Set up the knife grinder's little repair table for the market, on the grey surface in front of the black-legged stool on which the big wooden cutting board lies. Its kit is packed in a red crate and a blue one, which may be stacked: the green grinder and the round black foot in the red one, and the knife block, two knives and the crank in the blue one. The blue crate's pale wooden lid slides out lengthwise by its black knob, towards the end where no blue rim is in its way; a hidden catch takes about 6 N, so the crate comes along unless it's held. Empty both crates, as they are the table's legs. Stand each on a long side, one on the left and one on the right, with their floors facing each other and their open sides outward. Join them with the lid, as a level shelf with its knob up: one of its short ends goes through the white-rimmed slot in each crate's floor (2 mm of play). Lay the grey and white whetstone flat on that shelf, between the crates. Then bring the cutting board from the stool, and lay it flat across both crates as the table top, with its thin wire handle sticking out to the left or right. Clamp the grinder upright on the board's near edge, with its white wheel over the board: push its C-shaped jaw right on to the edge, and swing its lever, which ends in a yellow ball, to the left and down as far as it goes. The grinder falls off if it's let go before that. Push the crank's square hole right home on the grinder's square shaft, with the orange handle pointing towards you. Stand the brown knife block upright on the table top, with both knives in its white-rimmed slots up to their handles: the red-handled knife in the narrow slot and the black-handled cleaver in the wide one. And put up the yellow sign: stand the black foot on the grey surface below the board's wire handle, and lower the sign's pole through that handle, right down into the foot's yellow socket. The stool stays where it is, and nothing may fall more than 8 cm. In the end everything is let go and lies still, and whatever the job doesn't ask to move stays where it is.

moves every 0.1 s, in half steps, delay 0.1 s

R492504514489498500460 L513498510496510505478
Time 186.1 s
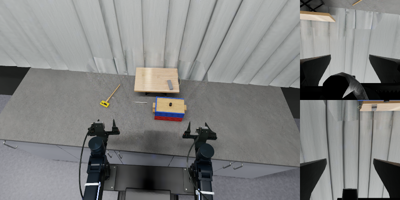C558 R567706343507509599400499507084 L441707349499515599400507498084

R487508527480498502460 L526496520492520508478
R475506550468498504471 L547496537489538515489
R466508566459498505489 L562500550488550519500
R456514586451500503500 L571508558486558522500
R449522596446502504500 L573512563486562522500
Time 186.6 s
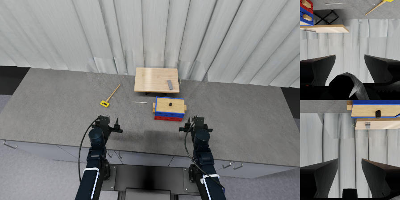C558 R560710356503540592400499504040 L452712357525531592404499527063

R444532602442502504500 L574520567487564521500
R442540604438502502500 L576526566488566519500
R439546600438504502500 L576532566490566520500
R440550592437504500500 L576538566488566519500
R449552576442504500500 L575548564487568516500
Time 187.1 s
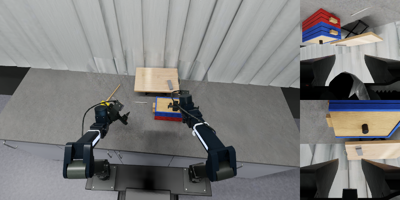C558 R545716382503578562400499506040 L470719375560548564430492571063

R456556560445502501500 L577552560488568514500
R468558534452502500500 L578558556486568514500
R475558518459502500500 L581560555486570514500
R486550503474500500500 L577562543486566512500
R493544495487500499500 L574560531485562509500
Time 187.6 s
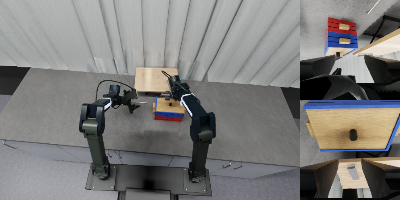C558 R539727393503594534400501508040 L489732393576561522477493597063

R495526496 L562554513486552507500
R496516500 L551548497487544505500
R496512500 L538538488488526502500
R496512498 L530532484490512498500
R496512498 L515518489493504497500
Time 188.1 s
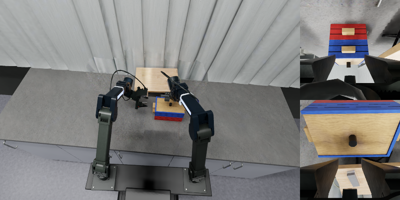C558 R538729392503594533400501508040 L501741396576565497506498600063

R498508499 L507510494494502498500
R500504500 L502506494494500498500
L500508494494500498500
L501508492493500497500
L501510492493500497500
L501506492494500498500
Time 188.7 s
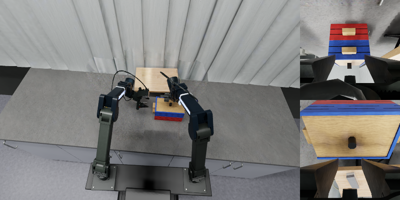C558 R538730392504595532400501508040 L502742396576565496507499600063

L500502496
hold
hold
hold
hold
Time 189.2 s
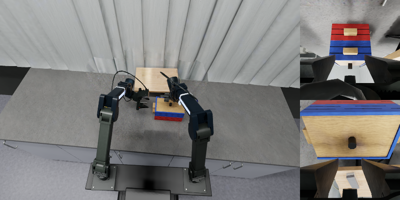C558 R538730392504595532400501508040 L502742395577564495507500600063

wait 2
R497524497 L519510501
R492546492 L540520502
R493558497499498502500 L549528501
R494554504 L549530501
R496540509 L535528504
R497532512 L521526507
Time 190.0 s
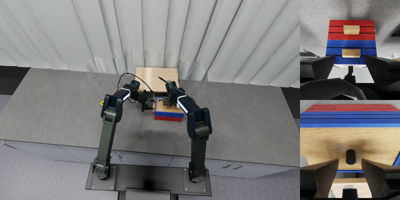C558 R537742391504595531400502508040 L511747394577563494507501600063

R498516510 L510514506
R498506504 L505508504
R500500500500500500476 L502506505504500502460
R500502500500500500476 L500504504504500502460
R500500500500498500488 L501504503504500502460
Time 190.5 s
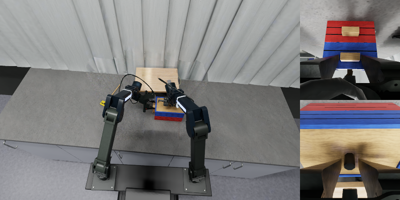C558 R537743392504595532400502508018 L512749395577563495507500600040

L501504503502500501461
L501504503502500501461
L499504502502500501461
L499504502
L499504502
L499504502
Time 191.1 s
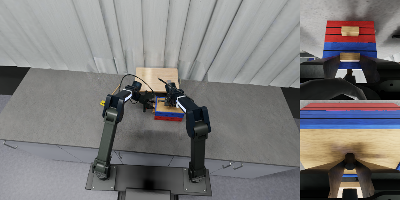C558 R537744392504595532400502507018 L512749395577563495507500600040

L498504504
L498504504
L498504504
L498502504
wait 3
R513500499
R527500498
R538500496
R550502495
R575502492498506490500
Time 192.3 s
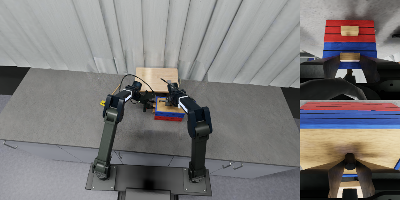C558 R538743392497594533400496504019 L514749395578563495507499600040

R597502491498506488500 L494502500
R621502490498508484500 L489504500
R638502490498510480500 L485504500
R617500490497506486500 L487502501
R603498491498502488500 L488504502
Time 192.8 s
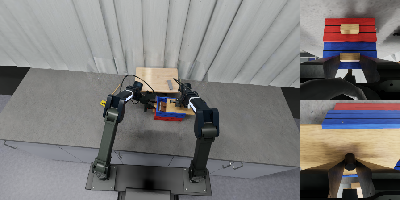C558 R558744391499595532400497506018 L514749395578562495508499600040

R600500489499502491500 L491504501
R596498488499502493500 L493502501
R580498490499502493500 L496502500
R565498490498502490500 L496502500
R537498494498502490500 L496502500
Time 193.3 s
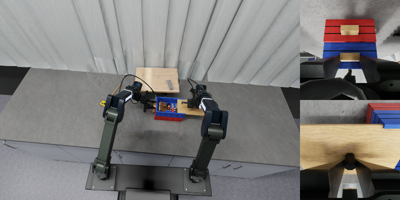C558 R575744389500595532400498506018 L514749395578562495508499600040

R524498495499504493500
R523498497499504491500
R523498497499504491500
R523498497499504491500
R523498497498504490500
R523498497499504493500
R521500496499504493500
R510500498498504495500
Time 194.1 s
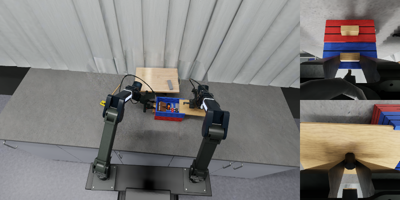C558 R578744389502595532400500507018 L513749395578563495507499600040

hold
R487500501
R482500501500496506500
R482500501500496506500 L504502500
R485502500500496506500 L504502500
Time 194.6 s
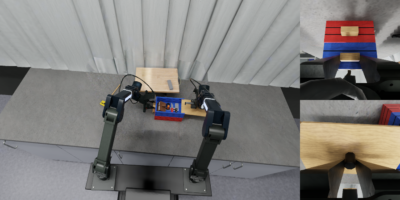C558 R580743389506595531400504509018 L513749395577563495507499600040

R488502502
R491502501
R496502500
hold
hold
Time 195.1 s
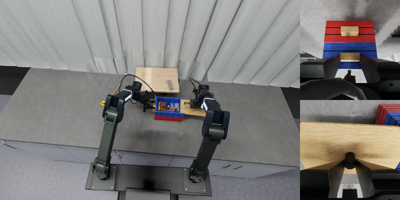C558 R578744389504595531400502507018 L513749395577563495507499600040

hold
R498500499500500500482
R500500500500500500482
R522500498500500500483
R545500497500500500483
R567500500501500498483
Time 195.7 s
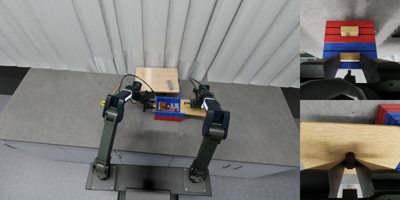C558 R580744389502595531400499507018 L513749395577563495507499600040

R578500506
R586504532502496496490 L503500499500500500517
R595506553502492496490 L502500501500500500517
R595508559501490498490 L503498499501502498514
R588510554499488497490 L524470488499508482500
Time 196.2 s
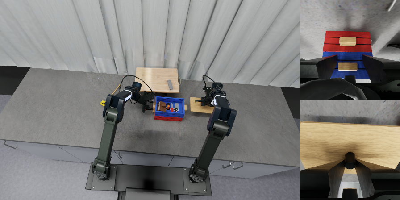C558 R601745398502595532400501504018 L509754397571570498503500600055

R568520539498490499490 L509450489500508480500
R552530526498492499490 L484438491500508485500
R529556514 L458432496500506489500
R515576506 L447432497499504491500
R509582504 L463442495498504488500
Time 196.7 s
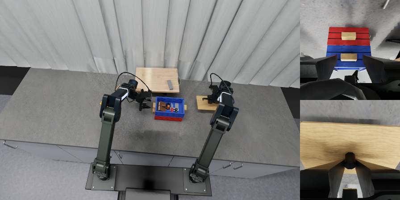C558 R612756404501595530400501499018 L502745397573568497505500600055

R508580506 L482452492498504488500
R508562506 L499468491498504488500
R508546506 L509476493500504489500
R508528506 L512478496501504487500
R508520506 L512478496500504489500
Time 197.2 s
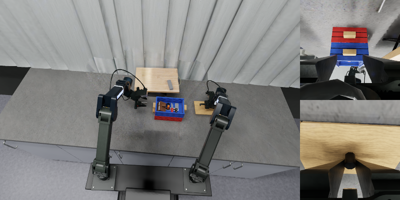C558 R612771404501595530400501499018 L498741396574567496505500600055

R507510503 L512478496500504489500
R506504502 L510482496500502489500
R506504500502500501519 L508486497501502492500
R506504500502500501519 L505492498
R506502500502502501514 L503496499
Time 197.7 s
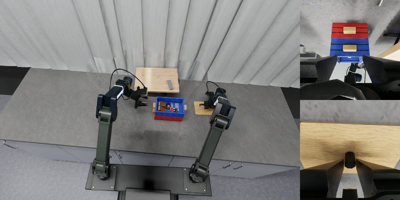C558 R612771405500595532400501498033 L499738396577564495507499600055

R505502498
R503502497
hold
hold
hold
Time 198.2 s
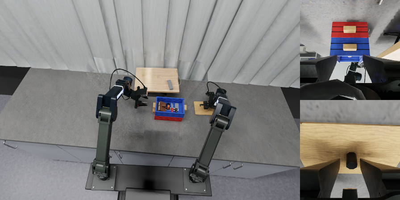C558 R613772404500595532400501499035 L499738396577564495507499600055

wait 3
R501476492
R501452483
R494436482498508499500
R489432485497516501500
R458438482491532507500
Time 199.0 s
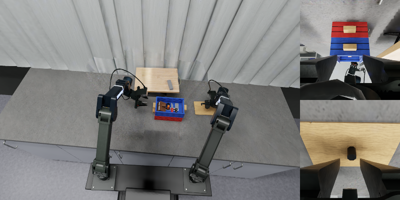C558 R612762401502595531400501504035 L499738396577564495507499600055

R429440483486546512500
R395438487486556514500
R380438487486564514500
R374440486486568514500
R372442484486570514500
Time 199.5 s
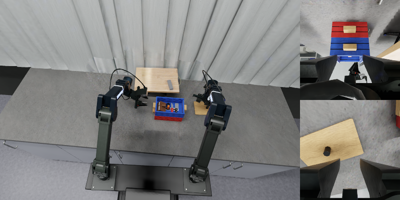C558 R587747400503598520411494545035 L499738396577564495507499600055

R371444481486572512500
R370448480486574512500
R370458479487572510500
R371468477487572510500
R374484474485572509500
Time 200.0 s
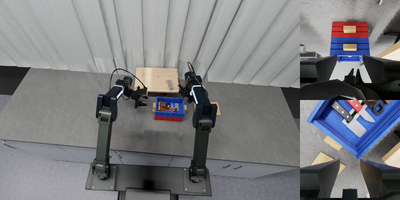C558 R554735399501599511448491585035 L499738396577564495507499600055

R377490473484574508500
R390498474484570506500
R403506473484566506500
R433520479488556504500
R458530482488548502500
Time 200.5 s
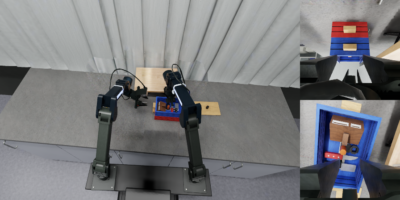C558 R527735396497600502496498600035 L499738396577564495507499600055

R480532490492530499500
R495532491494514498500
R500520494
R500508494
R500500496
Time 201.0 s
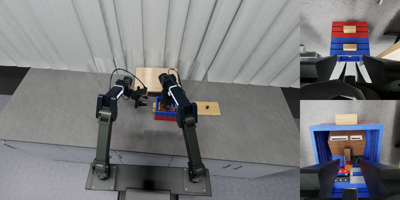C558 R525741396496600500509500600035 L499738396577564495507499600055

R500500494
R501500492
R501502492
R501502492
R502500494
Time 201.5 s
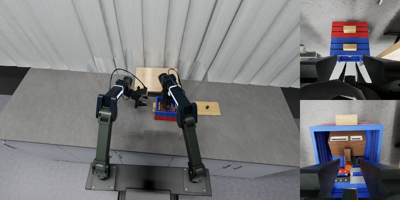C558 R525741395496600499509501600035 L499738396577564495507499600055

hold
hold
hold
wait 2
R499514502
R499528502
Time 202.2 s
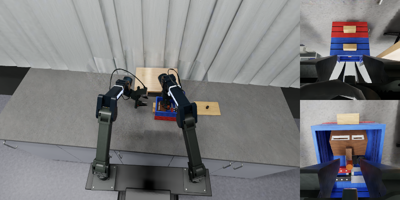C558 R525741395497600499509502600035 L499738396577564495507499600055

R501538503
R500542504
R500534506
R500528506
R500516504
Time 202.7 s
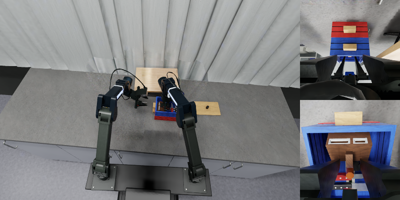C558 R525749395497600499509502600035 L499738396577564495507499600055

R500508504
R499504502500500500465
R499504502500500500465
R499502502500500500480
R501502503500500500489
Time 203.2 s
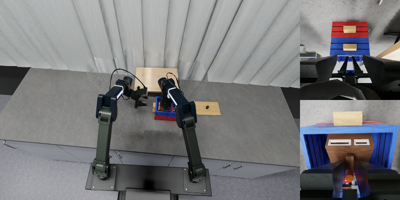C558 R525750395498600499509502600012 L499738396577564495507499600055

R501502503500500500489
R499502502500500500489
hold
hold
hold
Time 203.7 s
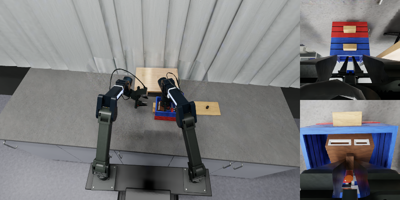C558 R525750395498600498509502600012 L499738396577564495507499600055

hold
R502480501
R504458500
R506426496
R509404493
R519412491499492502490
R528430484499484502490
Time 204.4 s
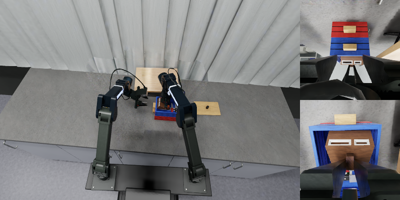C558 R526736396497600500508501600012 L499738396577564495507499600055

R558452481498470504490
R578464478500458506490
R614480476500448506490
R632490475501442507490
R642496472504440506490
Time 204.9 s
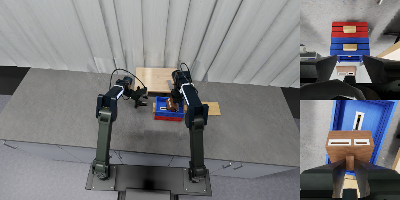C558 R548731389495600495477503597012 L499738396577564495507499600055

R640496470507440505490
R637506468507438505490
R633516467507438503490
R623544469507438499490
R616562472508438497490
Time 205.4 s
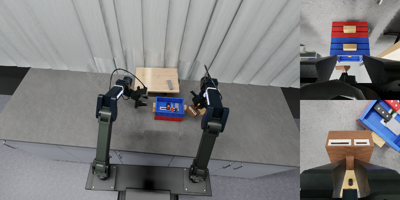C558 R582737379494600494438501579012 L499738396577564495507499600055

R596576482509440495490
R582584484508444492490
R552578494507454494490
R534566501506462496490
R516546509507478499490
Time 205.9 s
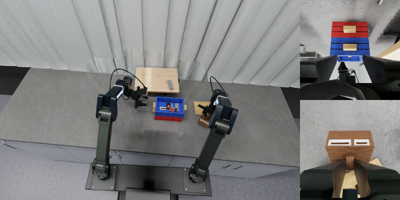C558 R600757373499600494413502550012 L499738396577564495507499600055

R508532508507490499490
R503512508504498500490
R503500508
R502494505
R500492504
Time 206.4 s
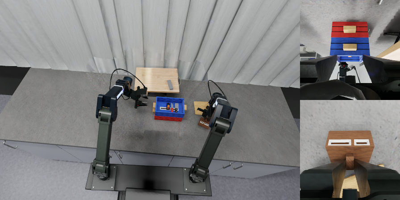C558 R601762373500600495411502546012 L499738396577564495507499600055

R500494504
R500494504
R500494504
R501494503
R499494502
R499496502
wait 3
R499516502503500499490
R500532504
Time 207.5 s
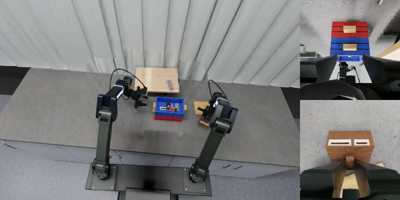C558 R601762374500600497411501546012 L499738396577564495507499600055

R500534504
R499530502
R498516499
R498508499
R498506499500500500519
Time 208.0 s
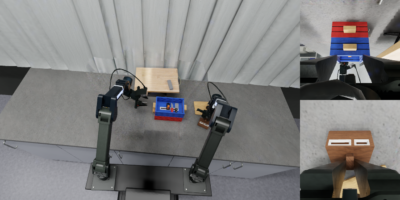C558 R601766374501600498411501546013 L499738396577564495507499600055

R499506497500500500519
R499506497500500500514
R498504499
hold
hold
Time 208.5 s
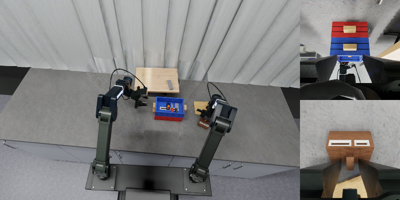C558 R601767374501600498411501546029 L499738396577564495507499600055

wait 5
R498476499
R499452497
R488428504500496500500
R476416510502492501500
R439418516499486502507
R412422520497484503507
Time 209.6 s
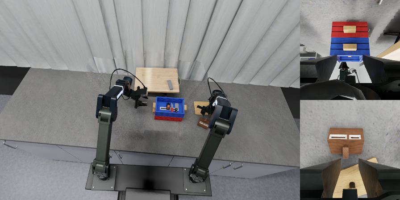C558 R596752376501600499409501542032 L499738396577564495507499600055

R385430526497482501500
R376436527497484501500
R373442529497486501500
R373448529499486502500
R370464526497486501500
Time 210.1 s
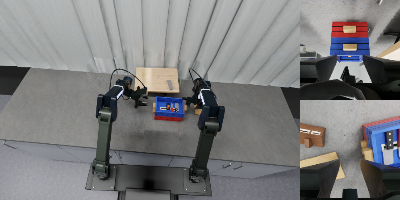C558 R566737385500600500404500526036 L499738396577564495507499600055

R369472523497486501500
R379486519498486499500
R393494518498486499500
R422514515496488498500
R446528510497490497500
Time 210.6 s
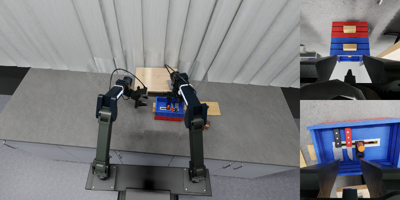C558 R536736391500600499401500511036 L499738396577564495507499600055

R477532503
R495528502
R504516506
R507506505
R507500503
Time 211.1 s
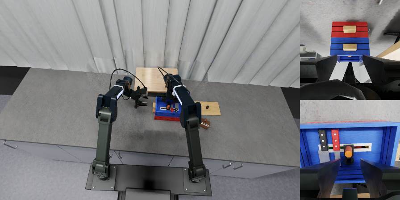C558 R533741392500600498400500509036 L499738396577564495507499600055

R507500503
R507500503
R506498502
R506498502
R504500502
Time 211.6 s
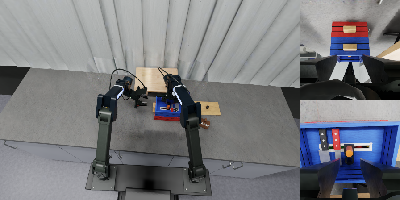C558 R534741392501600498400501510036 L499738396577564495507499600055

hold
hold
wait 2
R500516500
R500532500
R499544502
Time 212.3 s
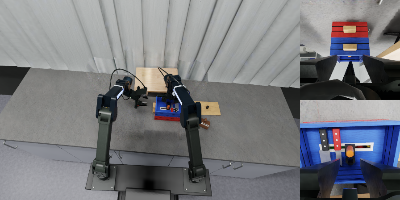C558 R534743391501600498401501510036 L499738396577564495507499600055

R498546504500502500500
R498538504
R498532504
R498516504
R498506504
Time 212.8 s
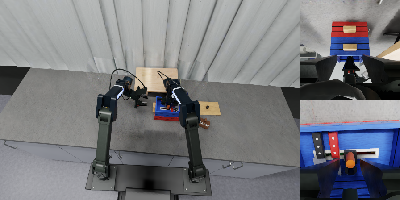C558 R534752392501600497401502511036 L499738396577564495507499600055

R499500502502500501464
R499500502500500500464
R497500501500500500479
R500500500500500500487
R500500500500500500487
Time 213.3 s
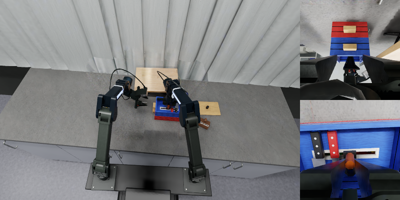C558 R534752392501600497401502511014 L499738396577564495507499600055

R500500500500500500487
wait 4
R500480500
R501460498
R501428498
R501406498
R506414485502504501490
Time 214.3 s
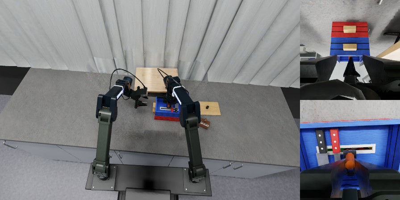C558 R534741393501600498401501511014 L499738396577564495507499600055

R514434471500510500490
R530458448500520500490
R543472427500526500490
R558488407502532501490
R567502396504534500490
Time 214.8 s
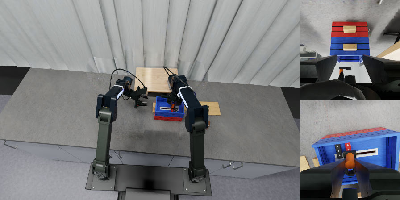C558 R542731377501600497404502526014 L499738396577564495507499600055

R572524394504536500490
R570538399504536500490
R569558407504534502490
R567572413504532502490
R559580427506530500490
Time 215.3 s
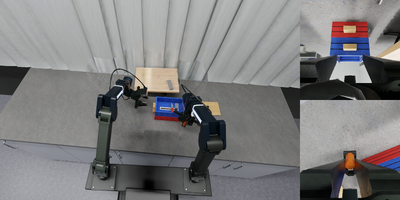C558 R560745347500600494416503555014 L499738396577564495507499600055

R550582438506530500490
R534576464506524500490
R522568483506518500490
R511550500506510500490
R504536506506504500490
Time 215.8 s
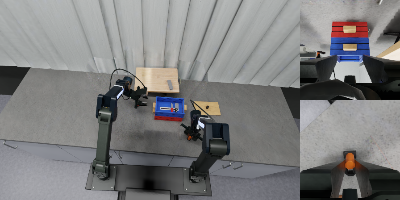C558 R566761338500600495426503567014 L499738396577564495507499600055

R501516509
R498504504
hold
hold
hold
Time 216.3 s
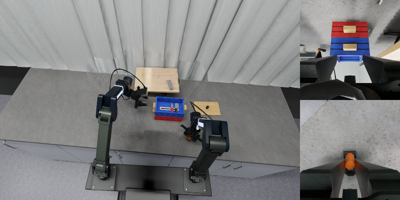C558 R567763339500600497426502567014 L499738396577564495507499600055

hold
hold
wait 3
R501516503499502502490
R502532505
R501532503
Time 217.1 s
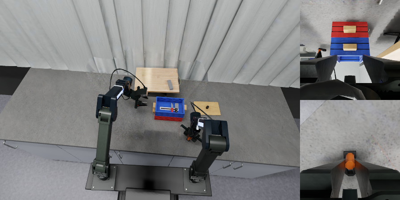C558 R567766340499600497426501568014 L499738396577564495507499600055

R501522503
R501512503
R500506500
R500502500500500500519
R501502498500500500519
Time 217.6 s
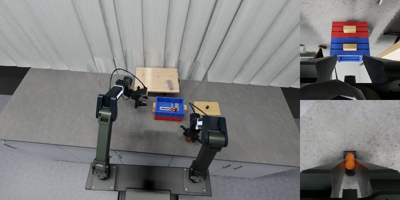C558 R567769340499600498426501568018 L499738396577564495507499600055

R501502498498500499513
hold
hold
hold
hold
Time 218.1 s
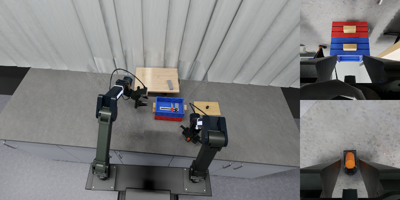C558 R567769340499600497426501568031 L499738396577564495507499600055

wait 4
R500474500
R500448500
R495432511502494501500
R489432515500486500500
R470430542500474500500
R456428564500464500500
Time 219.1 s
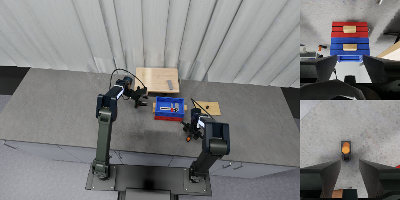C558 R564754345499600498422500562031 L499738396577564495507499600055

R442430588503460499500
R436434597501458498500
R432442602501456498500
R434448602501458498500
R440464592501460498500
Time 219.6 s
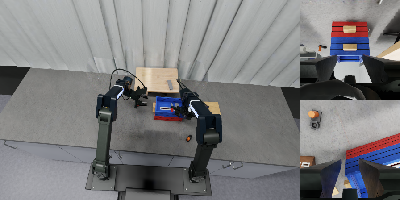C558 R549738371500600503406499533031 L499738396577564495507499600055

R448478582501462498500
R462500560499466497500
R473518545497470497500
R486528522497482497500
R494530508498490499500
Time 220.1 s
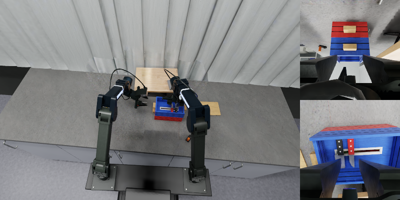C558 R541738385501600502401501510031 L499738396577564495507499600055

R498518506
R498510506
R498504504
R498504504
R497504501
R498504504
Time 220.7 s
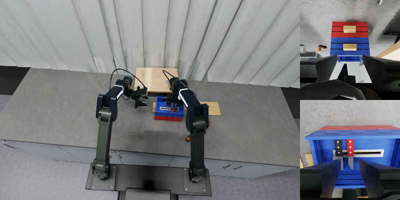C558 R541740386502600502400501509031 L499738396577564495507499600055

R497502501
hold
hold
hold
hold
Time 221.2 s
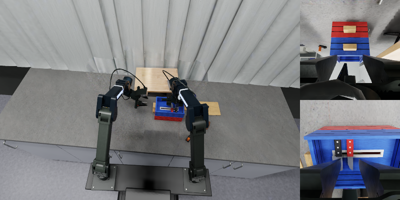C558 R541741386501600502400501508031 L499738396577564495507499600055

hold
R499516502
R501534503
R501546503
R499548502
R500548504
R500548504
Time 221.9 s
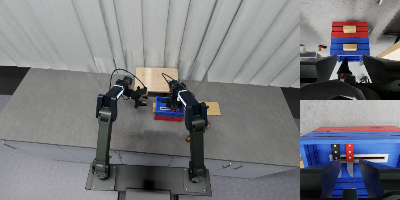C558 R541750386501600502400501508031 L499738396577564495507499600055

R501540503
R501532503
R499518502
R500508500
R501502498500502500469
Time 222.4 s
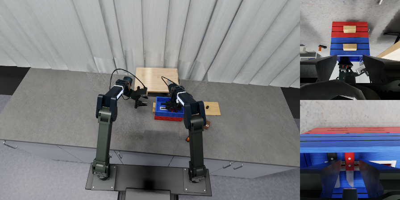C558 R541756387501600503400501508031 L499738396577564495507499600055

R501502498500502500469
R501502498500502500483
R501502498500502500486
R501502498500502500486
R501502498500502500486
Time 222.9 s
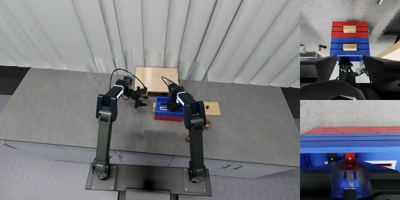C558 R541756387501600503400501508015 L499738396577564495507499600055

hold
hold
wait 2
R500480500
R500460500
R501426503
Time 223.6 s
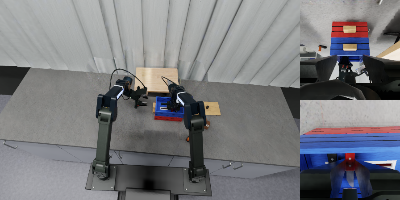C558 R541755386501600502400501509015 L499738396577564495507499600055

R500402504
R512410492497504501490
R524430478490508502490
R555454451481514505490
R576464432477520508490
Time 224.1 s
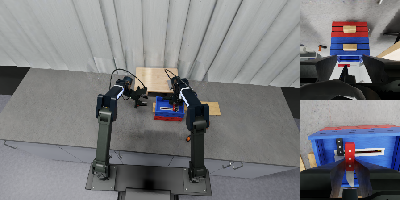C558 R545737384499600497401499514015 L499738396577564495507499600055

R597482413473522508490
R605500403468522508490
R606522401466520508490
R605536405466520508490
R592544419470518509490
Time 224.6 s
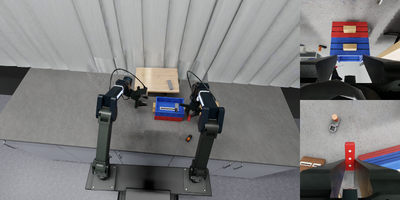C558 R570740361489596473406499535015 L499738396577564495507499600055

R582550432472516510490
R559552457475512509490
R544548477480510507490
R527534498490504504490
R518524508
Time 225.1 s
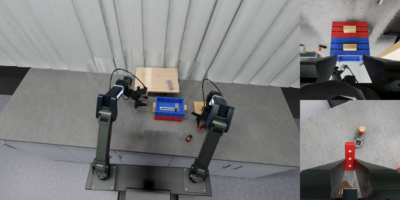C558 R583752353478588458412500547015 L499738396577564495507499600055

R508508508
R504500502
R503494499
R503494499
R503494499
R503494499
R502494496
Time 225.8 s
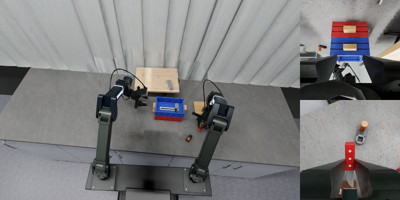C558 R584754354478588458411500546015 L499738396577564495507499600055

R501496498
hold
hold
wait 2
R505506504499502497490
R507514509
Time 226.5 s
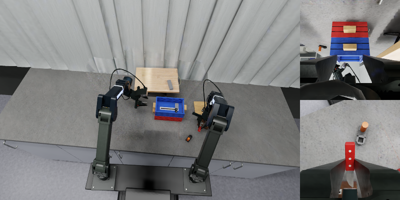C558 R585754354479588458411501546015 L499738396577564495507499600055

R508520512
R506522511
R508516512
R508514512
R508512512
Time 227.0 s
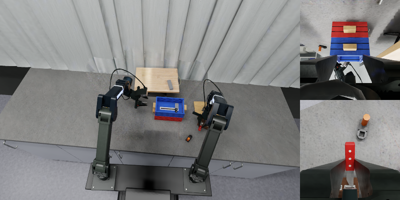C558 R586757357479588458411501546015 L499738396577564495507499600055

R506512511
R508518518
R510520522
R514522523
R514522523
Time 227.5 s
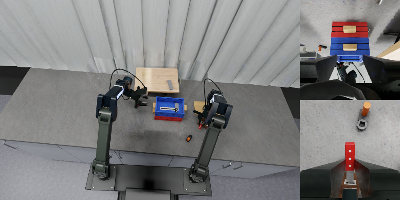C558 R589760362479588458411501547015 L499738396577564495507499600055

R510518517
R507516514
R506512511
R507514509
R503510503
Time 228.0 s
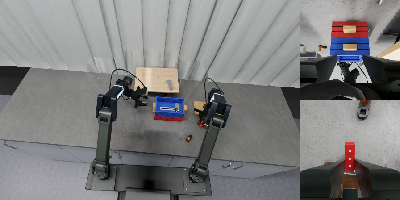C558 R591763366479588458412501547015 L499738396577564495507499600055

R500506500
R499504497
R499506497
R499506497
R499506497
R499504497
R499504497
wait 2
R497498501498508499490
R495496502498514499490
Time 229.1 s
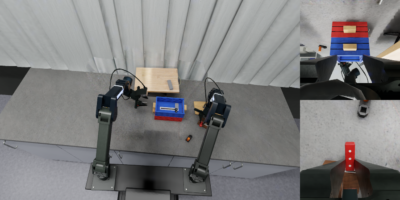C558 R591763366479588458412502547015 L499738396577564495507499600055

R497498507500514500490
R502500512500510500490
R502500510502506501490
R500500506
R500500506
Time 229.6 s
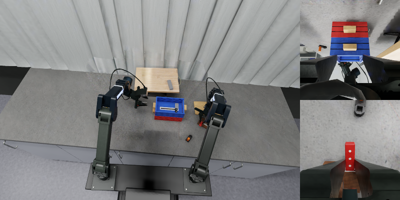C558 R591764367477588458415502552015 L499738396577564495507499600055

R500500506
R500500506
R500500506
R502500505
R502500505
R502500505
R500500504
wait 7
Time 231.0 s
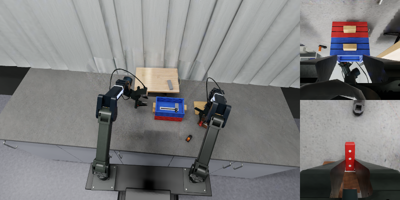C558 R591764368476588459415502553015 L499738396577564495507499600055

hold
R500500500500500500514
R500500500500500500513
R504484506507500494509
R506464507512500492500
R506448518521496487500
R502442522521492485500
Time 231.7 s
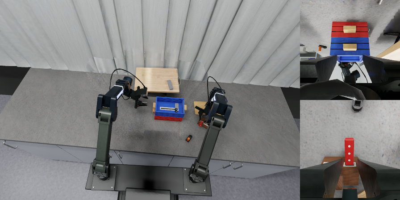C558 R593759371481593468415501553026 L499738396577564495507499600055

R472436525520484489505
R443432528518476492505
R407428531518470494500
R387428531520468493500
R377438529520468493500
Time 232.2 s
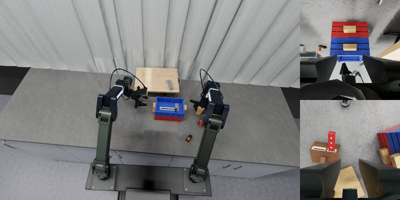C558 R577743379492598484407499536031 L499738396577564495507499600055

R376446528523470492500
R389466523520472493500
R402478522518474492500
R432502517514480493500
R451516514512484492500
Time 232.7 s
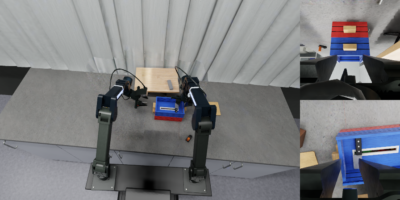C558 R550737385499600500401499511031 L499738396577564495507499600055

R479524509507490494500
R495526507504496495500
R503518503
R504508502
hold
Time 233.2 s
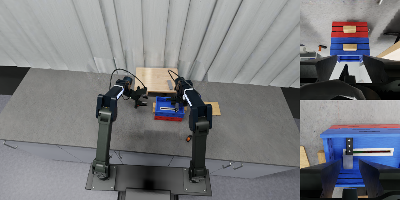C558 R548740386501600503400500508031 L499738396577564495507499600055

R502502496
R502502496
hold
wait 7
R501518503
R501534503
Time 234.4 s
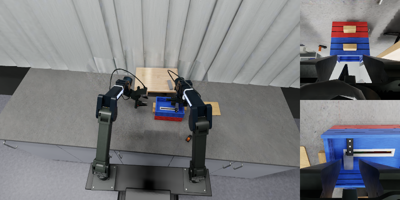C558 R548741386502600502400501508031 L499738396577564495507499600055

R500546504
R500546506
R501546509
R501546509
R499538508
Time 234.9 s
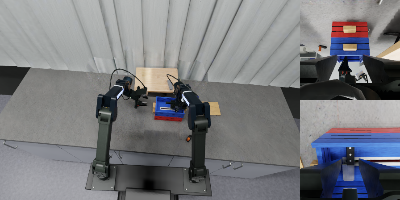C558 R548753385502600501400502508031 L499738396577564495507499600055

R499530508
R499516508
R500506504
R501502503502500501469
R501500503502500501469
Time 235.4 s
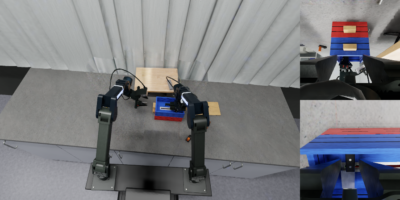C558 R548757386502600502400502508017 L499738396577564495507499600055

R500498504502500501484
R500498504502500501486
R500498504502500501486
R500498504502500501486
hold
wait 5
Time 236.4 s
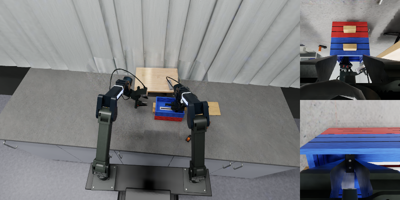C558 R548757387502600503400501508015 L499738396577564495507499600055

hold
hold
R501480498
R501460498
R499430497
R500412496
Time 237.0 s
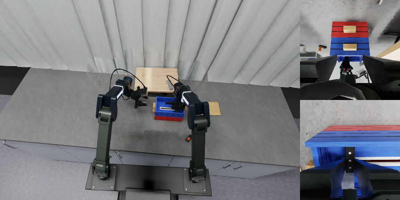C558 R548750387501600504400501508015 L499738396577564495507499600055

R510424482493506501490
R520444472488510504490
R548468446478518506490
R567480428473524508490
R587500406468530508490
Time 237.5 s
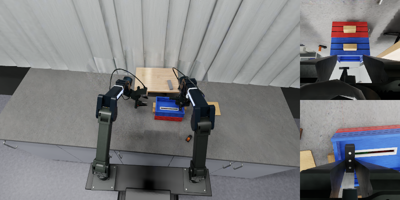C558 R556736381497600495402498518015 L499738396577564495507499600055

R597516393466530510490
R600532390463530511490
R598538394462530512490
R586544408465526511490
R575548419467524512490
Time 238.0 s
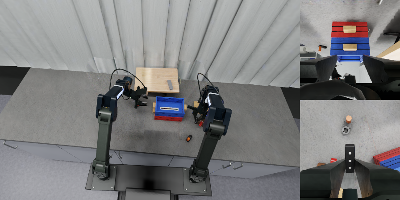C558 R581742358485594471410499544015 L499738396577564495507499600055

R553550446472518510490
R540548467476516510490
R520538489485508505490
R510528498492502503490
R500514500
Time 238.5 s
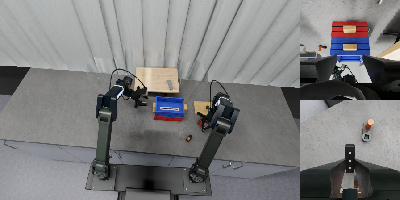C558 R590753352476589461416500554015 L499738396577564495507499600055

R497506497
R497500492
R497500492
R497500492
R497500492
R498500495
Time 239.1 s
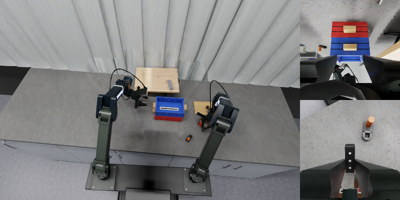C558 R590754352475588460416500554015 L499738396577564495507499600055

hold
hold
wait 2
R503508503
R505518509502502501490
R508520512
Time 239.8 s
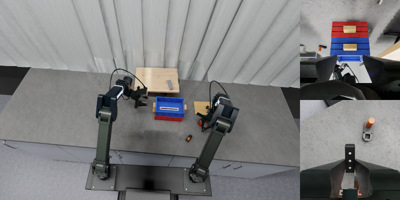C558 R590755352475588459416501554015 L499738396577564495507499600055

R511516515
R510512517
R510510517
R512512518
R512514518
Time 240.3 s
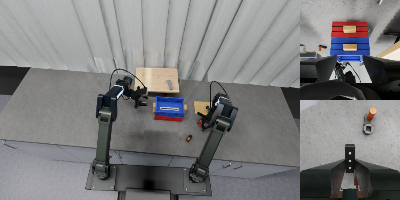C558 R592758356475588460416500554015 L499738396577564495507499600055

R514516523
R517518527
R516516524
R514514519
R511510515
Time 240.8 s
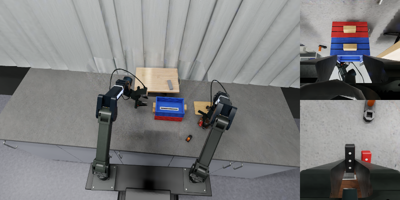C558 R596763362475588461416500554016 L499738396577564495507499600055

R510508513
R506506507
R504502502
hold
hold
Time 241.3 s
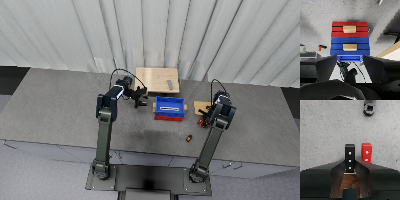C558 R597764363475588460416500554016 L499738396577564495507499600055

R503500499502500501514 L504498500497486503500
R503500499502500501513 L511496500492472508500
R507484509511502494509 L517490505491454511490
R511466520521502487500 L524488506490442513490
R514462523523502486500 L525488508490434513495
R513470521521500487500 L522488509491430511500
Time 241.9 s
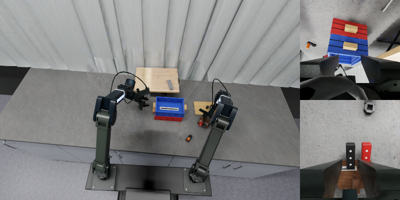C558 R598759365480593470416499554027 L504737394567573518468506595047

R507486509510500491500 L520488508492428510500
R504496506504500495500 L518488508494426508500
R500500504 L517490505495426507500
L516490502495426507500
L515490500498426506500
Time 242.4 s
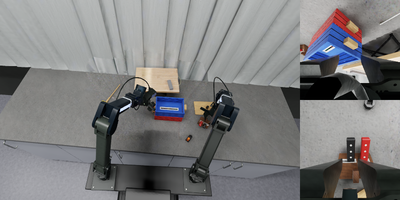C558 R599758366482594472416499554027 L509736393545579541427506568047

L512492498500424506500
L510494498500426504500
L505496498500426504500
L502498505503436503500
L498504506502446505500
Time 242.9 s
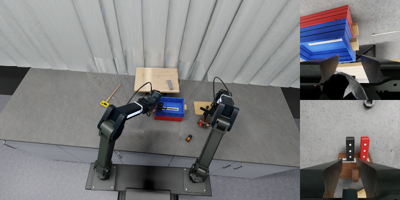C558 R599758366482595473416500554027 L512736390514582555403502523047

L494510515503466503500
L493516523506480502500
L493508521506490500500
L495498517506494500500
L498490514506494500500
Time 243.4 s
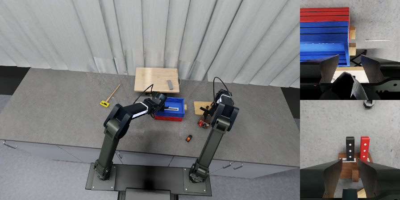C558 R599758366482595473416500554027 L511740391505583556400500509047

L497490512506496500500
L497492512506496500500
L498494510504496500500
L497496507
L498496506
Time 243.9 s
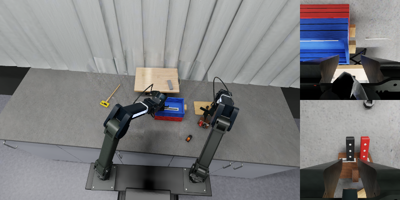C558 R599758366482595473416500554027 L511739392504582557400500508047

L498498504
hold
hold
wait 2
L502512512
L502526520
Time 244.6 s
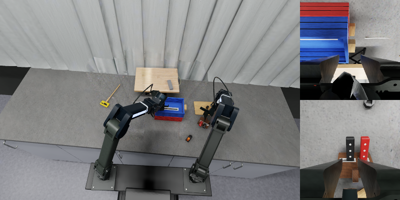C558 R599758366482595473416500554027 L511739393504581558400500507047

L501534524
L503536525
L506534526500502500500
L507534525
L505530519
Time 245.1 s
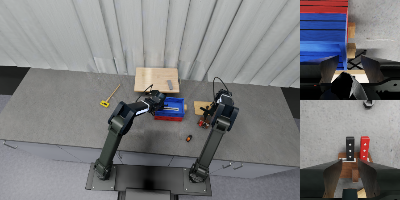C558 R599758366482595473416500554027 L511749400503581558400499506047

L505524515
L505512509
L506504502
L504502500500502500460
L503502497500502500460
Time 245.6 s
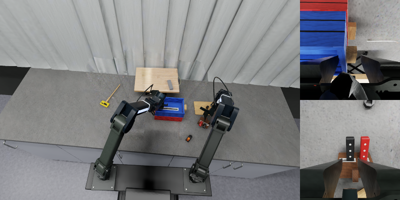C558 R599758366482595473416500554027 L511750402503581558400499506032

L503502497500502500469
L501504498500500500475
L501502498500500500475
L501502498500500500475
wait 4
L500482500
L500462500
L495454496495496496490
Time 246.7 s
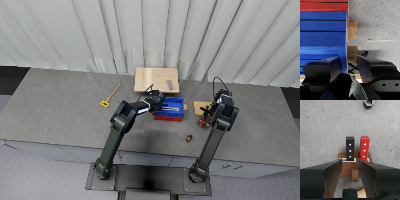C558 R599758366482595473416500554027 L511750402502582558400499506026

L495444496493492491490
L493450491486484477490
L483458484480476466490
L470472474472470462490
L464482466469468461490
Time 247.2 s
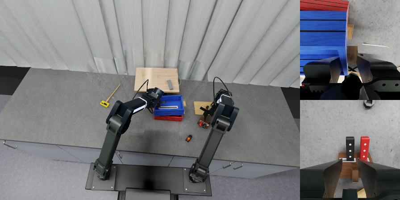C558 R599758366482595473416500554027 L506744397507589546401511492026

L464492457466468462490
L466492456466470462490
L466492458468470463490
L466490458468468463490
L465490455466468462490
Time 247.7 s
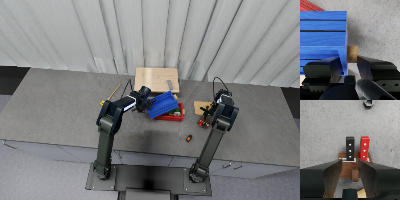C558 R599758366482595473416500554027 L493747386520595523412528461026

L466490456467470460490
L467490454467470460490
L469490455466470462490
L469490455466470462490
L471490455469470461490
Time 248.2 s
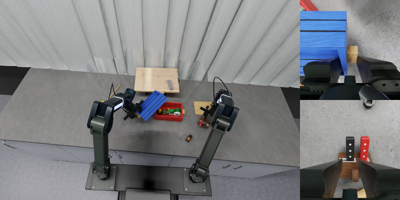C558 R599758366482595473416500554027 L480750373541591504438531428026

L470488457467470460490
L471488460467470460490
L474488463469470461490
L474492463467470460490
L477494471467470460490
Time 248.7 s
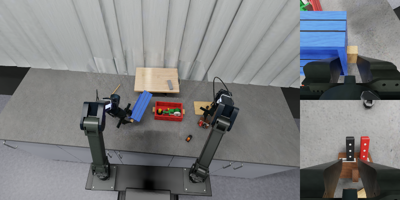C558 R599758366482595473416500554027 L471752364560580496464523410026

L479496478466468462490
L485496489468468463490
L490498498468470463490
L499500508474476468490
L507502520483482473490
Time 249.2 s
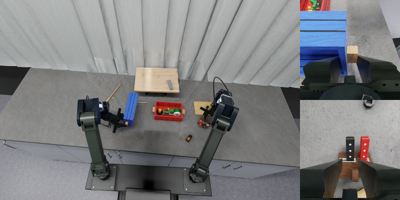C558 R599758366482595473416500554027 L464758361575565494490502401026

L512500522493490480490
L511500520500494485490
L511490515501496487490
L510480513503496488490
L511476509503496488490
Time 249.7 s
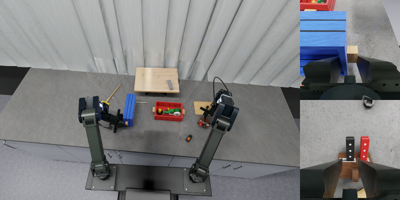C558 R599758366482595473416500554027 L464763363578563494494498400026

L510476508503498488490
L510476506501498487490
L511474505501498487490
L507480503502498490490
L503488503
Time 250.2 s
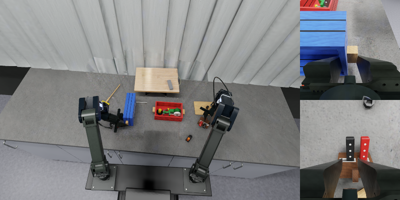C558 R599758366482595473416500554027 L466760364580559495495499400026

L501494503
hold
hold
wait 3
L500510506
L499520513
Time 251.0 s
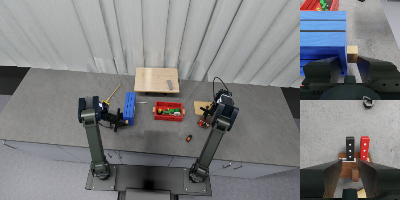C558 R599758366482595473416500554027 L466760365581558496495500400026

L497526512
L500526506502500501490
L499522502
L499520502
L501516498
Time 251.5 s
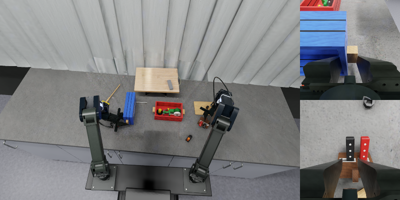C558 R599758366482595473416500554027 L466764367581558497495501400026

L501510498
L501506498
L501506498
L501506498
L501504498
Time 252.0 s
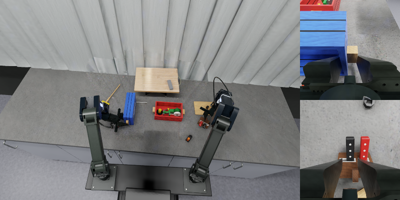C558 R599758366482595473416500554027 L466765367581558497495501400026

hold
hold
R483494510502510496500
R466488520502522494500
R433482537505538489533
R411480547505552487533
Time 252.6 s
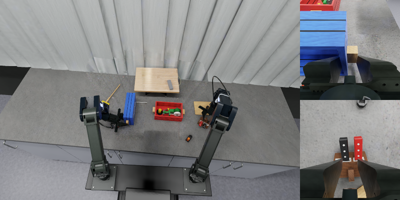C558 R593756370484596475423503563040 L466765367581558497495501400026

R390482556506564485520
R382484559509572484500
R384484556510574482500
R386482555510576482500
R402482548509574484500
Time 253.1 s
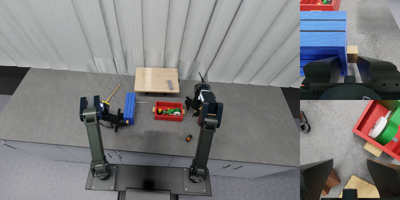C558 R564752384488599489464506593060 L466765367581558497495501400026

R420484542510570482500
R448498530509558484500
R467510521508550486500
R490524513504532491500
R500534506500518494500
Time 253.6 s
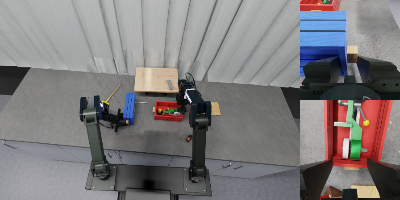C558 R550751391495600499504501600060 L466765367581558497495501400026

R506528500500508496500
R504514500
R504506502
R504504500
R504504500
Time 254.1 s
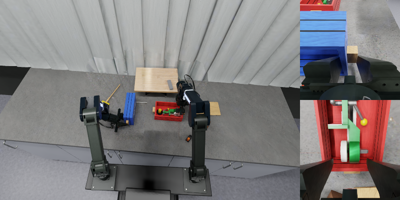C558 R550754391496600499507501600060 L466765367581558497495501400026

R504504500
hold
hold
hold
hold
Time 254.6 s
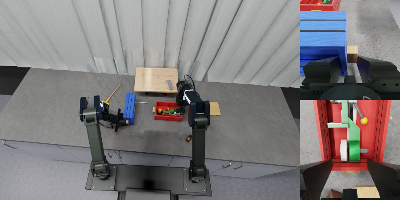C558 R551755391497600499508501600060 L466765367581558497495501400026

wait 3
R499520502
R499542502
R500548500
R502542501
R501522503
R501508503
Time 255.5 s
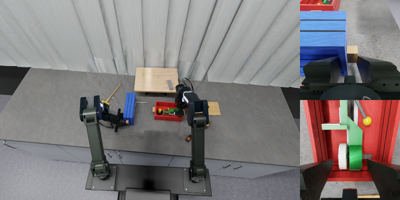C558 R551763392497600499508501600060 L466765367581558497495501400026

R500500500500500500460
R500500500500500500460
R500500500498500499460
R500500500500500500461
R500500500500500500461
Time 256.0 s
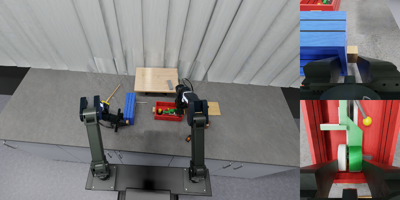C558 R551763392497600499508501600040 L466765367581558497495501400026

R500500500500500500461
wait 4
R498480499
R496460498
R494430500
R492404503
R491408496
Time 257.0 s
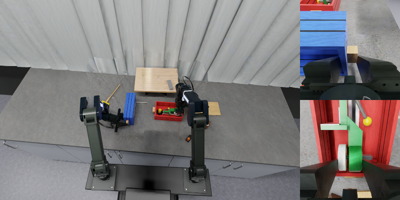C558 R551754392498600498508502600040 L466765367581558497495501400026

R489424485
R481452457
R473466439502502501490
R461482417
R455492405
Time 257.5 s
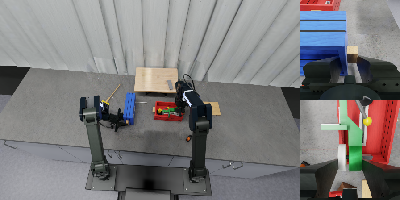C558 R546745379499600497508503600040 L466765367581558497495501400026

R453500400503504503490
R453504400503504503490
R453510400504504506490
R453514398504504506490
R457522411504506506490
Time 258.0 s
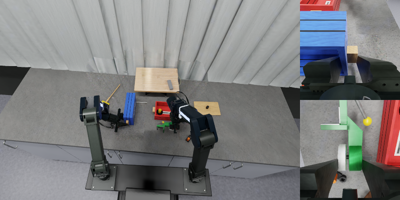C558 R537749352500600497509503600040 L466765367581558497495501400026

R461528423504504506490
R471536451504504506490
R477540471504504506490
R484534491504504506490
R488526502502502505490
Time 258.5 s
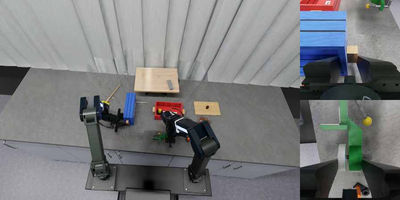C558 R532759339499600498511502599040 L466765367581558497495501400026

R491512505
R492500503
R493496501
R494496500
R494494500
R494496500
R496496500
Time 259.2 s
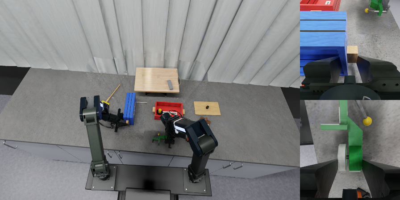C558 R531760339498600498511502599040 L466765367581558497495501400026

R497496501
hold
hold
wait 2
R501516503
R501534503501498503490
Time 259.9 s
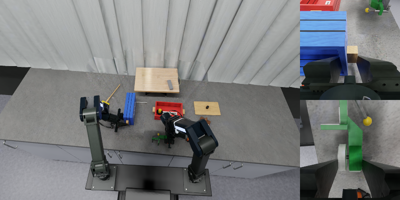C558 R531760339497600498511502599040 L466765367581558497495501400026

R502536501
R500526500
R498512504
R499506502
R500504500500500500521
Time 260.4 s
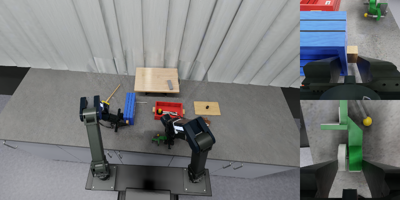C558 R531765339496600499511502599040 L466765367581558497495501400026

R500504500500500500521
R500504500500500500518
R503504497
R503504497
R503502497
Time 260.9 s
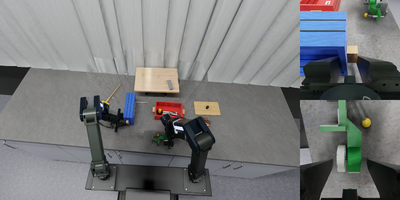C558 R531766339495600499511502599060 L466765367581558497495501400026

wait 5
R502472501
R502446501
R498430521501498498480
R494432536499498497480
R484446580499496497489
R477460612
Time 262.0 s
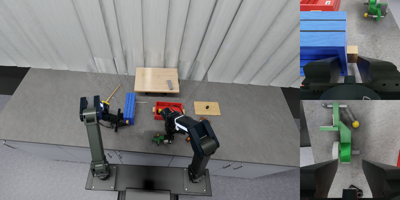C558 R528751349496600500510501600041 L466765367581558497495501400026

R474476634499494497500
R473484638497494497500
R472496636498494499500
R474502630498494499500
R479520602496494498500
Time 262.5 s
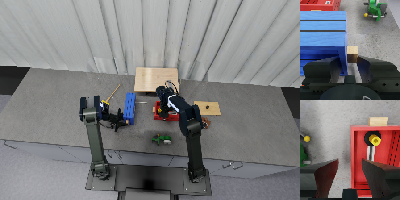C558 R521748385496600501507499600041 L466765367581558497495501400026

R485536574494494498500
R492544534494496498500
R498542510
R498522504
R498510504
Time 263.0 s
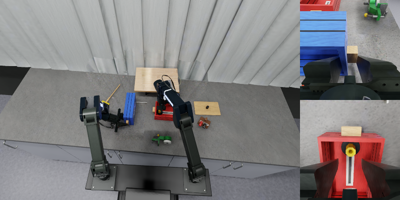C558 R519755395497600499504501600041 L466765367581558497495501400026

R499506502
R499504502
R498504504
R499504502
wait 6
R500518500
R497536501
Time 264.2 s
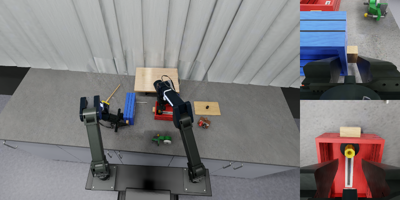C558 R519757395497600499504501600041 L466765367581558497495501400026

R497548501
R497548501
R497540503
R497532503
R497516503
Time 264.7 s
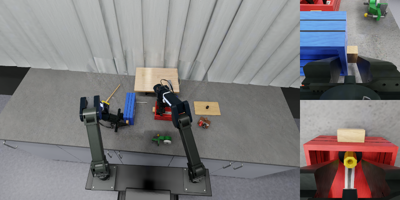C558 R519768395497600499504501600041 L466765367581558497495501400026

R497504501
R497500501500500500460
R497498501498500499460
R498498499498500499475
R498498499500500500480
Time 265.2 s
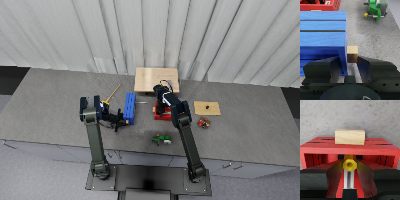C558 R519768395497600498504502600022 L466765367581558497495501400026

R498500499500500500479
R498500499500500500479
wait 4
R500478500
R500456500
R501422498
R501398503
R519406501502504501490
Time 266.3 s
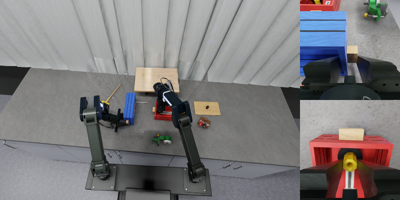C558 R519757395497600498504502600022 L466765367581558497495501400026

R536426498500508500490
R580452501498516499490
R612464506498520499490
R641480509500522500490
R650490508500522500490
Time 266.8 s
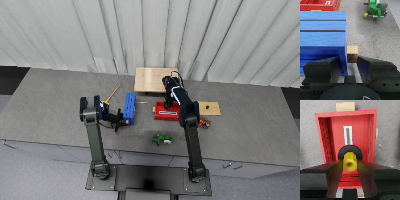C558 R538746395497600498517503599022 L466765367581558497495501400026

R650504510502520501490
R648512509504520502490
R631530509504518500490
R614546508504516500490
R575562507503512499490
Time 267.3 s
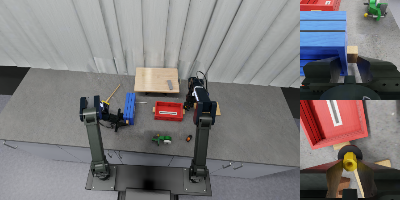C558 R571752397497600499533502594022 L466765367581558497495501400026

R550572506502512501490
R523556507502506501490
R510538508
R504516506
R502504505
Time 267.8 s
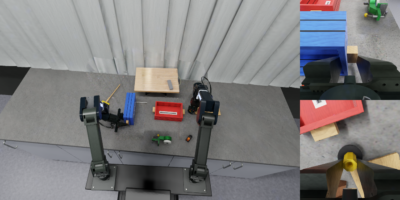C558 R577765397497600499537502593022 L466765367581558497495501400026

R503498503
R503498503
R503498503
R503498503
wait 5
R500516500
R501530498
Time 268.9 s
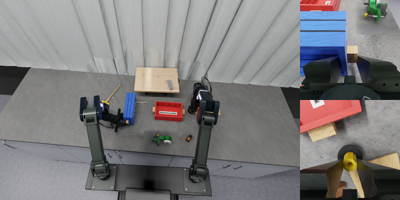C558 R578765398497600500538501593022 L466765367581558497495501400026

R500532496
R501524498
R500510500
hold
R500502500500500500519
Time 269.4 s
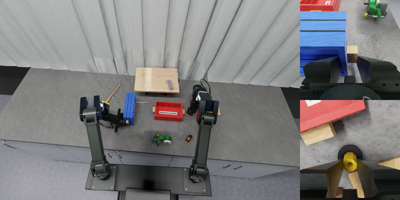C558 R578770397497600499538502593022 L466765367581558497495501400026

R500502500500500500519
R500502500500500500515
hold
hold
hold
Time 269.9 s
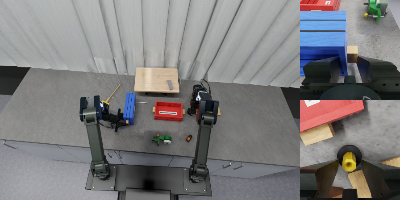C558 R578770397497600500538502593039 L466765367581558497495501400026

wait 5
R501476498
R499452497
R500444500503494497500
R500448504508486492500
R496470500511468485500
R491486501516452478500
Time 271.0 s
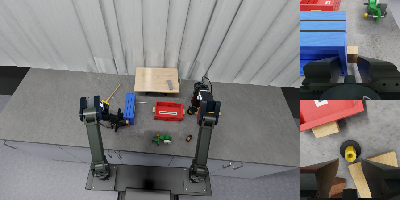C558 R578762396500600501530499595039 L466765367581558497495501400026

R486490507520442474507
R488488512522438472507
R487484510523436471500
R486482507524436469500
R484476502524436469500
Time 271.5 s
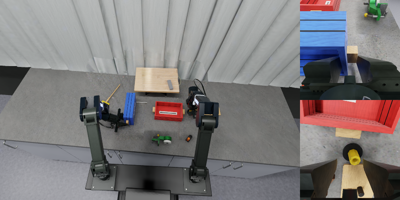C558 R573761391515597520476484596046 L466765367581558497495501400026

R482470501526436470500
R481464499526436470500
R481460499526436470500
R480460496524436469500
R480462496526436470500
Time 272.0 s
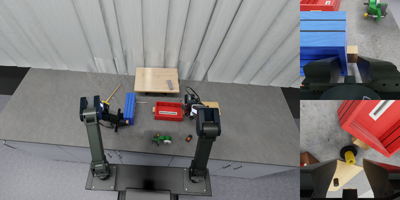C558 R569757386518590540434481572046 L466765367581558497495501400026

R476470496526436470500
R468476498526436470500
R464482502526436470500
R464484504526436470500
R472484510523444475500
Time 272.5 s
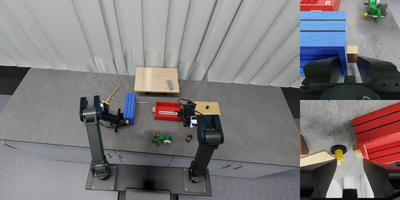C558 R564757380513580559405493530046 L466765367581558497495501400026

R478482517522454479500
R487490527518472488500
R493500532513484495500
R496496524509492499500
R496486520509496499500
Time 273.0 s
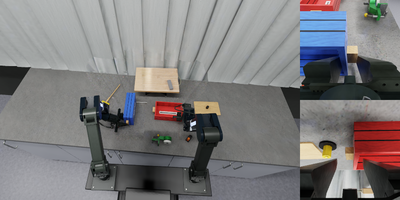C558 R562760382506575566400501509046 L466765367581558497495501400026

R496482516508498501500
R496484514506498500500
R495486511506498500500
R495486511506498500500
R496488509506498500500
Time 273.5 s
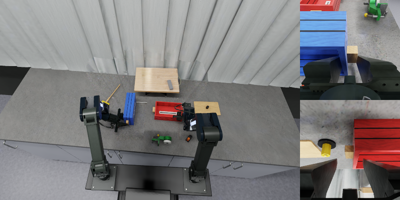C558 R562759383506574567400501508046 L466765367581558497495501400026

R498492506
R497496503
hold
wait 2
R500510511
R502522522
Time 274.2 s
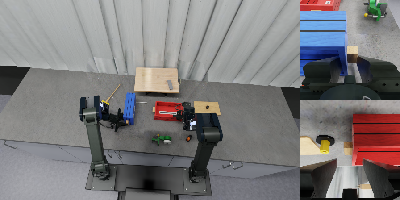C558 R562758385506572569400501508046 L466765367581558497495501400026

R503530529
R503530529
R505530530
R505530530
R506526526
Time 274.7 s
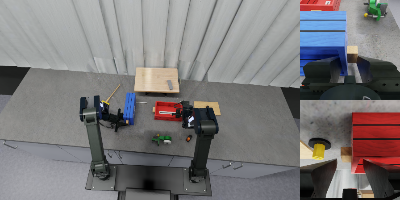C558 R562765392505572569400501507046 L466765367581558497495501400026

R505522519
R504514510
R506508502
R504504500500502500460
R504504500500502500460
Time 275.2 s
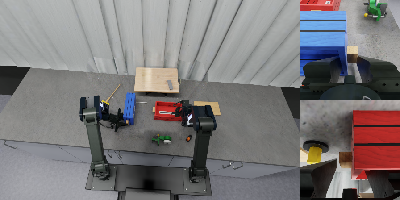C558 R562767394505572569400501507032 L466765367581558497495501400026

R504504500498502499469
R503504499498500499476
R503506499497500501475
R501504498497502501475
R502504496
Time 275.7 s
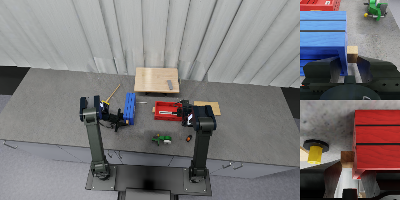C558 R562767395506572569400501507026 L466765367581558497495501400026

R502504496
R502504496
R502504496
R502504496
R502504496
R502504496
R502504496
R502502496
R502502496
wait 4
R501482498
R501464498
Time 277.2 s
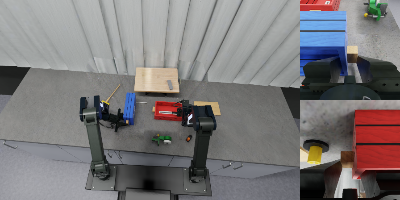C558 R563767394507573568400501509026 L466765367581558497495501400026

R496454500500502504490
R492446510502502510490
R484450508498512521490
R474458506493518532490
R463466495490524539490
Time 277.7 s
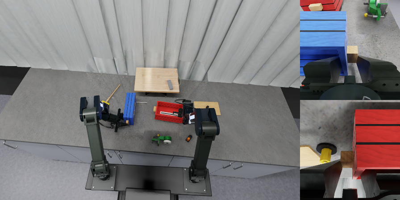C558 R563763388509582556402496520026 L466765367581558497495501400026

R456470486487524542490
R451468482486526544490
R451466482486526544490
R449468481487526542490
R449470481485526541490
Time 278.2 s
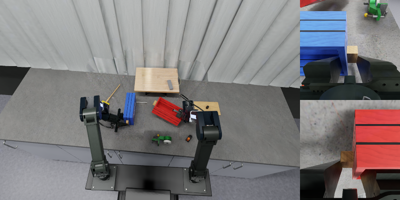C558 R556761377496593536415478547026 L466765367581558497495501400026

R449470483484528543490
R449470483484528543490
R449470483484528543490
R450472486484528543490
R451474488483528541490
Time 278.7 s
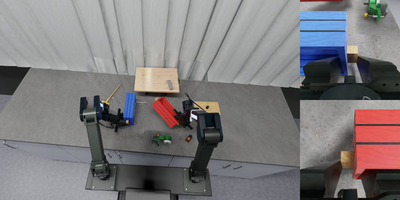C558 R548759366478596517438473574026 L466765367581558497495501400026

R451474493483528541490
R453476498483528541490
R454478500482528542490
R454478502481528540490
R453476504481528540490
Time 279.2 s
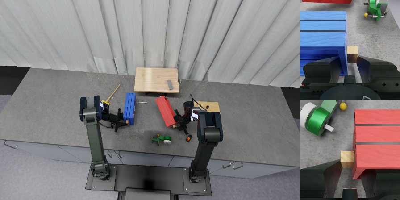C558 R541757359458591503467482593026 L466765367581558497495501400026

R455474509482528542490
R459472511482530542490
R460472518483528541490
R461472525485526541490
R470482531492520536490
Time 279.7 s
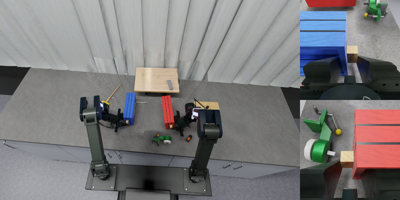C558 R534756358437578497496501600026 L466765367581558497495501400026

R476492536498516530490
R483500536507508520490
R485502535514500514490
R488494530515498511490
R491490522514498508490
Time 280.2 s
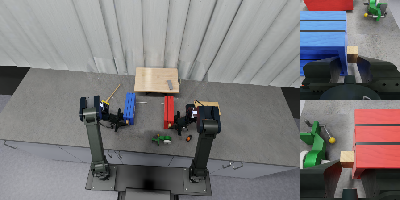C558 R533759361430571498504506600026 L466765367581558497495501400026

R490486518512498507490
R490486518510498506490
R490486518510498508490
R490486518510498506490
R491486516510496506490
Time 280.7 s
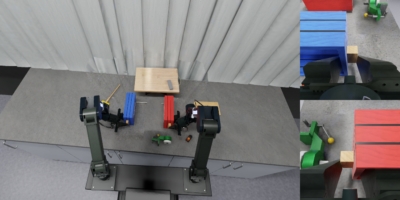C558 R533759361430571499504505600026 L466765367581558497495501400026

R492488514508496506490
R494490508507498505490
R497494503
R497498501
hold
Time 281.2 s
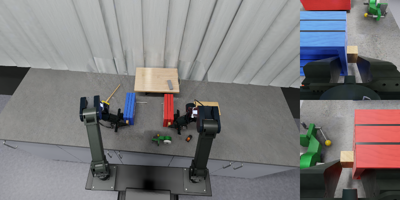C558 R532758363428569501504502600026 L466765367581558497495501400026

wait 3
R500512506502498501490
R499524513
R500530511
R500526504
R502516501
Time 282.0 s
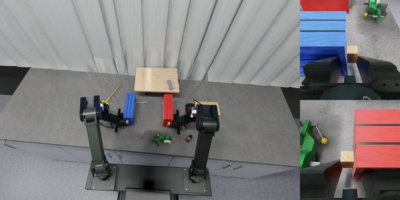C558 R532762365428569501503501600026 L466765367581558497495501400026

R502508501
R502506501500500500521
R502506501500500500521
R504508500498500499517
R509514493494502493500
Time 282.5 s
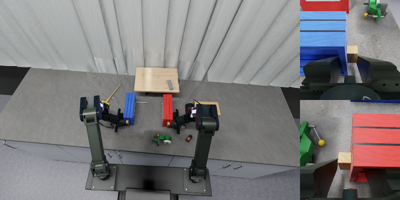C558 R531761366425566503501498600045 L466765367581558497495501400026

R508514490494502493500
R507510494495502496500
R505506498
R503504497
hold
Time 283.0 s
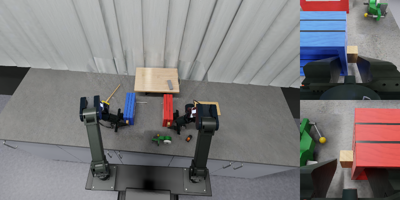C558 R532762365427568502502500600046 L466765367581558497495501400026

hold
hold
R518482499
R538462498
R555442499
R558436496503496499500
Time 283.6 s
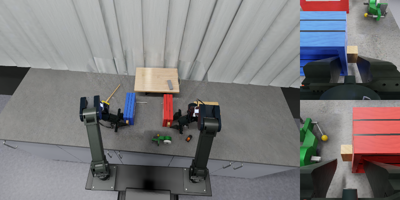C558 R538756365427568502504500600046 L466765367581558497495501400026

R555452499509484489500
R552470504517474481500
R561490519527460472490
R575500529533454468490
R582510536534448464495
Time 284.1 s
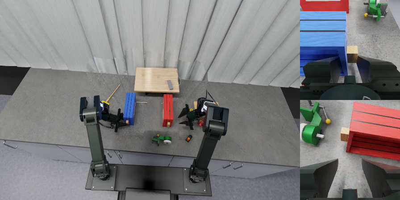C558 R553750369439579500482486597037 L466765367581558497495501400026

R583514539532448464500
R586516544532446464500
R587516545532446464500
R588514548532446464500
R589514552532446464500
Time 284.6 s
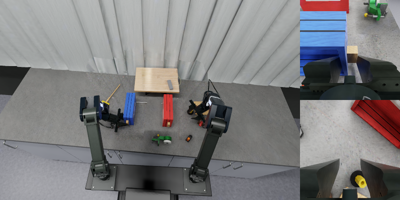C558 R573754378463593502441475577037 L466765367581558497495501400026

R594510556534444464500
R597508558533444462500
R601504559533444462500
R598502560531444461500
R592504560531444463500
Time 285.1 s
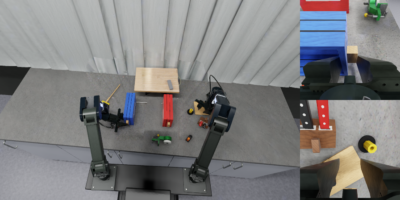C558 R596757390488598515410483539037 L466765367581558497495501400026

R586506559531446463500
R565514553526452470500
R548520546522458472500
R524524536516474483500
R512526529510486491500
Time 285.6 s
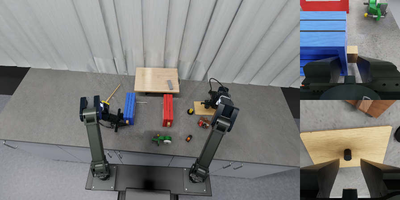C558 R611762399502595530400500506037 L466765367581558497495501400026

R503516519506494496500
R501504513
R501496513
R499496513
R499496513
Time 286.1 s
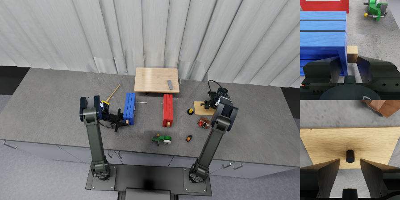C558 R612764399503595530400501505037 L466765367581558497495501400026

R499496513
R499498508
R496500505
R497500503
hold
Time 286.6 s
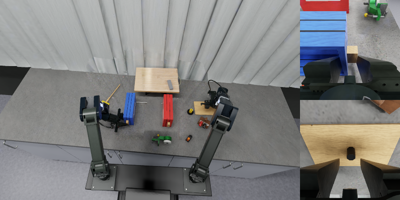C558 R612764401503595532400502504037 L466765367581558497495501400026

hold
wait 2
R500520506
R501538513
R500544515
R500536515
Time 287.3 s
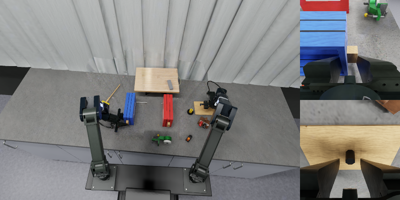C558 R612770402502595531400501503037 L466765367581558497495501400026

R502516512
R502504505
R503498503500500500463
R501498503500500500463
R501500498499500502479
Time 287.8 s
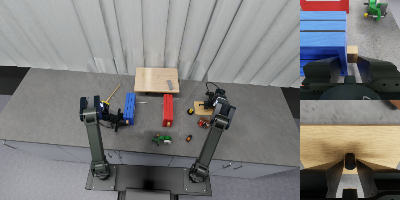C558 R612772404503595532400502503018 L466765367581558497495501400026

R499502497497500501484
R499502497497500501484
R499502497499500502484
hold
hold
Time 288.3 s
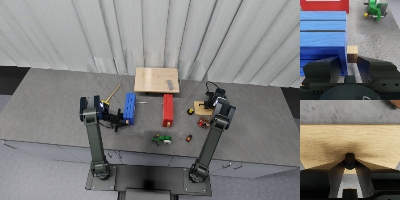C558 R612772404502595532400501503018 L466765367581558497495501400026

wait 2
R501480498
R499460497
R487430495
R480404502504500500490
R443396502504498502490
R408404497500498504490
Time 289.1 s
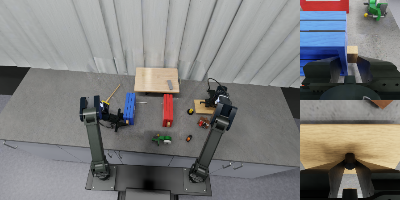C558 R607757402500595531400499503018 L466765367581558497495501400026

R378418491500498504490
R370426489500498504490
R369430491
R372434490502504501490
R369442491
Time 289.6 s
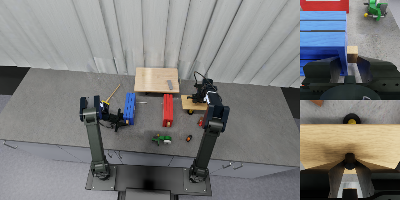C558 R575741399495596529400495499018 L466765367581558497495501400026

R369448491503506499490
R366458490503506497490
R366462490504506495490
R366464490504506495490
R366464490504506495490
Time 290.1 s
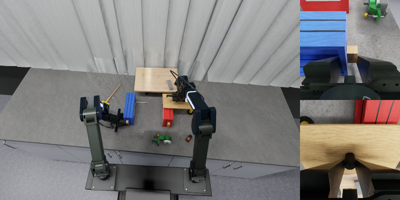C558 R540733395495596528400495500018 L466765367581558497495501400026

R366470490507506494490
R365480485505506493490
R376488485505508493490
R386494487506508492490
R420514495506508492490
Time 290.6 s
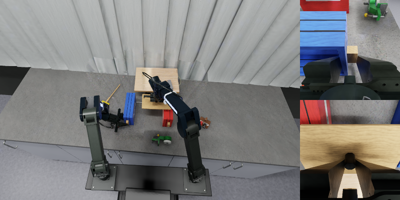C558 R506731391498596529400497500018 L466765367581558497495501400026

R446530499506508492490
R482530508507508494490
R497522512509506495490
R503504514510504498490
R503494514508502497490
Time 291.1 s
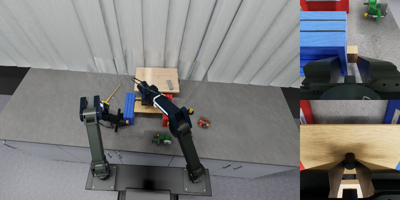C558 R499739389501596528400500503018 L466765367581558497495501400026

R502490512508502497490
R502488512508502497490
R502490510508502497490
R502490510508502497490
R501490507
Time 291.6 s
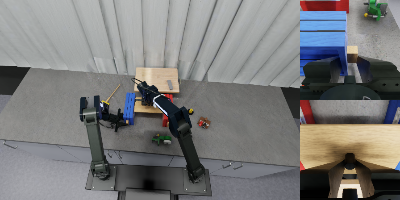C558 R500739390502595530400501504018 L466765367581558497495501400026

R500492504
R498494504
R499494502
R499496502
hold
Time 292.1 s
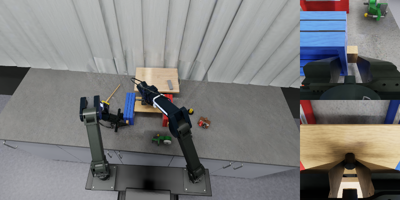C558 R499738391503595532400501504018 L466765367581558497495501400026

hold
hold
R500526500
R500550500
R500572500
R497582501
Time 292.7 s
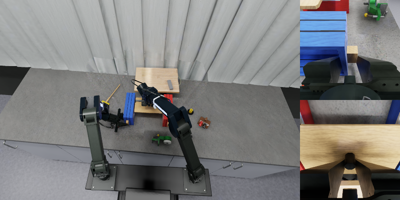C558 R500745391502595532400501504018 L466765367581558497495501400026

R498570499502500501490
R498552499
R497526503
R499512502
R503508499
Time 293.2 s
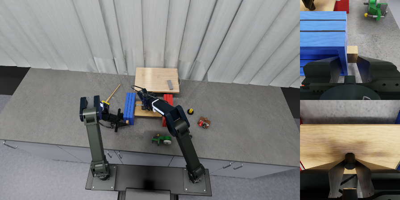C558 R499754391502594534400500504018 L466765367581558497495501400026

R503508497
R502508496
R503508497
R503508499
R501506498
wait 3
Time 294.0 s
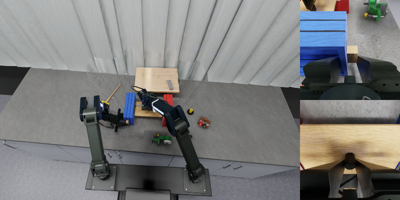C558 R499755391502594533400501504018 L466765367581558497495501400026

R507502499 L506500500
R512504496 L513500499
R513500499 L512500498
R511492505 L513500501
R508492506 L509500499
R507494503 L509500499
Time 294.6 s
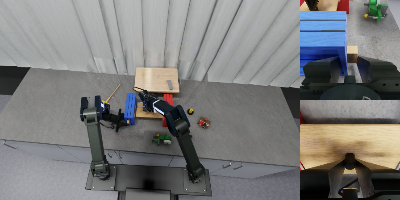C558 R502757390503595532400501505018 L467765367581558497496501400026

R510494502499498502490 L513500501
R514492504 L517500501
R520492504500500504490 L522500500
R522494500 L523500501
R513494501 L515500500
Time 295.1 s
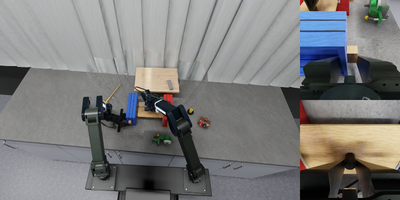C558 R505757390502594533400501505018 L471765367581558497496501400026

R502494501 L506500500
R497494501
R497494501
R497494501
R497494501
R499494502
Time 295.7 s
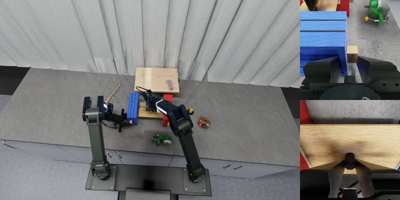C558 R506757390501595532400500504018 L472765367582558497496501400026

hold
hold
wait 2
L506500500
L513502499
L516502498
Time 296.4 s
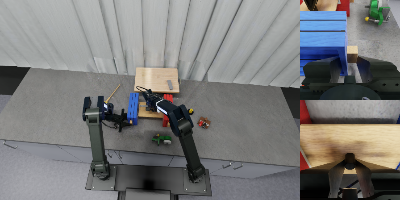C558 R506756390501595532400499504018 L473765367581558497496501400026

L514502497
L514502497
L516502498
R497500501 L522502498
R494502500 L525502497
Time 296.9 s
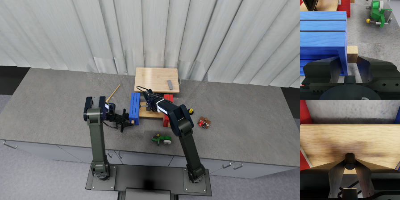C558 R507756390502595532400501505018 L475765367581558498497501400026

R492504499499498502490 L521502496
R487506499499496502490 L515502495
R486504498 L509502495
R490504498 L503502497
R490502498 L502502496
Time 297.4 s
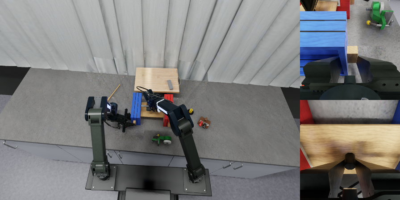C558 R507757390503595532400502504018 L478765367581558498496501400026

R490502498 L502502496
R492502499
R492502499
R494502498
R494502498
R496502498
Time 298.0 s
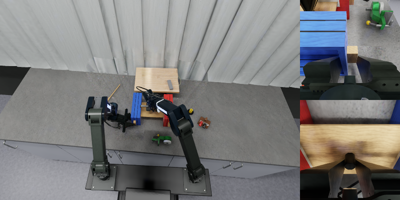C558 R507757390502594533400501504018 L478765367581558498496501400026

hold
hold
hold
R501502498498500499519 L499500497498500499521
R501502498500500500519 L500500500498500499521
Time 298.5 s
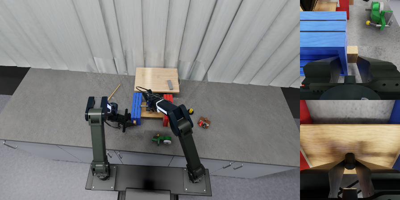C558 R506757390501595533400500503021 L478765366581558497496501400029

R504480491499502497515 L478486500498500499517
R515458485500504496500 L457464504
R518436482 L438448509
R520430484504502495500 L432440508503498497500
R541440506507498494512 L447448519518500499500
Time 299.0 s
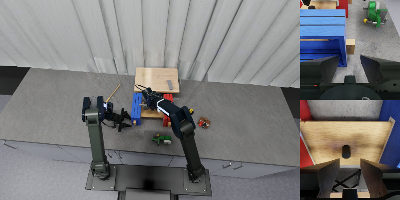C558 R505745388499594534400498501036 L469760366581559497495501400045

R560448532509494495512 L463460532530500500500
R586452568513492495507 L480466568548502498500
R599452589517490496500 L487468594560502497500
R601454601519488497500 L494468619569504496500
R598460603519486497500 L498468629571504497500
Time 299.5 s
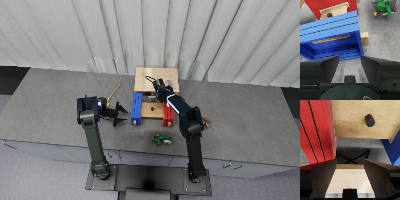C558 R522733403496590544400498494048 L463754382580558516492536407045

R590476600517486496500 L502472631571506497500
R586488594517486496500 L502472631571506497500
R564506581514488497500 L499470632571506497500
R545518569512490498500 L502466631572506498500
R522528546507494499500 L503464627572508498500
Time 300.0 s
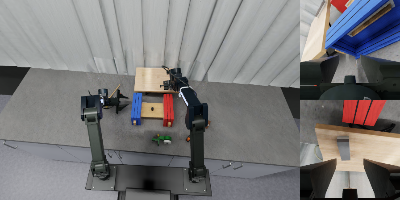C558 R538730425492583555401501484048 L464752413580544540488578439045

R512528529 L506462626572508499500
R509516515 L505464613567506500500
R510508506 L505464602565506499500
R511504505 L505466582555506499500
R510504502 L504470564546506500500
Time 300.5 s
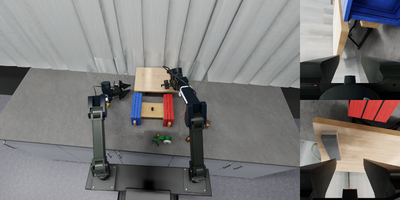C558 R538733428490582556402501482048 L465748439581522554485597483045

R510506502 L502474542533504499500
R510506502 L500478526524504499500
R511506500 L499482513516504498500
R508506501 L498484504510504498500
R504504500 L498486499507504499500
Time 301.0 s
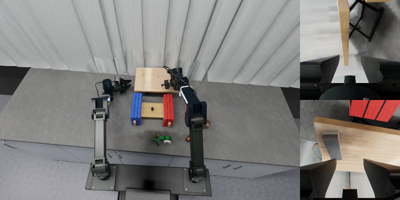C558 R539734429491582556402501483048 L466746446581514556485599498045

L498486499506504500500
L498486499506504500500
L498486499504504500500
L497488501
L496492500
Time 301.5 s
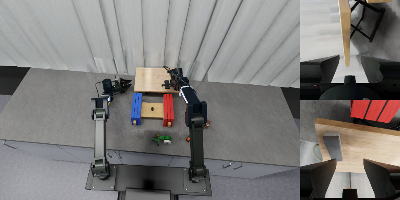C558 R539734429491582556402501483048 L466745446582513555485599499045

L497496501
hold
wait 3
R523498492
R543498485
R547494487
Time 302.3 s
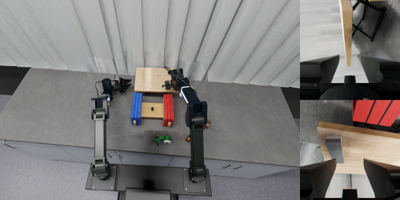C558 R543735427492583555401501483048 L466745446583512555485599500045

R536490491
R511494494
R499494497
R494494500
R494494500
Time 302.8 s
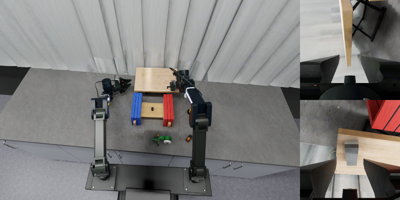C558 R549735425492582556401502484048 L466745446583512555485599500045

R496494500
R496494500
R496496500
R497496501
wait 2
R496512509
R495524517
R494538524
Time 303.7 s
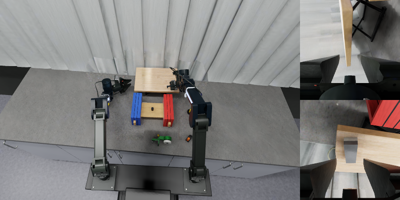C558 R548734427491582557401501483048 L466745446583512555485599500045

R493546523
R494536519
R495528517498498499500
R498516510
R497512501
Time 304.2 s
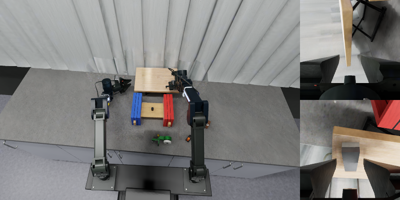C558 R547741432491582557402501482048 L466745446583512555485599500045

R499510497497500501460
R499510497497500501460
R499510497498500499467
R501512498498500499476
R501510498498500499476
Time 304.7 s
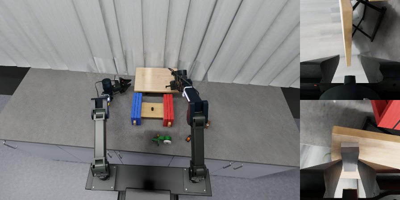C558 R547741432491582557402501482026 L466745446583512555485599500045

R501508498498500499476
R501508498
R501508498
R501508498
R499506497
R501506498
R501506498
R499506497
R499506497
R499504497
R499504497
R499504497
R499504497
R501504498
R501504498
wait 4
R502484490
R503466482
R498450464497506501490
R492434458500512500490
R463434448506524502490
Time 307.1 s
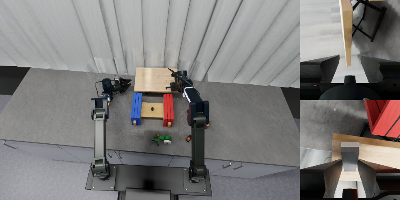C558 R546739424493585551401501484026 L466745446583512555485599500045

R440436440510532502490
R413452429512538503490
R402466423514542504490
R409480423513546505490
R418488427515546506490
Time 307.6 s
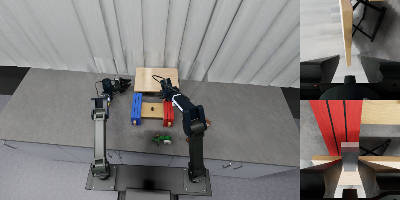C558 R523739400509586551401504512026 L466745446583512555485599500045

R446500443516544504490
R467508454514542504490
R491518479514536504490
R502532494512528503490
R505522509511518505490
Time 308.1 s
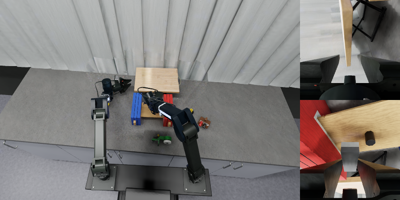C558 R516749389522585548406505534026 L466745446583512555485599500045

R501506518513510505490
R497484523514504504490
R498474521512504503490
R501470518512504503490
R499470517510504502490
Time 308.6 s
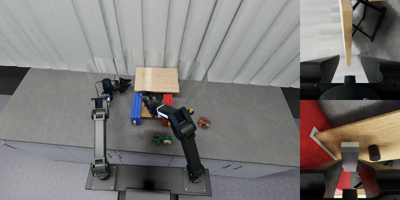C558 R516754389522585548407503536026 L466745446583512555485599500045

R499468519510504502490
R499468519510504502490
R501476513508502501490
R501484509506502500490
R501490507
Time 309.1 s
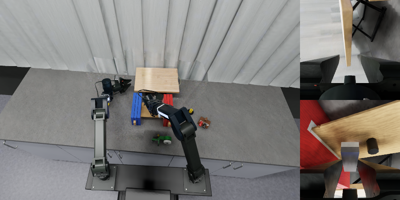C558 R516751391522583551407502538026 L466745446583512555485599500045

R501496503
R499496502
hold
hold
hold
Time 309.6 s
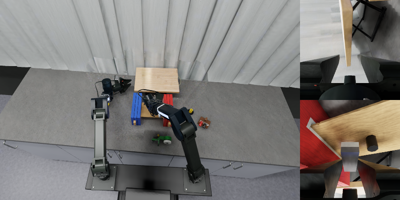C558 R516751391523583552408502538026 L466745446583512555485599500045

hold
R500518500
R501536498499498502490
R502542496
R502536496
R498520499
R497514497
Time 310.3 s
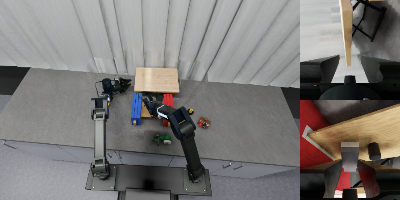C558 R516755392522582553408500538026 L466745446583512555485599500046

R498512495496498500514
R500512494496498500512
R500512494496498500509
R498512495
R500510496
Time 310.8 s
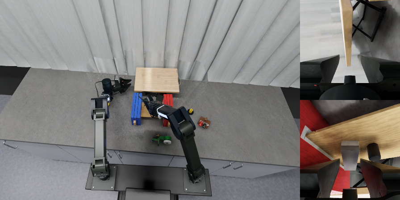C558 R516756392522582552408500538036 L466745446583512555485599500046

R500506496
hold
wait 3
R500474500
R500446500
R498422504501500507510
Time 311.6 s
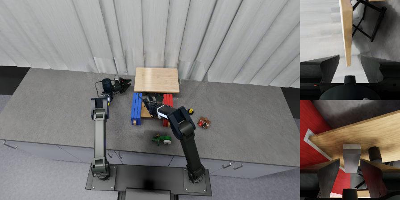C558 R516753391522583551407501537036 L466745446583512555485599500046

R497416507505500513510
R506424518508498527505
R514432528510494539500
R544448546514494549500
R561460556516492554500
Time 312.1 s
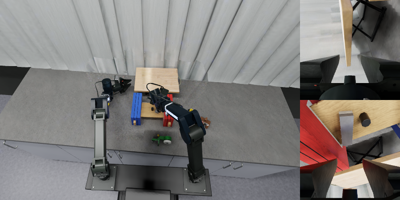C558 R520737396501583556410477536045 L466745446583512555485599500046

R588474565521492559500
R601480570525488565500
R608494573529488566500
R607506571530486564500
R595520568528484564500
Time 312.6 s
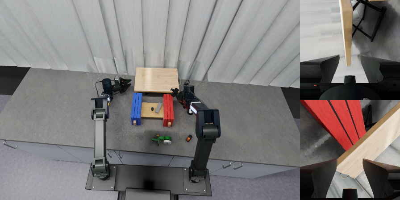C558 R551738413457560568437427525045 L466745446583512555485599500046

R589522572530486564500
R568518572529486560500
R550514566526486556500
R517504553524484547500
R498498540520486541500
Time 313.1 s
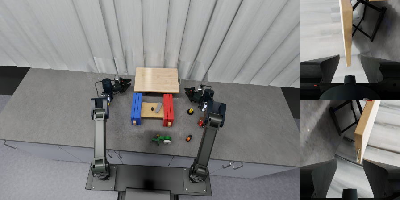C558 R566746427435526572471405508045 L466745446583512555485599500046

R478490528512490524500
R468486519506494511500
R471486512506496502500
R483492504
R496498500
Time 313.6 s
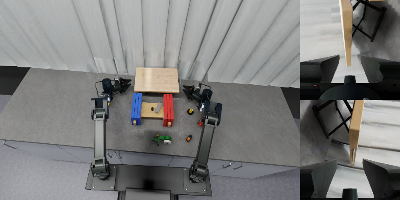C558 R562745431430515570482402502045 L466745446583512555485599500046

hold
hold
hold
hold
hold
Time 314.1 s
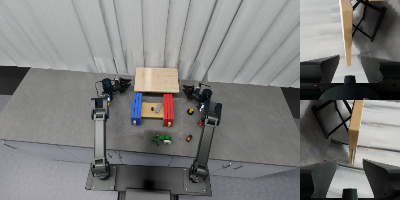C558 R562744431430514570481402501045 L466745446583512555485599500046

hold
hold
R484500506 L515500506
R469500513 L531500513
R456500518 L541502517
R452498521 L546506515
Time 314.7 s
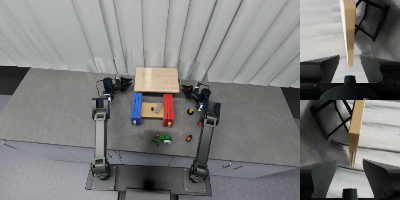C558 R557745433430514570481402501045 L470743448583512555485599501046

R463498517 L538506514
R472498514 L525506513
R485498509 L509506510
R496500505 L500506504
R499500502499500502460 L497506501498498499460
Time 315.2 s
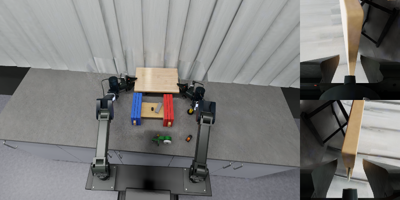C558 R551744436430514570481402501045 L477744450583512555485599501046

R501500503499500502460 L497506501498498499460
R500500500500500500470 L497504501500498500469
R500500500500500500482 L497502501501498498483
R502500501500500500482 L497502501500498500483
R502500501500500500482 L497500501500500500483
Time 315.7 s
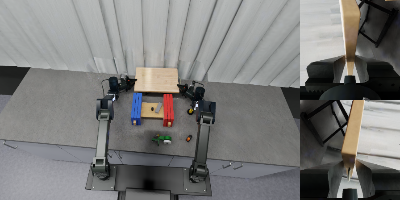C558 R551745436430514570482402501019 L477745450583512555486599500019

hold
hold
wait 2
R500486500 L499484502502500501490
R499474502 L498468504
R501450498 L498446499
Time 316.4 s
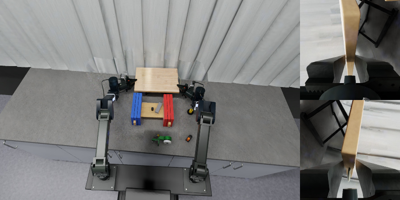C558 R551744436429515569482402503019 L477744450583513555485599499019

R500428496504500500490 L500426496
R498420488509500499490 L498416490511500500490
R498410484514500497490 L496410483515500500490
R493426460518500494490 L491426459517500501490
R489444439518500494490 L485446437517502501490
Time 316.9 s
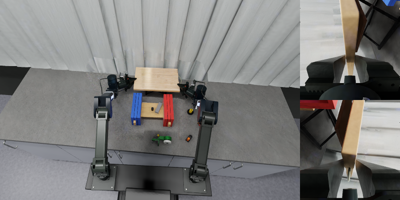C558 R550736430430518569484402510019 L476736444582516555486599493018

R485458422519500495490 L481460421517502501490
R481460414519500495490 L478462413519502501490
R480454412524498495490 L477456408522502500490
R480450412524498495490 L477454408523502501490
R485458411524498495490 L482462408522504500490
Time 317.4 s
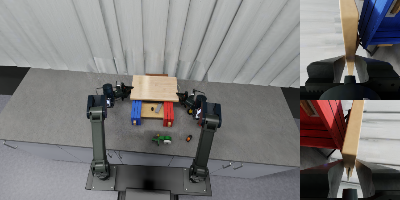C558 R546736406430519569484402511019 L471736421582517555486599491018

R487466410522498494490 L485470407521504502490
R493474408521498496490 L489478407519504501490
R497478408521498496490 L495482407519504501490
R500478422522498494490 L499484419519504501490
R499480435521498496490 L496486431518502503490
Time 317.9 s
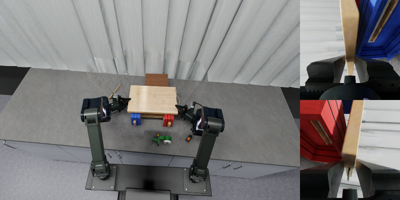C558 R543738383430518570484402509019 L469738398582515555487599492018

R500486454518498494490 L498490454516502502490
R502488470517498496490 L498492469516502502490
R501486487514498497490 L499488487514502502490
R500484494512498496490 L499486493512502503490
R501482498510498496490 L499484497510502502490
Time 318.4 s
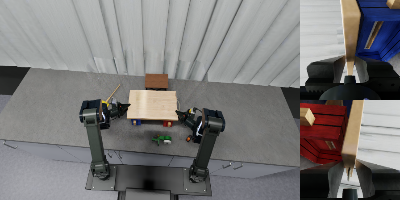C558 R543739377430516570483402506019 L469739391582514555486599496018

R501482498510498496490 L499484497510502502490
R501482498510498498490 L499484497510502502490
R501482498510498498490 L499484497510502502490
R501484498510498498490 L498486499510502502490
R500484500510498498490 L499486502510502502490
R499486502510500498490 L499488502510502502490
R499490502508500497490 L499492502507500503490
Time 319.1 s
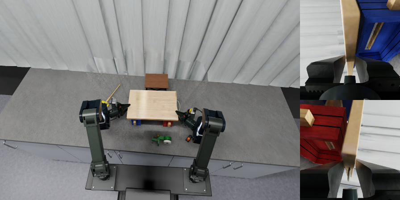C558 R543738376430515570483402504019 L469738391583513555486599498018

R501494503 L499496502
hold
hold
hold
R499510502 L499512502
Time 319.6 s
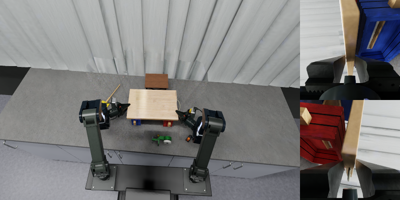C558 R543737376430514570483402502019 L469737391583512554486599500019

R499520502 L499522502498500499490
R499524502 L499526502
R499522502 L499522502
R499510502 L498512504
R500506500 L499508502
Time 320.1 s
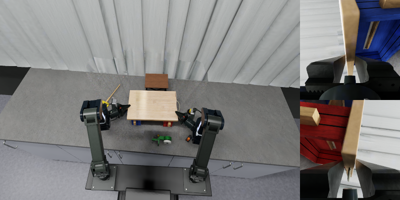C558 R543741377430513570482402501019 L468741391583512554485599501019

R500504500497500501526 L499506502496498498526
R500504500497500501526 L499506502496498498526
R500508500492502503520 L500510500493498497520
R498522495482502508500 L505518493483500495500
R498520495484502506500 L505518493483500495500
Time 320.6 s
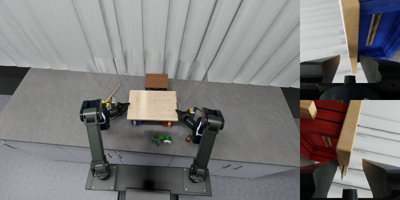C558 R543739377430512570480402496044 L468740392582511556483598505043

R497514497490502504500 L504514495487500495500
R497510497492500503500 L503508497493500497500
R498506499 L502504496
hold
hold
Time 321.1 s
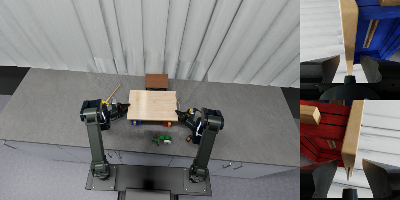C558 R543741377430514570482402501044 L468741391583512555485599500043

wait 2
R522502490 L483500493
R541500480 L469500487
R556502476 L456500482
R555500473503496497500 L455498479
R540514482510488487500 L465498481
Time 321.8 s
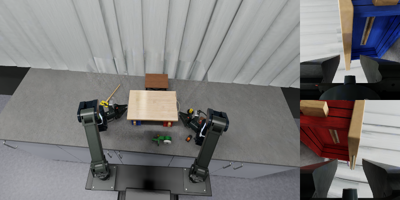C558 R553742373431514571483402502044 L461742388582512556486599499043

R524530490516478478500 L476498486
R506552490519472469516 L490498492
R497566486522470462516 L498498495
R484556470526468454509 L502496496
R478544454529466451500 L502496496
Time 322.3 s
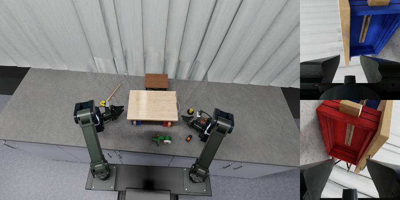C558 R555753370423524559460410484059 L458742387582512556486599499043

R472528443533462451500 L501496498
R468522437534460454500
R470514438536458456500
R473506441537458459500
R478498443537456459500
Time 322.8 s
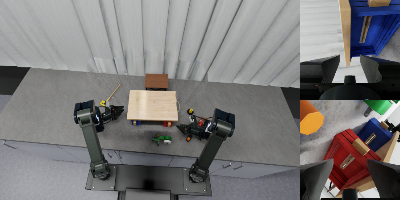C558 R549758355419542540442441444060 L458741387583512555486599500043

R480494444534454460500
R483494443533452462500
R484492444532450464500
R488492445530450465500
R490492446529450467500
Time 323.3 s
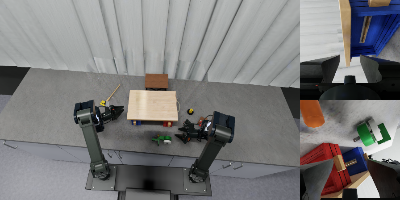C558 R547757344423559523457476413060 L458741387583512555486599500043

R490494450528450470500
R489496454525452471500
R488500467521458476500
R488504478517466481500
R484510487509480489500
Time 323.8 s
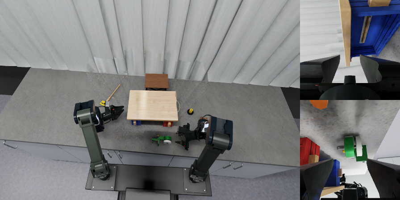C558 R545758337431572511484499401060 L458741387583512555486599500043

R479514493503490497500
R487508499
R494500500
R496496498
R496496498
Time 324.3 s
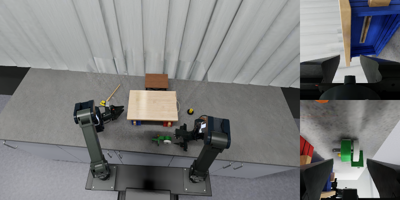C558 R543760337432573509489502401060 L458741387583512555486599500043

R496496498
R497496497
R496496498
R496496498
R497496501
hold
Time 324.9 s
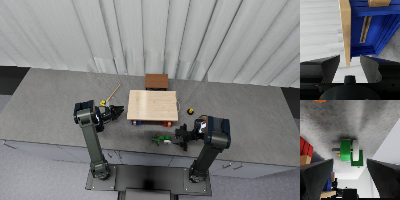C558 R543760337432573509488501401060 L458741387583512555486599500043

hold
hold
hold
R489510500
R478520502
R472528504
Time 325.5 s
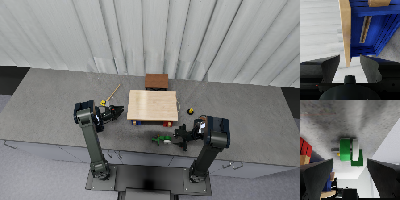C558 R541762336431572508489500401060 L458741387583512555486599500043

R473528508503504499500
R477524508
R484520508
R492512508
R498504506
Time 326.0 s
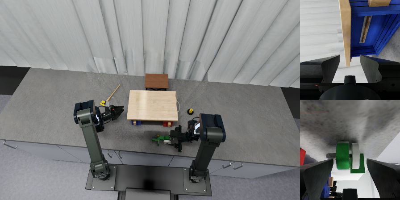C558 R535767337432572509488501401060 L458741387583512555486599500043

R501502503501500498460
R502502501501500498460
R502502501501500498460
R502502501501500498462
R502502501501500498461
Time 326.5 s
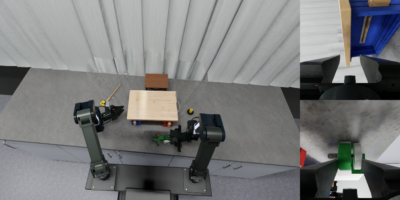C558 R535767337432572509487501401040 L458741387583512555486599500043

R502502501500500500461
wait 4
R502480501
R503460499
R496442498499502502490
R488434502496504509490
R484446502483516510490
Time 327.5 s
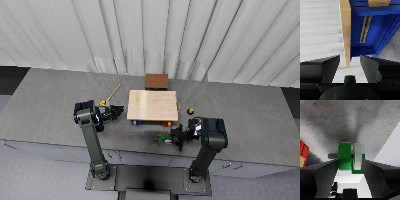C558 R537760337435575510486500401040 L458741387583512555486599500043

R480460500472526510490
R478466502464536509490
R476464505462540508490
R474464506461540510490
R472466506461540510490
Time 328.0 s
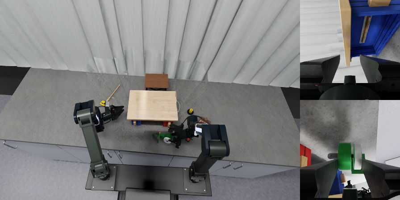C558 R534754336437577506460474412040 L458741387583512555486599500043

R472466506461542510490
R472466506462542508490
R471466507462542508490
R471466507462540508490
R470466509462540508490
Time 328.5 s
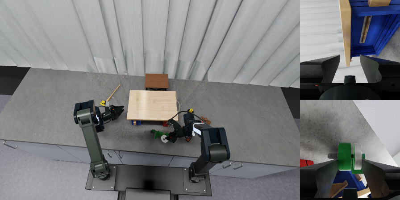C558 R529749335438579501435450442040 L458741387583512555486599500043

R468466508462540508490
R469466507462542508490
R469464507462542508490
R471464507463540506490
R471464507465540507490
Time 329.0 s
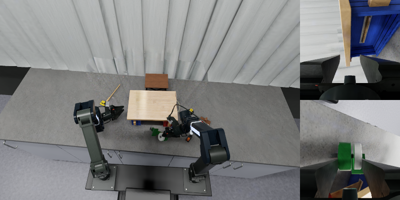C558 R524744336438579496423439485040 L458741387583512555486599500043

R469464507465540507490
R468462508463542506490
R468460508464542509490
R470458509464542509490
R468456508464542509490
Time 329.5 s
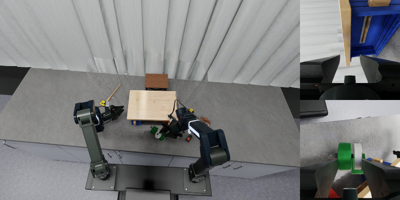C558 R519738336437578494425442530040 L458741387583512555486599500043

R466452508463540511490
R465450505463540511490
R465448505463542511490
R466448508463542511490
R467448512465542511490
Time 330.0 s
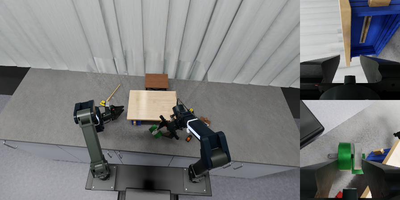C558 R513730338434575493445459573040 L458741387583512555486599500043

R466448514465542511490
R465448516465542511490
R466448520465542511490
R467450523465542511490
R468452526465542511490
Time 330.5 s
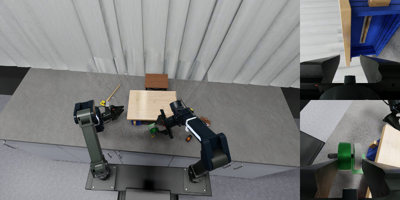C558 R508723343431572496472479594040 L458741387583512555486599500043

R468456526466542510490
R468464524470538509490
R469474522475532509490
R470484524486518507490
R470486526497508507490
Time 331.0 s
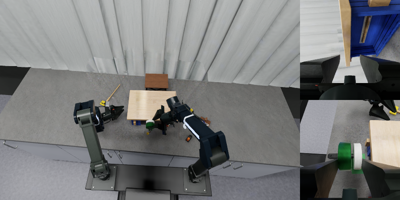C558 R502720349429571499500502600040 L458741387583512555486599500043

R477484519504502506490
R485482509504500506490
R491482507504498506490
R491482505504498506490
R491482505504498506490
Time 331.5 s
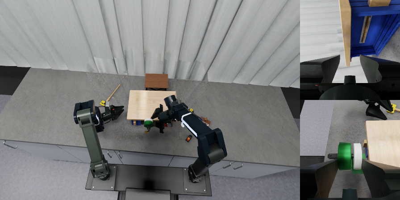C558 R501720350430571499501502600040 L458741387583512555486599500043

R491482505504498506490
R492484503504498506490
R494488500502498505490
R494490500
R496496500
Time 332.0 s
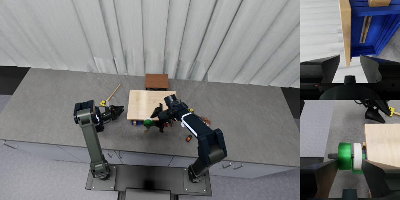C558 R500718351428569500501501600040 L458741387583512555486599500043

hold
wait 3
R500500511
R499500523501500498490
R501502533
R505504535
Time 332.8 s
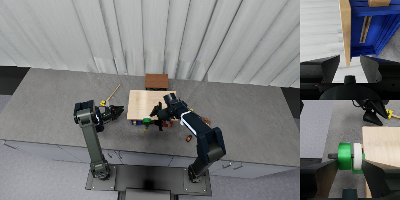C558 R499717355428569500500500600040 L458741387583512555486599500043

R506508528
R505508519
R505508513
R505508513
R505512509
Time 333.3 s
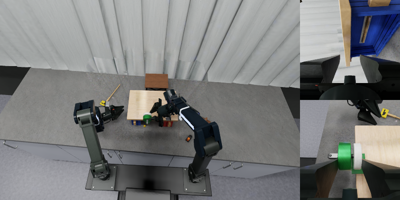C558 R499718359428569499500501600040 L458741387583512555486599500043

R505516509
R505512509
R505508509
R508506508
R508506508
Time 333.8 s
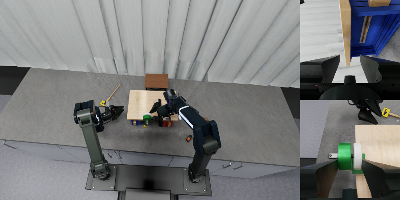C558 R499720359427569499500502600040 L458741387583512555486599500043

R506506507
R506506507
R506506507
R506504507
R506504507
R504502506
R504502506
R504502506
R502502505
R502502505
R502500505
R502500505
R502502505
R502500505
R503500503
R501500503
R501502503
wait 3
L503488493502492505485
L504474486506482511485
L509456478513468521491
L511444474517458527500
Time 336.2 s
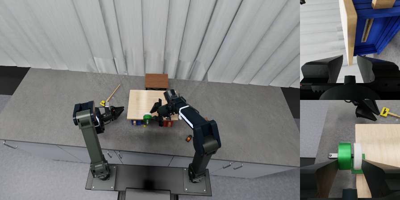C558 R500720360428569499500501600040 L459737383576516564479598500029

L524442469520450530500
L532448466522444531500
L541458459521444533500
L543462455523442533500
L545472445521442533500
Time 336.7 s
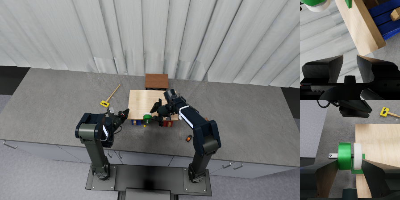C558 R500720360428569499500501600040 L471724372542519589454588503029

L541478437519442532500
L532492429514450530500
L524504421508460527500
L526528418500474526500
L533544416494484526500
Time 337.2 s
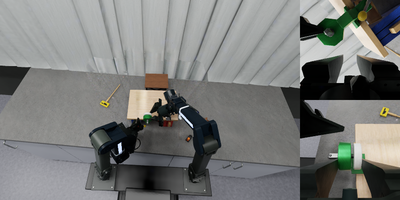C558 R500720360428569499500501600040 L484723353512516598433574496029

L538552436486488524500
L538556455477490525500
L526552480474490526500
L510546498472490525500
L497532512482492516500
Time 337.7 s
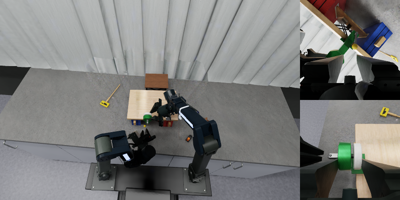C558 R500720360428569499500501600040 L495734344503532595422560482029

L492524520492496510500
L494512515
L500502506
hold
hold
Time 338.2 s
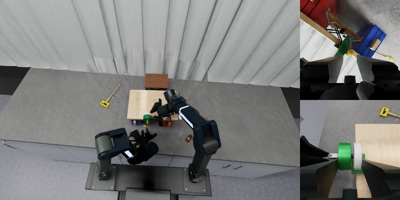C558 R500720360428569499500501600040 L494737347500536593420557479029

hold
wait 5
L497506518
L498514536503500499500
L504514538501500492500
L507512535501500487500
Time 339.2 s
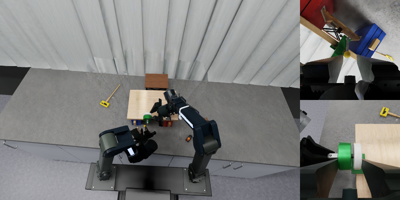C558 R500720360428569499500501600040 L492739352498535594421557477029

L500512520496494472500
L492512508493488460500
L487518499488480445500
L482526497486476440500
L483532495485472437500
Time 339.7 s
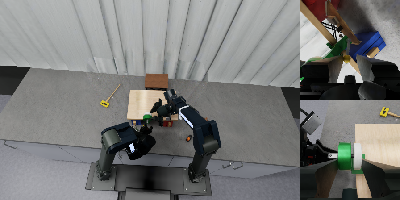C558 R500720360428569499500501600040 L490742355498540592447577465029

L487534495485472437500
L492536494485470437500
L496538494485470437500
L503538493487468438500
L508536492487468438500
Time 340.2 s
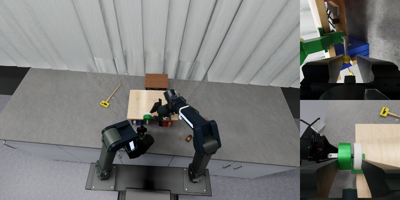C558 R500720360428569499500501600040 L487750354496548588499588452029

L511534494487468438500
L516534494485468437500
L517534490484470444500
L519534486484474450500
L516530487485484463500
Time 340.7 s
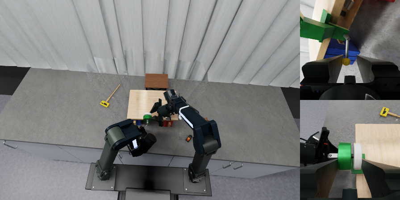C558 R500720360428569499500501600040 L489754355493553585551575457029

L517528485485492474500
L515524485486502486500
L513522484488506493500
L513520484489508495500
L513520484488508497500
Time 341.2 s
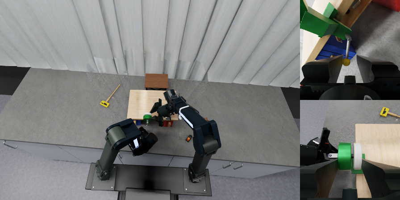C558 R500720360428569499500501600040 L489755355493554584561569460029

L513520484488510497500
L513520484488510497500
L512518486488510497500
L512516486490508498500
L509512489494506500500
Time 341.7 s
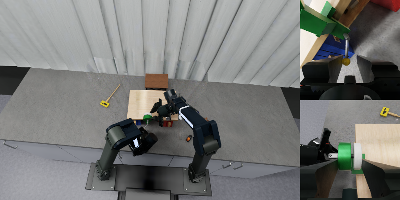C558 R500720360428569499500501600040 L490757354494557582561567458029

L508508490496506498500
L508506492496504498500
L506502496
hold
hold
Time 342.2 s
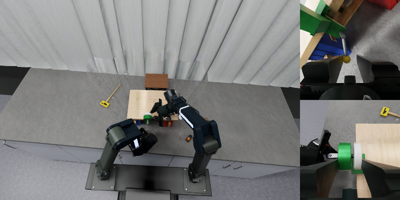C558 R500720360428569499500501600040 L491758353496559581560566455029

L500494496502510510500
L496488494504518521500
L494482489504520528500
L492478488506520528500
L491468470505510519500
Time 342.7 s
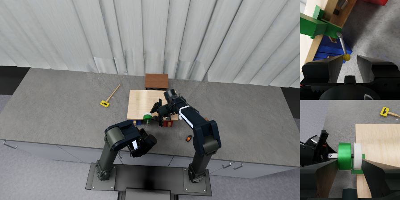C558 R500720360428569499500501600040 L491756351499558582544573448029

L491458455504502510500
L460456470507492505500
L427454498514484504500
L393454529516480502500
L373452551516478504500
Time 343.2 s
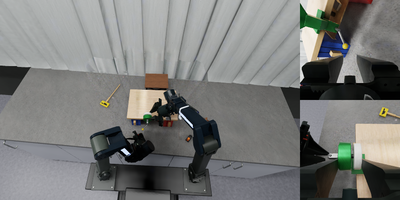C558 R500720360428569500500500600040 L483750342502560580540573444029

L363450569514476504518
L360450576513478505518
L361452574511478509509
L364452571511480511500
L380458559509484510500
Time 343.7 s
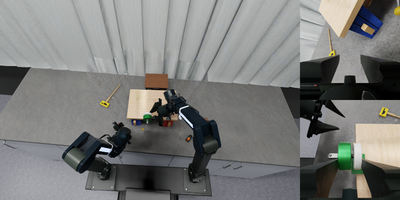C558 R500720360428569500500500600040 L453743356492559580548573451045

L398460548509486510500
L423468535509486510500
L436472528509486510500
L453476519508486508500
L463478515508486508500
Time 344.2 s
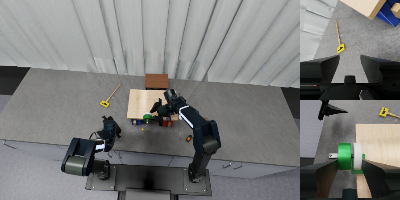C558 R500720360428569500500500600040 L442740362491559580548573452045

L469480511508486508500
L467480512510486508500
L467480512510484508500
L467478512510484508500
L475482509508488508500
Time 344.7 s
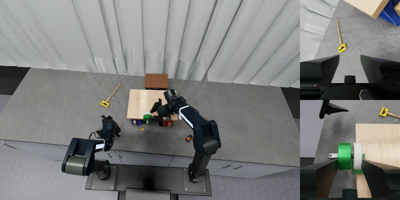C558 R500720360428569500500500600040 L440739363488557581548575454045

L482488506505492504500
L490494502503496503500
L495496502
L497498501
hold
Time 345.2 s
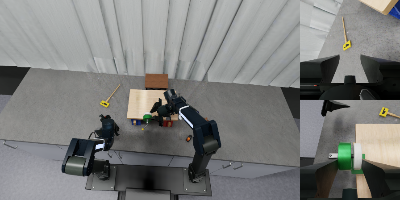C558 R500720360428569500500500600040 L438737363484555582548577458045

hold
R500500500500500500521 L493508517494498493500
R500500500500500500521 L485516535491496485500
R518480499500500500517 L479532561484494472500
R533460494 L473544580479494463500
R555456499 L467554599475492455500
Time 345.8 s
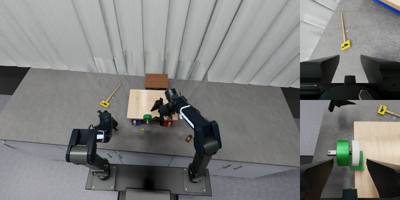C558 R504717361429571502501498600059 L433742375487564576560566455045

R565464501497498501500 L464564608471492449500
R586498516494498498483 L461568609471492445500
R600524531495498496483 L461570605470490442500
R612552542493498495490 L469566591472490447500
R614564548496496494500 L473562580473492450500
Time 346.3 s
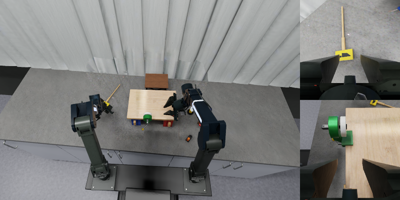C558 R527717369432573502504500600043 L421756405509578563583529452045

R616570550498496495500 L484552560476494458500
R614572549498496495500 L487544547480494464500
R612574549498496495500 L496534526485496474500
R612574549498496495500 L501528513489498480500
R613574547498498495500 L506518502490498487500
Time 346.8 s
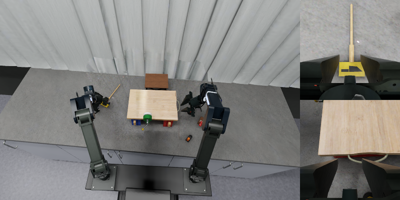C558 R557734384437577502503500600042 L416763417524580555589505454045

R613576545498500495500 L509514495493498491500
R602578540497500497500 L508510492494500493500
R592580538497500497500 L509510493496500494500
R558578526 L508512492496500494500
R529574519496496500500 L507512494496500494500
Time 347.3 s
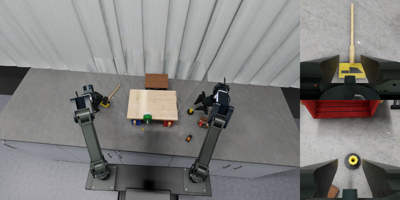C558 R583752395441581504505499600042 L417764418526580554589502454045

R498558510495496502500 L505510493
R480544500 L503504497
R479524498
R483514499
R490508498
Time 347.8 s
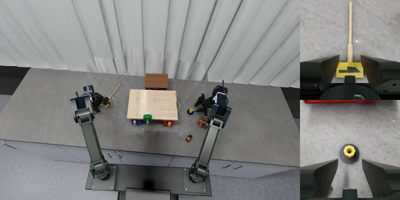C558 R583760397442581501502500600042 L417765417527580553589500455045

R490506498
R490506498
R490506498
R492504499
R493504497
R494504498
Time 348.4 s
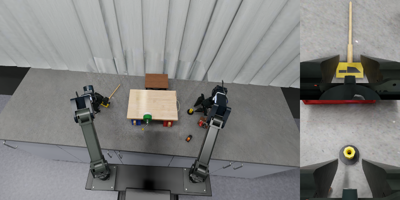C558 R582761396441581501503501600042 L417765417527580553589500455045

hold
hold
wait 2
R488516502
R478534502
R473538502
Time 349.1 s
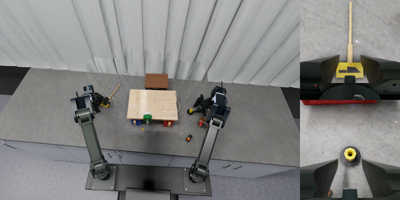C558 R580764396440580500503502600042 L417765417527580553589500455045

R478532506
R491518505
R498508504
R502502501500502500460
R500500500500500500460
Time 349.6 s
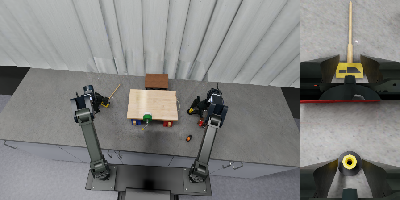C558 R577768397440580501503501600027 L417765417527580553589500455045

R500500500500500500474
R501502498500500500478
R501502498501500498478
R503502499501500498478
R502500501
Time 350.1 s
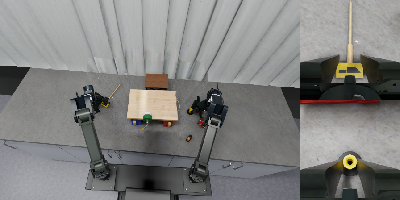C558 R576768397440580501503501600023 L417765417527580553589500455045

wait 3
R502480501
R503460499
R481456494500492500490
R460460492500484504490
R424482486500472504490
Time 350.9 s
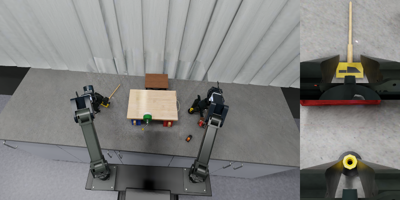C558 R575763396442582498499502600023 L417765417527580553589500455045

R396496479500464504490
R397506483500468504490
R409510490502476505490
R440508499503490503490
R460506503
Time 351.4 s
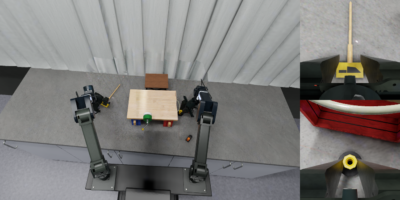C558 R554767391444581484476503597023 L417765417527580553589500455045

R480496507
R489490506502502505490
R494488504502502505490
R494488504502502505490
R494486504500502504490
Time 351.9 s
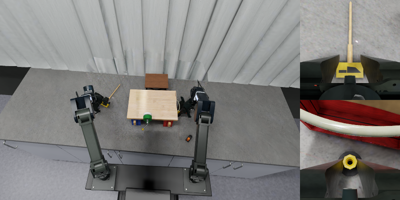C558 R552768392445582485476502597023 L417765417527580553589500455045

R494486504500502506490
R495490502
R496496498
hold
hold
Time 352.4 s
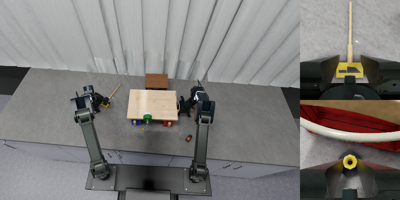C558 R551766392442580485477502597023 L417765417527580553589500455045

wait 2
R489500500
R476502501
R478508502
R483512504
R494508504
R499506502
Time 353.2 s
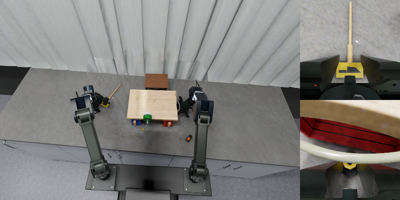C558 R548767392442580485477501597023 L417765417527580553589500455045

R498506499501500498518
R498506499501500498518
R499504502501500498513
R498502504
hold
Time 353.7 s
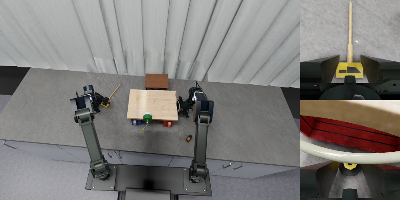C558 R548768392442580486478501597039 L417765417527580553589500455045

hold
hold
hold
hold
hold
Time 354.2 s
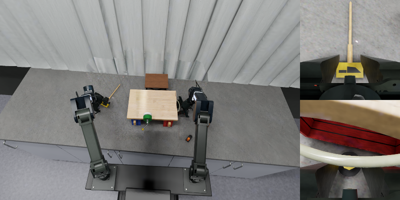C558 R548768392443581486477501597039 L417765417527580553589500455045

hold
R514482502
R526462504
R533456503504492502500
R533462499507486503500
R530476486516470509500
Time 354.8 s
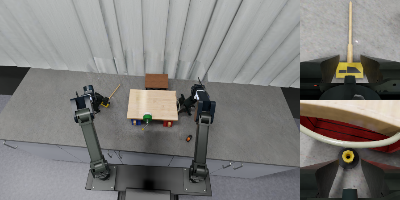C558 R552761394443581486474498597039 L417765417527580553589500455045

R530486480524456510500
R528490475530446512500
R525492471533442514500
R521494465534438512500
R520494463534438512500
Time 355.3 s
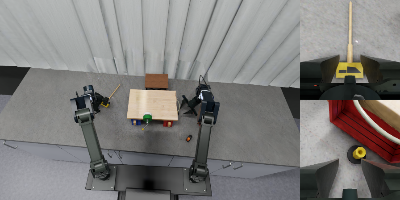C558 R559759385443579479436473572039 L417765417527580553589500455045

R515494463534438512500
R514494462534438512500
R514494462534438512500
R513494464534438512500
R515496465534438512500
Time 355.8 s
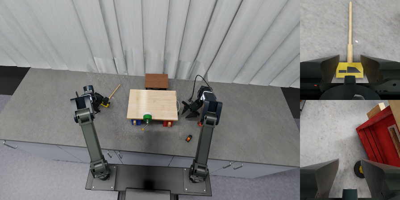C558 R561758376447580472416456532039 L417765417527580553589500455045

R515496465534436512500
R515494465534436512500
R514494467533438514500
R513494469533438514500
R514494467533438514500
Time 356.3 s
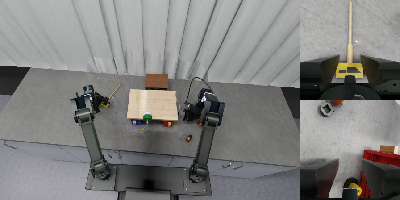C558 R565758366455583468418447478039 L417765417527580553589500455045

R513494469533438514500
R513494469532438516500
R511496468532436516500
R510496470532436516500
R510496472533438514500
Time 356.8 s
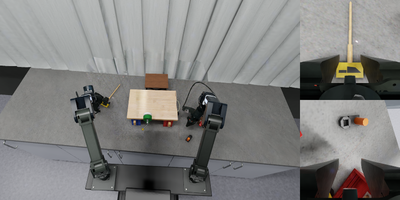C558 R569757358463587467447451431039 L417765417527580553589500455045

R510496470531438515500
R510496472531438515500
R508496471531436515500
R508496471531436515500
R508498471531436515500
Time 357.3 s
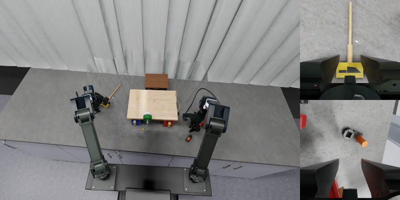C558 R571757350470591471493467406039 L417765417527580553589500455045

R507500473531438515500
R504500474529438514500
R504502476529438514500
R503504477529438514500
R500508485525446513500
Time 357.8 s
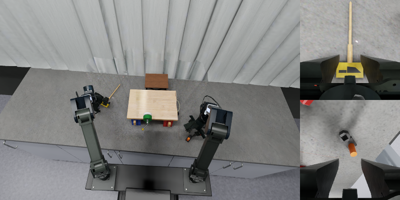C558 R573758344474594478541490409039 L417765417527580553589500455045

R498510490522456509500
R494518493514472508500
R492522494507486505500
R493514497503494503500
R494504498
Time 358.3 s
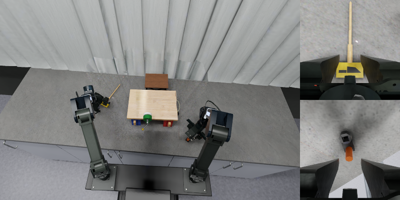C558 R572762343475595482559500419039 L417765417527580553589500455045

R496500498
R495500496
R495500496
R495500496
R496498498
R496498498
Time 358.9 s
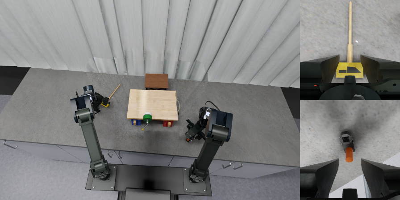C558 R572762343475595482560501420039 L417765417527580553589500455045

R496498498
hold
hold
hold
R493520495
R489540491
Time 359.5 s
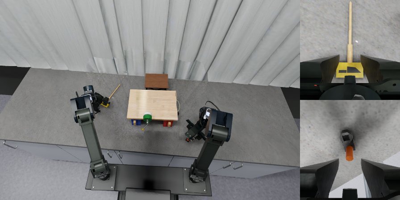C558 R572763342474595482560501420039 L417765417527580553589500455045

R486546492
R487540499
R493522501
R498508504
R500502504502502501461
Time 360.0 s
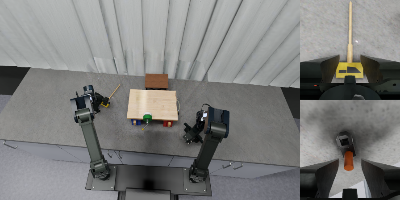C558 R569770341474595482560501420039 L417765417527580553589500455045

R499500502500502500461
R499500502500502500476
R502502501500502500486
R502502501500500500486
R501502503500500500486
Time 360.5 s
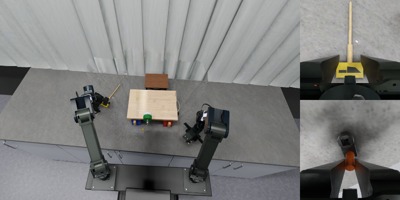C558 R569770341473595482560501420015 L417765417527580553589500455045

hold
hold
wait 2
R502480501
R502458501
R494444498510496496490
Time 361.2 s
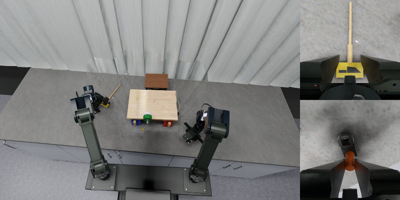C558 R569767342474595483559502420015 L417765417527580553589500455045

R486444492516494492490
R463450491531486487490
R443454496546482482490
R429458499555480482490
R425462503560482482490
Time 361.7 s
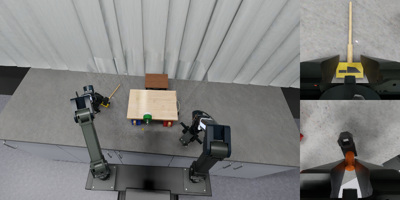C558 R559755340485598510570518431015 L417765417527580553589500455045

R422466505560482482490
R420464504562482482490
R420462504563484485490
R420460504564486488490
R419456503566486488490
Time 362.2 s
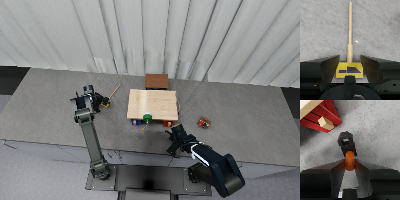C558 R539748338492585552586533460015 L417765417527580553589500455045

R417450502567484491490
R406440507566486488490
R396432506564488486490
R393430512560490486490
R396434515556494486490
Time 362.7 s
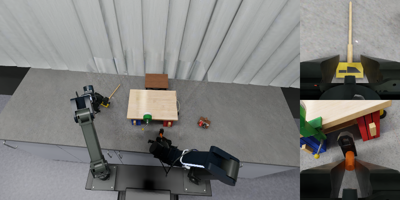C558 R515737338491553584595530492015 L417765417527580553589500455045

R416450519545496486490
R432462522538498488490
R457478525525500493490
R470486524514502497490
R487488516508502501490
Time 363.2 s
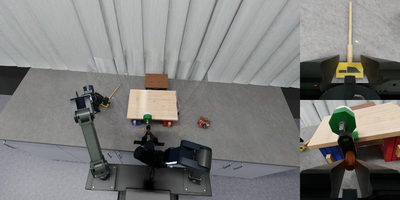C558 R500732342492533594598521501015 L417765417527580553589500455045

R497488507506502502490
R500488504
R501490503
R501490503
R501490503
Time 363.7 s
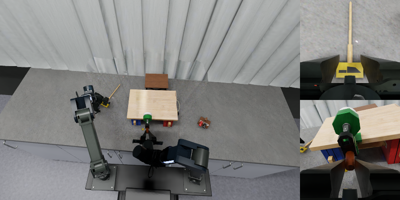C558 R499732343492532594598521501015 L417765417527580553589500455045

R501492503
R499492502
R500496500
hold
hold
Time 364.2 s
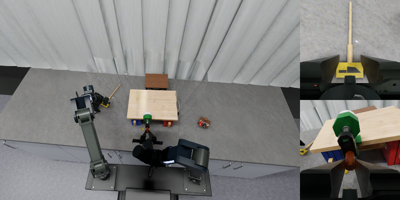C558 R499730343492531595598522501015 L417765417527580553589500455045

hold
R499500508
R500500515
R499500519
R496502516
R496502520
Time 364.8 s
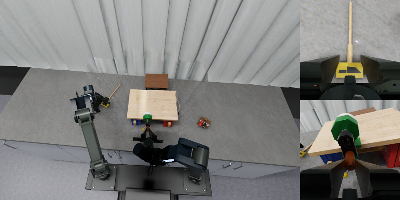C558 R500730346493531595598521501015 L417765417527580553589500455045

R497500527
R498500525
R498502521
R497502512
R498502506
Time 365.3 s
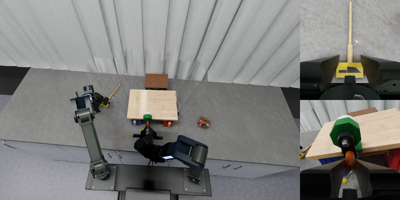C558 R500730350493531595598522501015 L417765417527580553589500455045

R498502506
R498502506
R498502506
R498502504
R499504502
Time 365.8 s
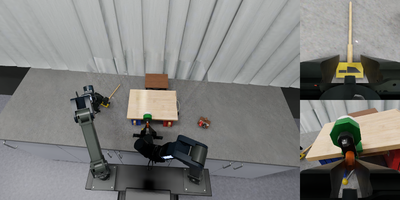C558 R499730351492530595598522501015 L417765417527580553589500455045

R499504502
hold
hold
hold
hold
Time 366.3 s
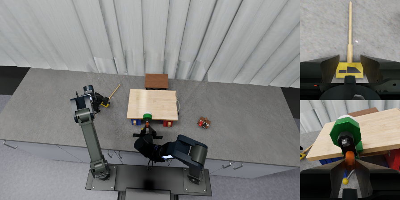C558 R499730351492531595597522501015 L417765417527580553589500455045

R500502500500500500522 L501510509
R500502500500502500522 L501518518
R504490476500502500516 L505530519
R504482450 L508538518
R503482447 L506536516
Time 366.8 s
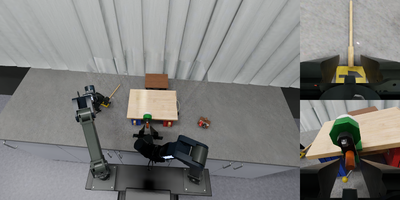C558 R499729347492532594597522501036 L419770420528581552589499454045

R507488457 L503528514
R506492476 L498512510
R502496490 L497502507
R502496496 L496500505502500501460
R500496496 L497500503502500501460
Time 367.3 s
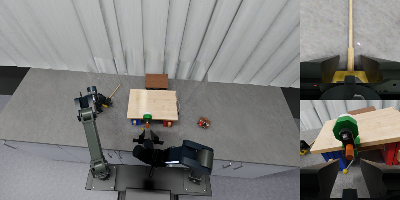C558 R500728343493532594598522500036 L419774422528580552589499454031

R499496497 L497502501501500503470
R499496497 L497500501501500503489
R499496497 L498502499500500500489
L500502500500500500489
hold
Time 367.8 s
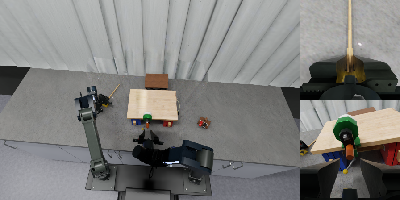C558 R500728342493531595598522500036 L419774422527580553589500454012

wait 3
R524502490496498500500 L500480500
R545506480491498501500 L500460500
R582522486480500502500 L509440499506510507490
R609534498471502503500 L515430500514520514490
R628544521465508501500 L538424496521534522490
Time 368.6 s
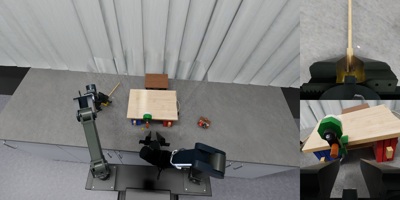C558 R515730340493540591597525496036 L420765422527580554586505450012

R631548535461510499500 L555418497527544529490
R628548547455510499500 L571412501534550532490
R624546551453510498500 L580412501536552532490
R621544553451510499510 L585414499536550534490
R620540554452508500510 L588416497536550534490
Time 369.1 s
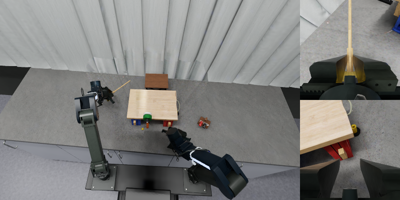C558 R550740353507568573594520471040 L436747421532573561557536427012

R620540554454506502506 L588418496537550535490
R621540553453506504500 L587422493537550535490
R621540553455506505500 L589428489537548537490
R623540549456506508500 L592432486537548537490
R614542543458506508500 L591434484539548536490
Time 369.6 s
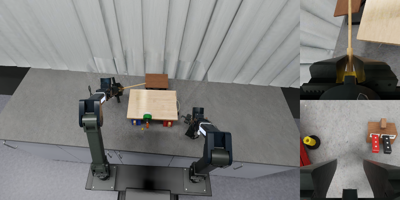C558 R582748369513589543588509454046 L459730419540565565513566426012

R606544537459506509500 L589436483539548536490
R584542526466504510500 L589436483539548536490
R567538515473502508500 L592436482539548536490
R541530506480500507500 L592440477539548536490
R525522502484500506500 L592440477539546536490
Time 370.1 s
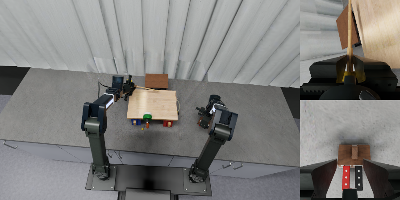C558 R604756379512597522585501448046 L482718415551559563467581451012

R509514495489500506500 L591436479541546537490
R500510489493500506500 L591434479544546536490
R496508488496498505500 L592434477542546535490
R498508490 L591436475542546535490
R497508492 L591438473543546533490
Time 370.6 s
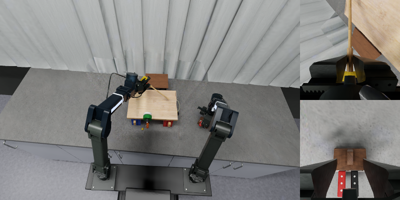C558 R605757379511598519585501447046 L506705409559556558435576494012

R496506494 L590440472543546533490
R497506492 L589442474544546534490
R498504495 L587448473543546533490
R499504497 L585454473543546533490
L584456470543546533490
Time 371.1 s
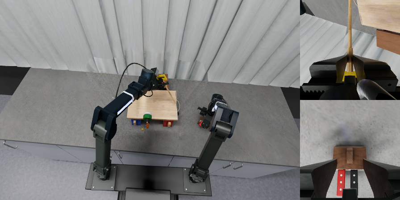C558 R605758378509598518585502448046 L529693402567554551426552543012

L581462471543546531490
L577468471543546531490
L567480474542544530490
L559488477540544530490
L543502485535536525490
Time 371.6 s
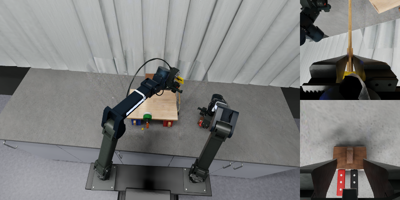C558 R605758378509598518585502448046 L549688394572557541443513581013

L528514490528530522490
L514518497518518514490
L506518500511510505490
L504506502506504500490
L504494502505502498490
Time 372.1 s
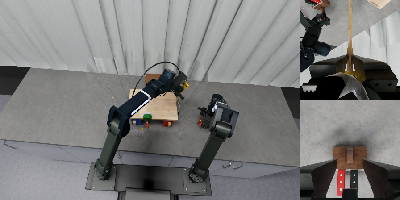C558 R605758378509598518585502448046 L552694393570560537453501588013

L503486503506502496490
L503486503
L502486501
L502486501
L502488501
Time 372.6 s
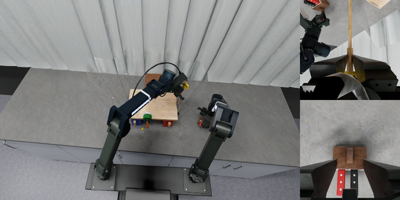C558 R605758378509598518585502448046 L552694393571559538453500588013

L502490501
L500494500
L500494500
hold
hold
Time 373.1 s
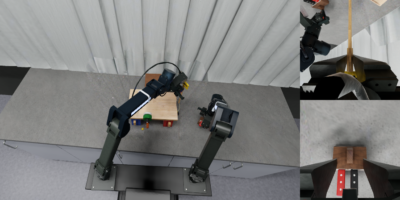C558 R605758378509598518585502448046 L552693393572558538453499588013

hold
L501512498
L501522498
L501534498
L501538498
L502550501
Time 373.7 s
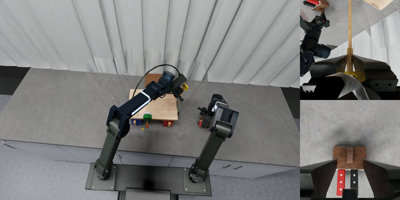C558 R605758378509598518585502448046 L552699393571559538453500588013

L504562502
L503578503
L505592504
L503578503
L503554503
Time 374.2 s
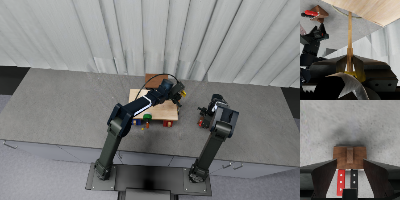C558 R605758378509598518585502448046 L552717392572559538453500588013

L503522503
L501510503
L500510500
L500510500
L500510500
L500510500
L501508498
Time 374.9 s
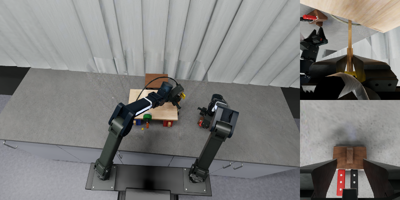C558 R605758378509598518585502448046 L553718393572558539453499588013

L501504498
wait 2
L500508500
L498514499
L500518500
L499518502
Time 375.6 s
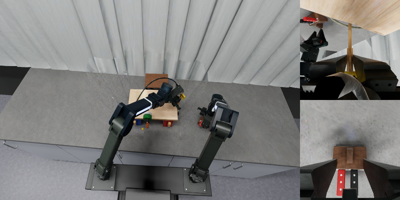C558 R605758378509598518585502448046 L552721393572558538453499588013

L499522502
L499528502
L501532503
L501532503
L501524503
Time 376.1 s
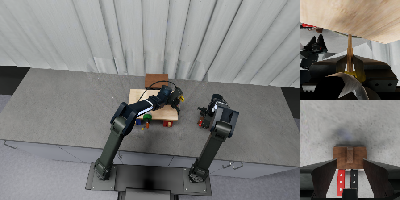C558 R605758378509598518585502448046 L553728393572558538453499588013

L501518503
L499508502
L499504502
L498504499
L498504499
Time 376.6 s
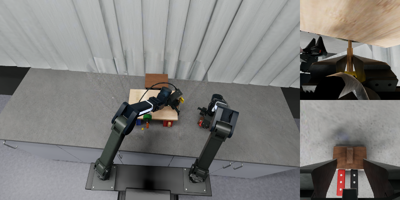C558 R605758378509598518585502448046 L553730393572557538454499589013

L498504499
L498504499
L498504499
L498504499
L498504499
L498504499
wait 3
R501520503 L500504500499498502524
R504540506 L499504502499498502524
R506544507 L478488491499500502518
R505538509 L460466477
R505518509 L436446471502496496500
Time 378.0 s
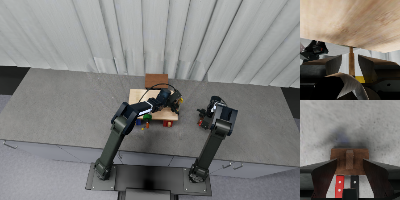C558 R605766379509598517585501448046 L548731390570561538453500588035

R502506505 L421434471502490494500
R501500503500500500460 L397434477502478494500
R501500503500500500460 L375436483502466494500
R502500501500500500469 L359440489504458495511
R502498501500500500489 L357442490504458495511
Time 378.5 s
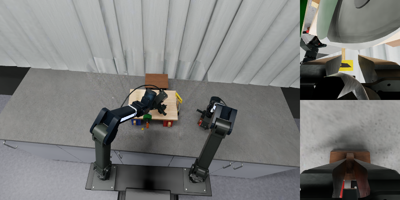C558 R605767379509598517585502448012 L520719383561561551436500577040

R502498501500502500489 L356446488504458495506
R502500501500500500489 L354452482503458497500
L359458480503458497500
L364462478503460497500
L388466482504468495500
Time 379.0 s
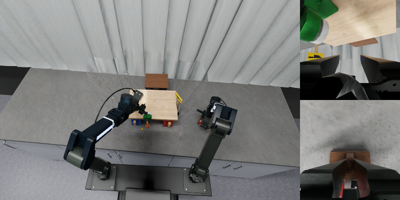C558 R605767379509598517585502448012 L484709379540559570414499551045

L409470484503474497500
L442476489503482497500
L461482490503488497500
L482486497503494497500
L496486500
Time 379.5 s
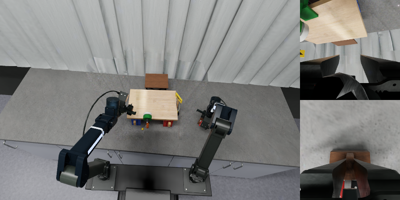C558 R606767379509598517585502448012 L470707376530558576407499538045

L501486503
L501486503
L502486501
L502486501
L501488503
L501492503
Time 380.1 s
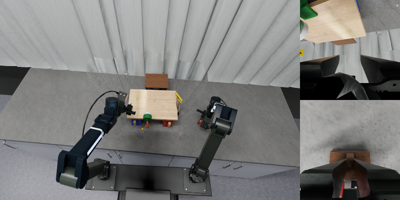C558 R606767379509598517585502448012 L469706376530557576407499538045

L501494503
L502494501
L501494503
L499496502
hold
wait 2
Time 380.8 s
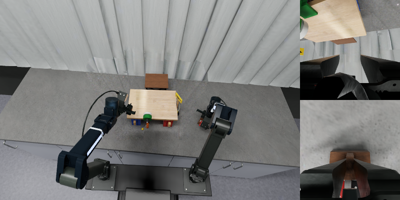C558 R606767379509598517585502448012 L470705376531557576407500538045

R500478500
R500456500
R483424495500498500490
R465406490501494503490
R425400477498488506490
R396402470497484507490
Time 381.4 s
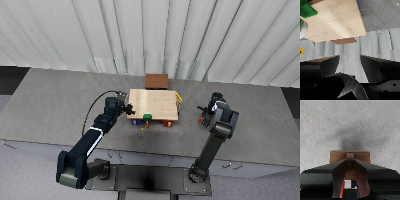C558 R600750378508598519587502451012 L470705376531557576407500538045

R372410464496484509490
R368416464496488509490
R364426472495490507490
R362432477496490505490
R359440491496492505490
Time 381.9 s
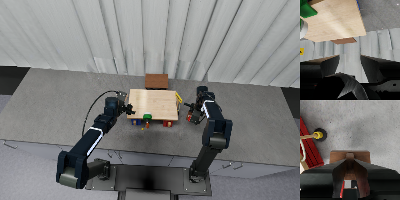C558 R568730373501598518593506464012 L469705376531557576407500538045

R359446500495494502490
R359458517496496500490
R362466525494496498490
R374470547497496497490
R387472563500494496490
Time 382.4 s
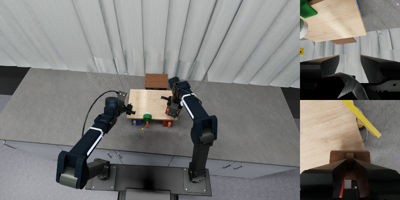C558 R533719382499598517596506472012 L469705376531557576407500538045

R417488576502492494490
R437500578503490493490
R464522561499490491490
R478540538498490490490
R491542511496494494490
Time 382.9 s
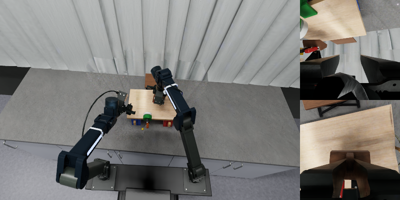C558 R519722401502598521598503479012 L469705376531557576407500538045

R494536500
R494514500
R493496501
R496490498
R494492498
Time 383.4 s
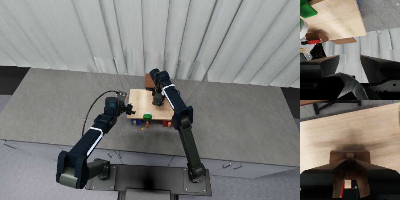C558 R518727401503598519598501480012 L469705376531557576407500538045

R494494498
R494494498
R497496497
hold
hold
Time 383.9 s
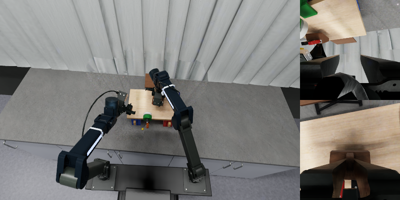C558 R518727401502598520598502480012 L469705376531557576407500538045

hold
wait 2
R499516497
R499530497501500498490
R497530503
R497520507
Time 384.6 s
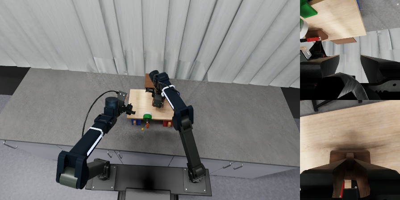C558 R518731399503598518598500481012 L469705376531557576407500538045

R498508506
R500502506
R500502504502500501521
R500502504502500501521
R500502504502500501516
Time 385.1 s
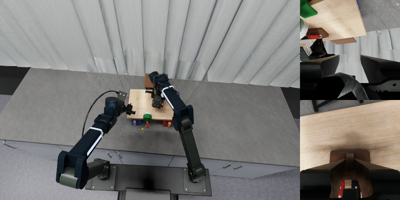C558 R518731400503598520598501481029 L469705376531557576407500538045

hold
hold
hold
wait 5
R500474494
R498446488
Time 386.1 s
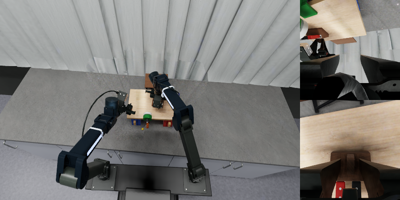C558 R518731400502598520598502481031 L469705376531557576407500538045

R512424472507500499529
R524418458512500498529
R551414439520500500516
R572416426526500500500
R590420418531500498500
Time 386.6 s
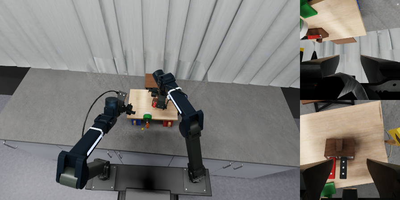C558 R527711387503595530598503480060 L469705376531557576407500538045

R594424420533500499500
R593434417533498499500
R592438419533498499500
R575450434529498499500
R562458446522498498500
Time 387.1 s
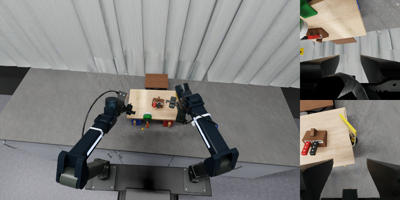C558 R550695365504584553598507481060 L469705376531557576407500538045

R539472464516498498500
R525480476512498498500
R510490491506498500500
R503492499
R497496503
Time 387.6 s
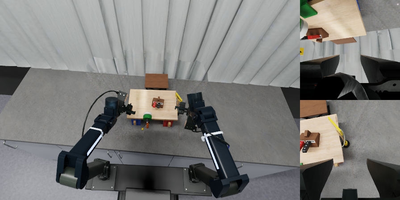C558 R556691359505580559598507482060 L469705376531557576407500538045

R497496503
R497494503
R497494501
R497496501
R499496502
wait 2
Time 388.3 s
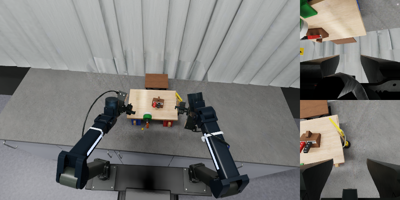C558 R556691359505580560598508482060 L469705376531557576407500538045

hold
hold
hold
hold
hold
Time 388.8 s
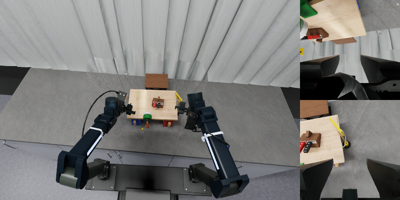C558 R556691359504580560598508482060 L469705376531557576407500538045

hold
hold
hold
hold
hold
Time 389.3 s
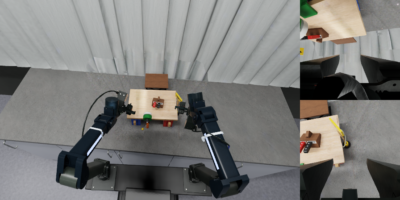C558 R556691359505580560598508482060 L469705376531557576407500538045

done
